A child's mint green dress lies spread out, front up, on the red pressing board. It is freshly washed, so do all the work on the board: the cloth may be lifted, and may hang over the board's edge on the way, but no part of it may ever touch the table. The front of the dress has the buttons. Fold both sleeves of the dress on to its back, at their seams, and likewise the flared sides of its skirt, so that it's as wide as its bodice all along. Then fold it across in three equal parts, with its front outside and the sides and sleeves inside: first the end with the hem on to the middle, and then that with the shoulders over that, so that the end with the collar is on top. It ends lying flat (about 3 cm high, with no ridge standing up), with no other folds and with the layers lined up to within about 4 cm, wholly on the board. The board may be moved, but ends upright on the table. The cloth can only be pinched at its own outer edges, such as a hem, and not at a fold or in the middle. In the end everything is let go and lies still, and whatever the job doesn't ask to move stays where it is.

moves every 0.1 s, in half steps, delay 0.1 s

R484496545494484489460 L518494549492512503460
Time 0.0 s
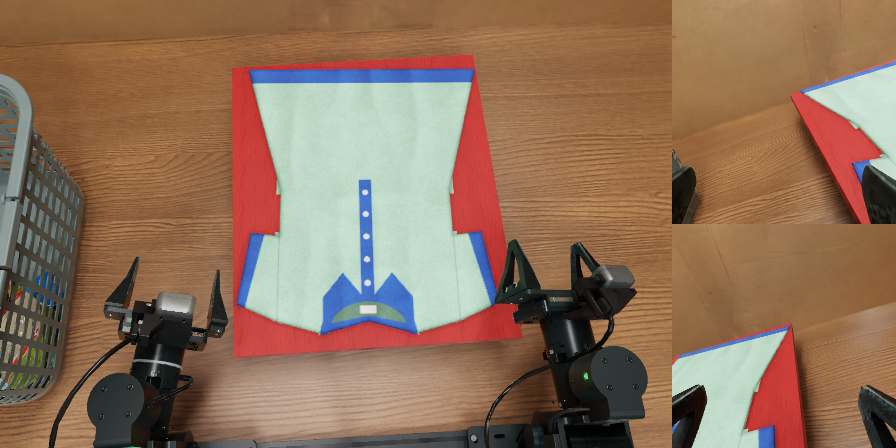C571 R563672304492507599595530506094 L445674295510510599596527488095

R467492591490466478460 L536488597485526505460
R451510620477452469469 L555506630468538506469
R440494626483444466487 L566488637474544509488
R436466628497440465494 L572460642485548508494
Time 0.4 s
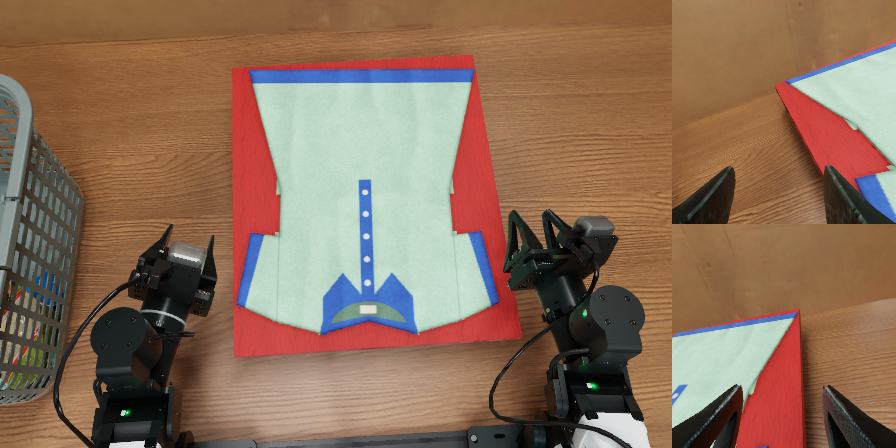C571 R558678321476524594596522518043 L450679313522529593593524471044

R436452631504438463500 L572450645493548507500
R441456632505440464500 L573456643492550506500
R442462633505440464500 L574466642489550506500
R442472631507440466500 L574472642492550506500
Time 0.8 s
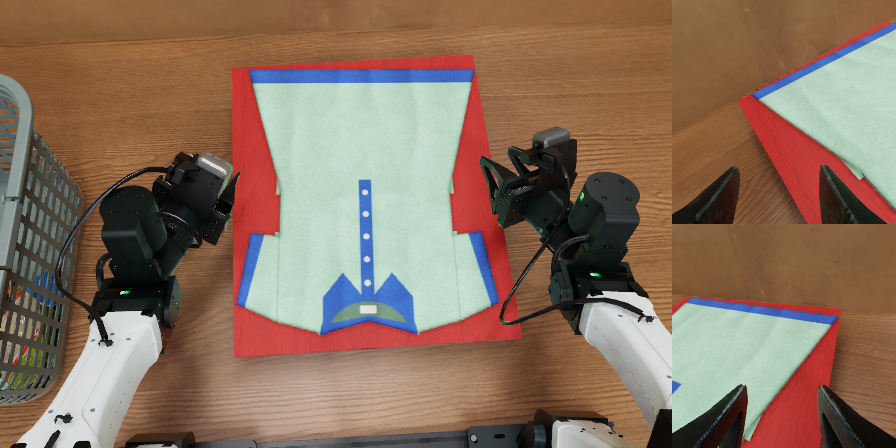C571 R549678343455537581589510545043 L459677338540542582583520449044

R441478632507438466500 L575476645495550506500
R441492629508438467500 L573494640493550505500
R435500630510438468500 L573506638493550505500
R436514625510438468500 L571518633495548503500
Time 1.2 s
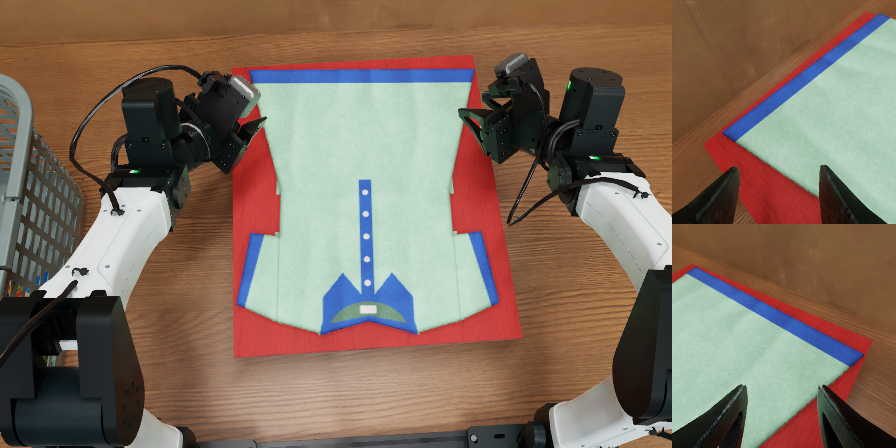C571 R543681362443551564576504565043 L466680358553552567572515432044

R439524625510440468500 L571522633495548503500
R445526615511444472500 L566526621497544503500
R449526605514448475500 L560524610501542501500
R459512579518458483500 L547512580507532498500
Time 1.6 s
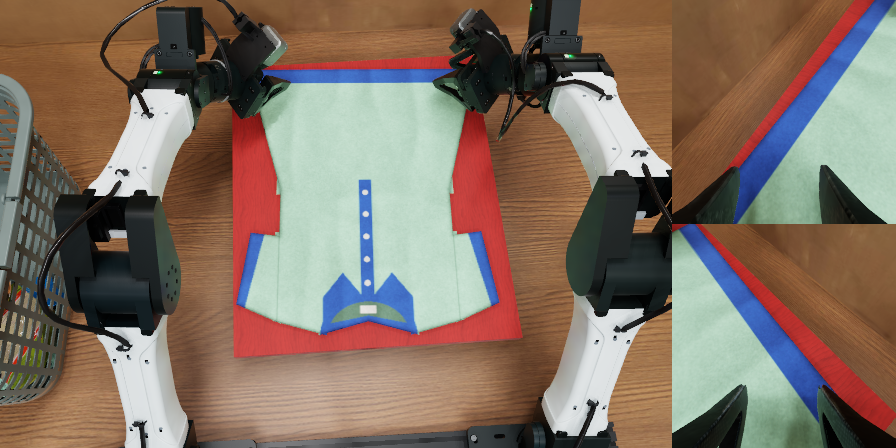C571 R535691380436565542556501583043 L475690379563562547556505417044

R468500560519468490500 L539500559513526498500
R476488532517480496500 L528486528511518497500
R480482520514486499500 L524478516512514495500
R482484508509490502500 L522480506511510494500
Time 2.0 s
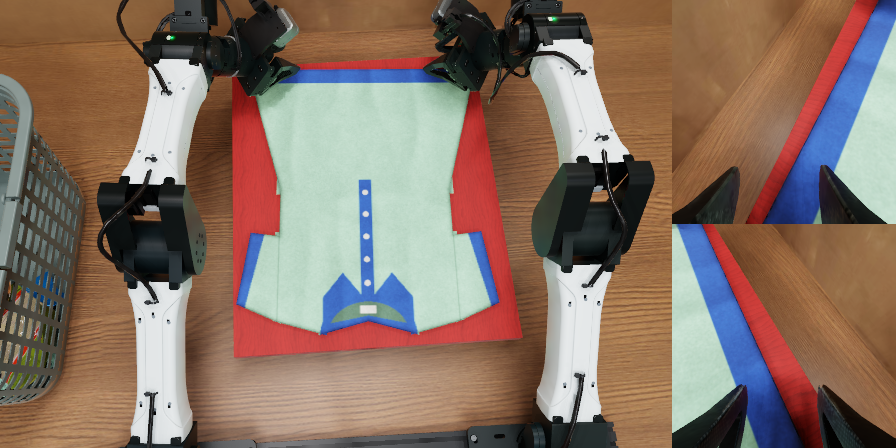C571 R533694389436568535543494590043 L478693388567563540548506412044

R482488505507492504500 L520484505508508494500
R482494502504494504500 L518492500505508494500
R483496501503494503500 L517494499504508496500
R485496502 L516494501503506497500
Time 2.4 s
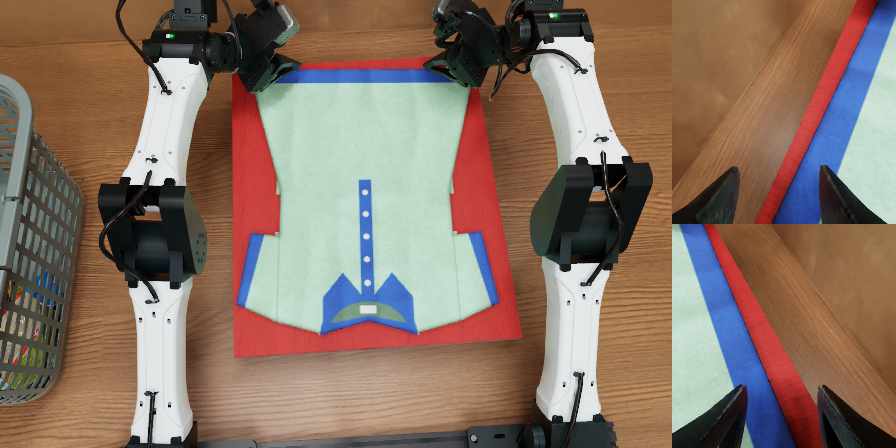C571 R532693389435567536542492591043 L479691389568561540546508411044

R490496502 L510496501
R497498500 L506500500
hold
hold
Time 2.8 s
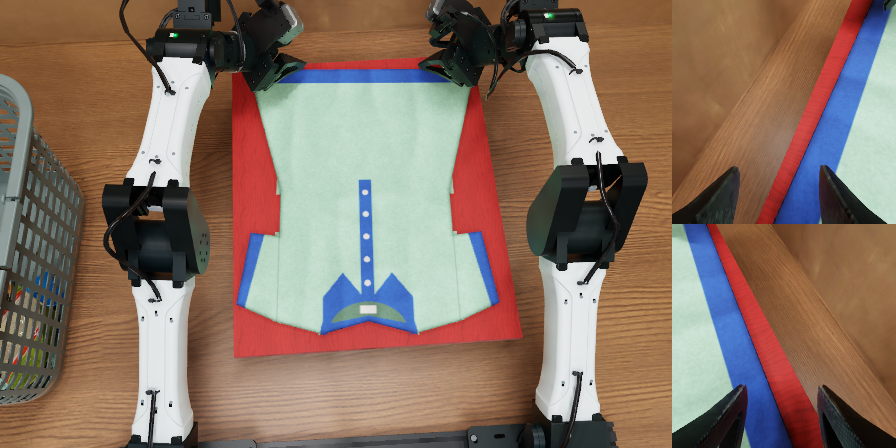C571 R530692389434566535540492591043 L480691389570560540544508411044

hold
hold
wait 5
R503510497500498500500 L500512497500502500500
R504520496500494500500 L503522494
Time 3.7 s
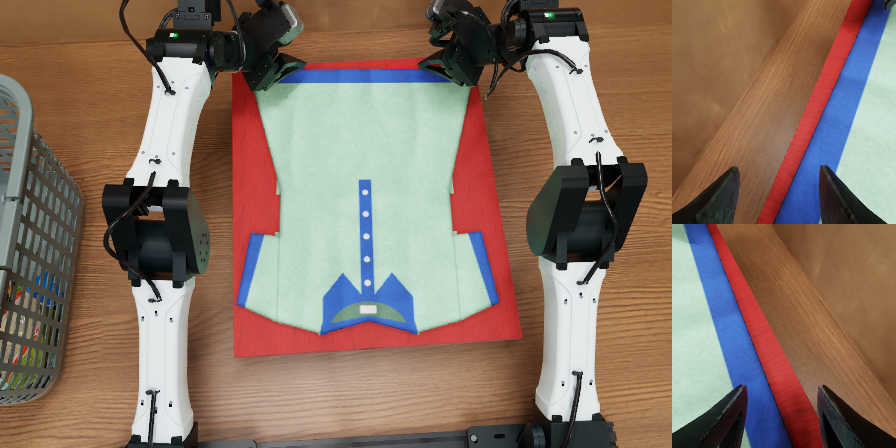C571 R530692389434566535540492591043 L480691389570560540544508411044

R504526493499492501500 L504528490497504500500
R504526493499494501500 L504512487
R503524494 L503494494
R501522496 L503500494
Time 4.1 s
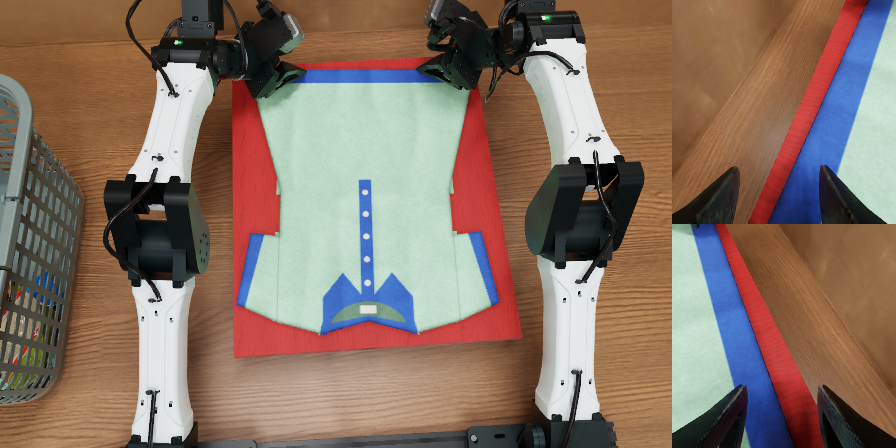C571 R530695389432566533537491593043 L481696388570561538543507410044

R503526494 L503502494
R503526494 L503502494
R504526493 L501502493
R504518493 L498502493
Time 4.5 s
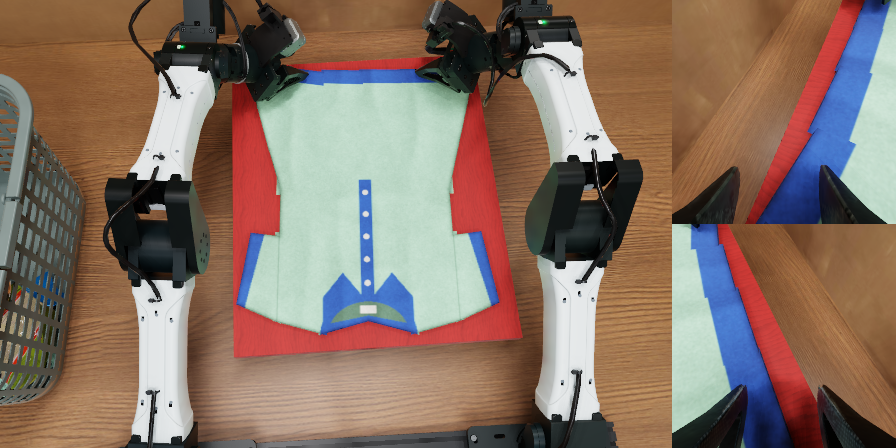C571 R530698389432566533536491593043 L481698388572558538542508410044

R504512493 L495502493
R503506494 L495502493
R504506496 L494502495
R504504496 L494502495
R503504494 L494502495
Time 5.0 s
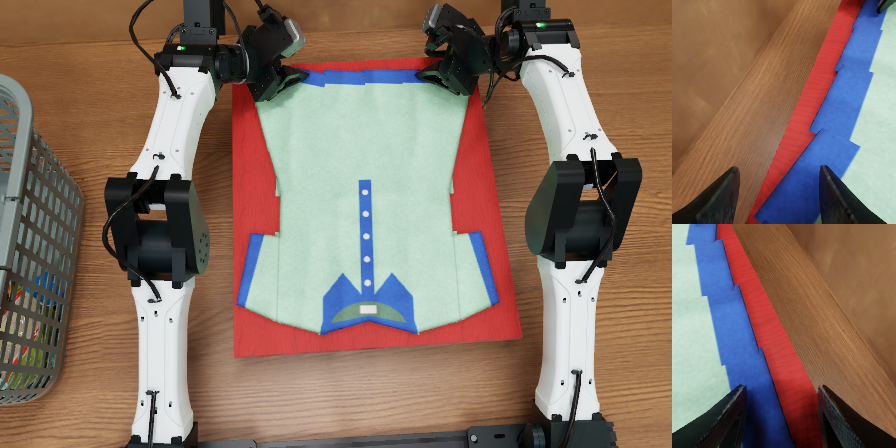C571 R530699389432566533536491593043 L482698388572558538542508409044

R504502496 L494502495
R504502496 L496502496
R505502497 L497502497
R505502497
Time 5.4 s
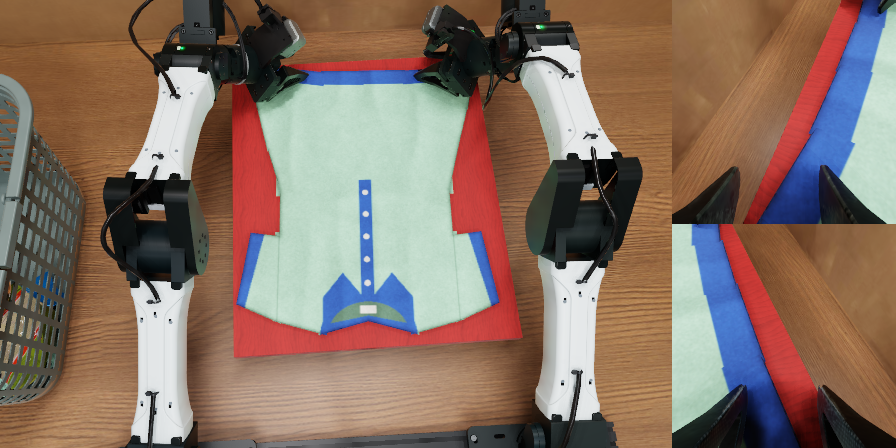C571 R529699389431564532536492593043 L481698388571559539542508410044

R505502497
R507502498
R506502500
R504502501
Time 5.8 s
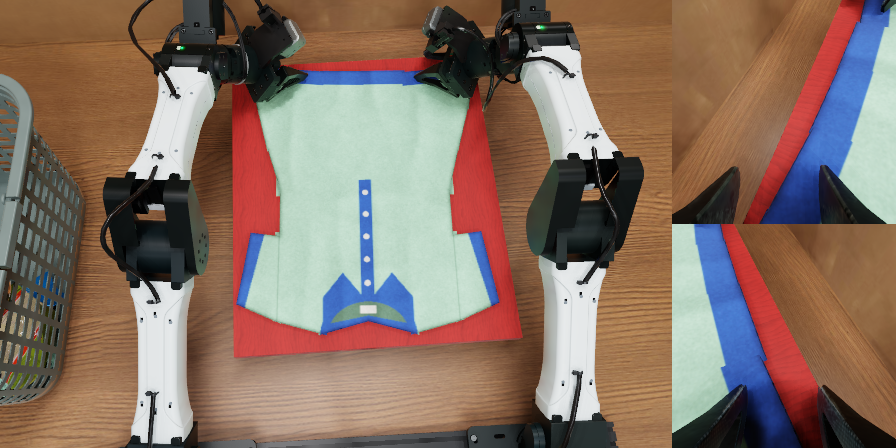C571 R529699388431565532536492593043 L481698388571559539542508410044

R504500501
hold
hold
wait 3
R501500501501500499481 L500502500500500500481
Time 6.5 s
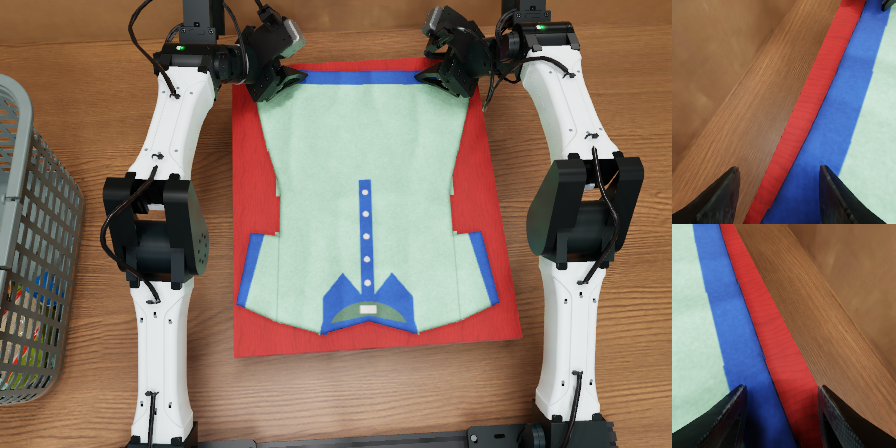C571 R529699388431565532536492593043 L481698388570559539542508410044

R501502501500500500481 L500502500500500500481
R502502504501500499491 L500502503503500500490
R500502503 L497502503
R500502503503500500476 L497502503501498501475
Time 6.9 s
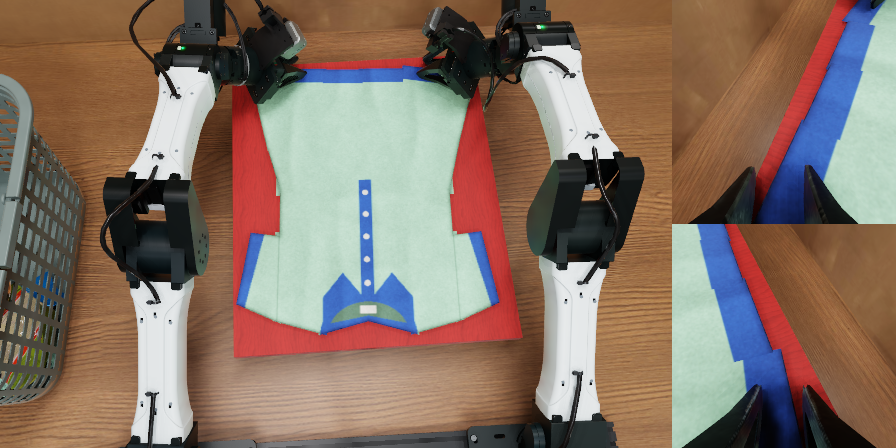C571 R530699388432566531536493593025 L481698387571560538542507410026

R500502503503500500476 L497502503500498500475
R494504500500498503488 L503502500499500499486
R493502499499498504489 L504502498499500499489
R492502500500498503489 L503502500499500499489
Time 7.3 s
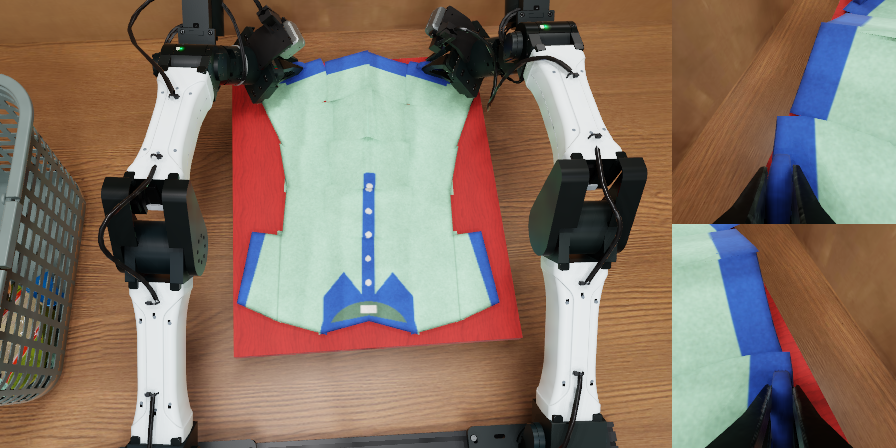C571 R531699388433567533537491592012 L480698388570560539542509410012

R492502500500498503489 L504502498499500499489
R494502500 L503502500
R494502500 L503502500
R494502500
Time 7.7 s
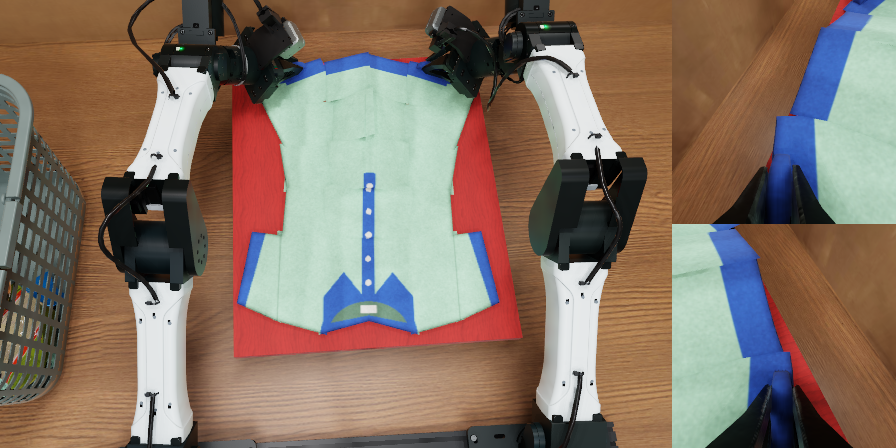C571 R531699388433567533537491592012 L480698388570560539543509410012

R494502500
R496502499
R496502499
R496502499
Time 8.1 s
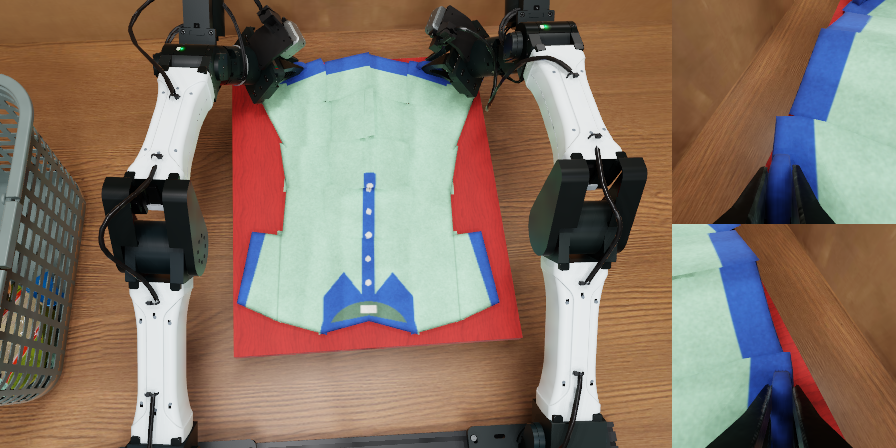C571 R531699389433567533537491592012 L481698388570560539543508410012

R496504499
R496504499
hold
hold
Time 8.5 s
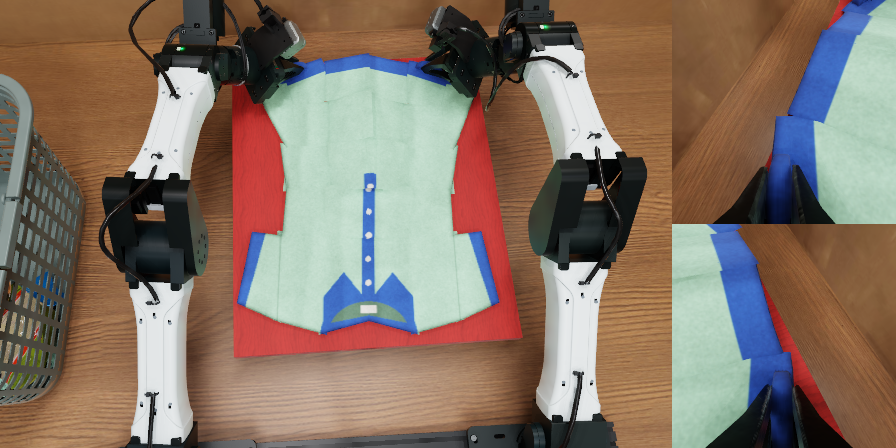C571 R531699388433566533537491593012 L481698388570560539543508410012

hold
hold
hold
hold
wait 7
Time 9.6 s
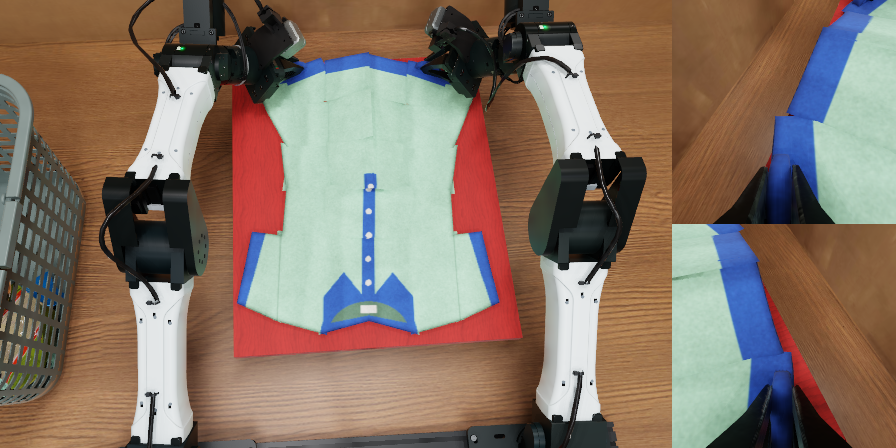C571 R531699388432566533537491593011 L481698388570560539543508410012

hold
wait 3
R501492490504500498490 L502492489503502500490
R500484482505502497490 L504486477507502501490
R501454474525490487490 L501456474528516511490
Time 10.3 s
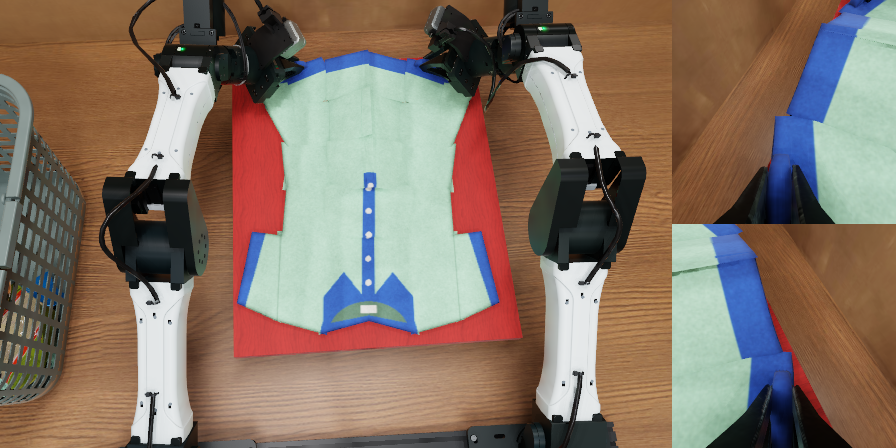C571 R530699389431564535536489593011 L481698387571558540542510410012

R506422478546478479490 L496424478547528523490
R508372483581466473490 L493374483581538532490
R509322484610460470490 L492324482610544536490
R506276478626456473490 L489276477628544531490
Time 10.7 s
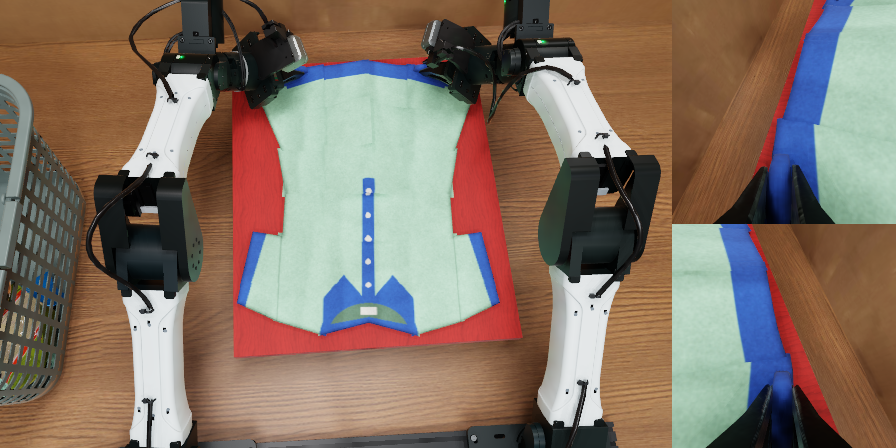C571 R530696386433562541525467591011 L481695385571557542529531409012

R505254470629454479490 L487256467633546525490
R503262457621460485490 L487264451623538522490
R501280445611464490490 L481286440611530517490
R509292439599476495490 L478300435600516514490
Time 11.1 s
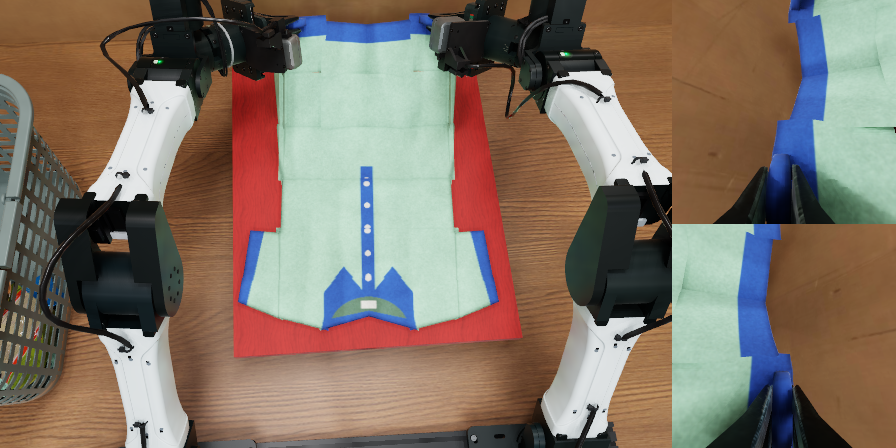C571 R528665386426534558503416554011 L482664383576531557506584446012

R512292436595484496490 L481302432595508510490
R512290436586492500490 L483300432584502508490
R512288436578496500490 L485300433575498506490
R515296468568498502490 L481304467570496506490
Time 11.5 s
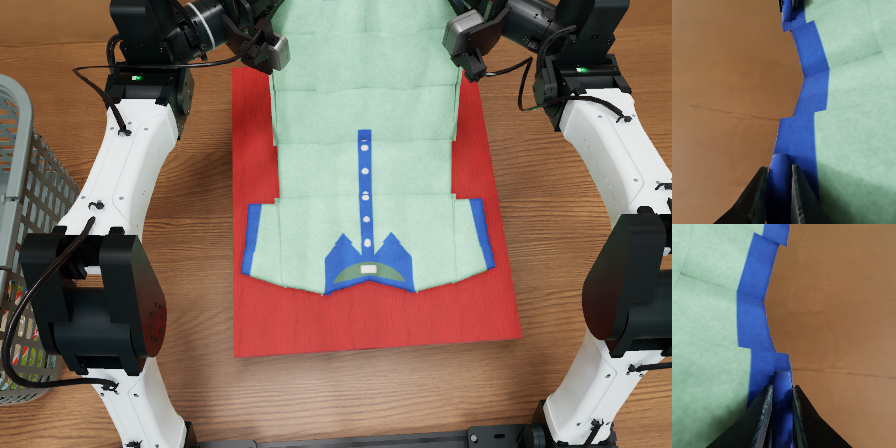C571 R526638381421504561500400506011 L481637376579504561500600493012

R515300498562500502490 L480310498565496505490
R516292515562502502490 L478304515564496504490
R517310520557504503490 L478320521558494504490
R519340490545504503490 L480354495545494503490
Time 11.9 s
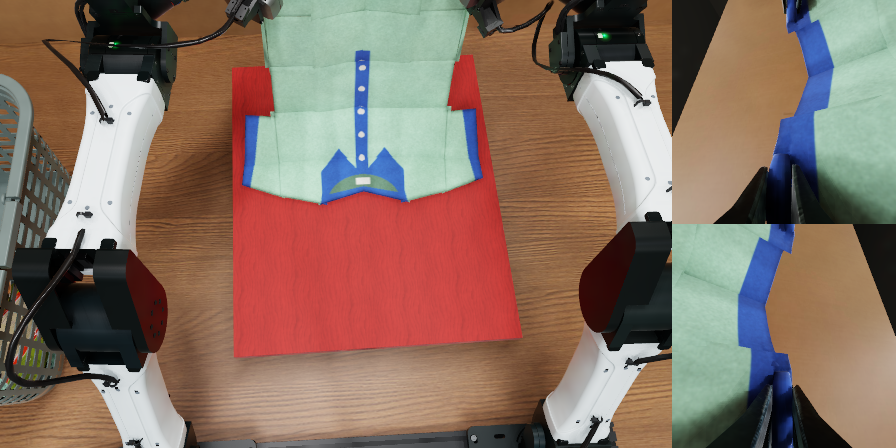C571 R525609382419482556501404471011 L481607378579484559498596528012

R520358459534504504490 L484370464536494502490
R521382446524504503490 L485396451526494501490
R522398445520504502490 L483412450523494502490
R522432434510504501490 L485446441510496501490
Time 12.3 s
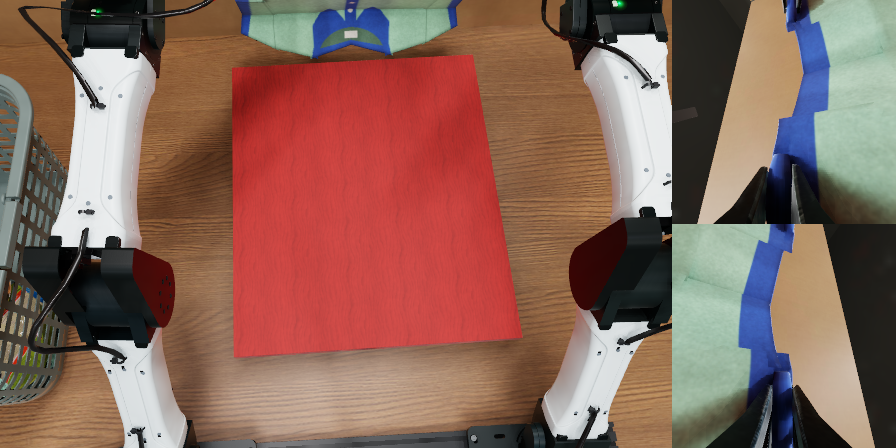C571 R525595382419473553503409458011 L481594377580477556497591541012

R524446417504506501490 L487460421503496500490
R525454385494506500490 L488466390493496499490
R526450363487506499490 L491462366489494498490
R527460353480506498490 L492468356481494497490
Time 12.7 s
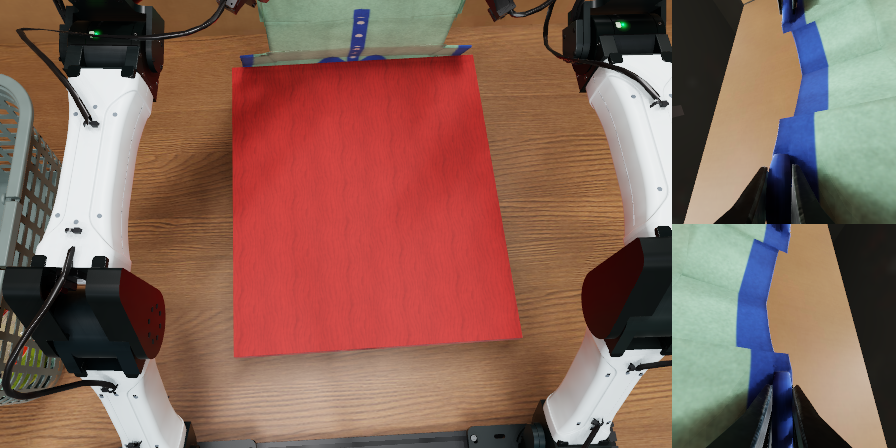C571 R526599375419479555503405468011 L480599370580483558497595532012

R530476352477506498490 L492486359476494497490
R530500355473506497490 L494508363469494496490
R528518358471506496490 L495526364464494495490
R526536360470504495490 L498546367461494495490
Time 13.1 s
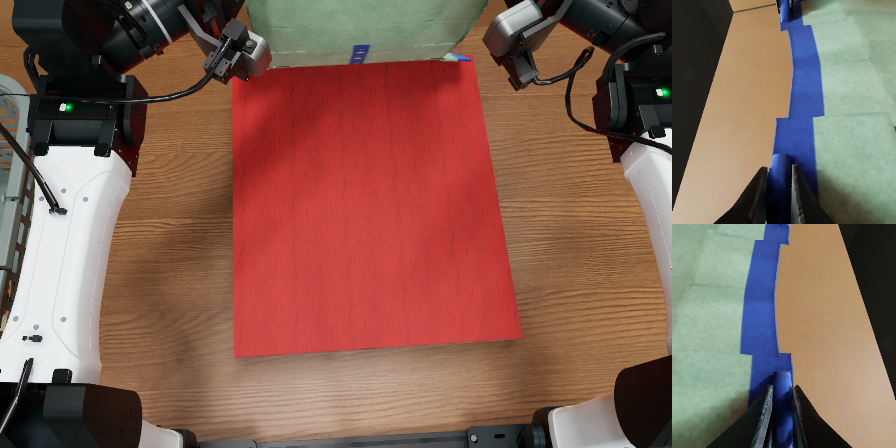C571 R527604355419494558502400492011 L480603350580496560497599511012

R523548360470504495490 L500558368461492495490
R524564366466504493490 L500574374459492495490
R520576370463502494490 L499584378456492495490
R519584377463502494490 L498594385452494494490
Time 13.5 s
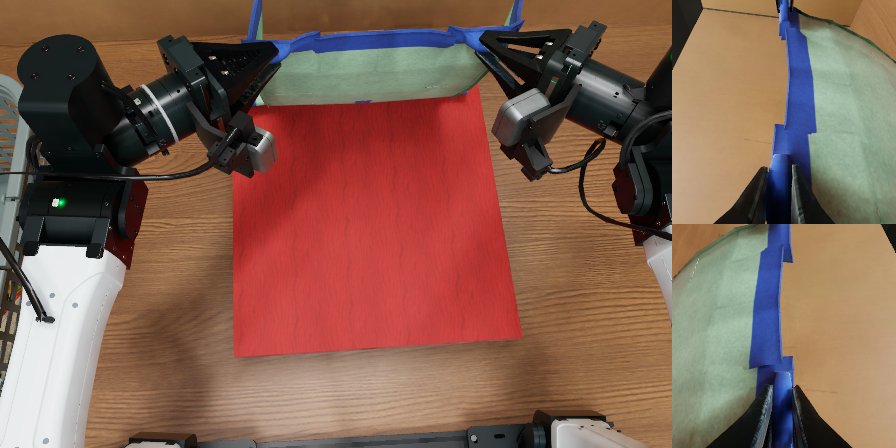C571 R529619335420514558500403523011 L481618330579513560498598482012

R518588384463502494490 L498600388450494496490
R518594387464502495490 L500606392453494495490
R517600389466500493490 L501612394455494497490
R516606383467500495490 L502616387456496495490
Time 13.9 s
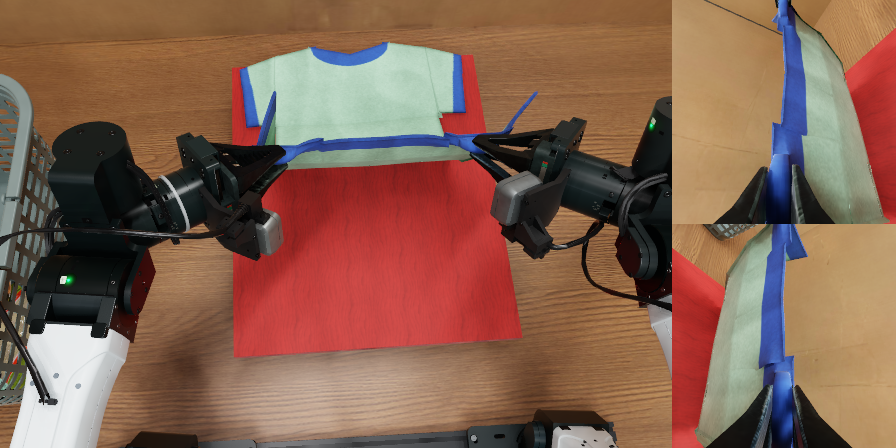C571 R531640316421534551498416554011 L482638312579531554500587451012

R514606376471500496490 L500620380457496497490
R513608375481500497490 L502622375466496496490
R512610376489498498490 L503624377476496497490
R509612385496498499490 L502626387484494497490
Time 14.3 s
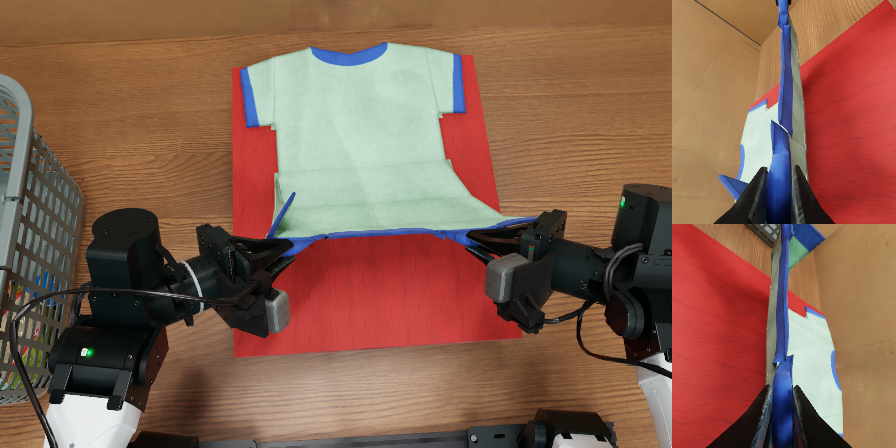C571 R533662296422548541496432573011 L483659292579542544500572431012

R508612392500496500490 L501626394487494496490
R505596410506496500490 L500612416491494498490
R503582430508496500490 L498598436493494499490
R500554455513496501490 L496572462496494499490
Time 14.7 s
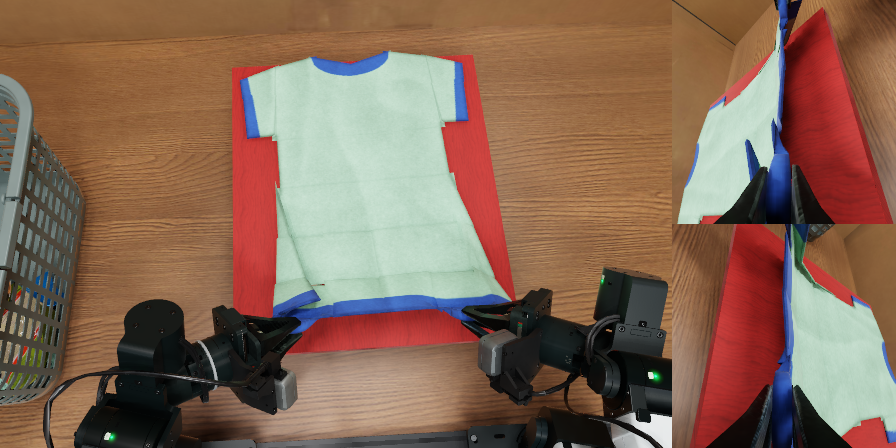C571 R535682279423552537496438579011 L484679274580544541501567426012

R500536470513496501490 L496550478499492499490
R498512485514496502490 L495528490500494500490
R497502492513498504490 L497516497
R497496495510500504490 L497512500
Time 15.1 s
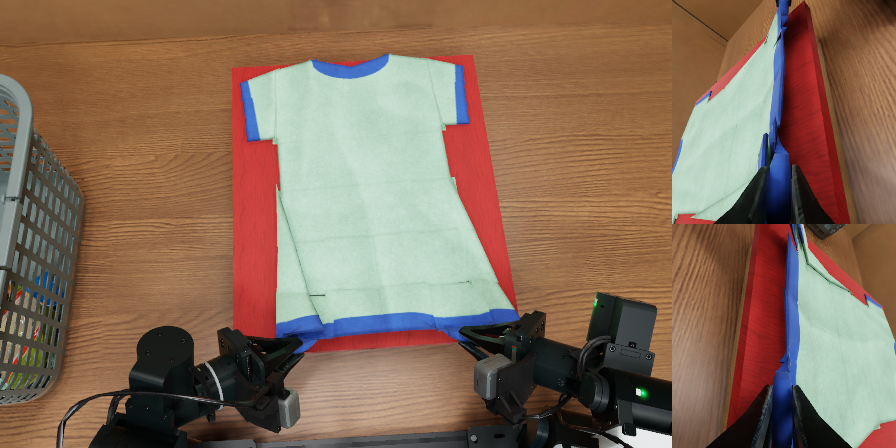C571 R535689274423552537494437577011 L484686270579545541502566425012

R498496493507500504490 L496512499
R498496496507500504490 L496510499
R500496497509500502490 L496510499
R498496496506500503490 L497508500
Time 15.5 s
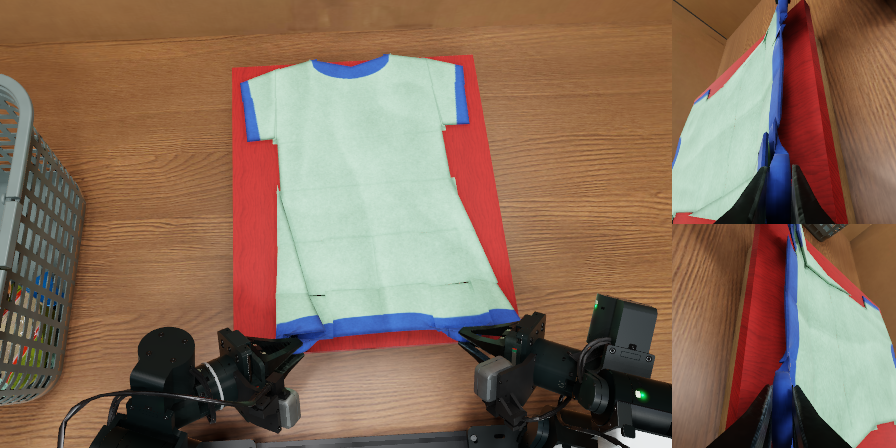C571 R535688274422551537494435576011 L484687270579545541502566425012

R500496497 L499504501
hold
hold
hold
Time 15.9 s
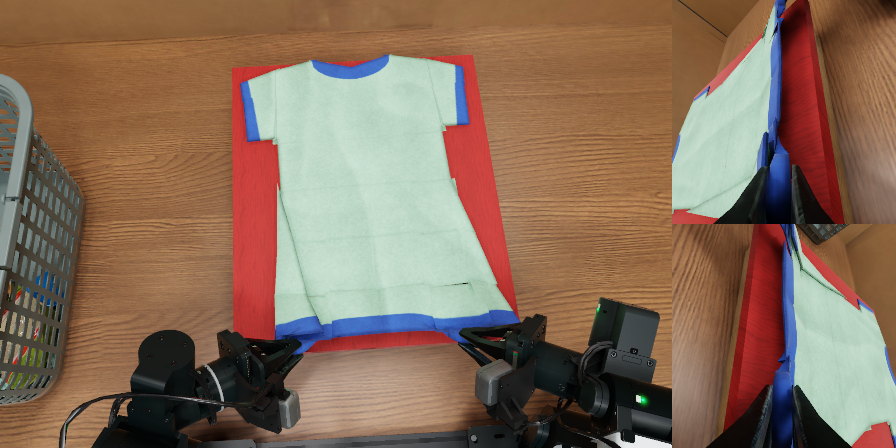C571 R535688274422549539494433574011 L483688270578545542503566425012

hold
hold
hold
R500502500500500500514 L500500500500500500514
R500502500500500500514 L500500500500500500513
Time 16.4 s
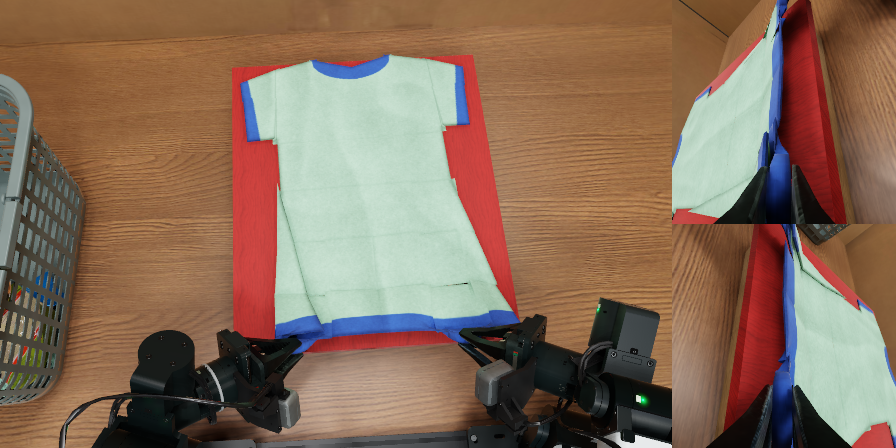C571 R535688274422549538495433574012 L483687270578545543503566425013

R500500500500500500511 L500500500500500500511
hold
hold
hold
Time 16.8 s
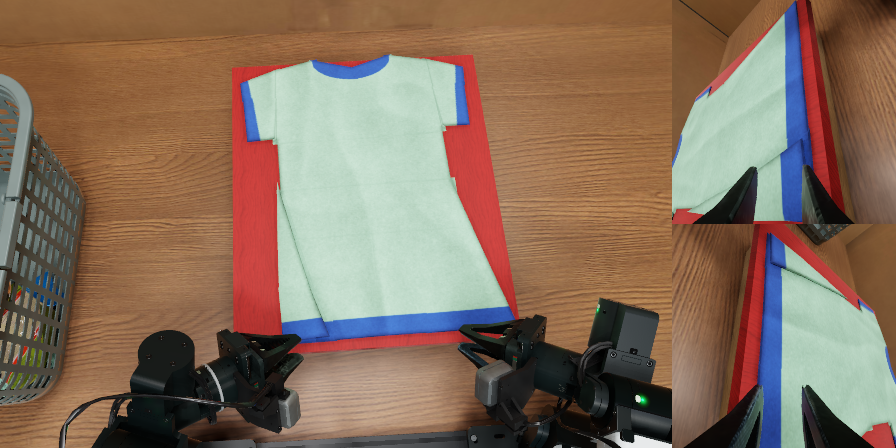C571 R535688274422549538495433574024 L483687270578545543503566425024

R519482493491518492500 L481484488497490497500
R539466484484536485500 L461468478493478493500
R547462499482548478512 L458452502491464489512
R545470516483550477512 L469432529495458485512
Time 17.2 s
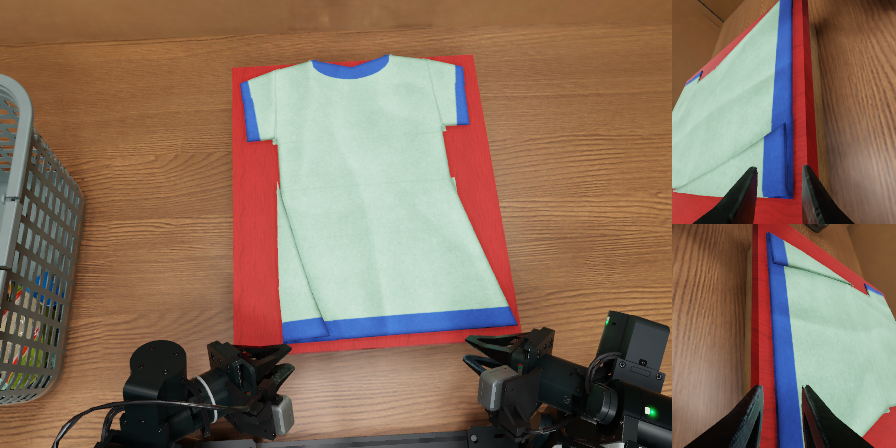C571 R538685271429555544504441581030 L479688268574547548511561422030

R536490516471554485506 L475442561485450484506
R533494517464558492500 L472452591479440484500
R531494520463562496500 L471464613472434483500
R532492524464566498500 L467476626468430485500
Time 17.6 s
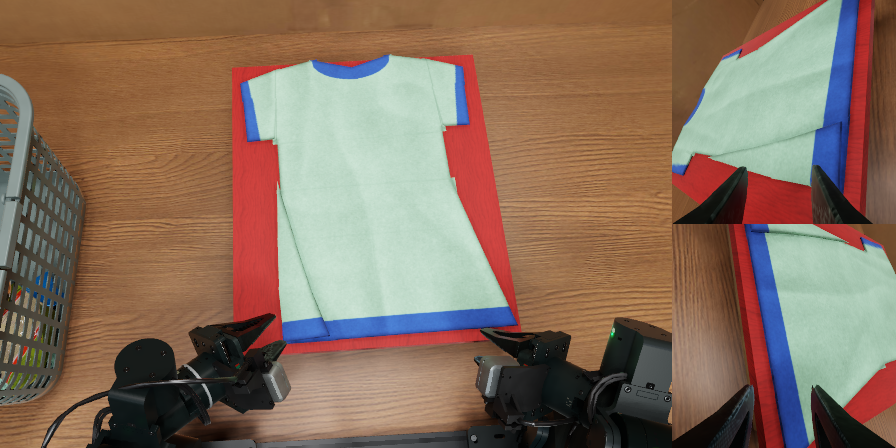C571 R540685272440564548515450585035 L477681278566545560531556423035

R533488527469568499500 L464478637469428483500
R534486531472570499500 L464476645472428483500
R536482535476572500500 L464476645475428483500
R536482535476572500500 L464476645478428483500
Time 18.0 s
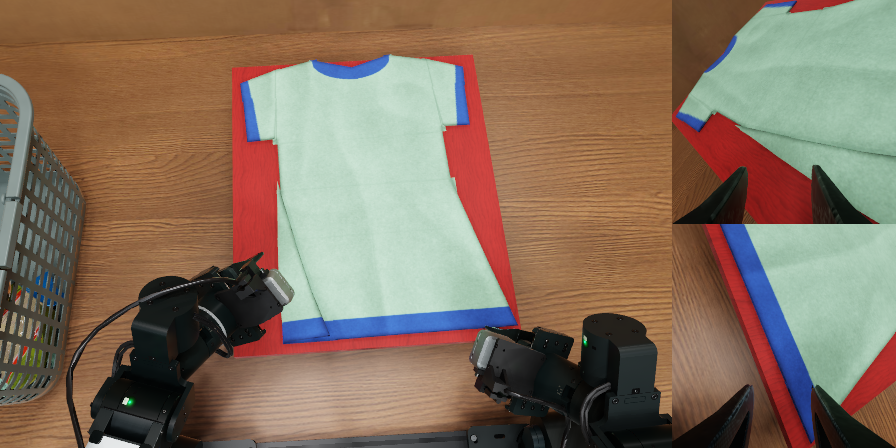C571 R542687273453574548535466587035 L473680299548553571560540430035

R537482536477572498500 L464480639481428483500
R535480536479572497500 L464476639485428481500
R535484536479570497500 L465484635485428481500
R533486535480568498500 L463492634483428482500
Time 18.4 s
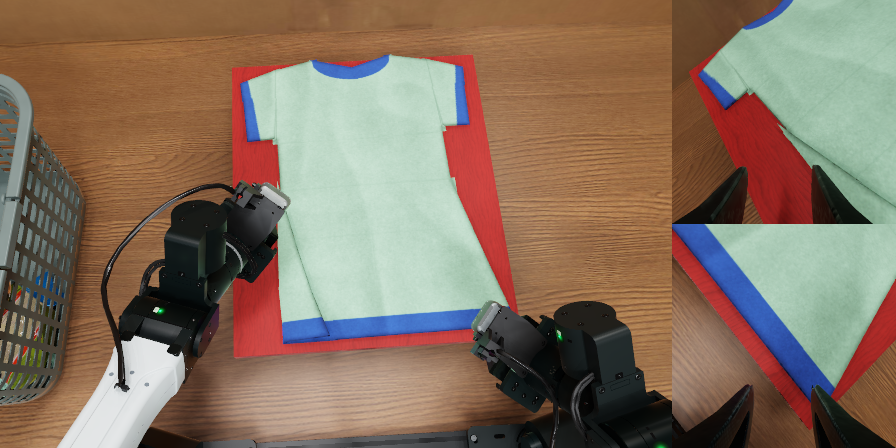C571 R545688276468583546559480578035 L470682321527561574583525449035

R530492532481566497500 L465500629483430482500
R524494530481562497500 L464508627482430484500
R523498528483562498500 L464516624482430484500
R523500528484560497500 L463518625485428484500
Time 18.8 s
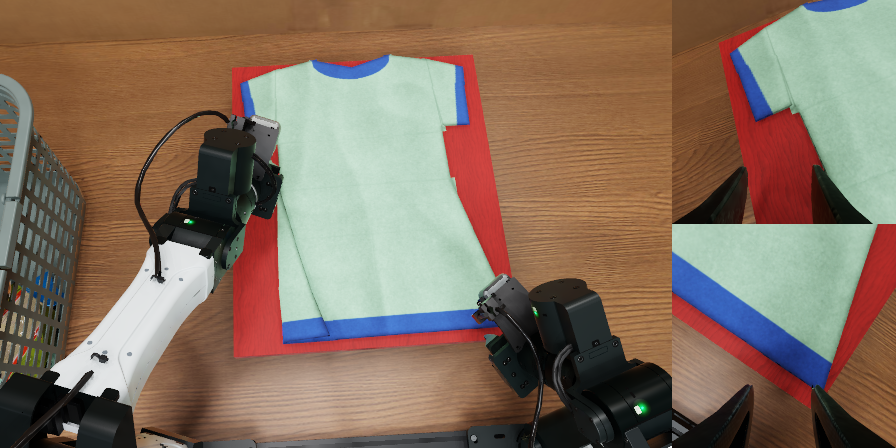C571 R549691278482591538580491560035 L466686340507571570596514477035

R518498527487556496500 L464518615488432486500
R517496529489550498500 L465518605491438486500
R513490528494540497500 L466510580495450490500
R510484525500530497500 L469502561500460494500
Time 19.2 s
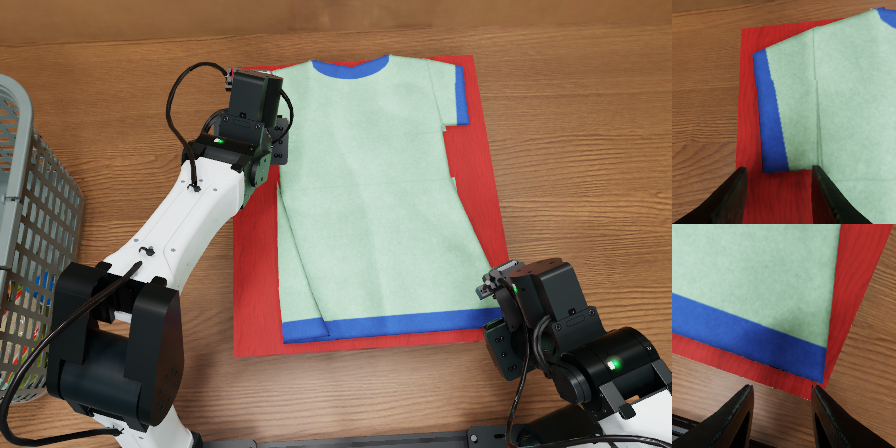C571 R551696279492596526593497538035 L464692358491580560600506507035

R510480525505520497500 L474494538503474497500
R508476524511514497500 L479492527506484500500
R507476522511510497500 L478492518504490501500
R507476522511508497500 L480494517503492503500
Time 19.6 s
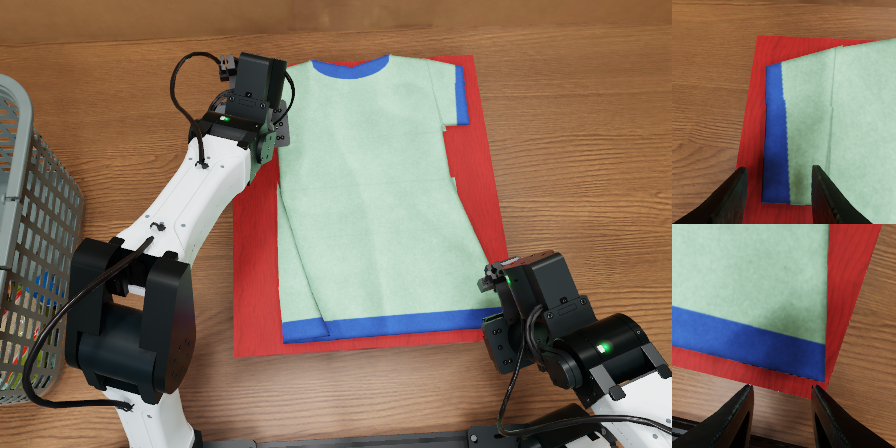C571 R552697279494597524595498532035 L463693361488580559599504515035

R506476524511506497500 L480494517502492504500
R505480518510504495500 L482494517502494504500
R505488512505502497500 L484496512502496504500
R502494507 L489500506
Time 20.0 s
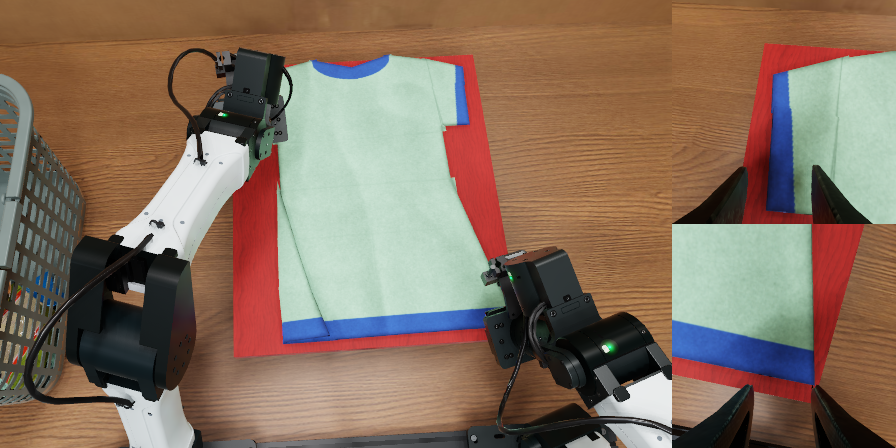C571 R553694282496596528596496529035 L461692362486579559598504518035

R500498503 L496500504
hold
hold
hold
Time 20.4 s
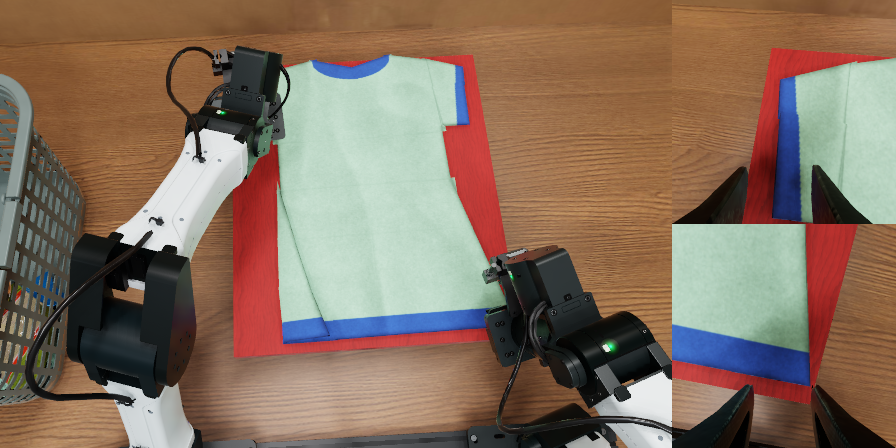C571 R553694282496596528596495529035 L461692363485579559598505519035

hold
R504500528500496500500
R510498555500492500500
R507498555500488500500
R502502534499484501500
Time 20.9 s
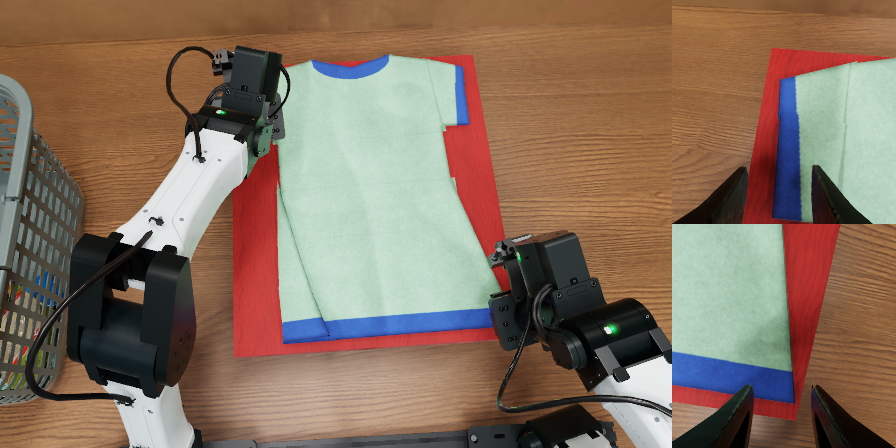C571 R555694288498596530596493527035 L461692363485579559598505519035

R495500514499486504500
R492498506500490506500
R490500502499494504500
R490500502500496506500
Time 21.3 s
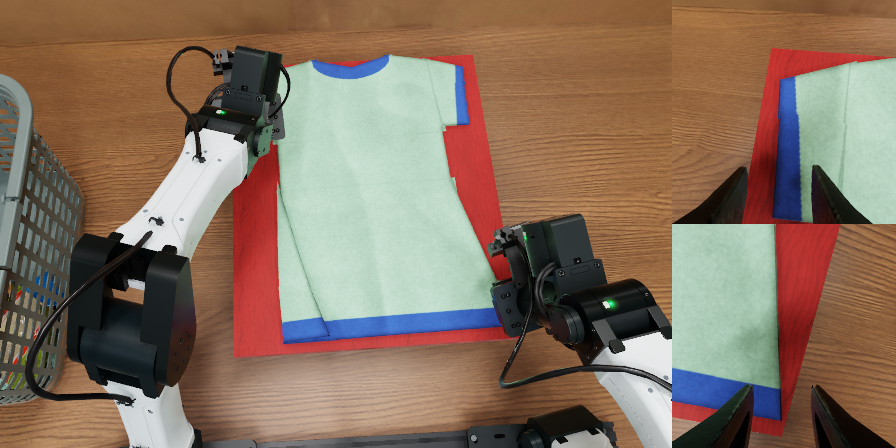C571 R556694291498596528595493531035 L461692363485579559598505519035

R490500502
R492500500
R494500500
hold
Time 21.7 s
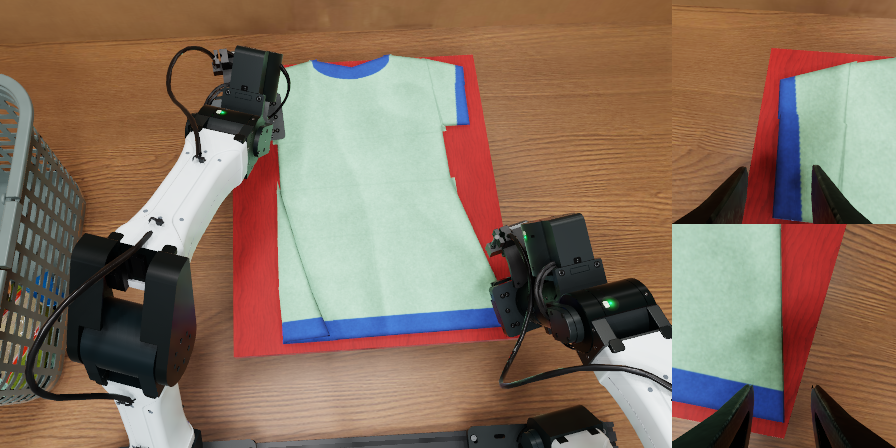C571 R555694291496596528595494532035 L461692363485579559598505519035

hold
hold
hold
hold
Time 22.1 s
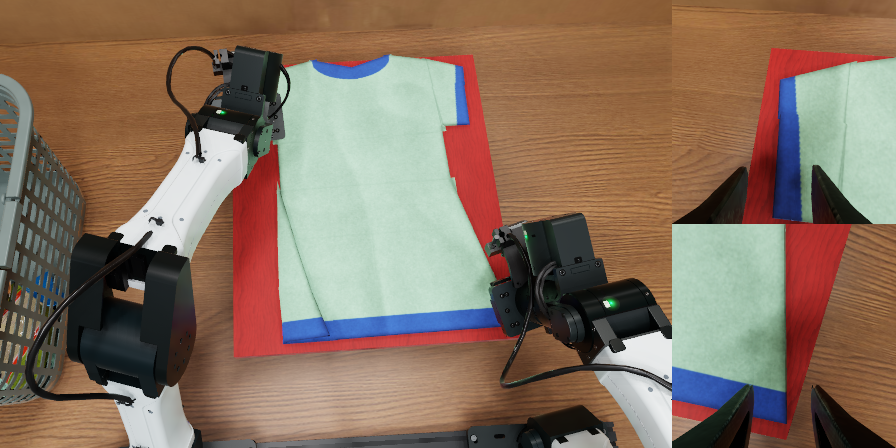C571 R555694291495596528594496533035 L461692363485579559598505519035

R500510500500498497500
R499518499
R500524494
R501528487494498497500
R503534481491498498500
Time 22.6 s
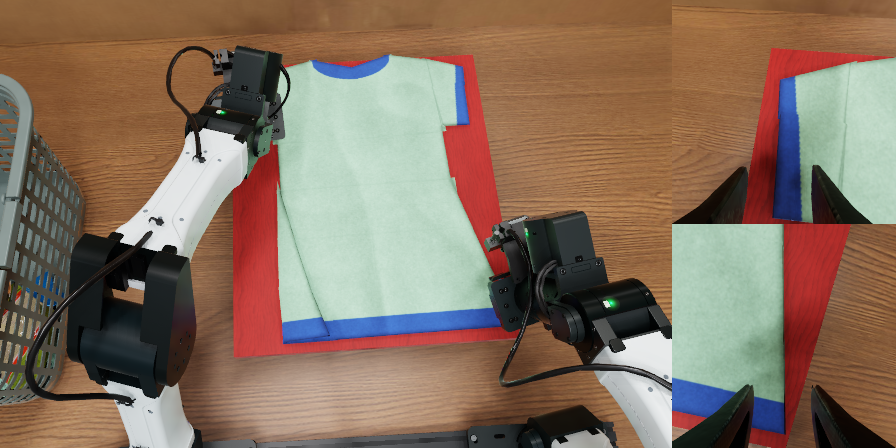C571 R554693294494595532594495532035 L461692363485579559598505519035

R503538481491498498500
R505542480490498496500
R503544479490498496500
R503538479490498496500
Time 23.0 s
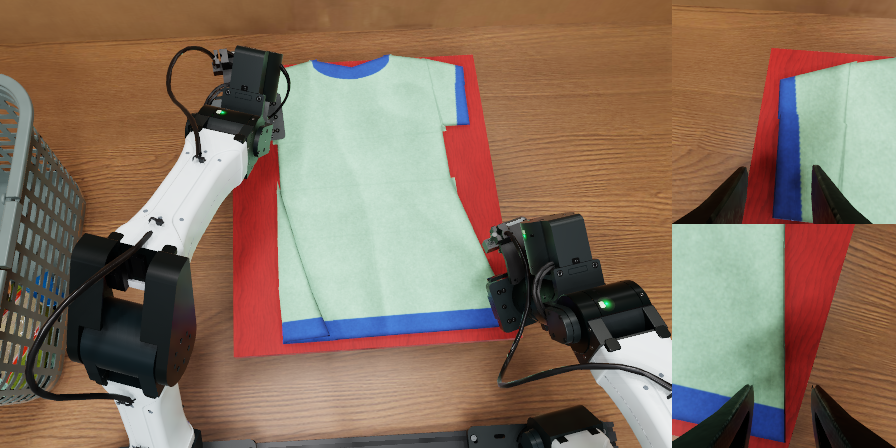C571 R554695294494595532594495533035 L461692363485579559598505519035

R503530479491500498500
R503526481491500498500
R503524481491500498500
R503524481491498498500
R503524481491498498500
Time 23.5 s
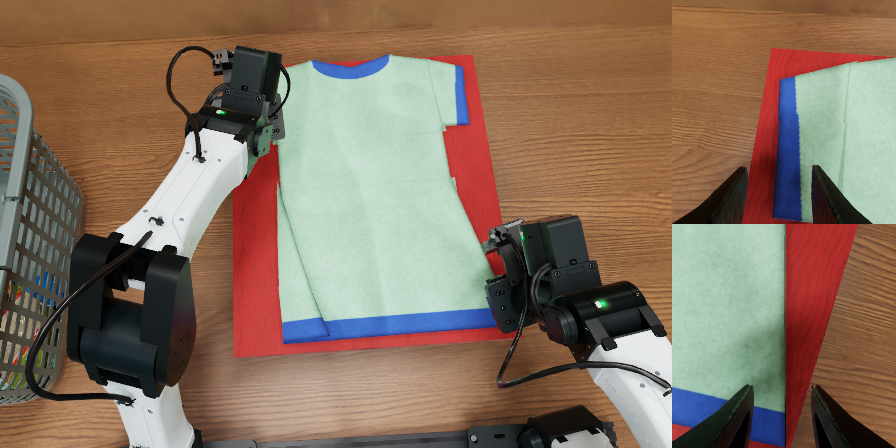C571 R554697293494595531594495533035 L461692363485579559598505519035

R502520486494500497500
R501512490
R500504494
hold
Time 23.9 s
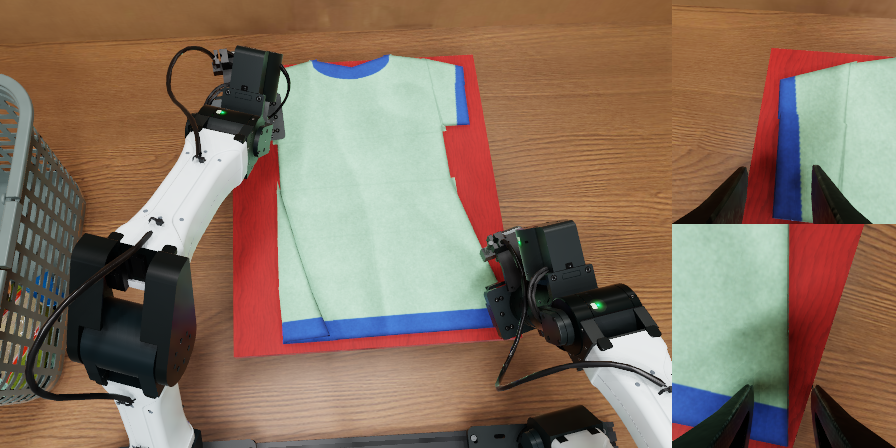C571 R555700291495596528594495534035 L461692363485579559598505519035

hold
hold
R500500500500500500465
R499500499500500500465
R499500499500500500488
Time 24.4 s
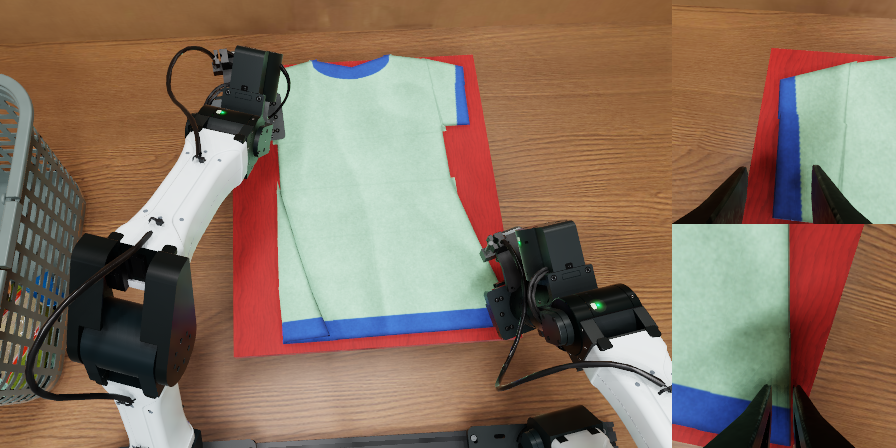C571 R555700291495596528594495533012 L461692363485579559598505519035

R500500500500500500490
R500500500500500500490
R500500500500500500490
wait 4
R497474500495500488490
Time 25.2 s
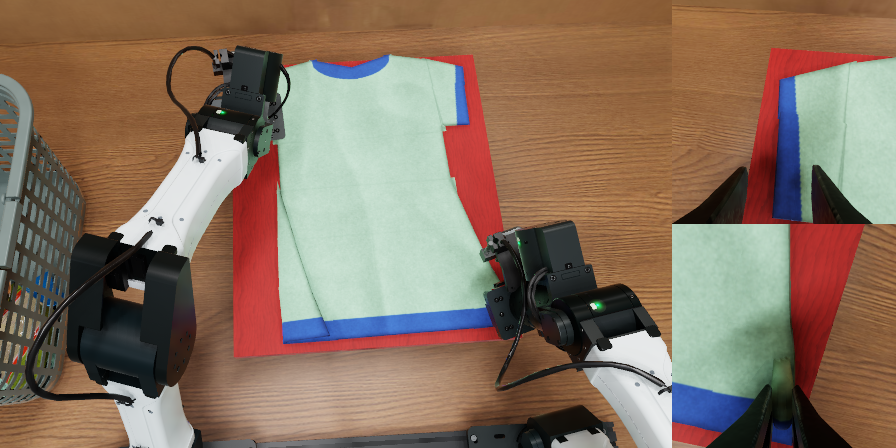C571 R555700291495596528594495533011 L461692363485579559598505519035

R494448500489502477490
R486426512494506459490
R479416529506512446490
R473430527509518436490
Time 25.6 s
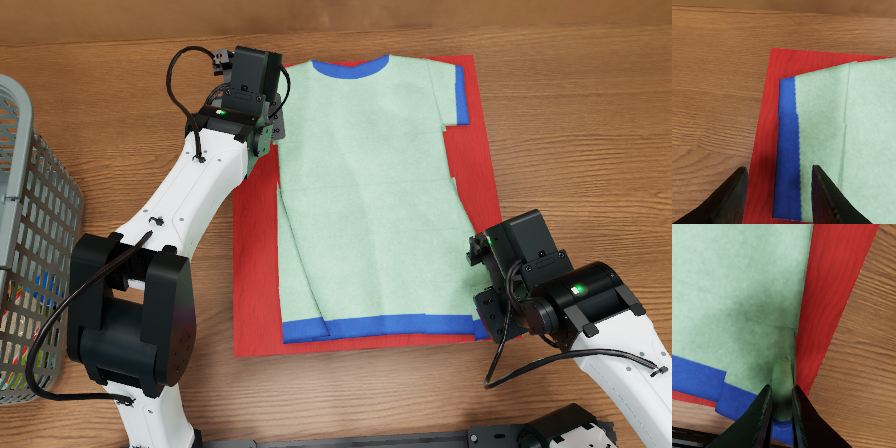C571 R552694287507598517591486539011 L461692363485579559598505519035

R470442530515524433490
R462452530522528434490
R451458531528530436490
R441478530535530448490
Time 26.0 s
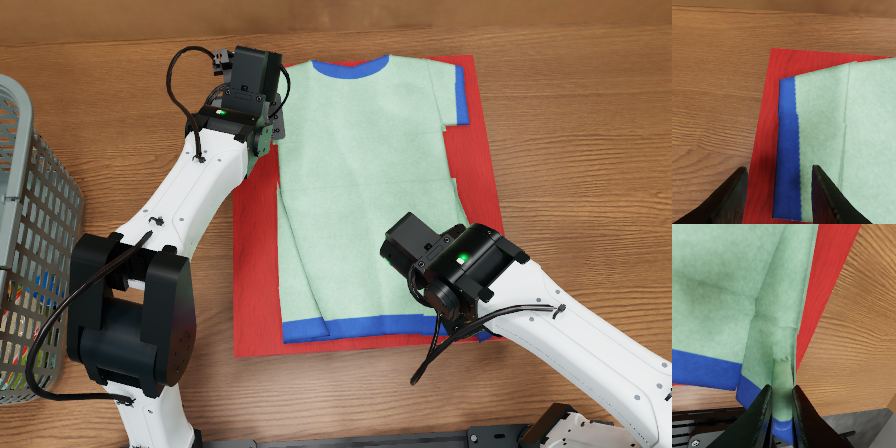C571 R545687286550586512578450538011 L461692363485579559598505519035

R432498531540528461490
R443522524540530474490
R450538520537534482490
R471526517528526490490
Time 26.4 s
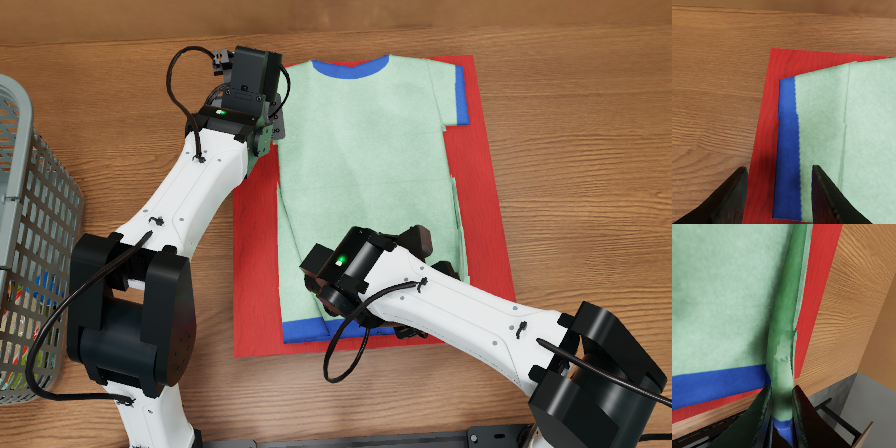C571 R536692288567572514569431521011 L461692363485579559598505519035

R482508517521516497490
R488492516516508501490
R488490516510502501490
R491490516508500500490
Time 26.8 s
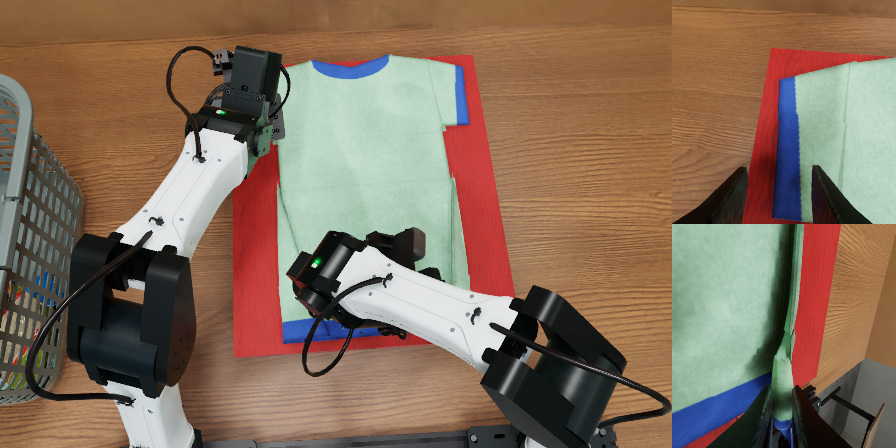C571 R535694288569571514570429511011 L461692363485579559598505519035

R492492515506498500490
R494494513
R496496507
R499498504
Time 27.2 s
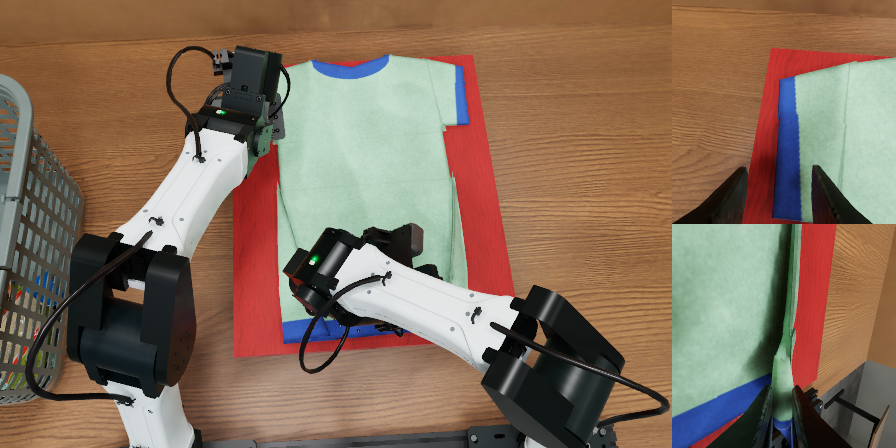C571 R534693289569571516570429509011 L461692363485579559598505519035

hold
hold
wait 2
R500500500500500500514
R500500500499500499514
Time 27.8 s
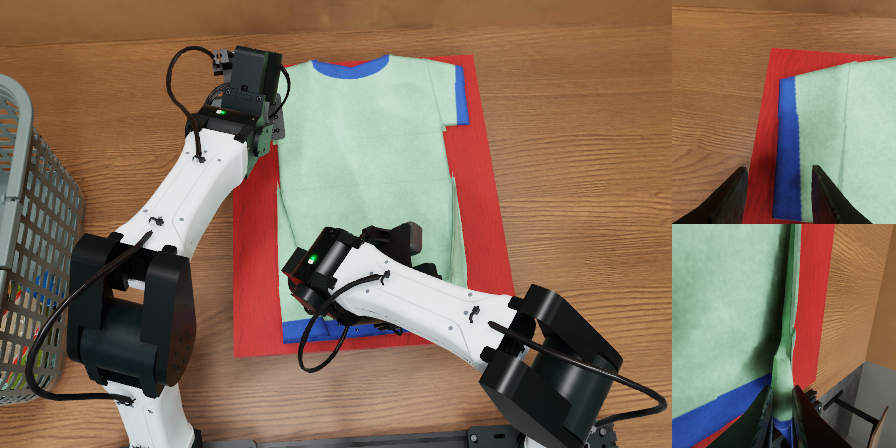C571 R534692290569570516570429509012 L461692363485579559598505519035

R500500500500500500511
hold
hold
hold
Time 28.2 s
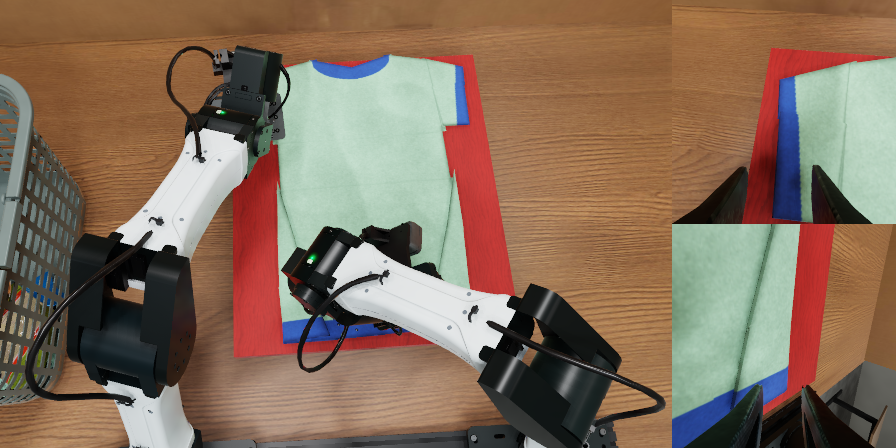C571 R534692290570570516569429510024 L461692363485579559598505519035

R481476497509496516512
R463450494522492533512
R474440538529492545506
R496438585536494553500
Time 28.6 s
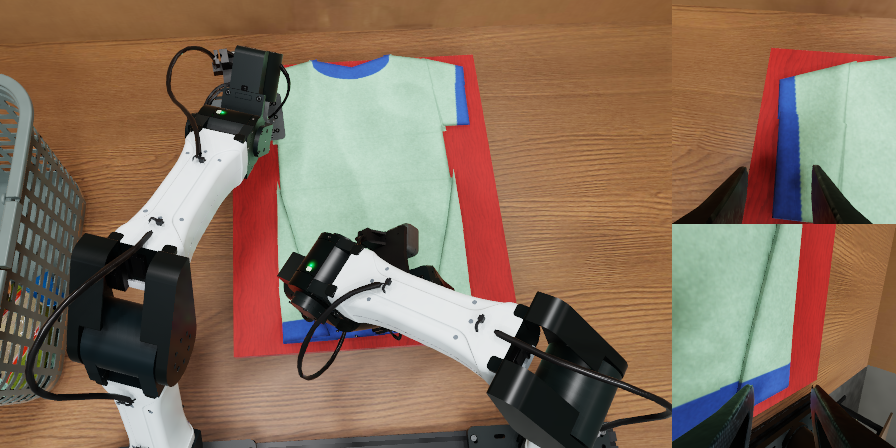C571 R531690290564574521574433509035 L461692363485579559598505519035

R525450625528496541500
R547460639521494524500
R549472640515488516500 L499500501
R546472641514486515500 L499500501
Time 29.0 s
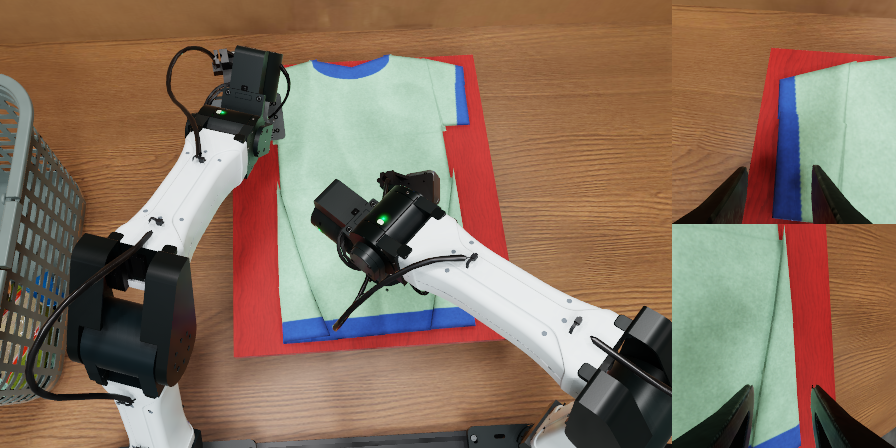C571 R533685313543583535590456495035 L461692363485579559598505519035

R543472641515484519500 L500500503
R540482641515484522500
R537504635511482523500
R531522633510480525500 L499502501
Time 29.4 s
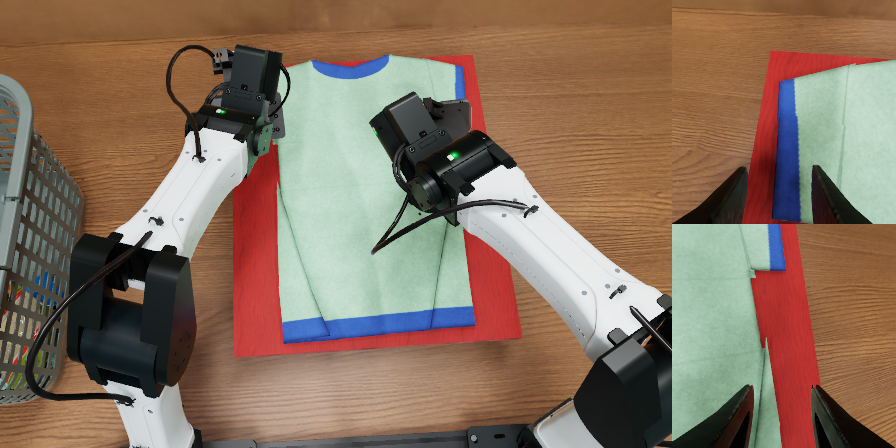C571 R539681336533582547594467491035 L461691363485579560598505519035

R527540632510480528500 L499504501
R523546630512480529500 L500502503
R519548617510482528500
R513548606510482528500
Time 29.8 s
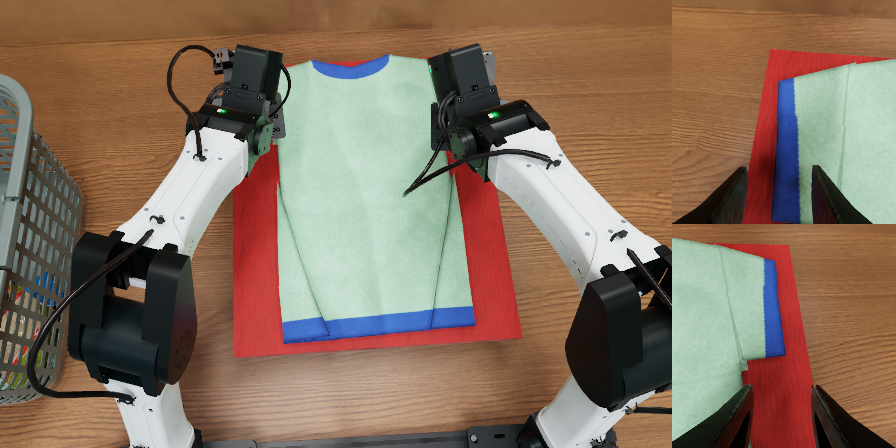C571 R547688362519579558598483492035 L461692364485579559598505519035

R504534576508484524500
R500522554505486518500
R495504530504488514500
R494494522505492510500
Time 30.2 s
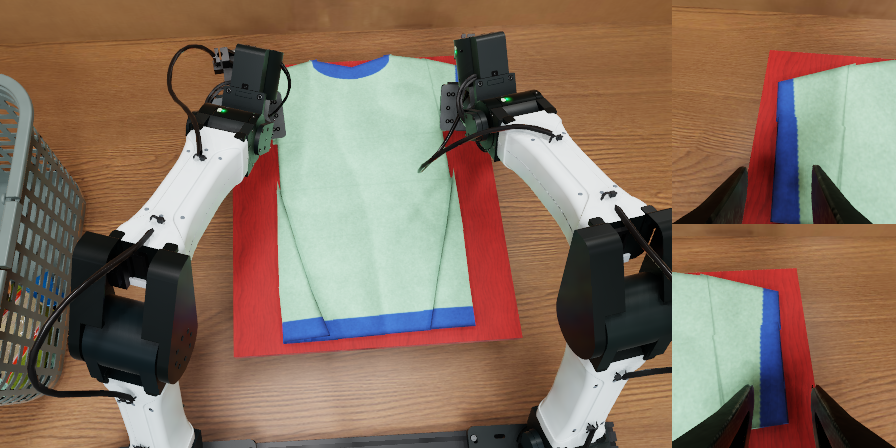C571 R548694370511579560599491495035 L461692364485579559598505519035

R497490516505494507500
R498490514503494505500
R499492513503494505500
R499494513503496505500
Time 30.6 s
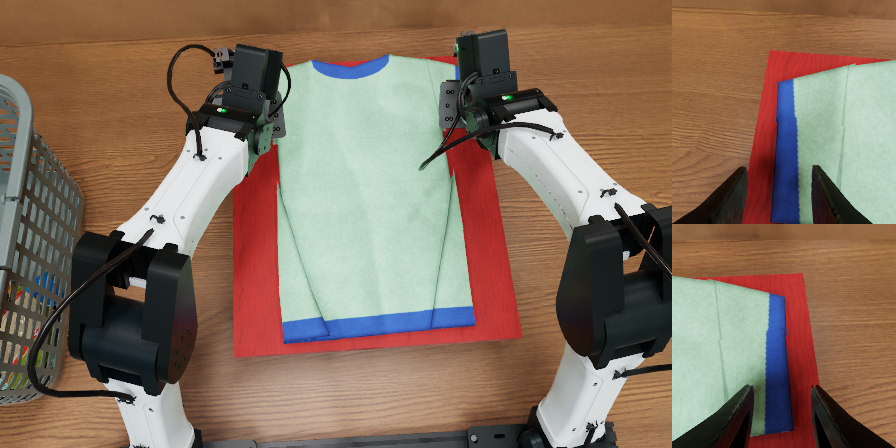C571 R547694371508579561600493496035 L461692364485579559598505519035

R502498510
R500498506
hold
hold
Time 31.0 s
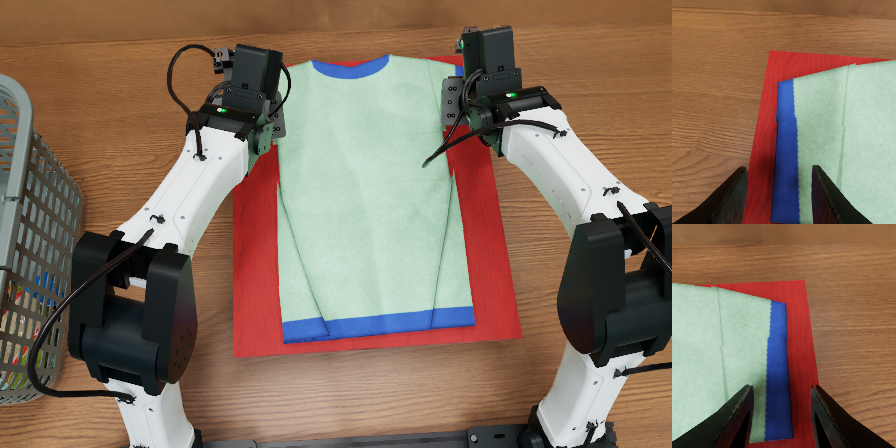C571 R547694372506579561600495498035 L461692364485579559598505519035

hold
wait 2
R504508501501496499500 L497510500500502500500
R506516503500494500500 L496516499500506500500
R507526495499492499500 L494524497500508500500
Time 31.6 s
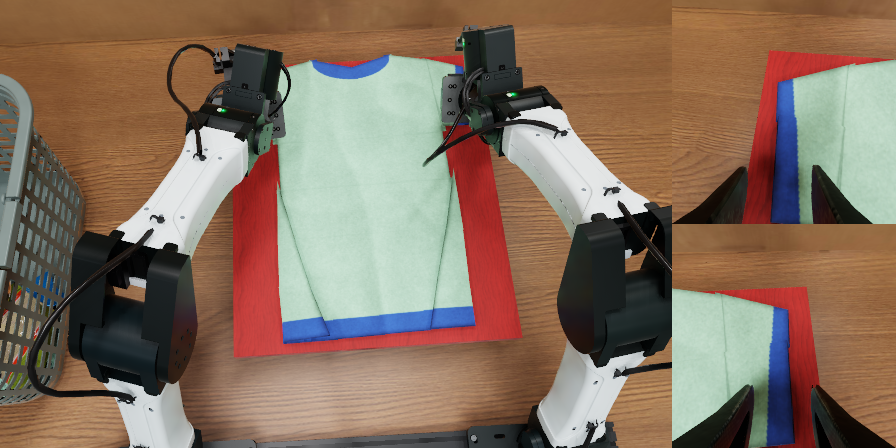C571 R547692374505577563600495499035 L461692364485579560598505518035

R505532488493494499500 L495528490497506500500
R500540482491494498500 L496536483493504502500
R500546479490496499500 L498534485494502500500
R500552479490498499500 L499538486
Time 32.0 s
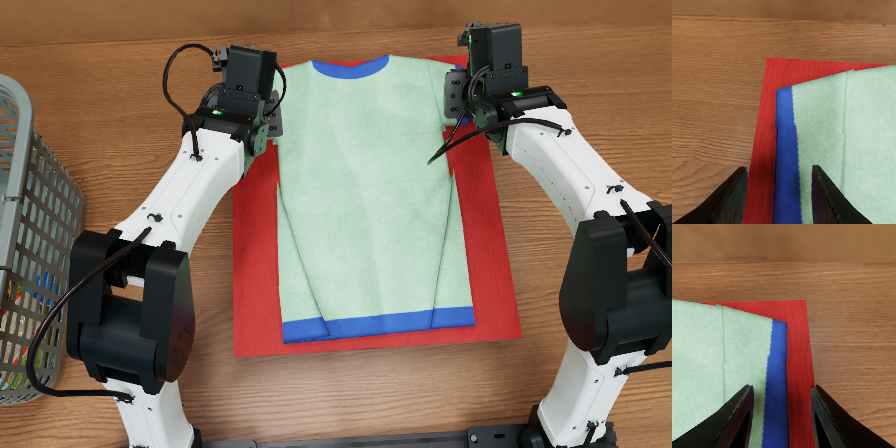C571 R548692376503576565600496501035 L460692365487578562599504516035

R502554477489498498500 L498542485493502502500
R503550476489500498500 L496540483493502502500
R503542476489500498500 L496532483493500502500
R503536479491500498500 L496526483
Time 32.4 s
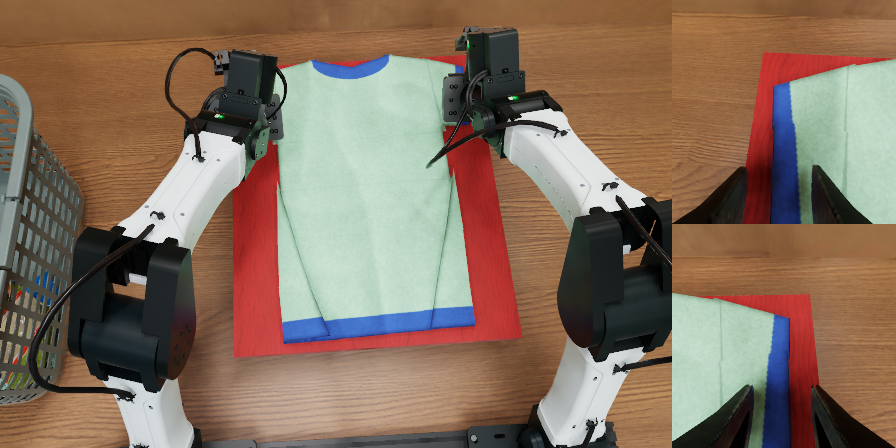C571 R547695375502576565600496502035 L461695365487578562599504515035

R503534479491500498500 L496524486
R504534477491500498500 L496524486
R503534476489500498500 L496524486
R503524481493500499500 L498520487
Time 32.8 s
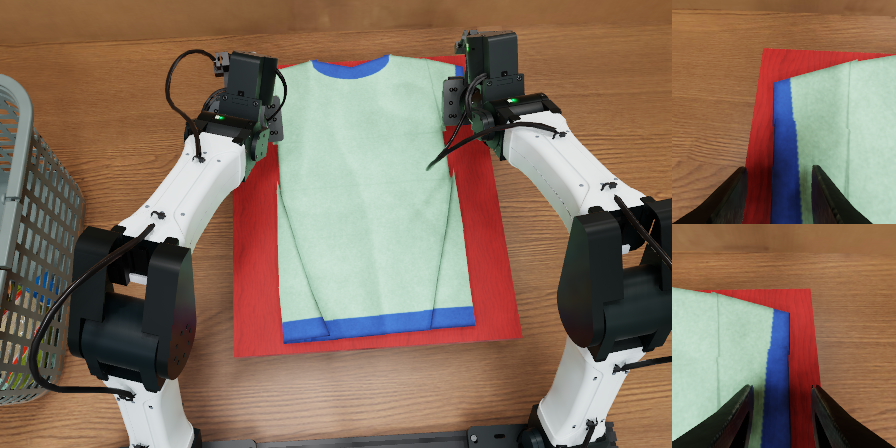C571 R548697374502577564600495502035 L461696365487578561599504515035

R501512490 L498512493
R501508493 L498504496
hold
hold
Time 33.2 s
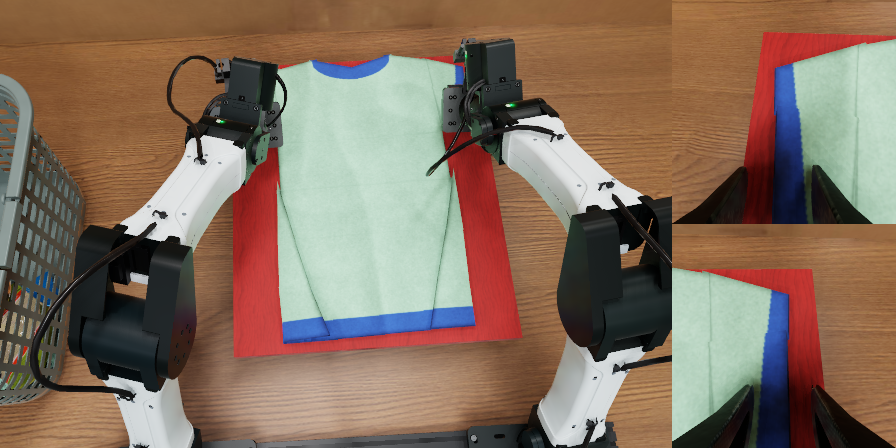C571 R548699373503578562600495502035 L460698363487579559599505515035

hold
R499498499500500500465 L500496503501500499465
R499498499500500500465 L499496501501500499465
R499498499500500500488 L500496500501500499488
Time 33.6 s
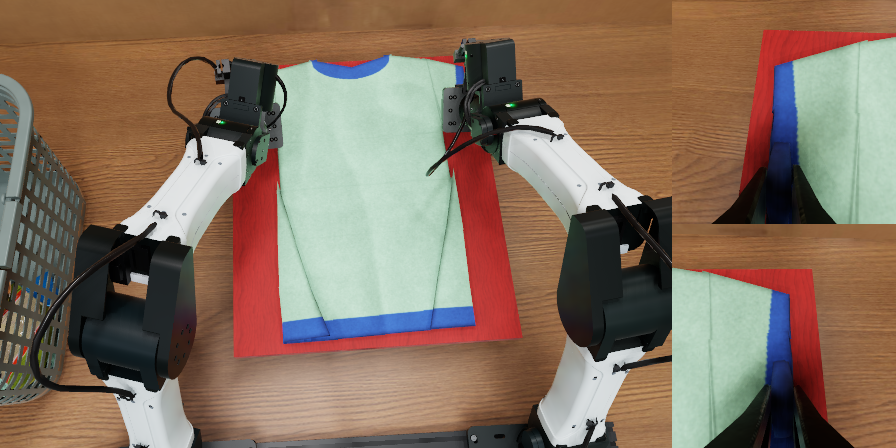C571 R548699373503578562600495502012 L460698363487579559599505515012

R499498499500500500490 L500498500500500500489
R499498499500500500490 L500498500500500500489
R500498500500500500490 L500496500500500500489
L500496500
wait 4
L500496503
L500496503
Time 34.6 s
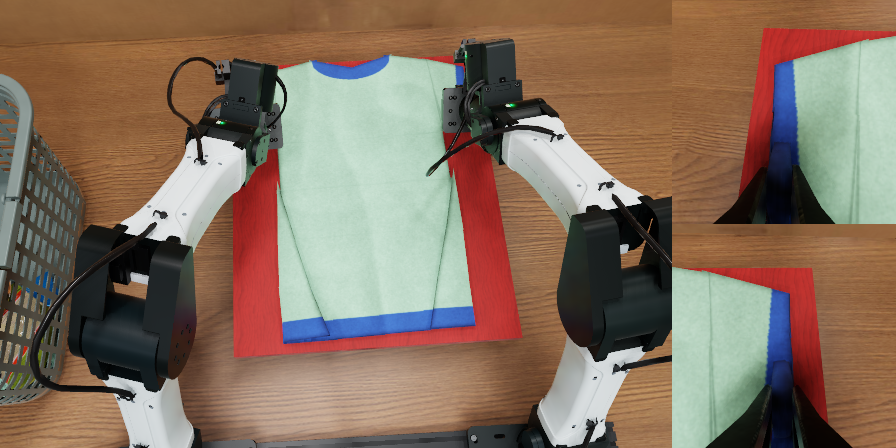C571 R548699373503579562600495502011 L460698363487580559599505515012

L500494503
L500496503
L500494503
L500494503
L502494504
L500494503
L500494503
L502494504
L500496503
L500496503
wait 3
L502486477504500504490
L505474453507500507490
L511452451509502526490
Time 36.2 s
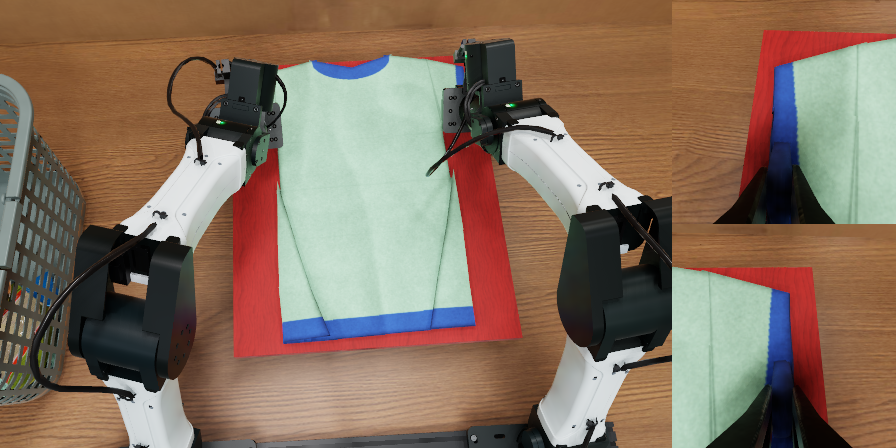C571 R548699373503579562600495502011 L460698362487579560599505515012

L521430465511504545490
L534432480509506562490
L535436488508506572490
L541440499511506577490
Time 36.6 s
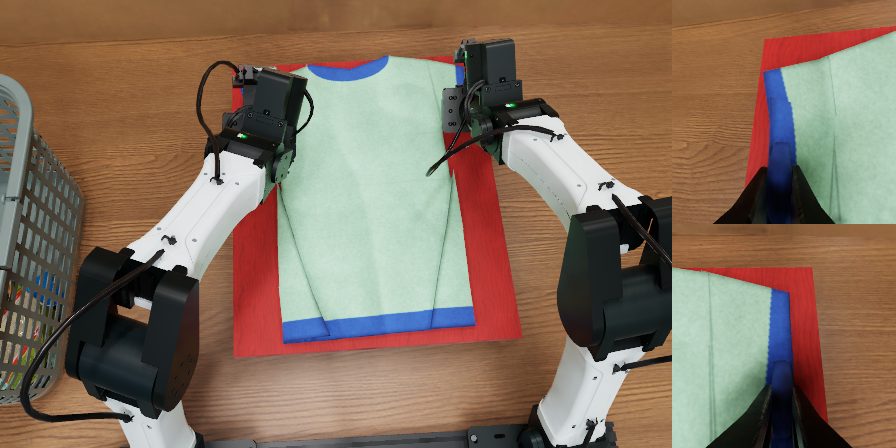C571 R548699373503579562600495502011 L465690357475573563597523512012

L547460499509506580490
L551500494500508584490
L553524491496510582490
L544544493494512564490
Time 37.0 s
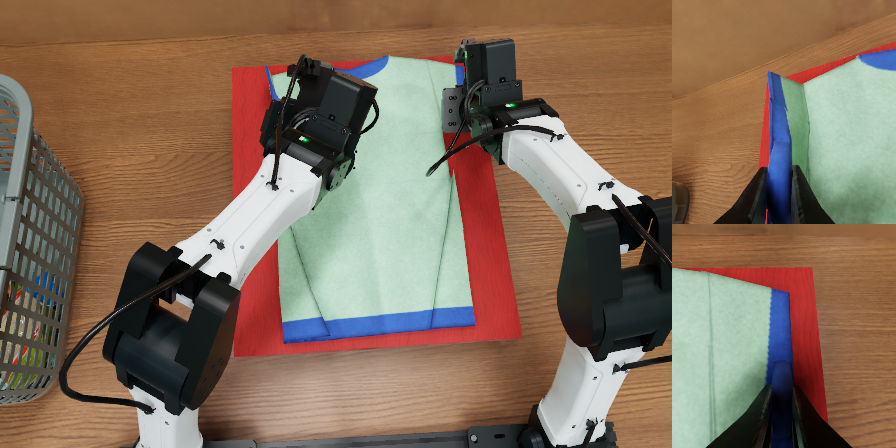C571 R548699373503579562600495502011 L476683358457557570583555507012

L537554495491512546490
L518540495492508527514
L507526493494504519513
L504514493496502513511
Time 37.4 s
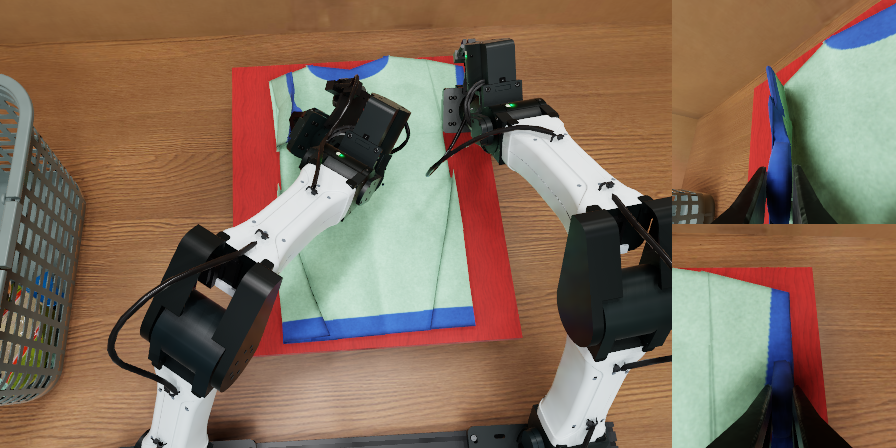C571 R548699373503579562600495502011 L481689359451550572572570501019

L505514491498500511500
L505514491498500509500
L505514491498500509500
R500486476503500497490 L505514491497502506500
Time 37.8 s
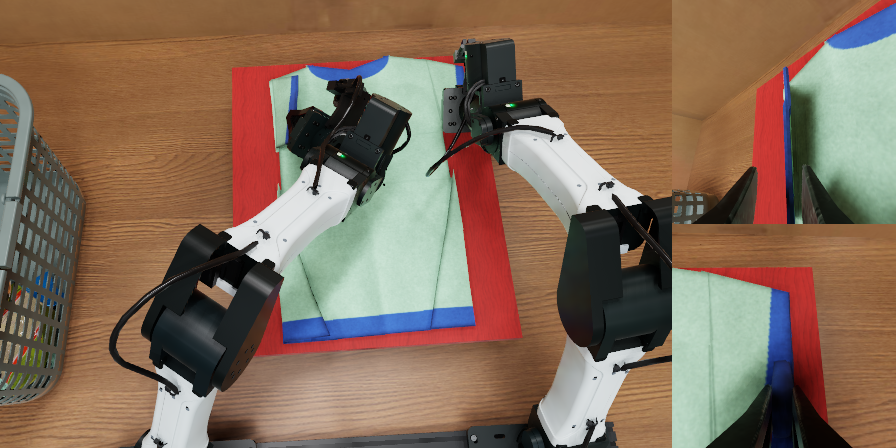C571 R548699373503579562600495502011 L481689358450548572570572501024

R500474452505500494490 L503514494
R493452451511498475490 L510492480496494480512
R486428468520498456490 L518472465493488456512
R468432482524494441490 L510456480502482429506
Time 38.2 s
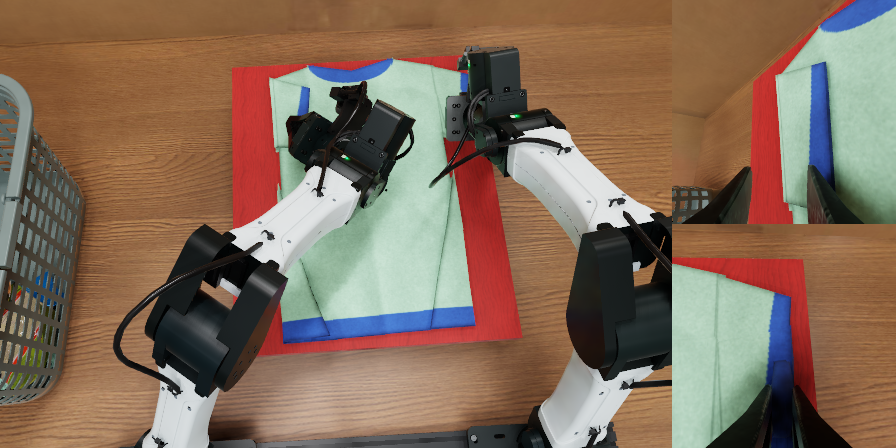C571 R547693368508575565599487502011 L481693354447554566568573495035

R468448482520494429490 L500438503512478409500
R466466478517496424490 L462436512512476403500
R463474475517496421490 L423438520509474403500
R458496475514494421490 L392454521504478409500
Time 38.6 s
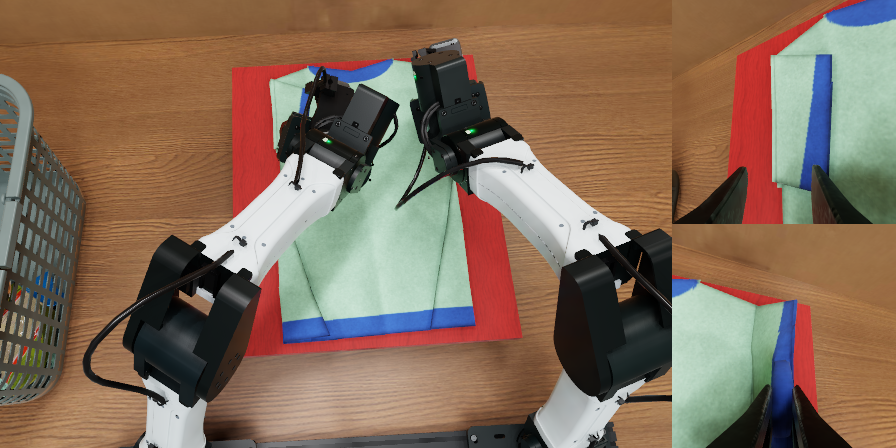C571 R538684367522563575592460506011 L478688354462568562589546505035

R459524474508494422490 L385476518500484416500
R469564475496494435490 L432490507498496439500
R479598473486494450490 L484492497498504460500
R495584479487496467490 L524484492501508474500
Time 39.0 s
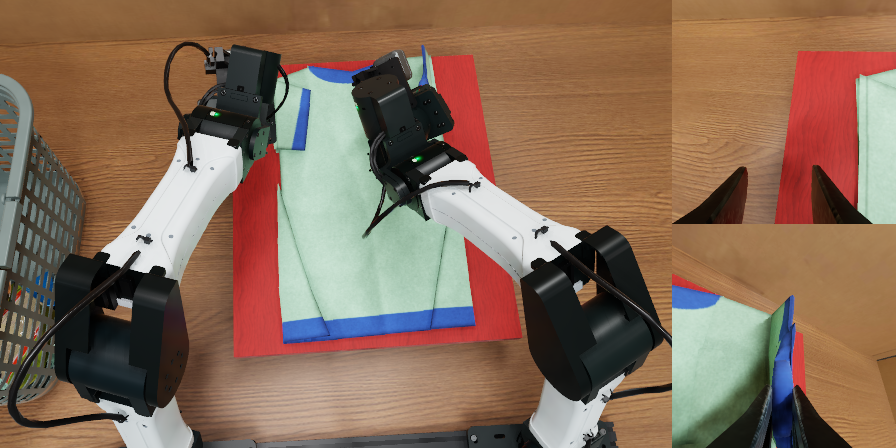C571 R528683366533547582575435507011 L457686359477578558597515519035

R502558483490500478490 L526478491503508481500
R505536486494502486490 L516476491505504486500
R502532486494502489490 L514474491505504488500
R501534487494502492490 L509476492505502491500
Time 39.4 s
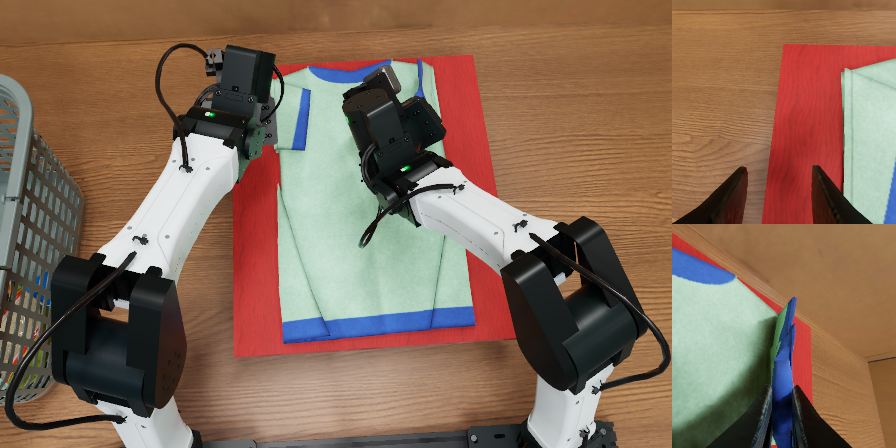C571 R528688365536547581570429510011 L459686358484580558598508516035

R501534487494500492490 L505482497504500496500
R501532487495500493490 L501494499
R502524491497500495490
R501510496 L499504499
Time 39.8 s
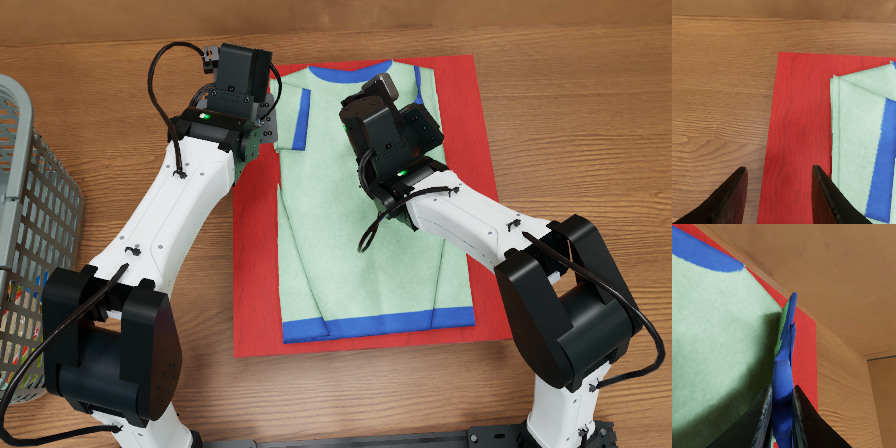C571 R528692363537547580567427512011 L460683358487579560599505515035

hold
hold
hold
hold
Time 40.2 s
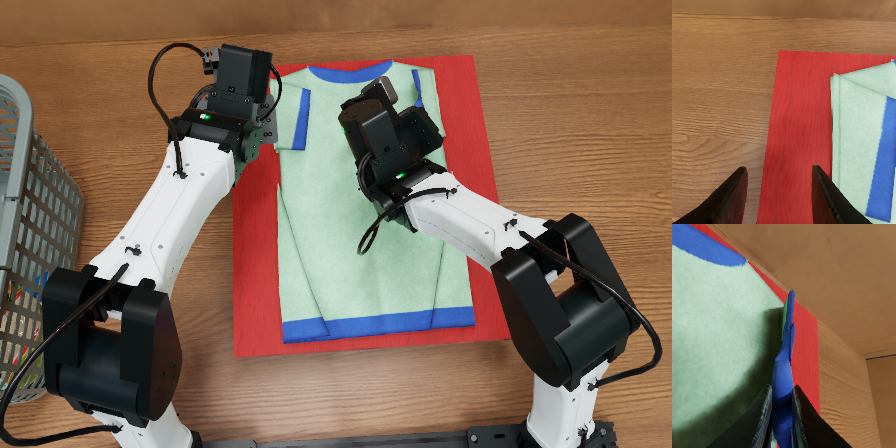C571 R528692363538547580567426512011 L460683357487579560599505515035

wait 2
R499500501500500500514
R499498501500500500514
R499498501500500500511
hold
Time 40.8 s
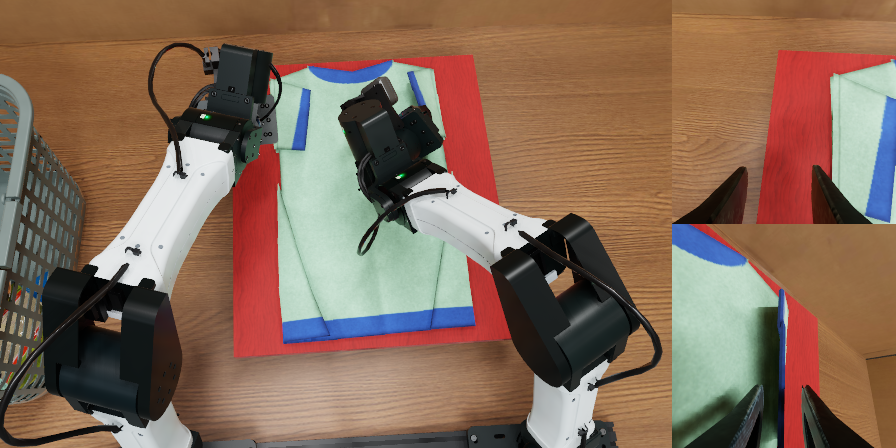C571 R528692363538547580567426512024 L460683357487579560599505515035

hold
hold
R487478467489482506512 L501500499500502500500
R475460435480464514512 L501500496
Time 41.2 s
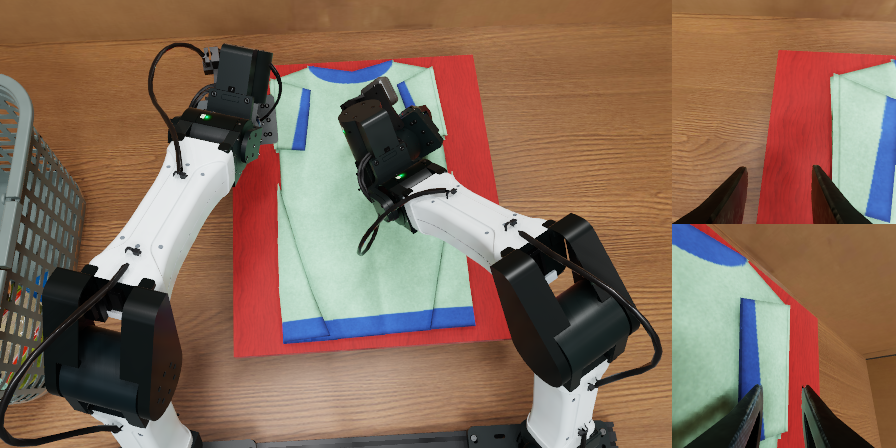C571 R528692363538548580566426513027 L460683357487579560599505515035

R474448407473450521506 L515496471499518499500
R468428404478442534500 L528490447500532497500
R471444407476442532500 L547478421501552496500
R474468407473442530500 L559470410501566493500
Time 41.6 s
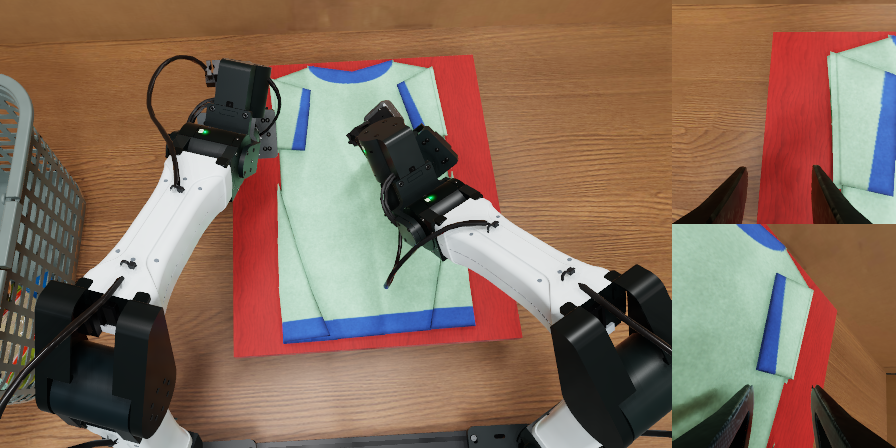C571 R526687348517561577566434537035 L461685351491580559600505508035

R478484411472446526500 L565476400501574493500
R485486414473450524500 L569482398500578492500
R487482419477452525500 L573488394498580493500
R487482416477452525500 L576490391498580493500
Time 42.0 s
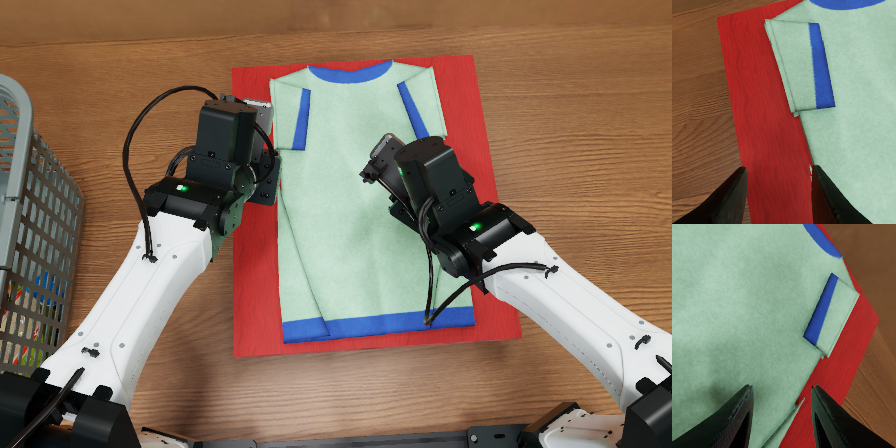C571 R524686332490574566558450565035 L469680333516579559596502472035

R488484406475450528500 L579494385497582492500
R486484396473448530500 L579496382498582490500
R483488388471444533500 L577504381499580489500
R480492385471442533500 L576510380499580489500
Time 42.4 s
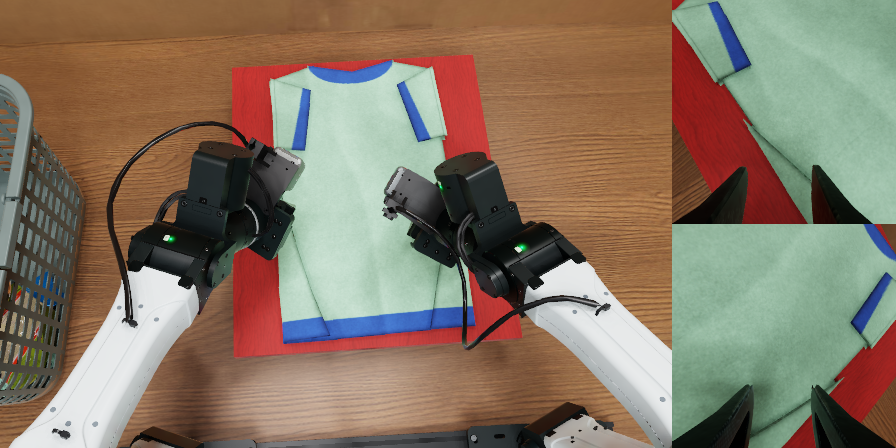C571 R524686318473581551548465581035 L478679317536579549582499442035

R478502384469440534500 L573522380498580490500
R477506382471438536500 L571528381498580490500
R477510382472436537500 L569536382499580489500
R477508385475436537500 L567538380498580487500
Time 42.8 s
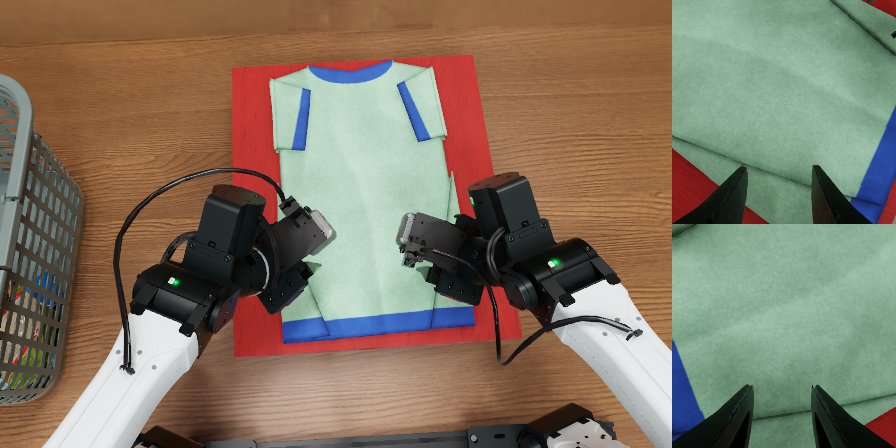C571 R524690300454586524527488595035 L488684298553579531555496416035

R477506396479442538500 L561538390498574487500
R478506408482448538500 L554532401498568487500
R482500430488460532500 L541522427499552489500
R486498450490470526500 L531512447499538489500
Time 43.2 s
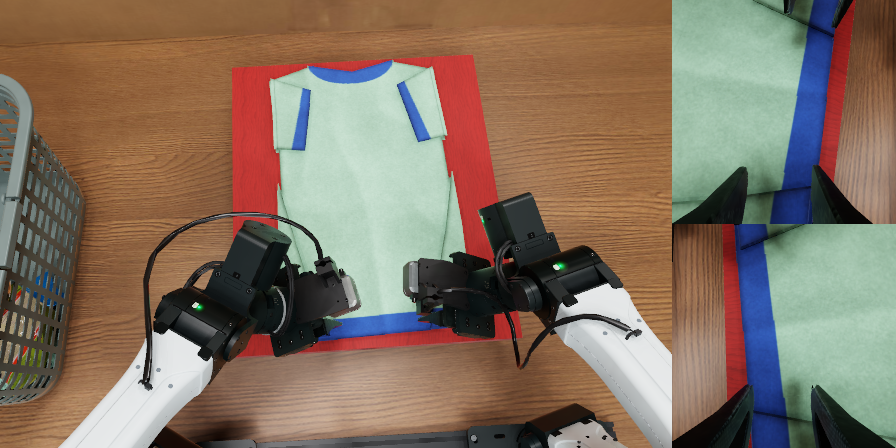C571 R523694284442581497501504600035 L496691282562578509523493403035

R488492471494482522500 L521506471500524492500
R491490484497492519500 L513502479497516492500
R492490488497496516500 L511500488497510492500
R495490490495500512500 L509500490495508493500
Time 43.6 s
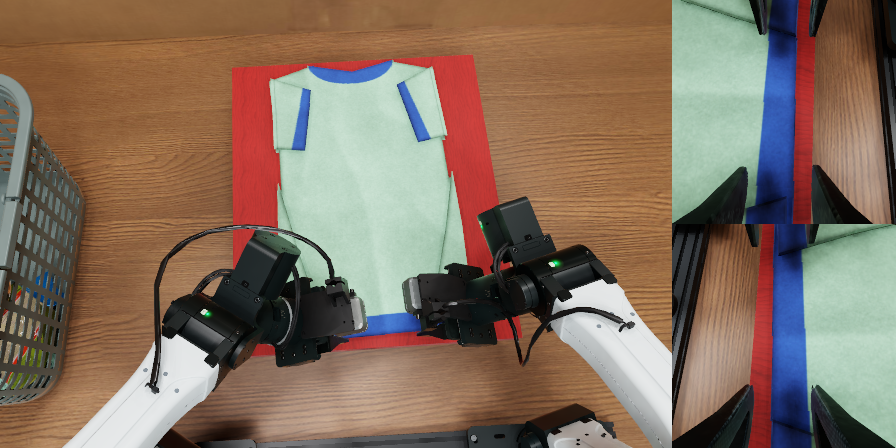C571 R522694280438578490491505599035 L498692278564576504512495401035

R495490490495500512500 L507502490494506495500
R497490492495502512500 L507500490496506496500
R497490492496502510500 L505502491496504496500
R497492495497500506500 L504504496
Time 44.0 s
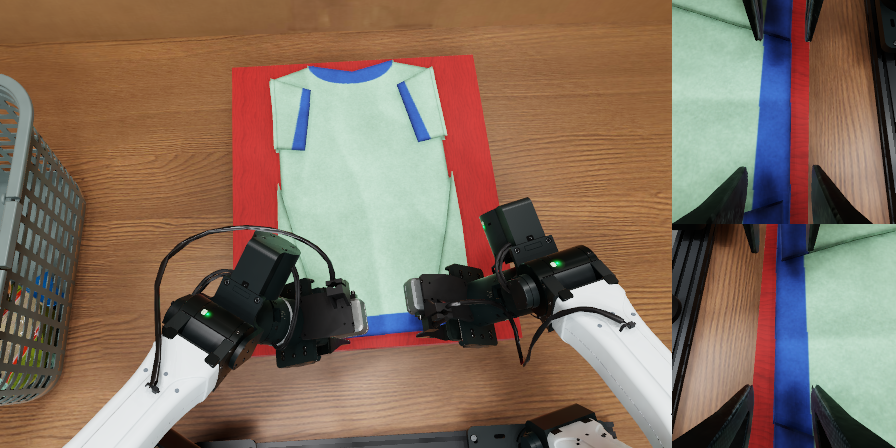C571 R521694279436576489490506599035 L499691277566575502510494401035

R497492497 L503504497
R500494500
R500496503
R500496503
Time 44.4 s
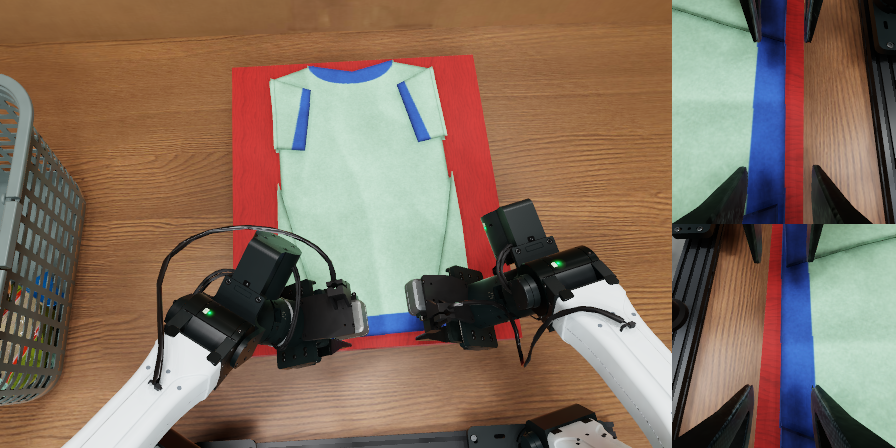C571 R521693278434574488490508599035 L499692276567575500509492401035

hold
hold
hold
hold
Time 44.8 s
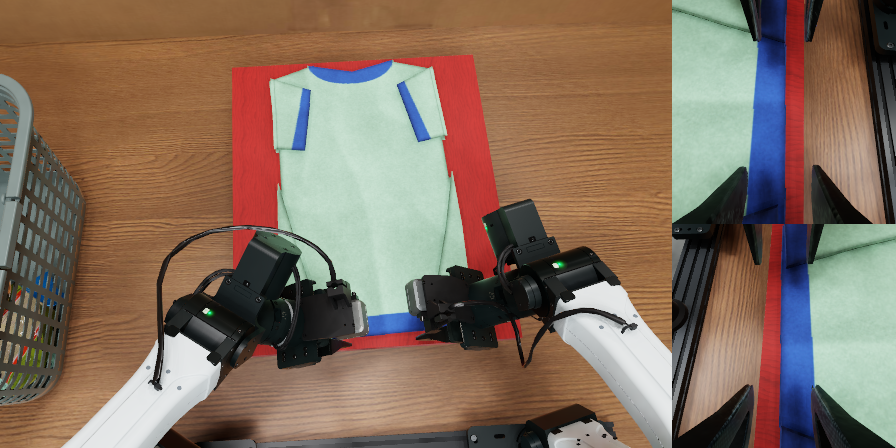C571 R521693278434574488490507599035 L499692276567575500509493401035

hold
R500508503 L499510501
R499516501 L499518501
R500522500 L497522500
R500522497 L496514499
R500524494 L497512500
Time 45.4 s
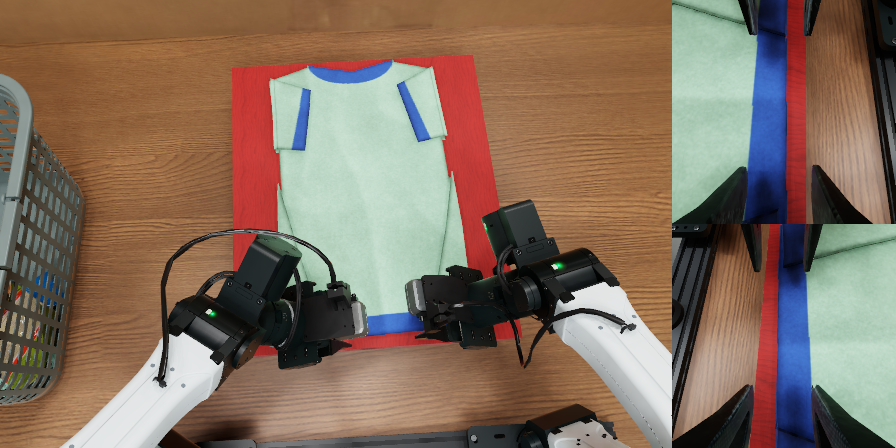C571 R521694279434574489490505599035 L499695276566575500509492401035

R501526496 L499514501
R501530493 L499518501
R501532493494502497500 L497518500
R501528493494502497500 L497512500
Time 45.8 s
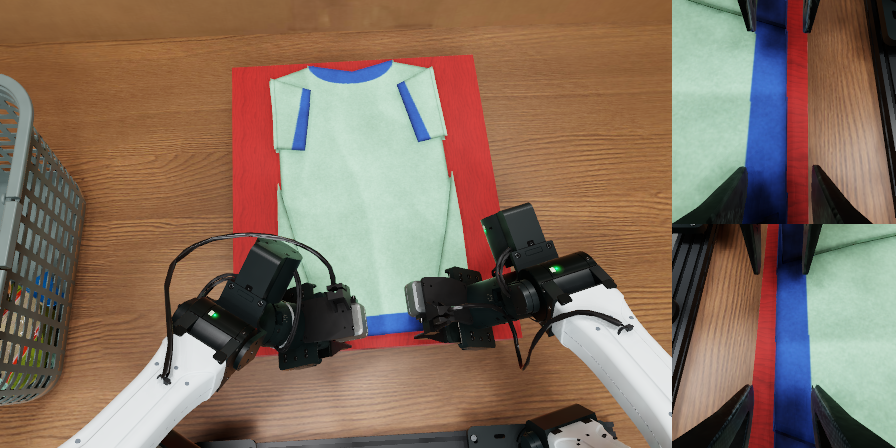C571 R521696279433574490490504599035 L499697276567574501509493401035

R501522493493502496500 L497506500
R501518496493502496500
R501516496494500497500
R501516496494500497500
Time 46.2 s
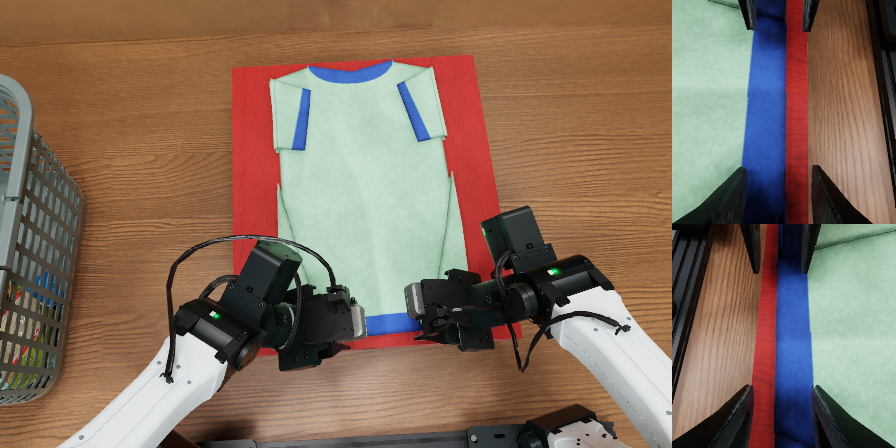C571 R521697279433574490490505599035 L499698276567575500509492401035

R501516496494500497500
R501512496
R500508497
R499504499
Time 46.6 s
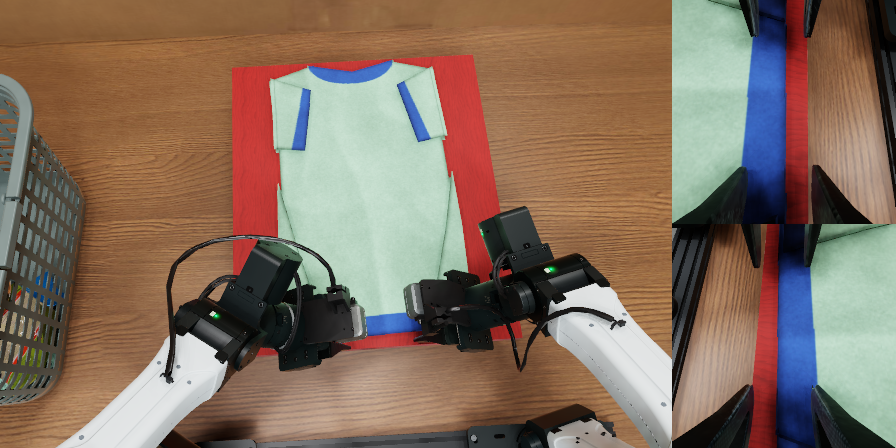C571 R521698279434574489490507599035 L499698276567575500509492401035

hold
hold
hold
R501500501500500500465 L500500500500500500465
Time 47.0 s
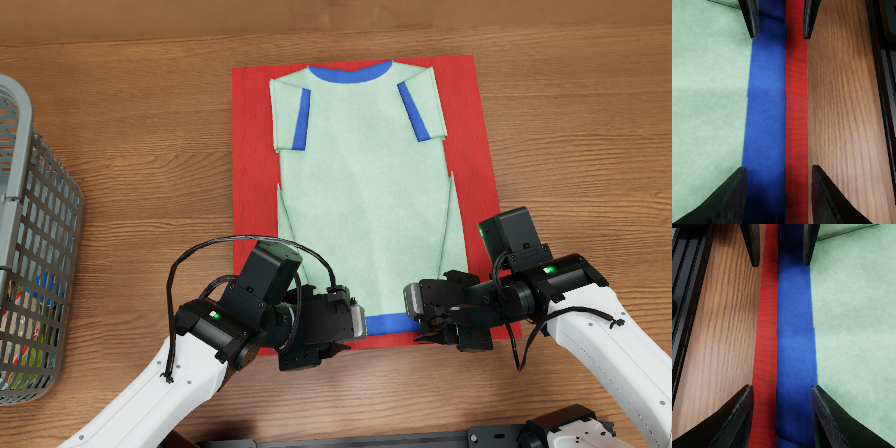C571 R521699279434574489491507599035 L499698276567575500509493401035

R501500501500500500465 L500500500500500500465
R500500500501500499488 L500500500500500500488
R500500500501500499490 L500500500500500500490
R500500500500500500490 L500500500500500500490
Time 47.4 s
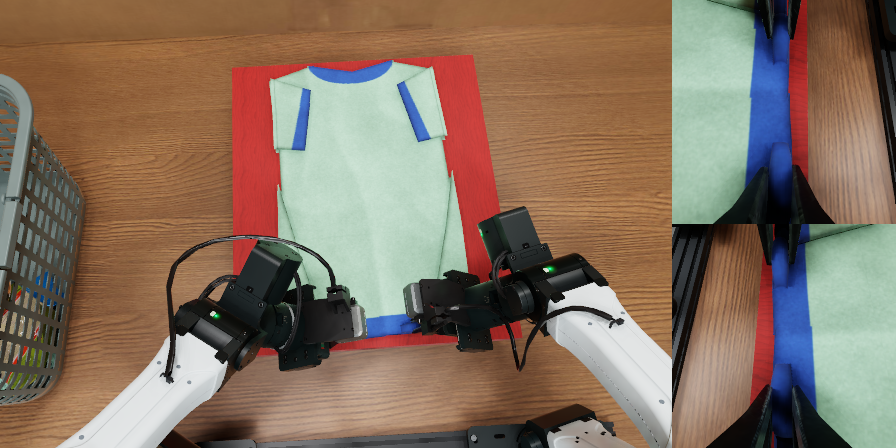C571 R521699279434574489491508599011 L499698276567575500509493401012

R500498500501500501490 L500500500500500500489
hold
hold
hold
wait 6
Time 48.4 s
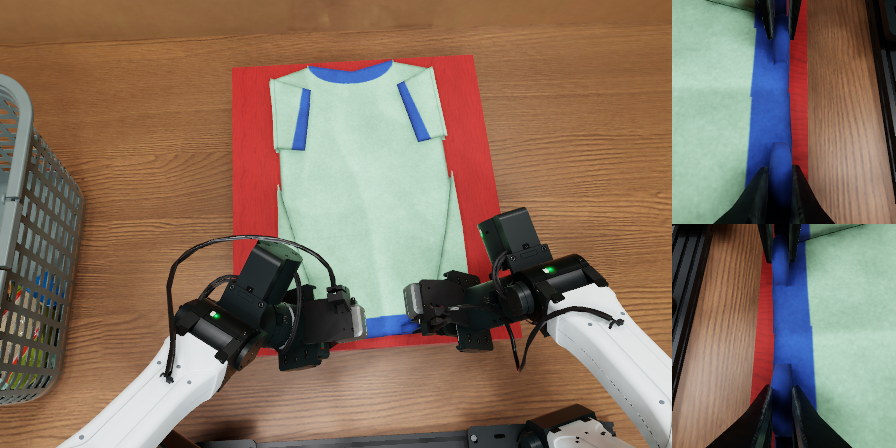C571 R521699279434574489491507599011 L499698276567575500509493401012

hold
R493458502 L504460504
R489418503500502500490 L509420508
R487380523504510501490 L513376528505496497490
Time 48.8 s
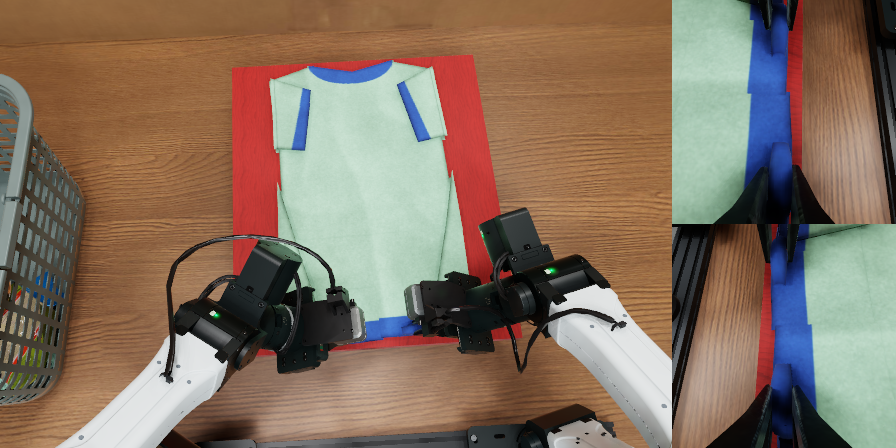C571 R522697277435575487491509599011 L498697275565576497509489401012

R485364540509516502490 L517348547515492492490
R489370552503518500490 L510352558512490492490
R492378560499518499490 L505362566505488494490
R492394581493514499490 L500380586500486494490
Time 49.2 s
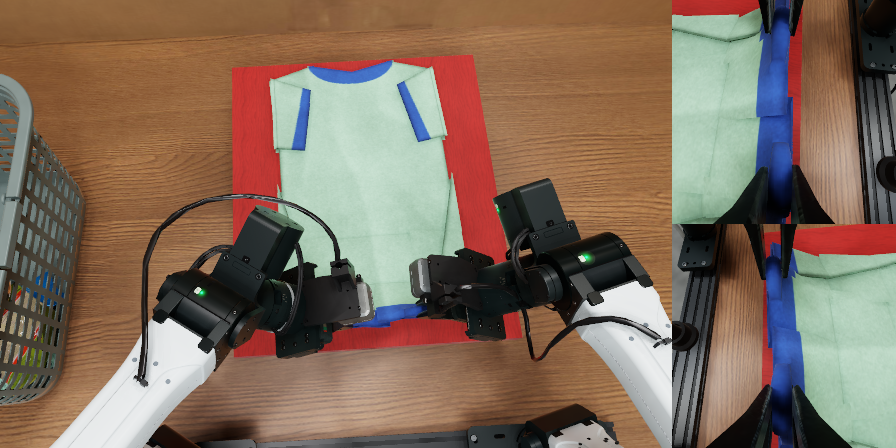C571 R520676282433574493497507600011 L499677279565576499511489401012

R492412595489512498490 L501398598495490493490
R492432614489514501490 L499414606495490493490
R492440619490514502490 L501422613498492490490
R491452624490514502490 L498434619498492490490
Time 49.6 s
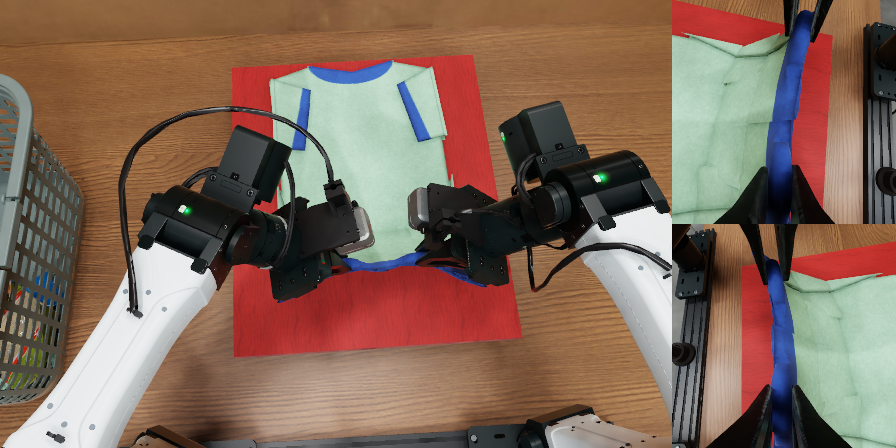C571 R518663297434574493503513599011 L499664295564576499519483403012

R491462627487514502490 L498446622495492490490
R491490627482514500490 L497474623490492493490
R491512627476514497490 L498494622487492496490
R492540617473518492490 L496522615482492500490
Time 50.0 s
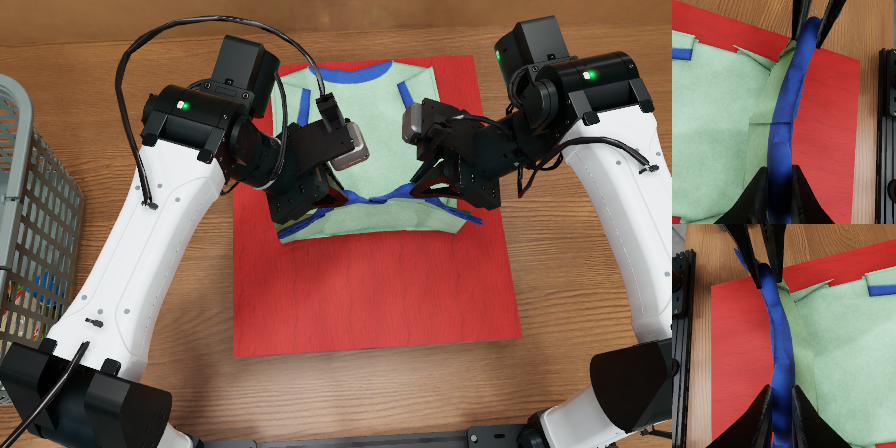C571 R517658317434575491509520598011 L498660315565576497524475406012

R493556612471522487490 L496538609480492501490
R497570602476526481490 L494552602479488503490
R500582599480526477490 L494560599481484507490
R503584583489520477490 L496560585492488509490
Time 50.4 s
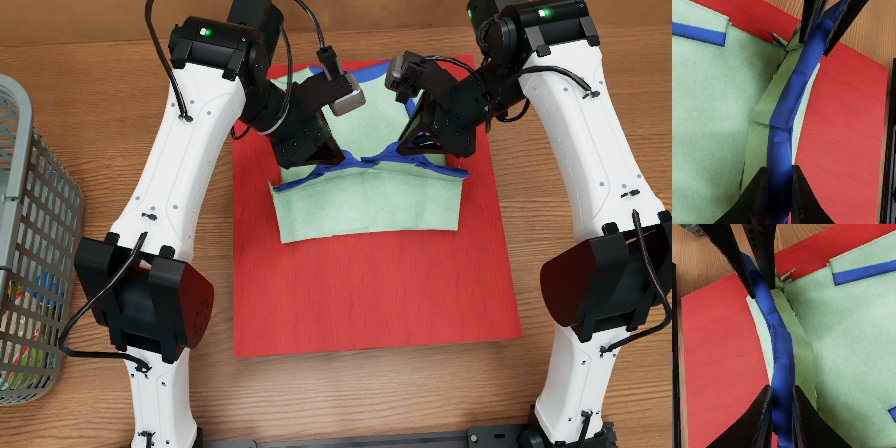C571 R515668335437577487520531593011 L497669333563577488530462412012

R503582572493512478490 L494560575505492512490
R504562552496506483490 L492540554511494512490
R502546540501504487490 L491524540512496511490
R501528520500502492490 L493506526509496508490
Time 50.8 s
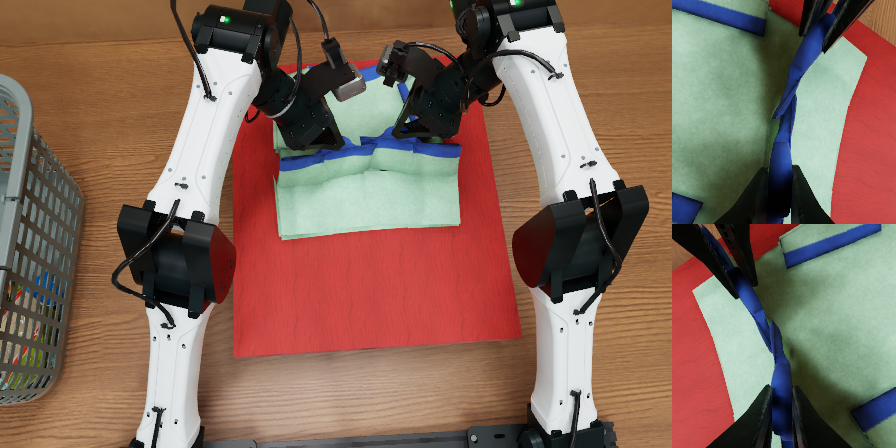C571 R515680346444582489529532590011 L497680343559580489534463413012

R501516511498502493490 L492504517506496505490
R498512509 L495504514504496504490
R497514506 L495502509
R496516502 L495502506
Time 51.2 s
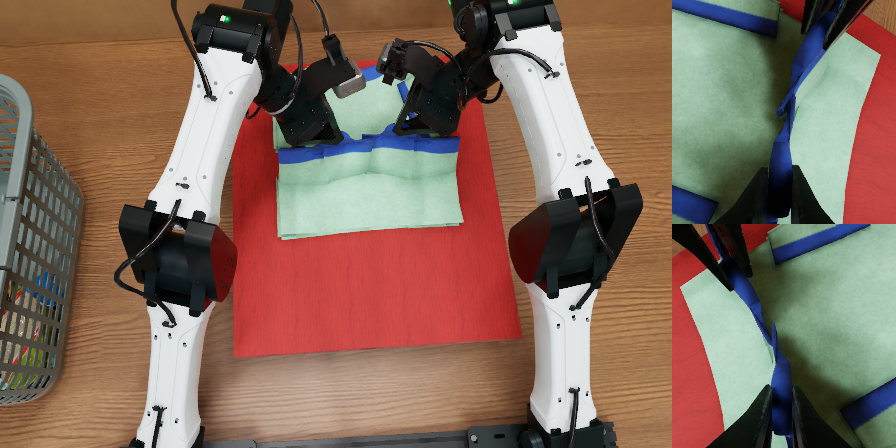C571 R516680347446583490530530591011 L497680345558581492534466412012

R496514502 L495502506
R496512502 L496502504
R496508502 L497500506
R497502500
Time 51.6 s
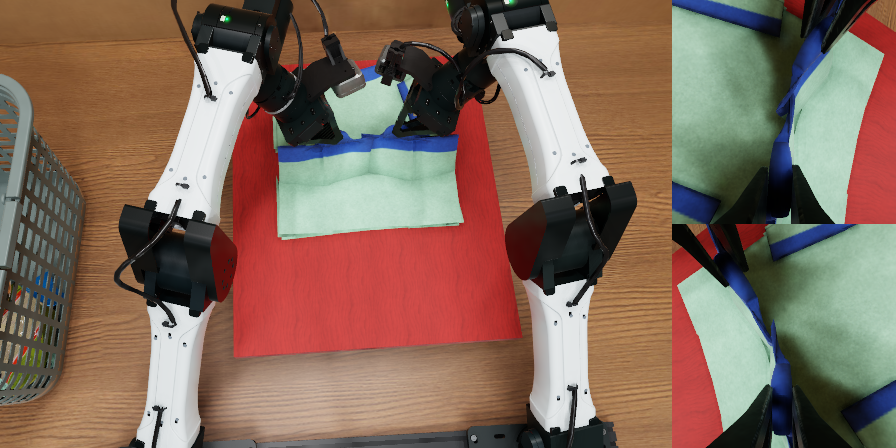C571 R516682348446584489530532590011 L496680345557582492536467413012

hold
hold
hold
hold
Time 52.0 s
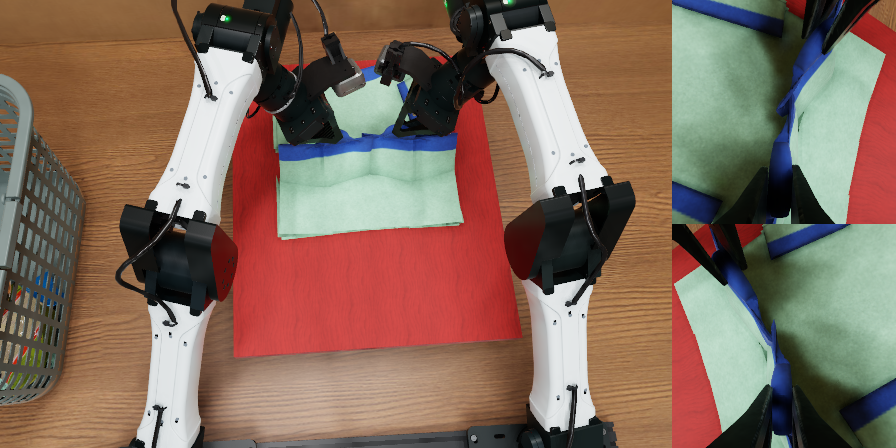C571 R516682348447584489531531590011 L496680346557582492536467413012

hold
hold
hold
hold
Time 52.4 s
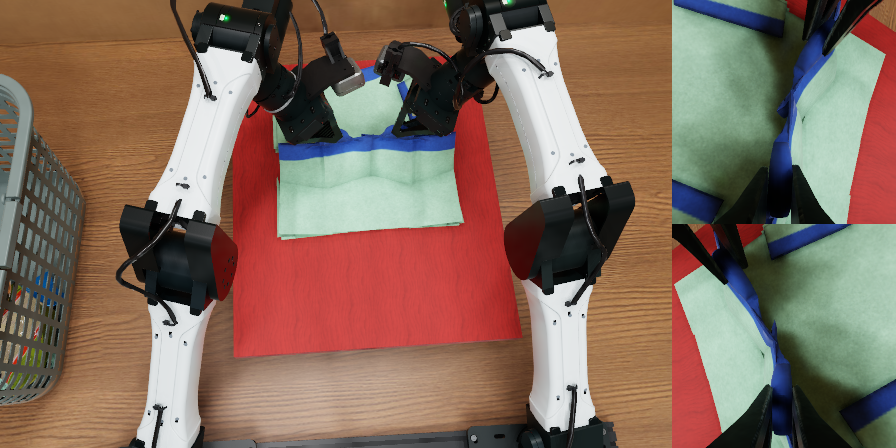C571 R516682348447584489531531590011 L496680346557582493536467413012

hold
hold
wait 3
R500500500500500503514 L501500499500500500514
R500500500500500503514 L501500499500500500514
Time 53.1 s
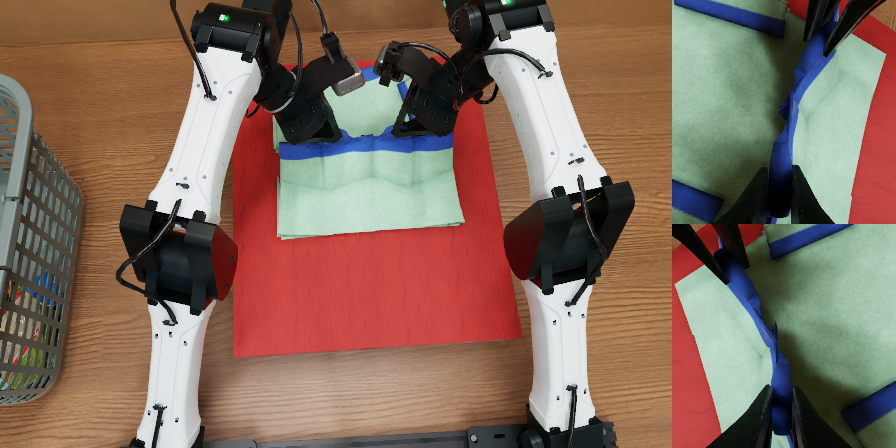C571 R515682348447584489531531590012 L496680346557582493536467413013

R500500500499500501511 L500500497499500501511
R503502497
R503502503
R503502503
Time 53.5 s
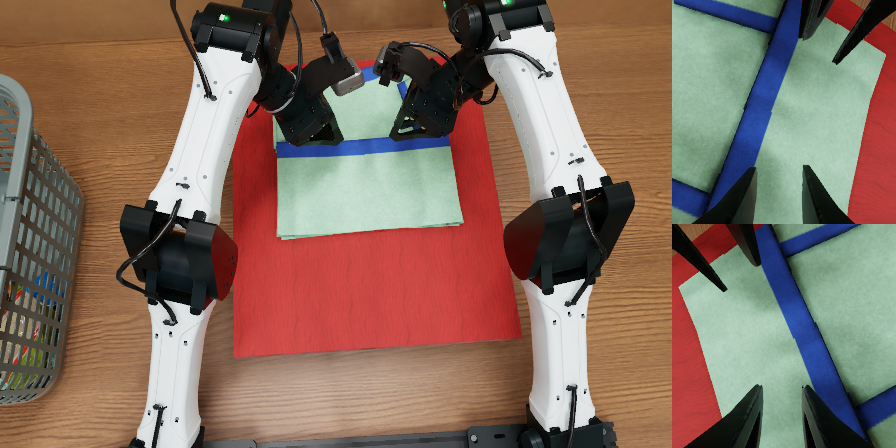C571 R515681347446583488530532590024 L496680346557582493536467413024

R519476515518510500514 L479472508516488503511
R538448526534520504514 L458446516530476505511
R543440560537526504507 L446440548532470510506
R544428598540530503500 L445430582535470509500
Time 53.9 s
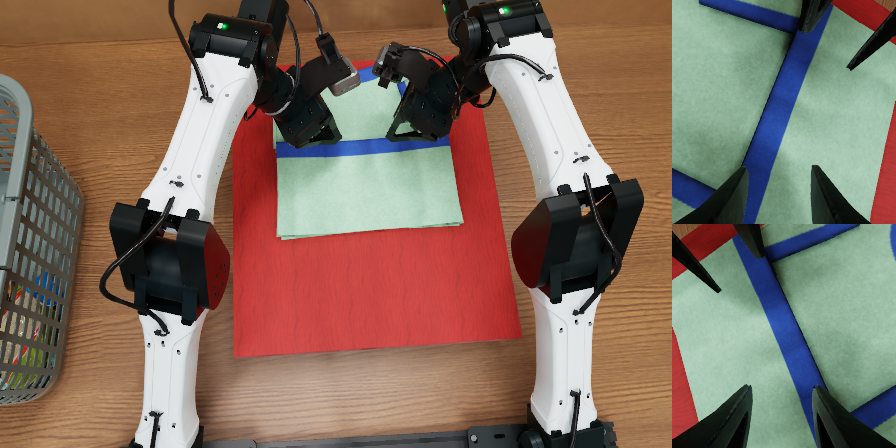C571 R515683351444583497532525591037 L494681349556583502542474413034

R539454634541532502500 L451454617539470508500
R534486651540534503500 L455492631539468505500
R533546643527532500500 L456550621526470507500
R538580631520530499500 L455578607518472510500
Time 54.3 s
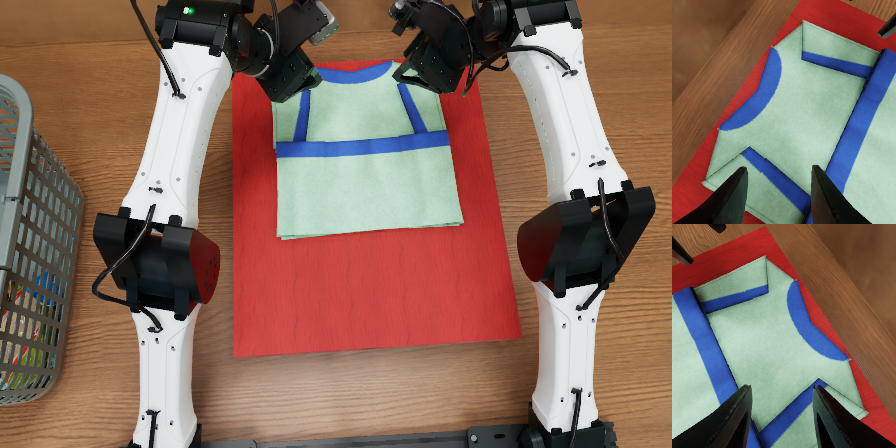C571 R517675375441575529544500590037 L486674372551579535557499418035

R540592608514526496500 L462590587510478509500
R539588589511524497500 L467590573508482509500
R536562562508520497500 L476564548506486508500
R533548541503516497500 L481540534505490507500
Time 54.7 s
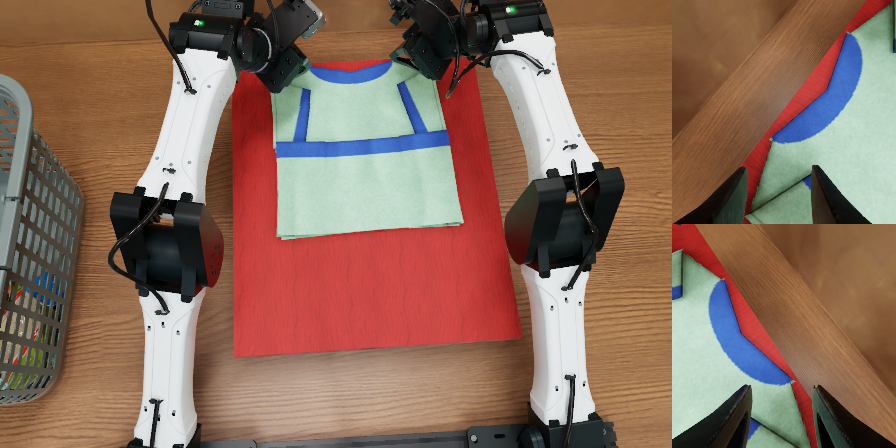C571 R519688391443571541551491585037 L481690385544579543565506424035

R531538522497512497500 L487514518503494503500
R529532515496512496500 L491508510
R528518514498510496500 L493502507
R528506514501510496500 L493496507
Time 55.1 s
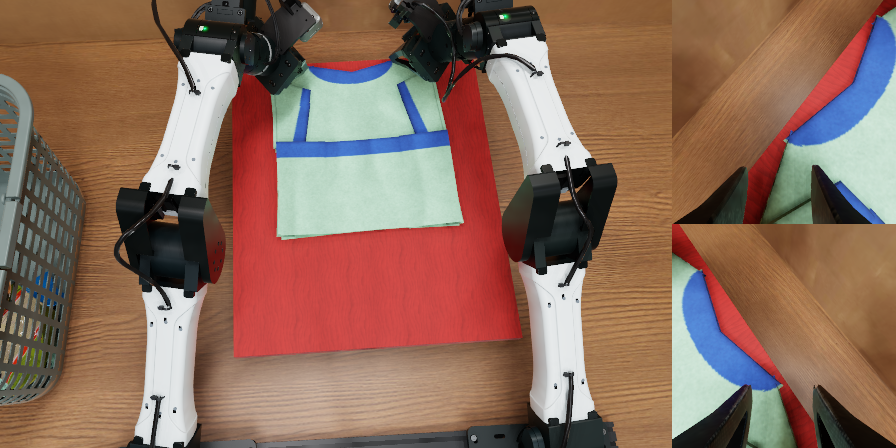C571 R519693392444572541552493585037 L480692386542579544566507425035

R528504514501510496500 L495496506
R528504514501510496500 L496498504
R523504510500508497500 L496496504
R517504508 L496498502
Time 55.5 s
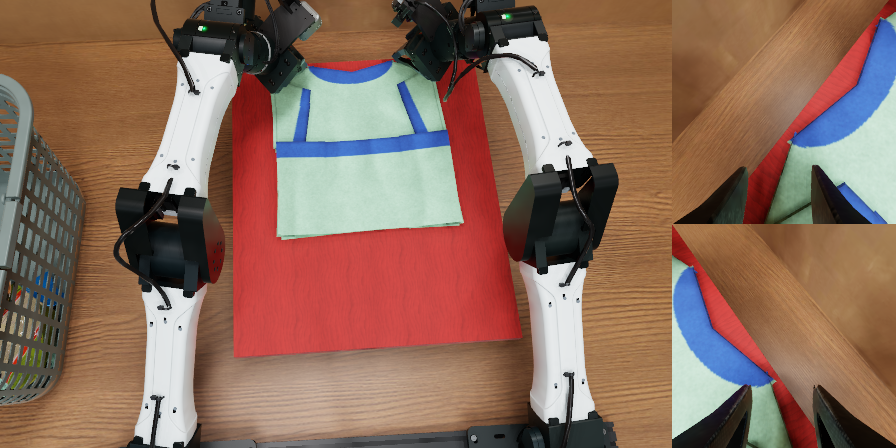C571 R522693393446573543555492583037 L480692387542579545566507425035

R507502504
hold
hold
hold
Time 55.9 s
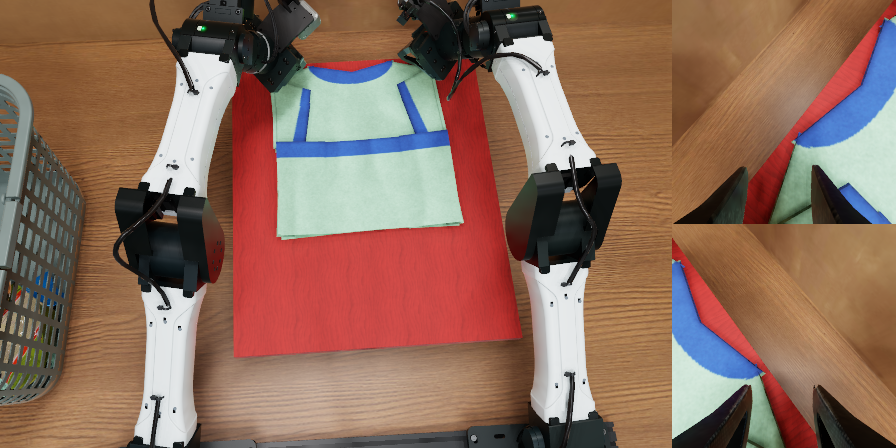C571 R523693394447573544556491582037 L480692387542578546567508426035

hold
hold
R497496500
R497496500
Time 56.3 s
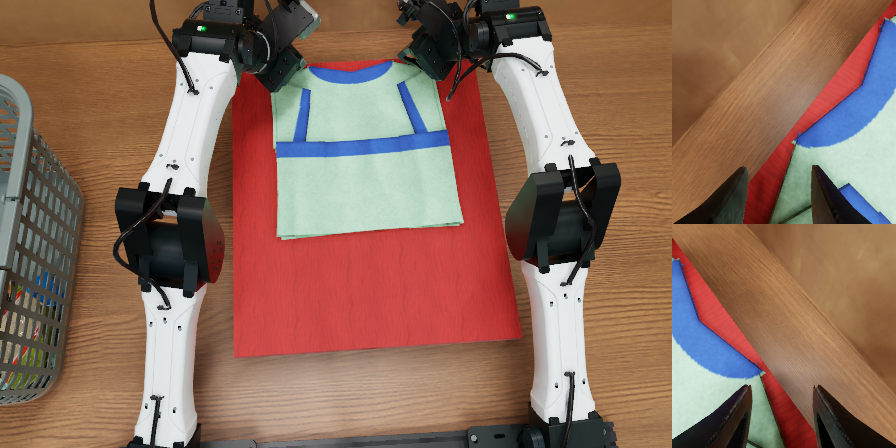C571 R523693394447573543556492582037 L480692387542579546567508426035

R497496500
R497496500 L501496499
R497496500 L501494501
L501494501
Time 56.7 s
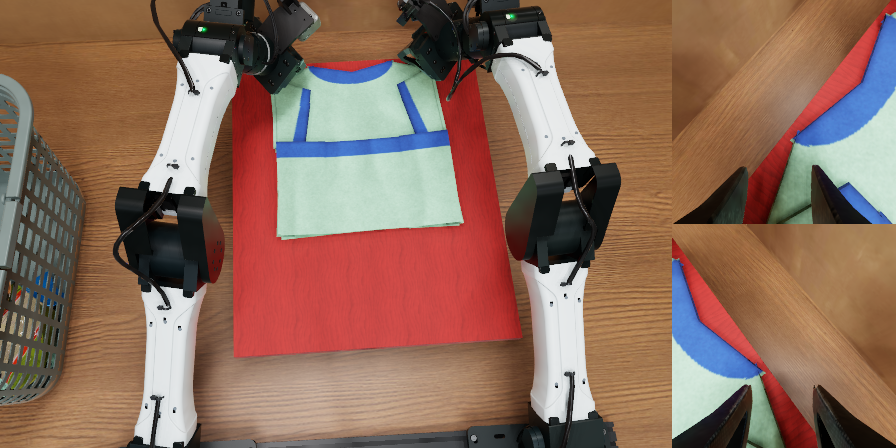C571 R523693394447573543556492582037 L480693387542579545567507426035

L501492501
L501492501
L501492501
L501492501
L501492501
L501492501
L501494501
L501494501
R501508490500494500500 L501500501
R503516481500486500500 L503508500
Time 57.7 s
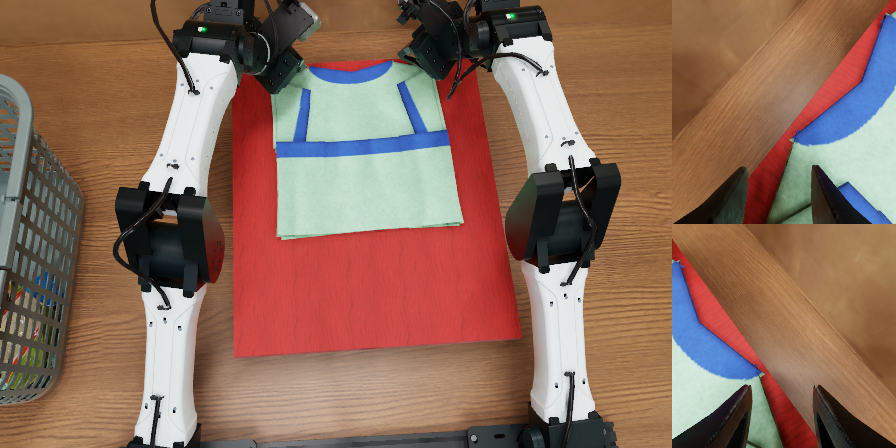C571 R523693394447573544556491582037 L480693387542579545567507426035

R502516480500486500500 L501508499
R505512483500488500500 L501522490496502502500
R506506487501492501500 L501518490
R509506487501494501500 L501518493
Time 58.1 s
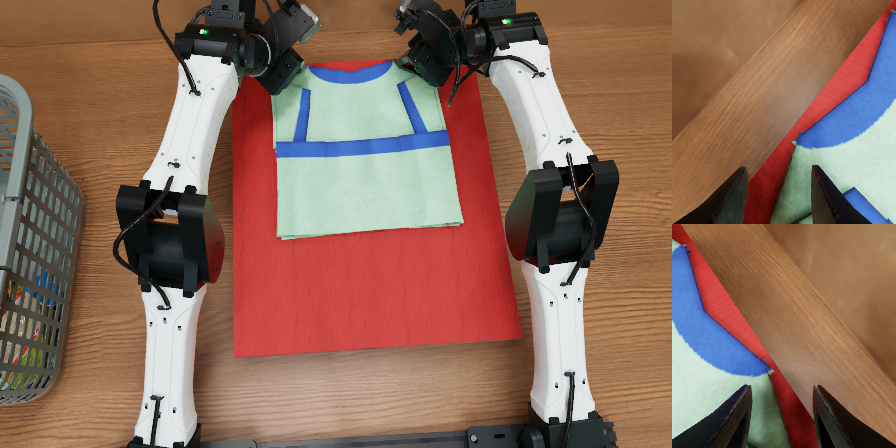C571 R522697392445573540551492585037 L480694387542578546567508426035

R512508487 L502520491
R512498489 L501518493
R512504489 L500516492
R511508488 L501514490
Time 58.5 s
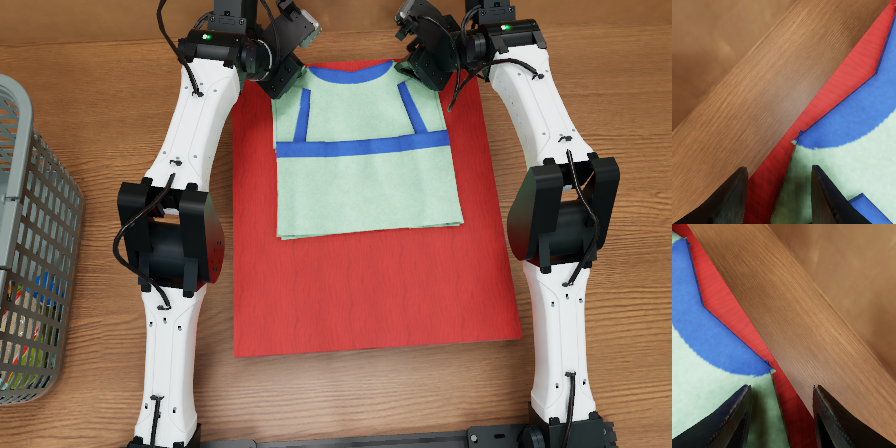C571 R522699392442571540550492586037 L480698387542579545567508426035

R512508487 L501508490
R513508485497500495500 L501506490
R515508486497500495500 L501506490
R514508488497500495500 L501506490
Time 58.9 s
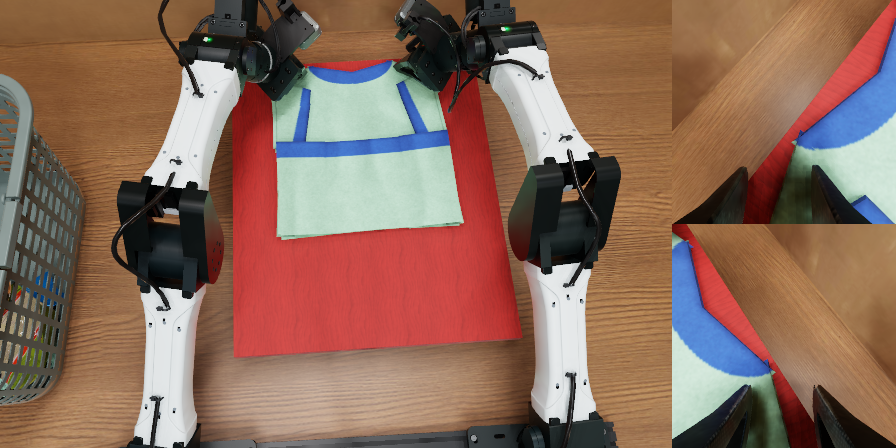C571 R522699393442570541550491586037 L480698388542578546567508426035

R515508486497500495500 L501506490
R515508486497502495500 L501506490
R515508489497502495500 L501506490
R512506495497502495500 L501506493
R511506497 L500506494
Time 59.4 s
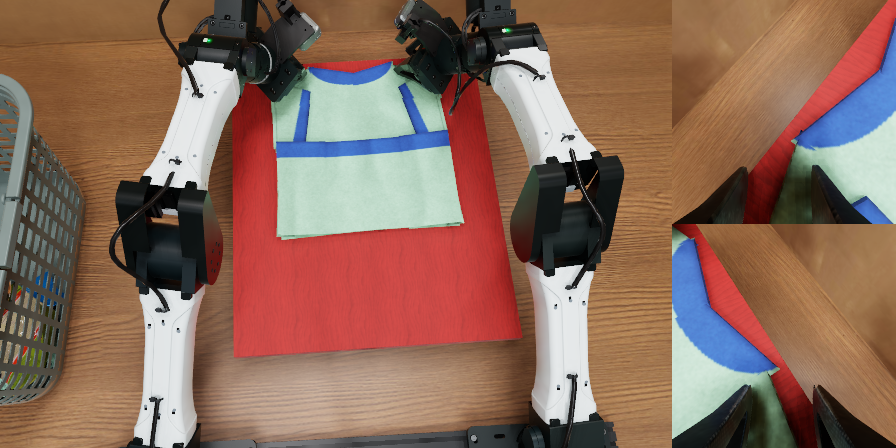C571 R522699391441571540549492587037 L480698387542579546567508426035

R510504501 L500506497
R510504501 L500506497
R510504501 L501504499
R509504502 L499504499
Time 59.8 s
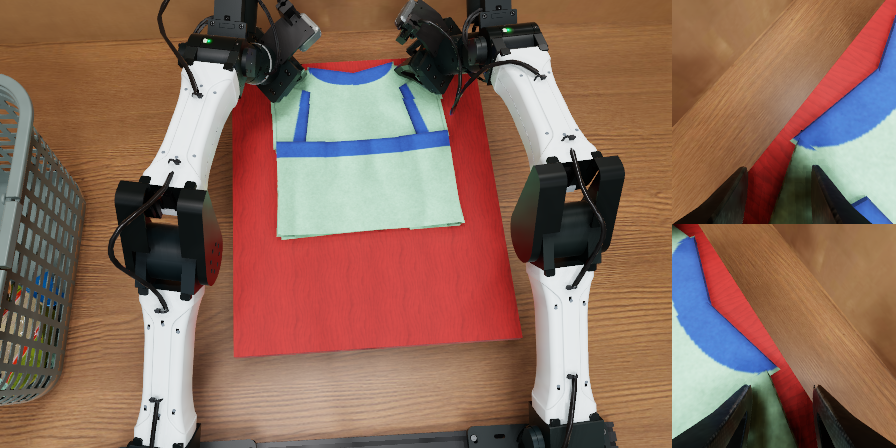C571 R522699391442571539548492587037 L480698387542579546566508426035

R506502503 L499504499
R506502503 L500504500
R504502501 L501504499
R503502503 L500504500
R503502503 L500504500
R503502503
R503502503
R503502503
R503502503500502500487 L500502500500500500490
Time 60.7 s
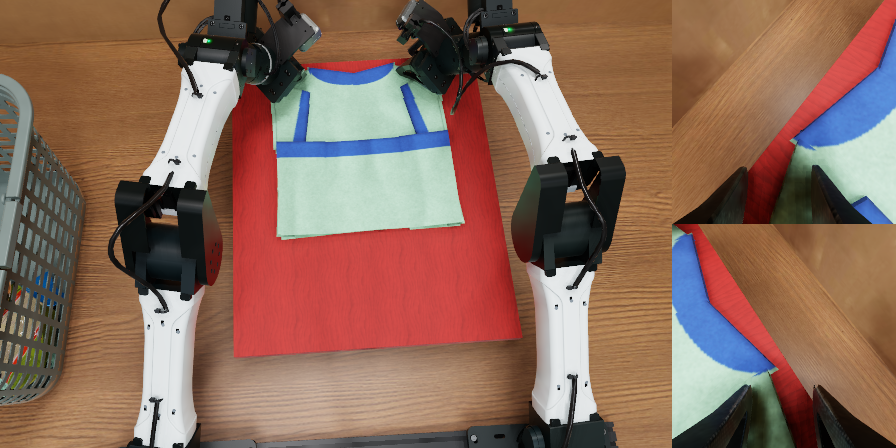C571 R523699391442572539549492587037 L480698387542579546566508425035

R503502503500502500487 L500502500500500500490
R501502501500502500493 L499502501501500501494
hold
R500502500500500500475 L497502503501500501475
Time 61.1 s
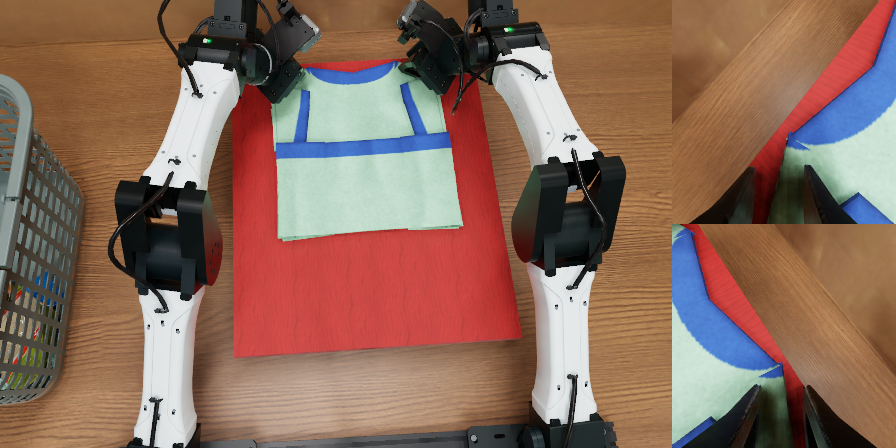C571 R523700391443572539549492587025 L480698386542579545566507425026

R500502500500500500475 L499502501501500501475
R496502499499500501489 L500502500500500500488
R484502494499496504490 L503502500500500497489
R481502494499496504490 L503502500500500497489
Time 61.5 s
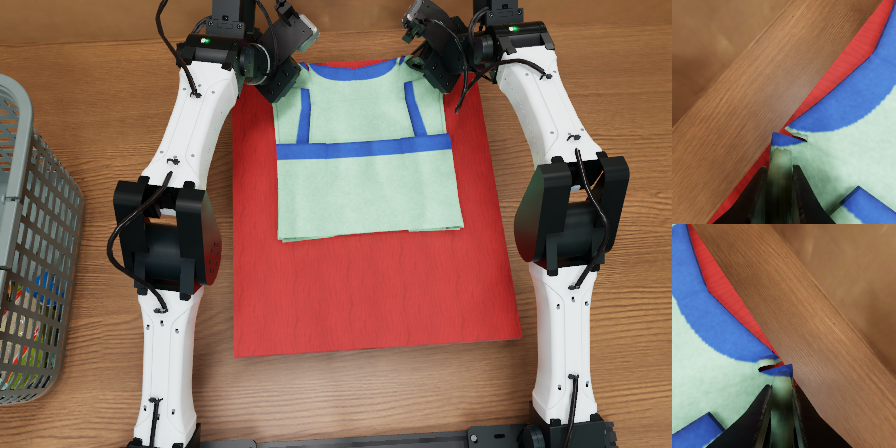C571 R525700392445573541551490586011 L479698387541579546566509425012

R484502494 L503502500499500499489
R488502495
R493502496
R494500497
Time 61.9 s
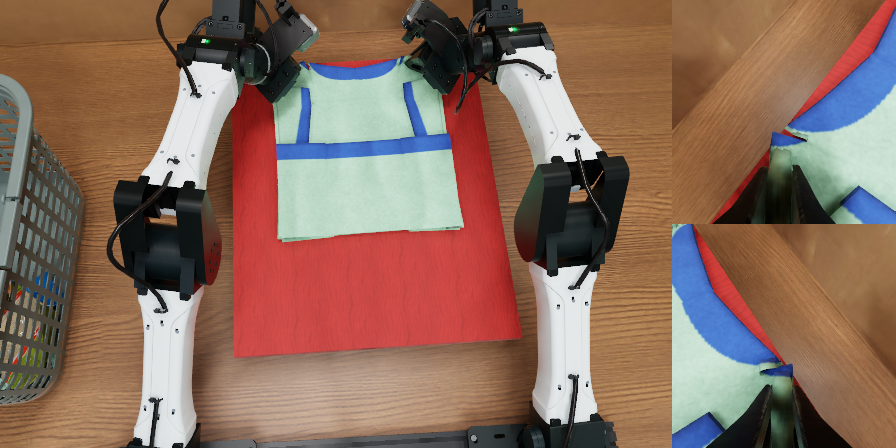C571 R525700391444572541550491586011 L479699387541579546566509425012

R494502497
R496502499
R496502499
R496502499
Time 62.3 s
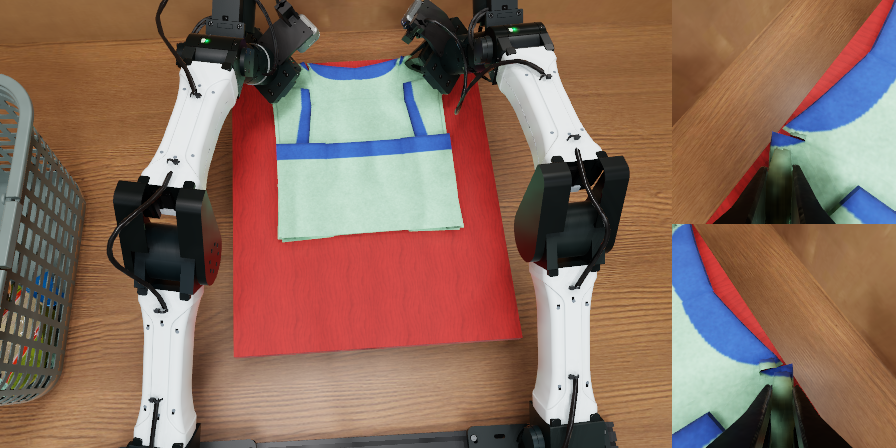C571 R525700391444572541550491586011 L479699386541579545566508425012

R496502499
R496502499
R496502499
R496502499
R496502499
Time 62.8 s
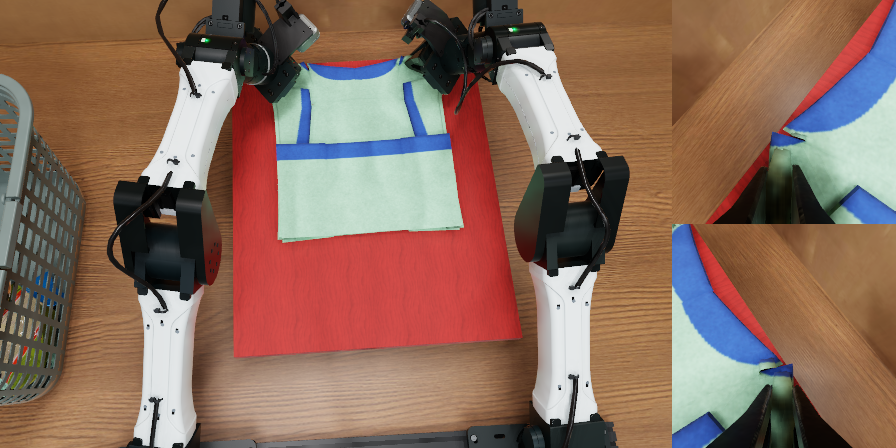C571 R525700391444572541550491586011 L479698386541579545566508425012

R496502499
R496502499
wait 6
R495486490507492498490 L505484491507514501490
R490470481515486498490 L509468484516526503490
R492448479527476497490 L509448478527534506490
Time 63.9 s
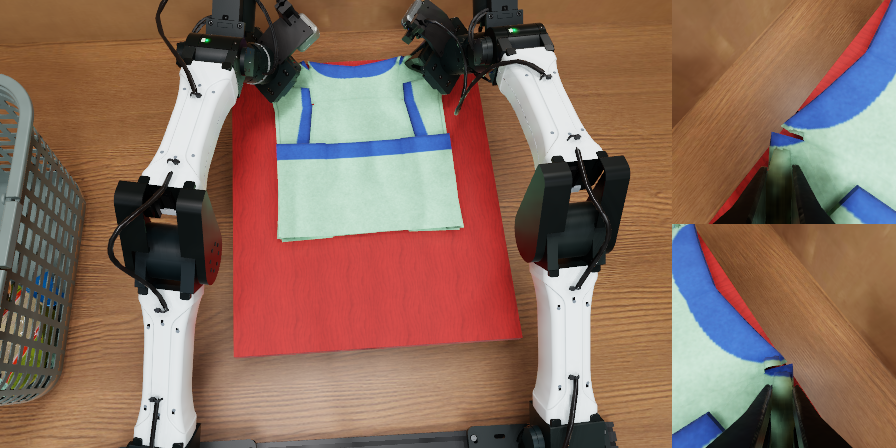C571 R525700391444571541550489586011 L479698387542578546565509424012

R492426476534470498490 L507424471533534508490
R495404485544466499490 L503404470539530511490
R497382489550464502490 L498384472546526512490
R500358492557464505490 L497372470549526509490
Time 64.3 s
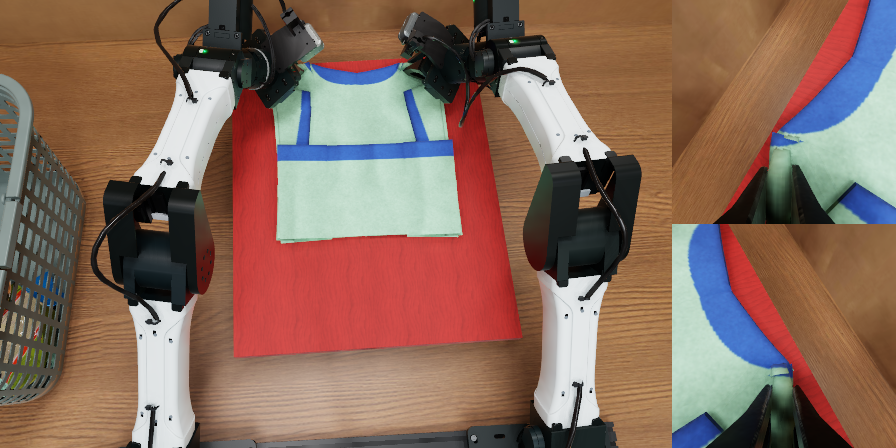C571 R524699387441569541539480590011 L481695385547573550553522418012

R505340491561462509490 L497370465549526509490
R510330474560462511490 L497376449546530506490
R518330459559460512490 L499380435544534505490
R526338438559462515490 L501386415545534503490
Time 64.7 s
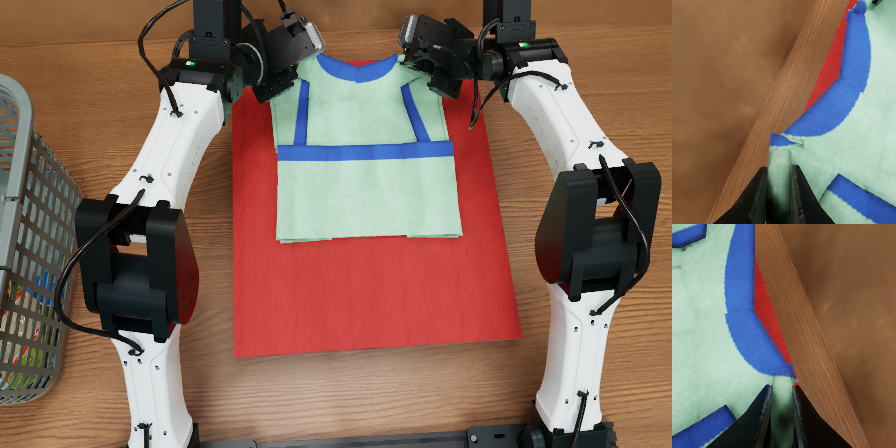C571 R521685382431558542522461590011 L483679379554560559540543419012

R528344423560464517490 L497388401547534502490
R527362404556470515490 L496402384544526502490
R525374394555476514490 L499414378541520502490
R526394387553480513490 L500438371538516502490
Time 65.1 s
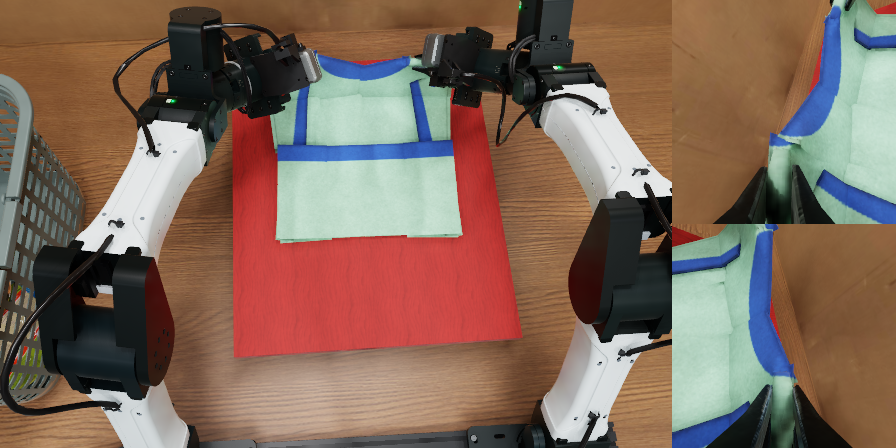C571 R523672368421543544514443581011 L484666364563545563530561426012

R529410384550484510490 L504454369537514504490
R529440384546484509490 L504484369533512505490
R529462387543486506490 L508506371532512507490
R527488395540486503490 L510532378527512508490
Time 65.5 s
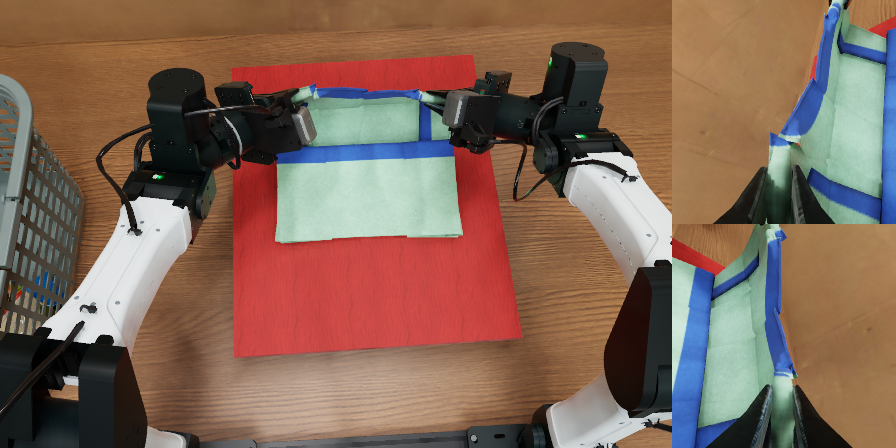C571 R525668351417532545512430571011 L484662348566534567526573437012

R526506402537488504490 L508550383525510509490
R523520411536488502490 L507564393523510510490
R525532415534488501490 L506574398520508510490
R523536429525486499490 L504576412513510512490
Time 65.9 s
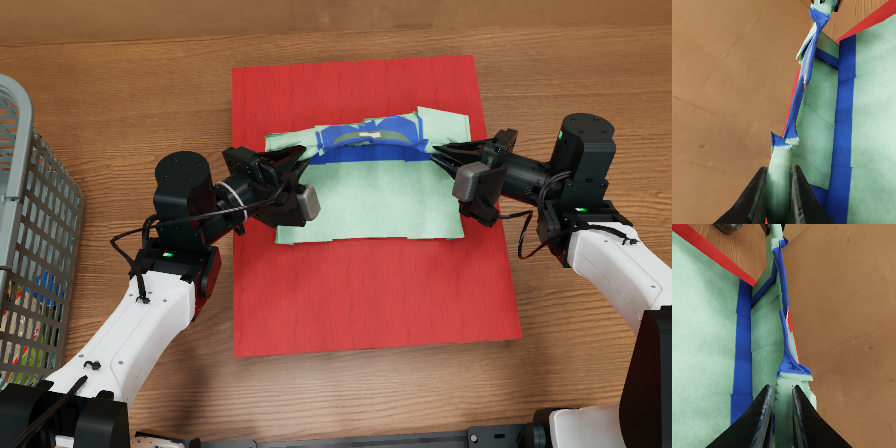C571 R528677333414524545509419559011 L486673329570525567520583447012

R519542442518486495490 L502576426508510512490
R517520467520488496490 L499552448506508511490
R516506482521490497490 L499540459503508508490
R517492496518494498490 L498528472502506507490
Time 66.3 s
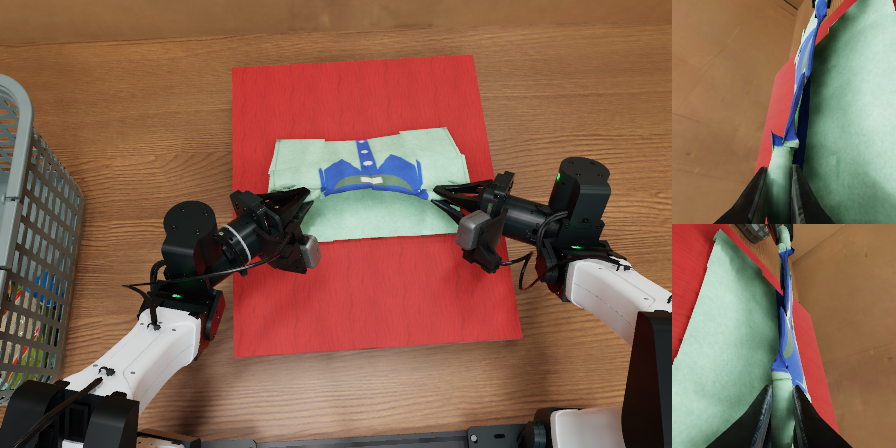C571 R528686323412525540504419558011 L486681321572526565515585449012

R516486503517496499490 L499520477502504504490
R516480506514498499490 L498512482
R515480508511498502490 L496512483
R515480508511500502490 L496512483
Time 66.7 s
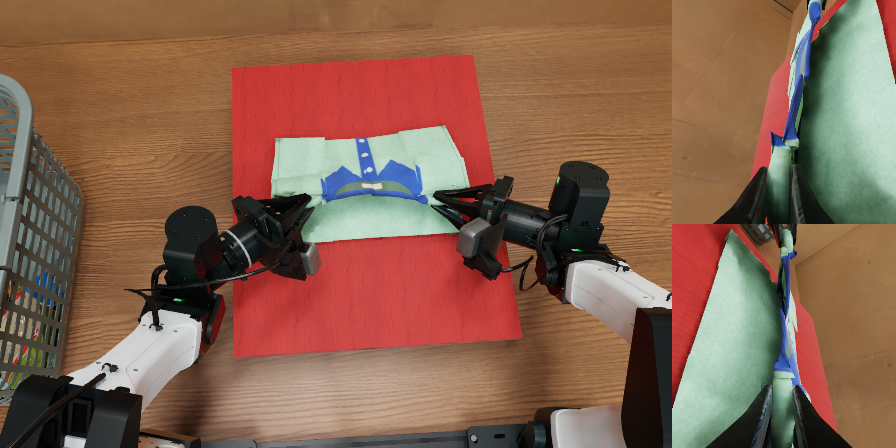C571 R528687323411525539502417556011 L487682320572526564514585449012

R515480508511500502490 L496512483
R510482507509500502490 L497506489
R506486505507498501490 L497498495
R503488505 L500492497
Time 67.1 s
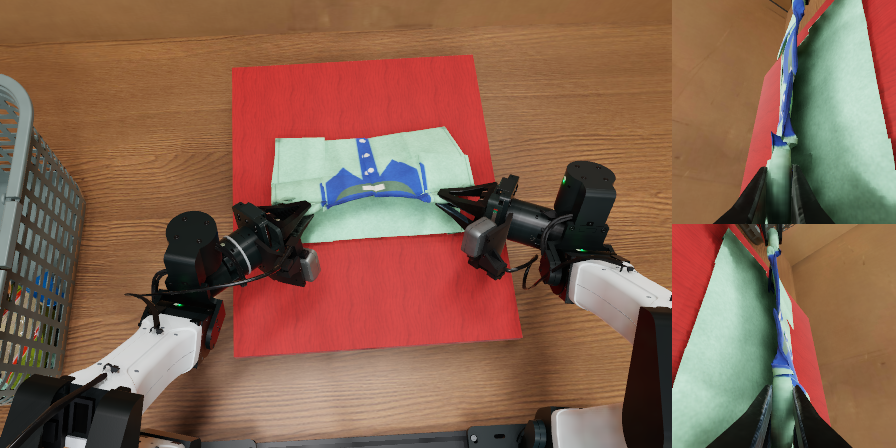C571 R530686323411523540503416554011 L486685318572528563512584448012

R502490504 L499492499
R500492506 L500492500
R502492507 L500496500
R502492507
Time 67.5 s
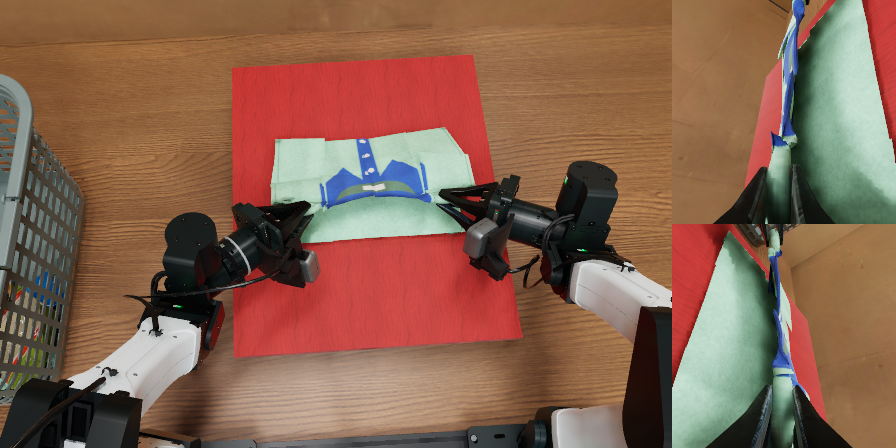C571 R530685323411522540502415553011 L486684318572527563512585449012

R502492507
R500494506
R500496503
hold
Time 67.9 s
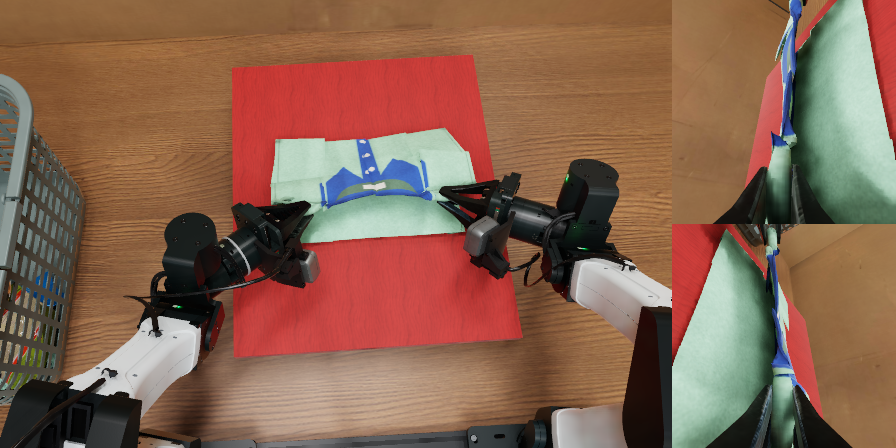C571 R530685324411522540502415552011 L486684318572527563512585449012

hold
hold
R500500500499502499514 L500500500500500500514
R500500500499502499514 L499500501500500500513
R500500500500502500511 L500500500500500500511
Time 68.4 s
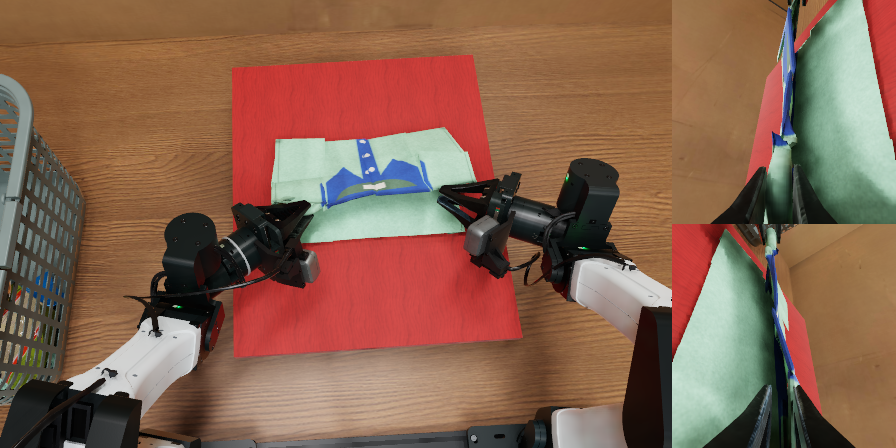C571 R530684324411522540502415552018 L486684318572527563512585449019

hold
hold
hold
R528484490480510495536 L474482484482492500536
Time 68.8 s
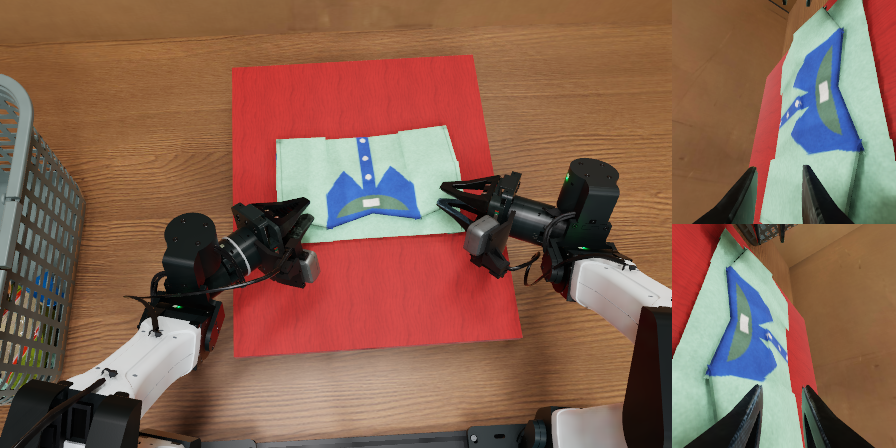C571 R530684324411522540502415552024 L486684318572527563512585449024

R558468480463518491536 L449464467462484501536
R563432495467522483517 L444426482459476498517
R553414518479520478500 L450394514467472495500
R540424525473520476500 L461394532464470495500
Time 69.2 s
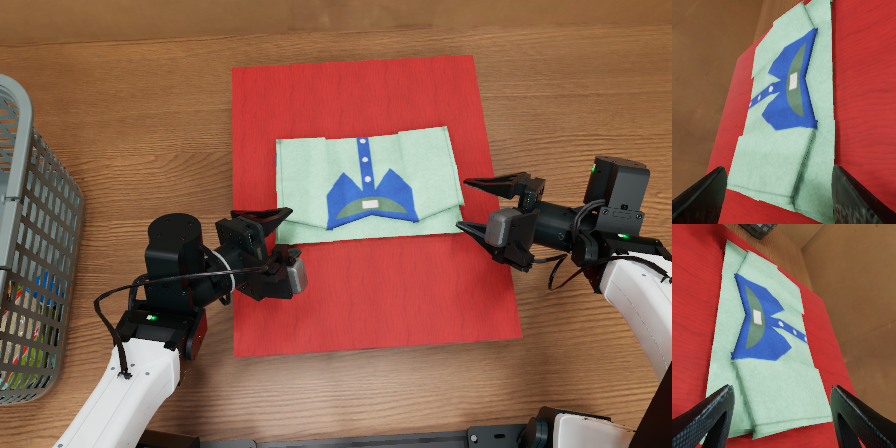C571 R538677320417538540507436576059 L480680310567547557515567427059

R535438524466524478500 L461408532460470497500
R535456524461524478500 L461428532459470498500
R537470522455526478500 L459444533459468498500
R538492523451528480500 L458472529453468498500
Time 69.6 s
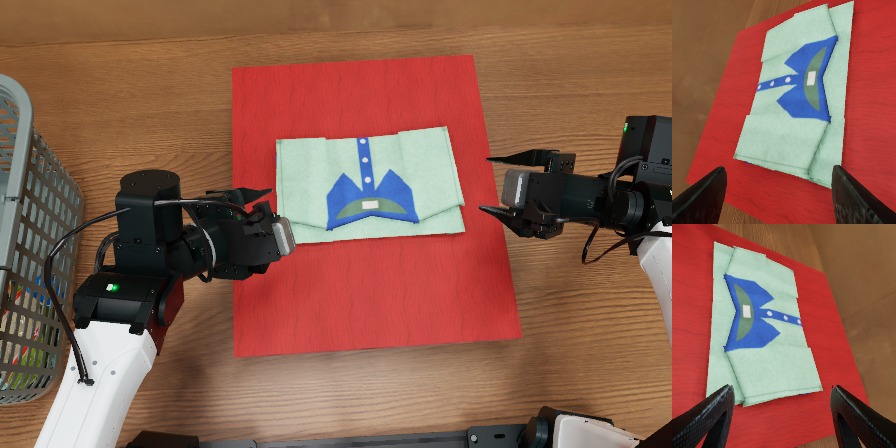C571 R543666322426556538510453588059 L475669312560562551526545414059

R538514523445528480500 L455484527450468498500
R538522521441530482500 L455488527450468498500
R538522521442530481500 L458488526453468498500
R535520518448528483500 L460490526457472500500
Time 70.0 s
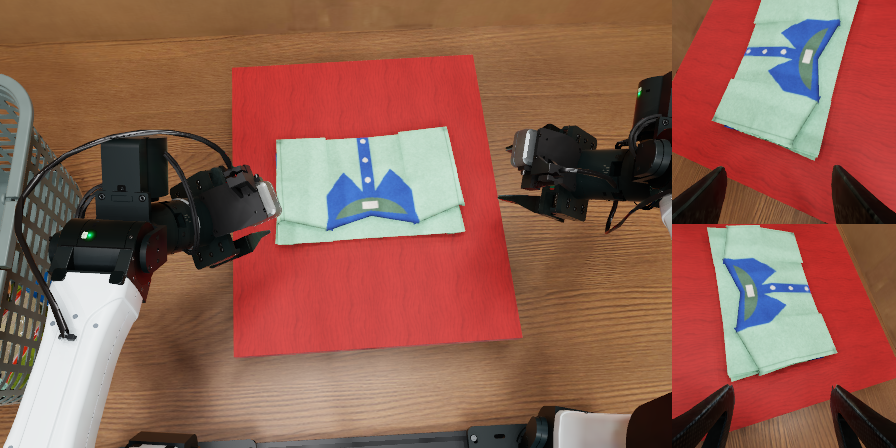C571 R549666324436571530519476595059 L470668312553575538537520409059

R531520517452524484500 L465490525460474499500
R522520512463518488500 L470492524472478499500
R515518511473514492500 L477492522482484500500
R506516508483508495500 L484494518490488499500
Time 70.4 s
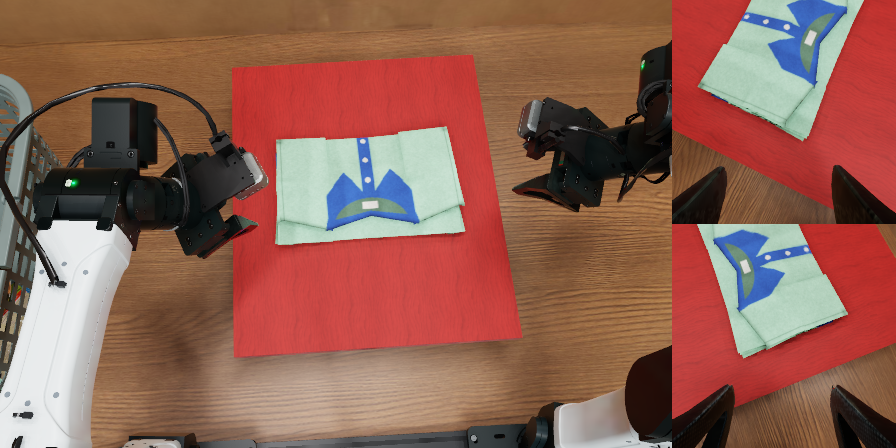C571 R554667326446581521530496595059 L466668313550583527547500412059

R500514506489502498500 L487494518496492499500
R496514504492500500500 L489496515497494500500
R495514503493498502500 L489494515
R493514502493498502500 L491496516
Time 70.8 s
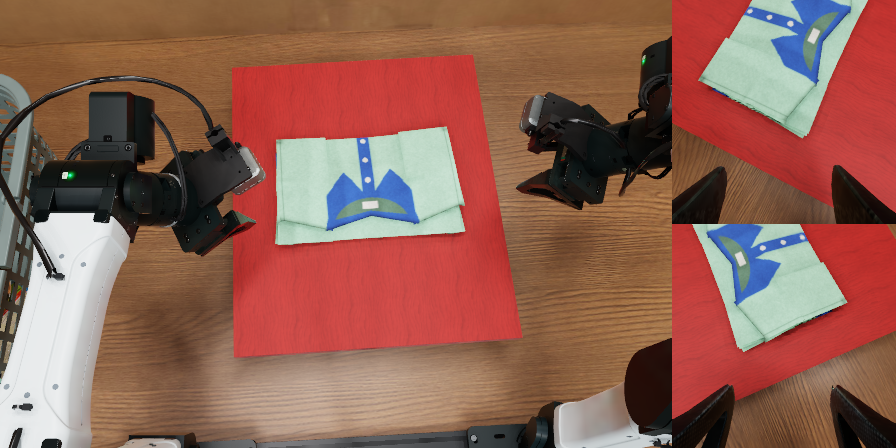C571 R555667326448583520533498594059 L465667314549583526549498413059

R492512503495498503500 L492498512
R493510502495498503500 L495500506
R492506500
R494500500
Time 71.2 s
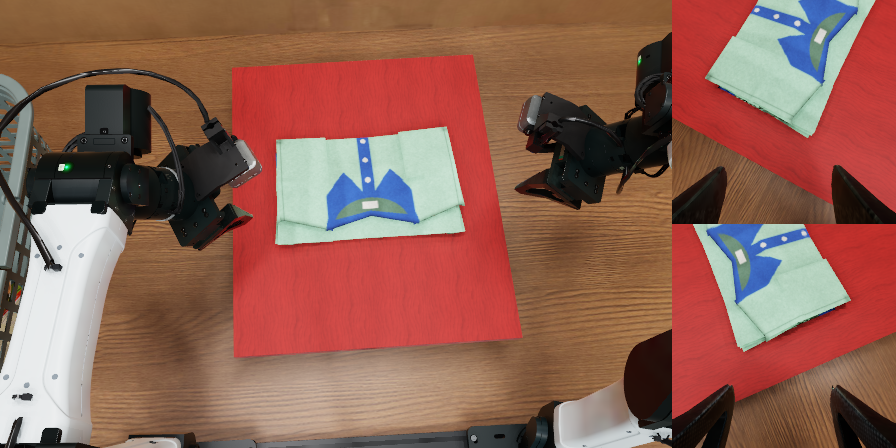C571 R555669326448583517533501594059 L464667315548584526550498414059

R494498500
R497498500
hold
hold
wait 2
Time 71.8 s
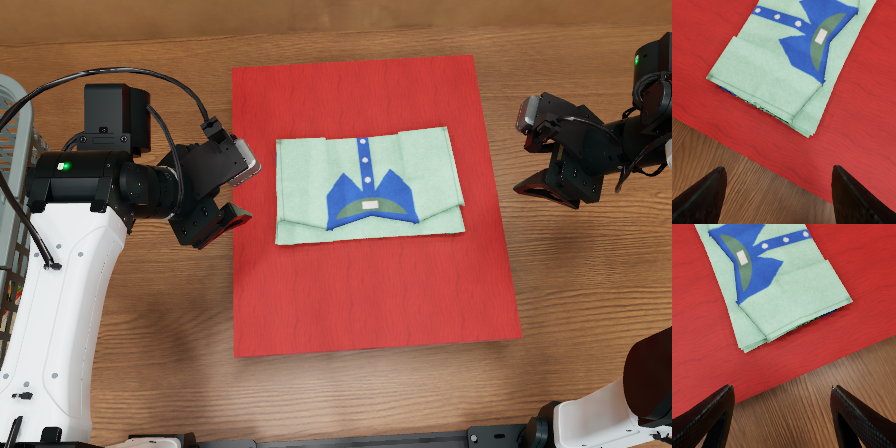C571 R555669326447583517533501595059 L464667315548584526550498414059

hold
hold
hold
hold
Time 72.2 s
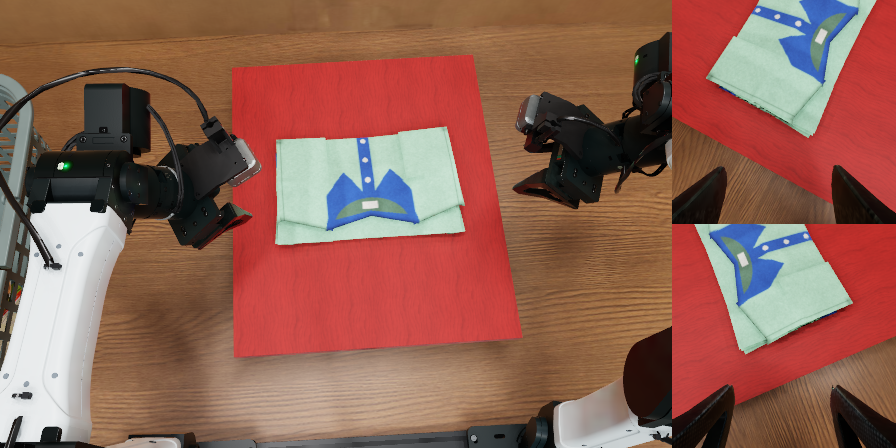C571 R555668326447583517533501595059 L464667315548584526550498414059

hold
hold
hold
hold
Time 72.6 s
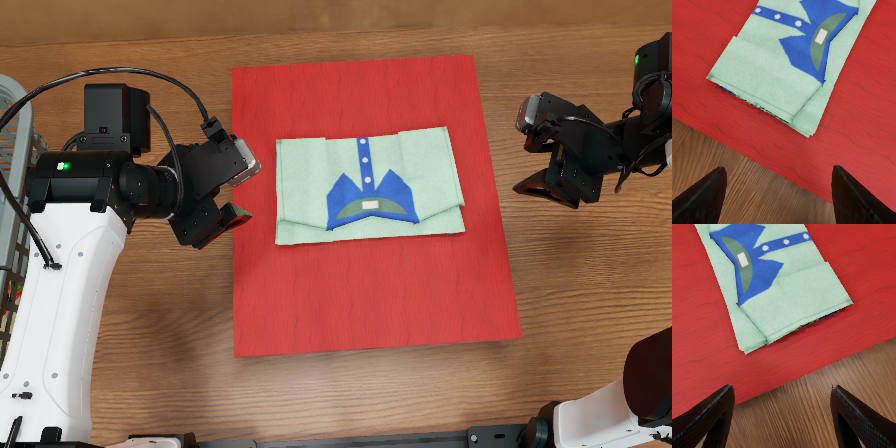C571 R555668326447583517533501595059 L464667315548584526551498414059

done
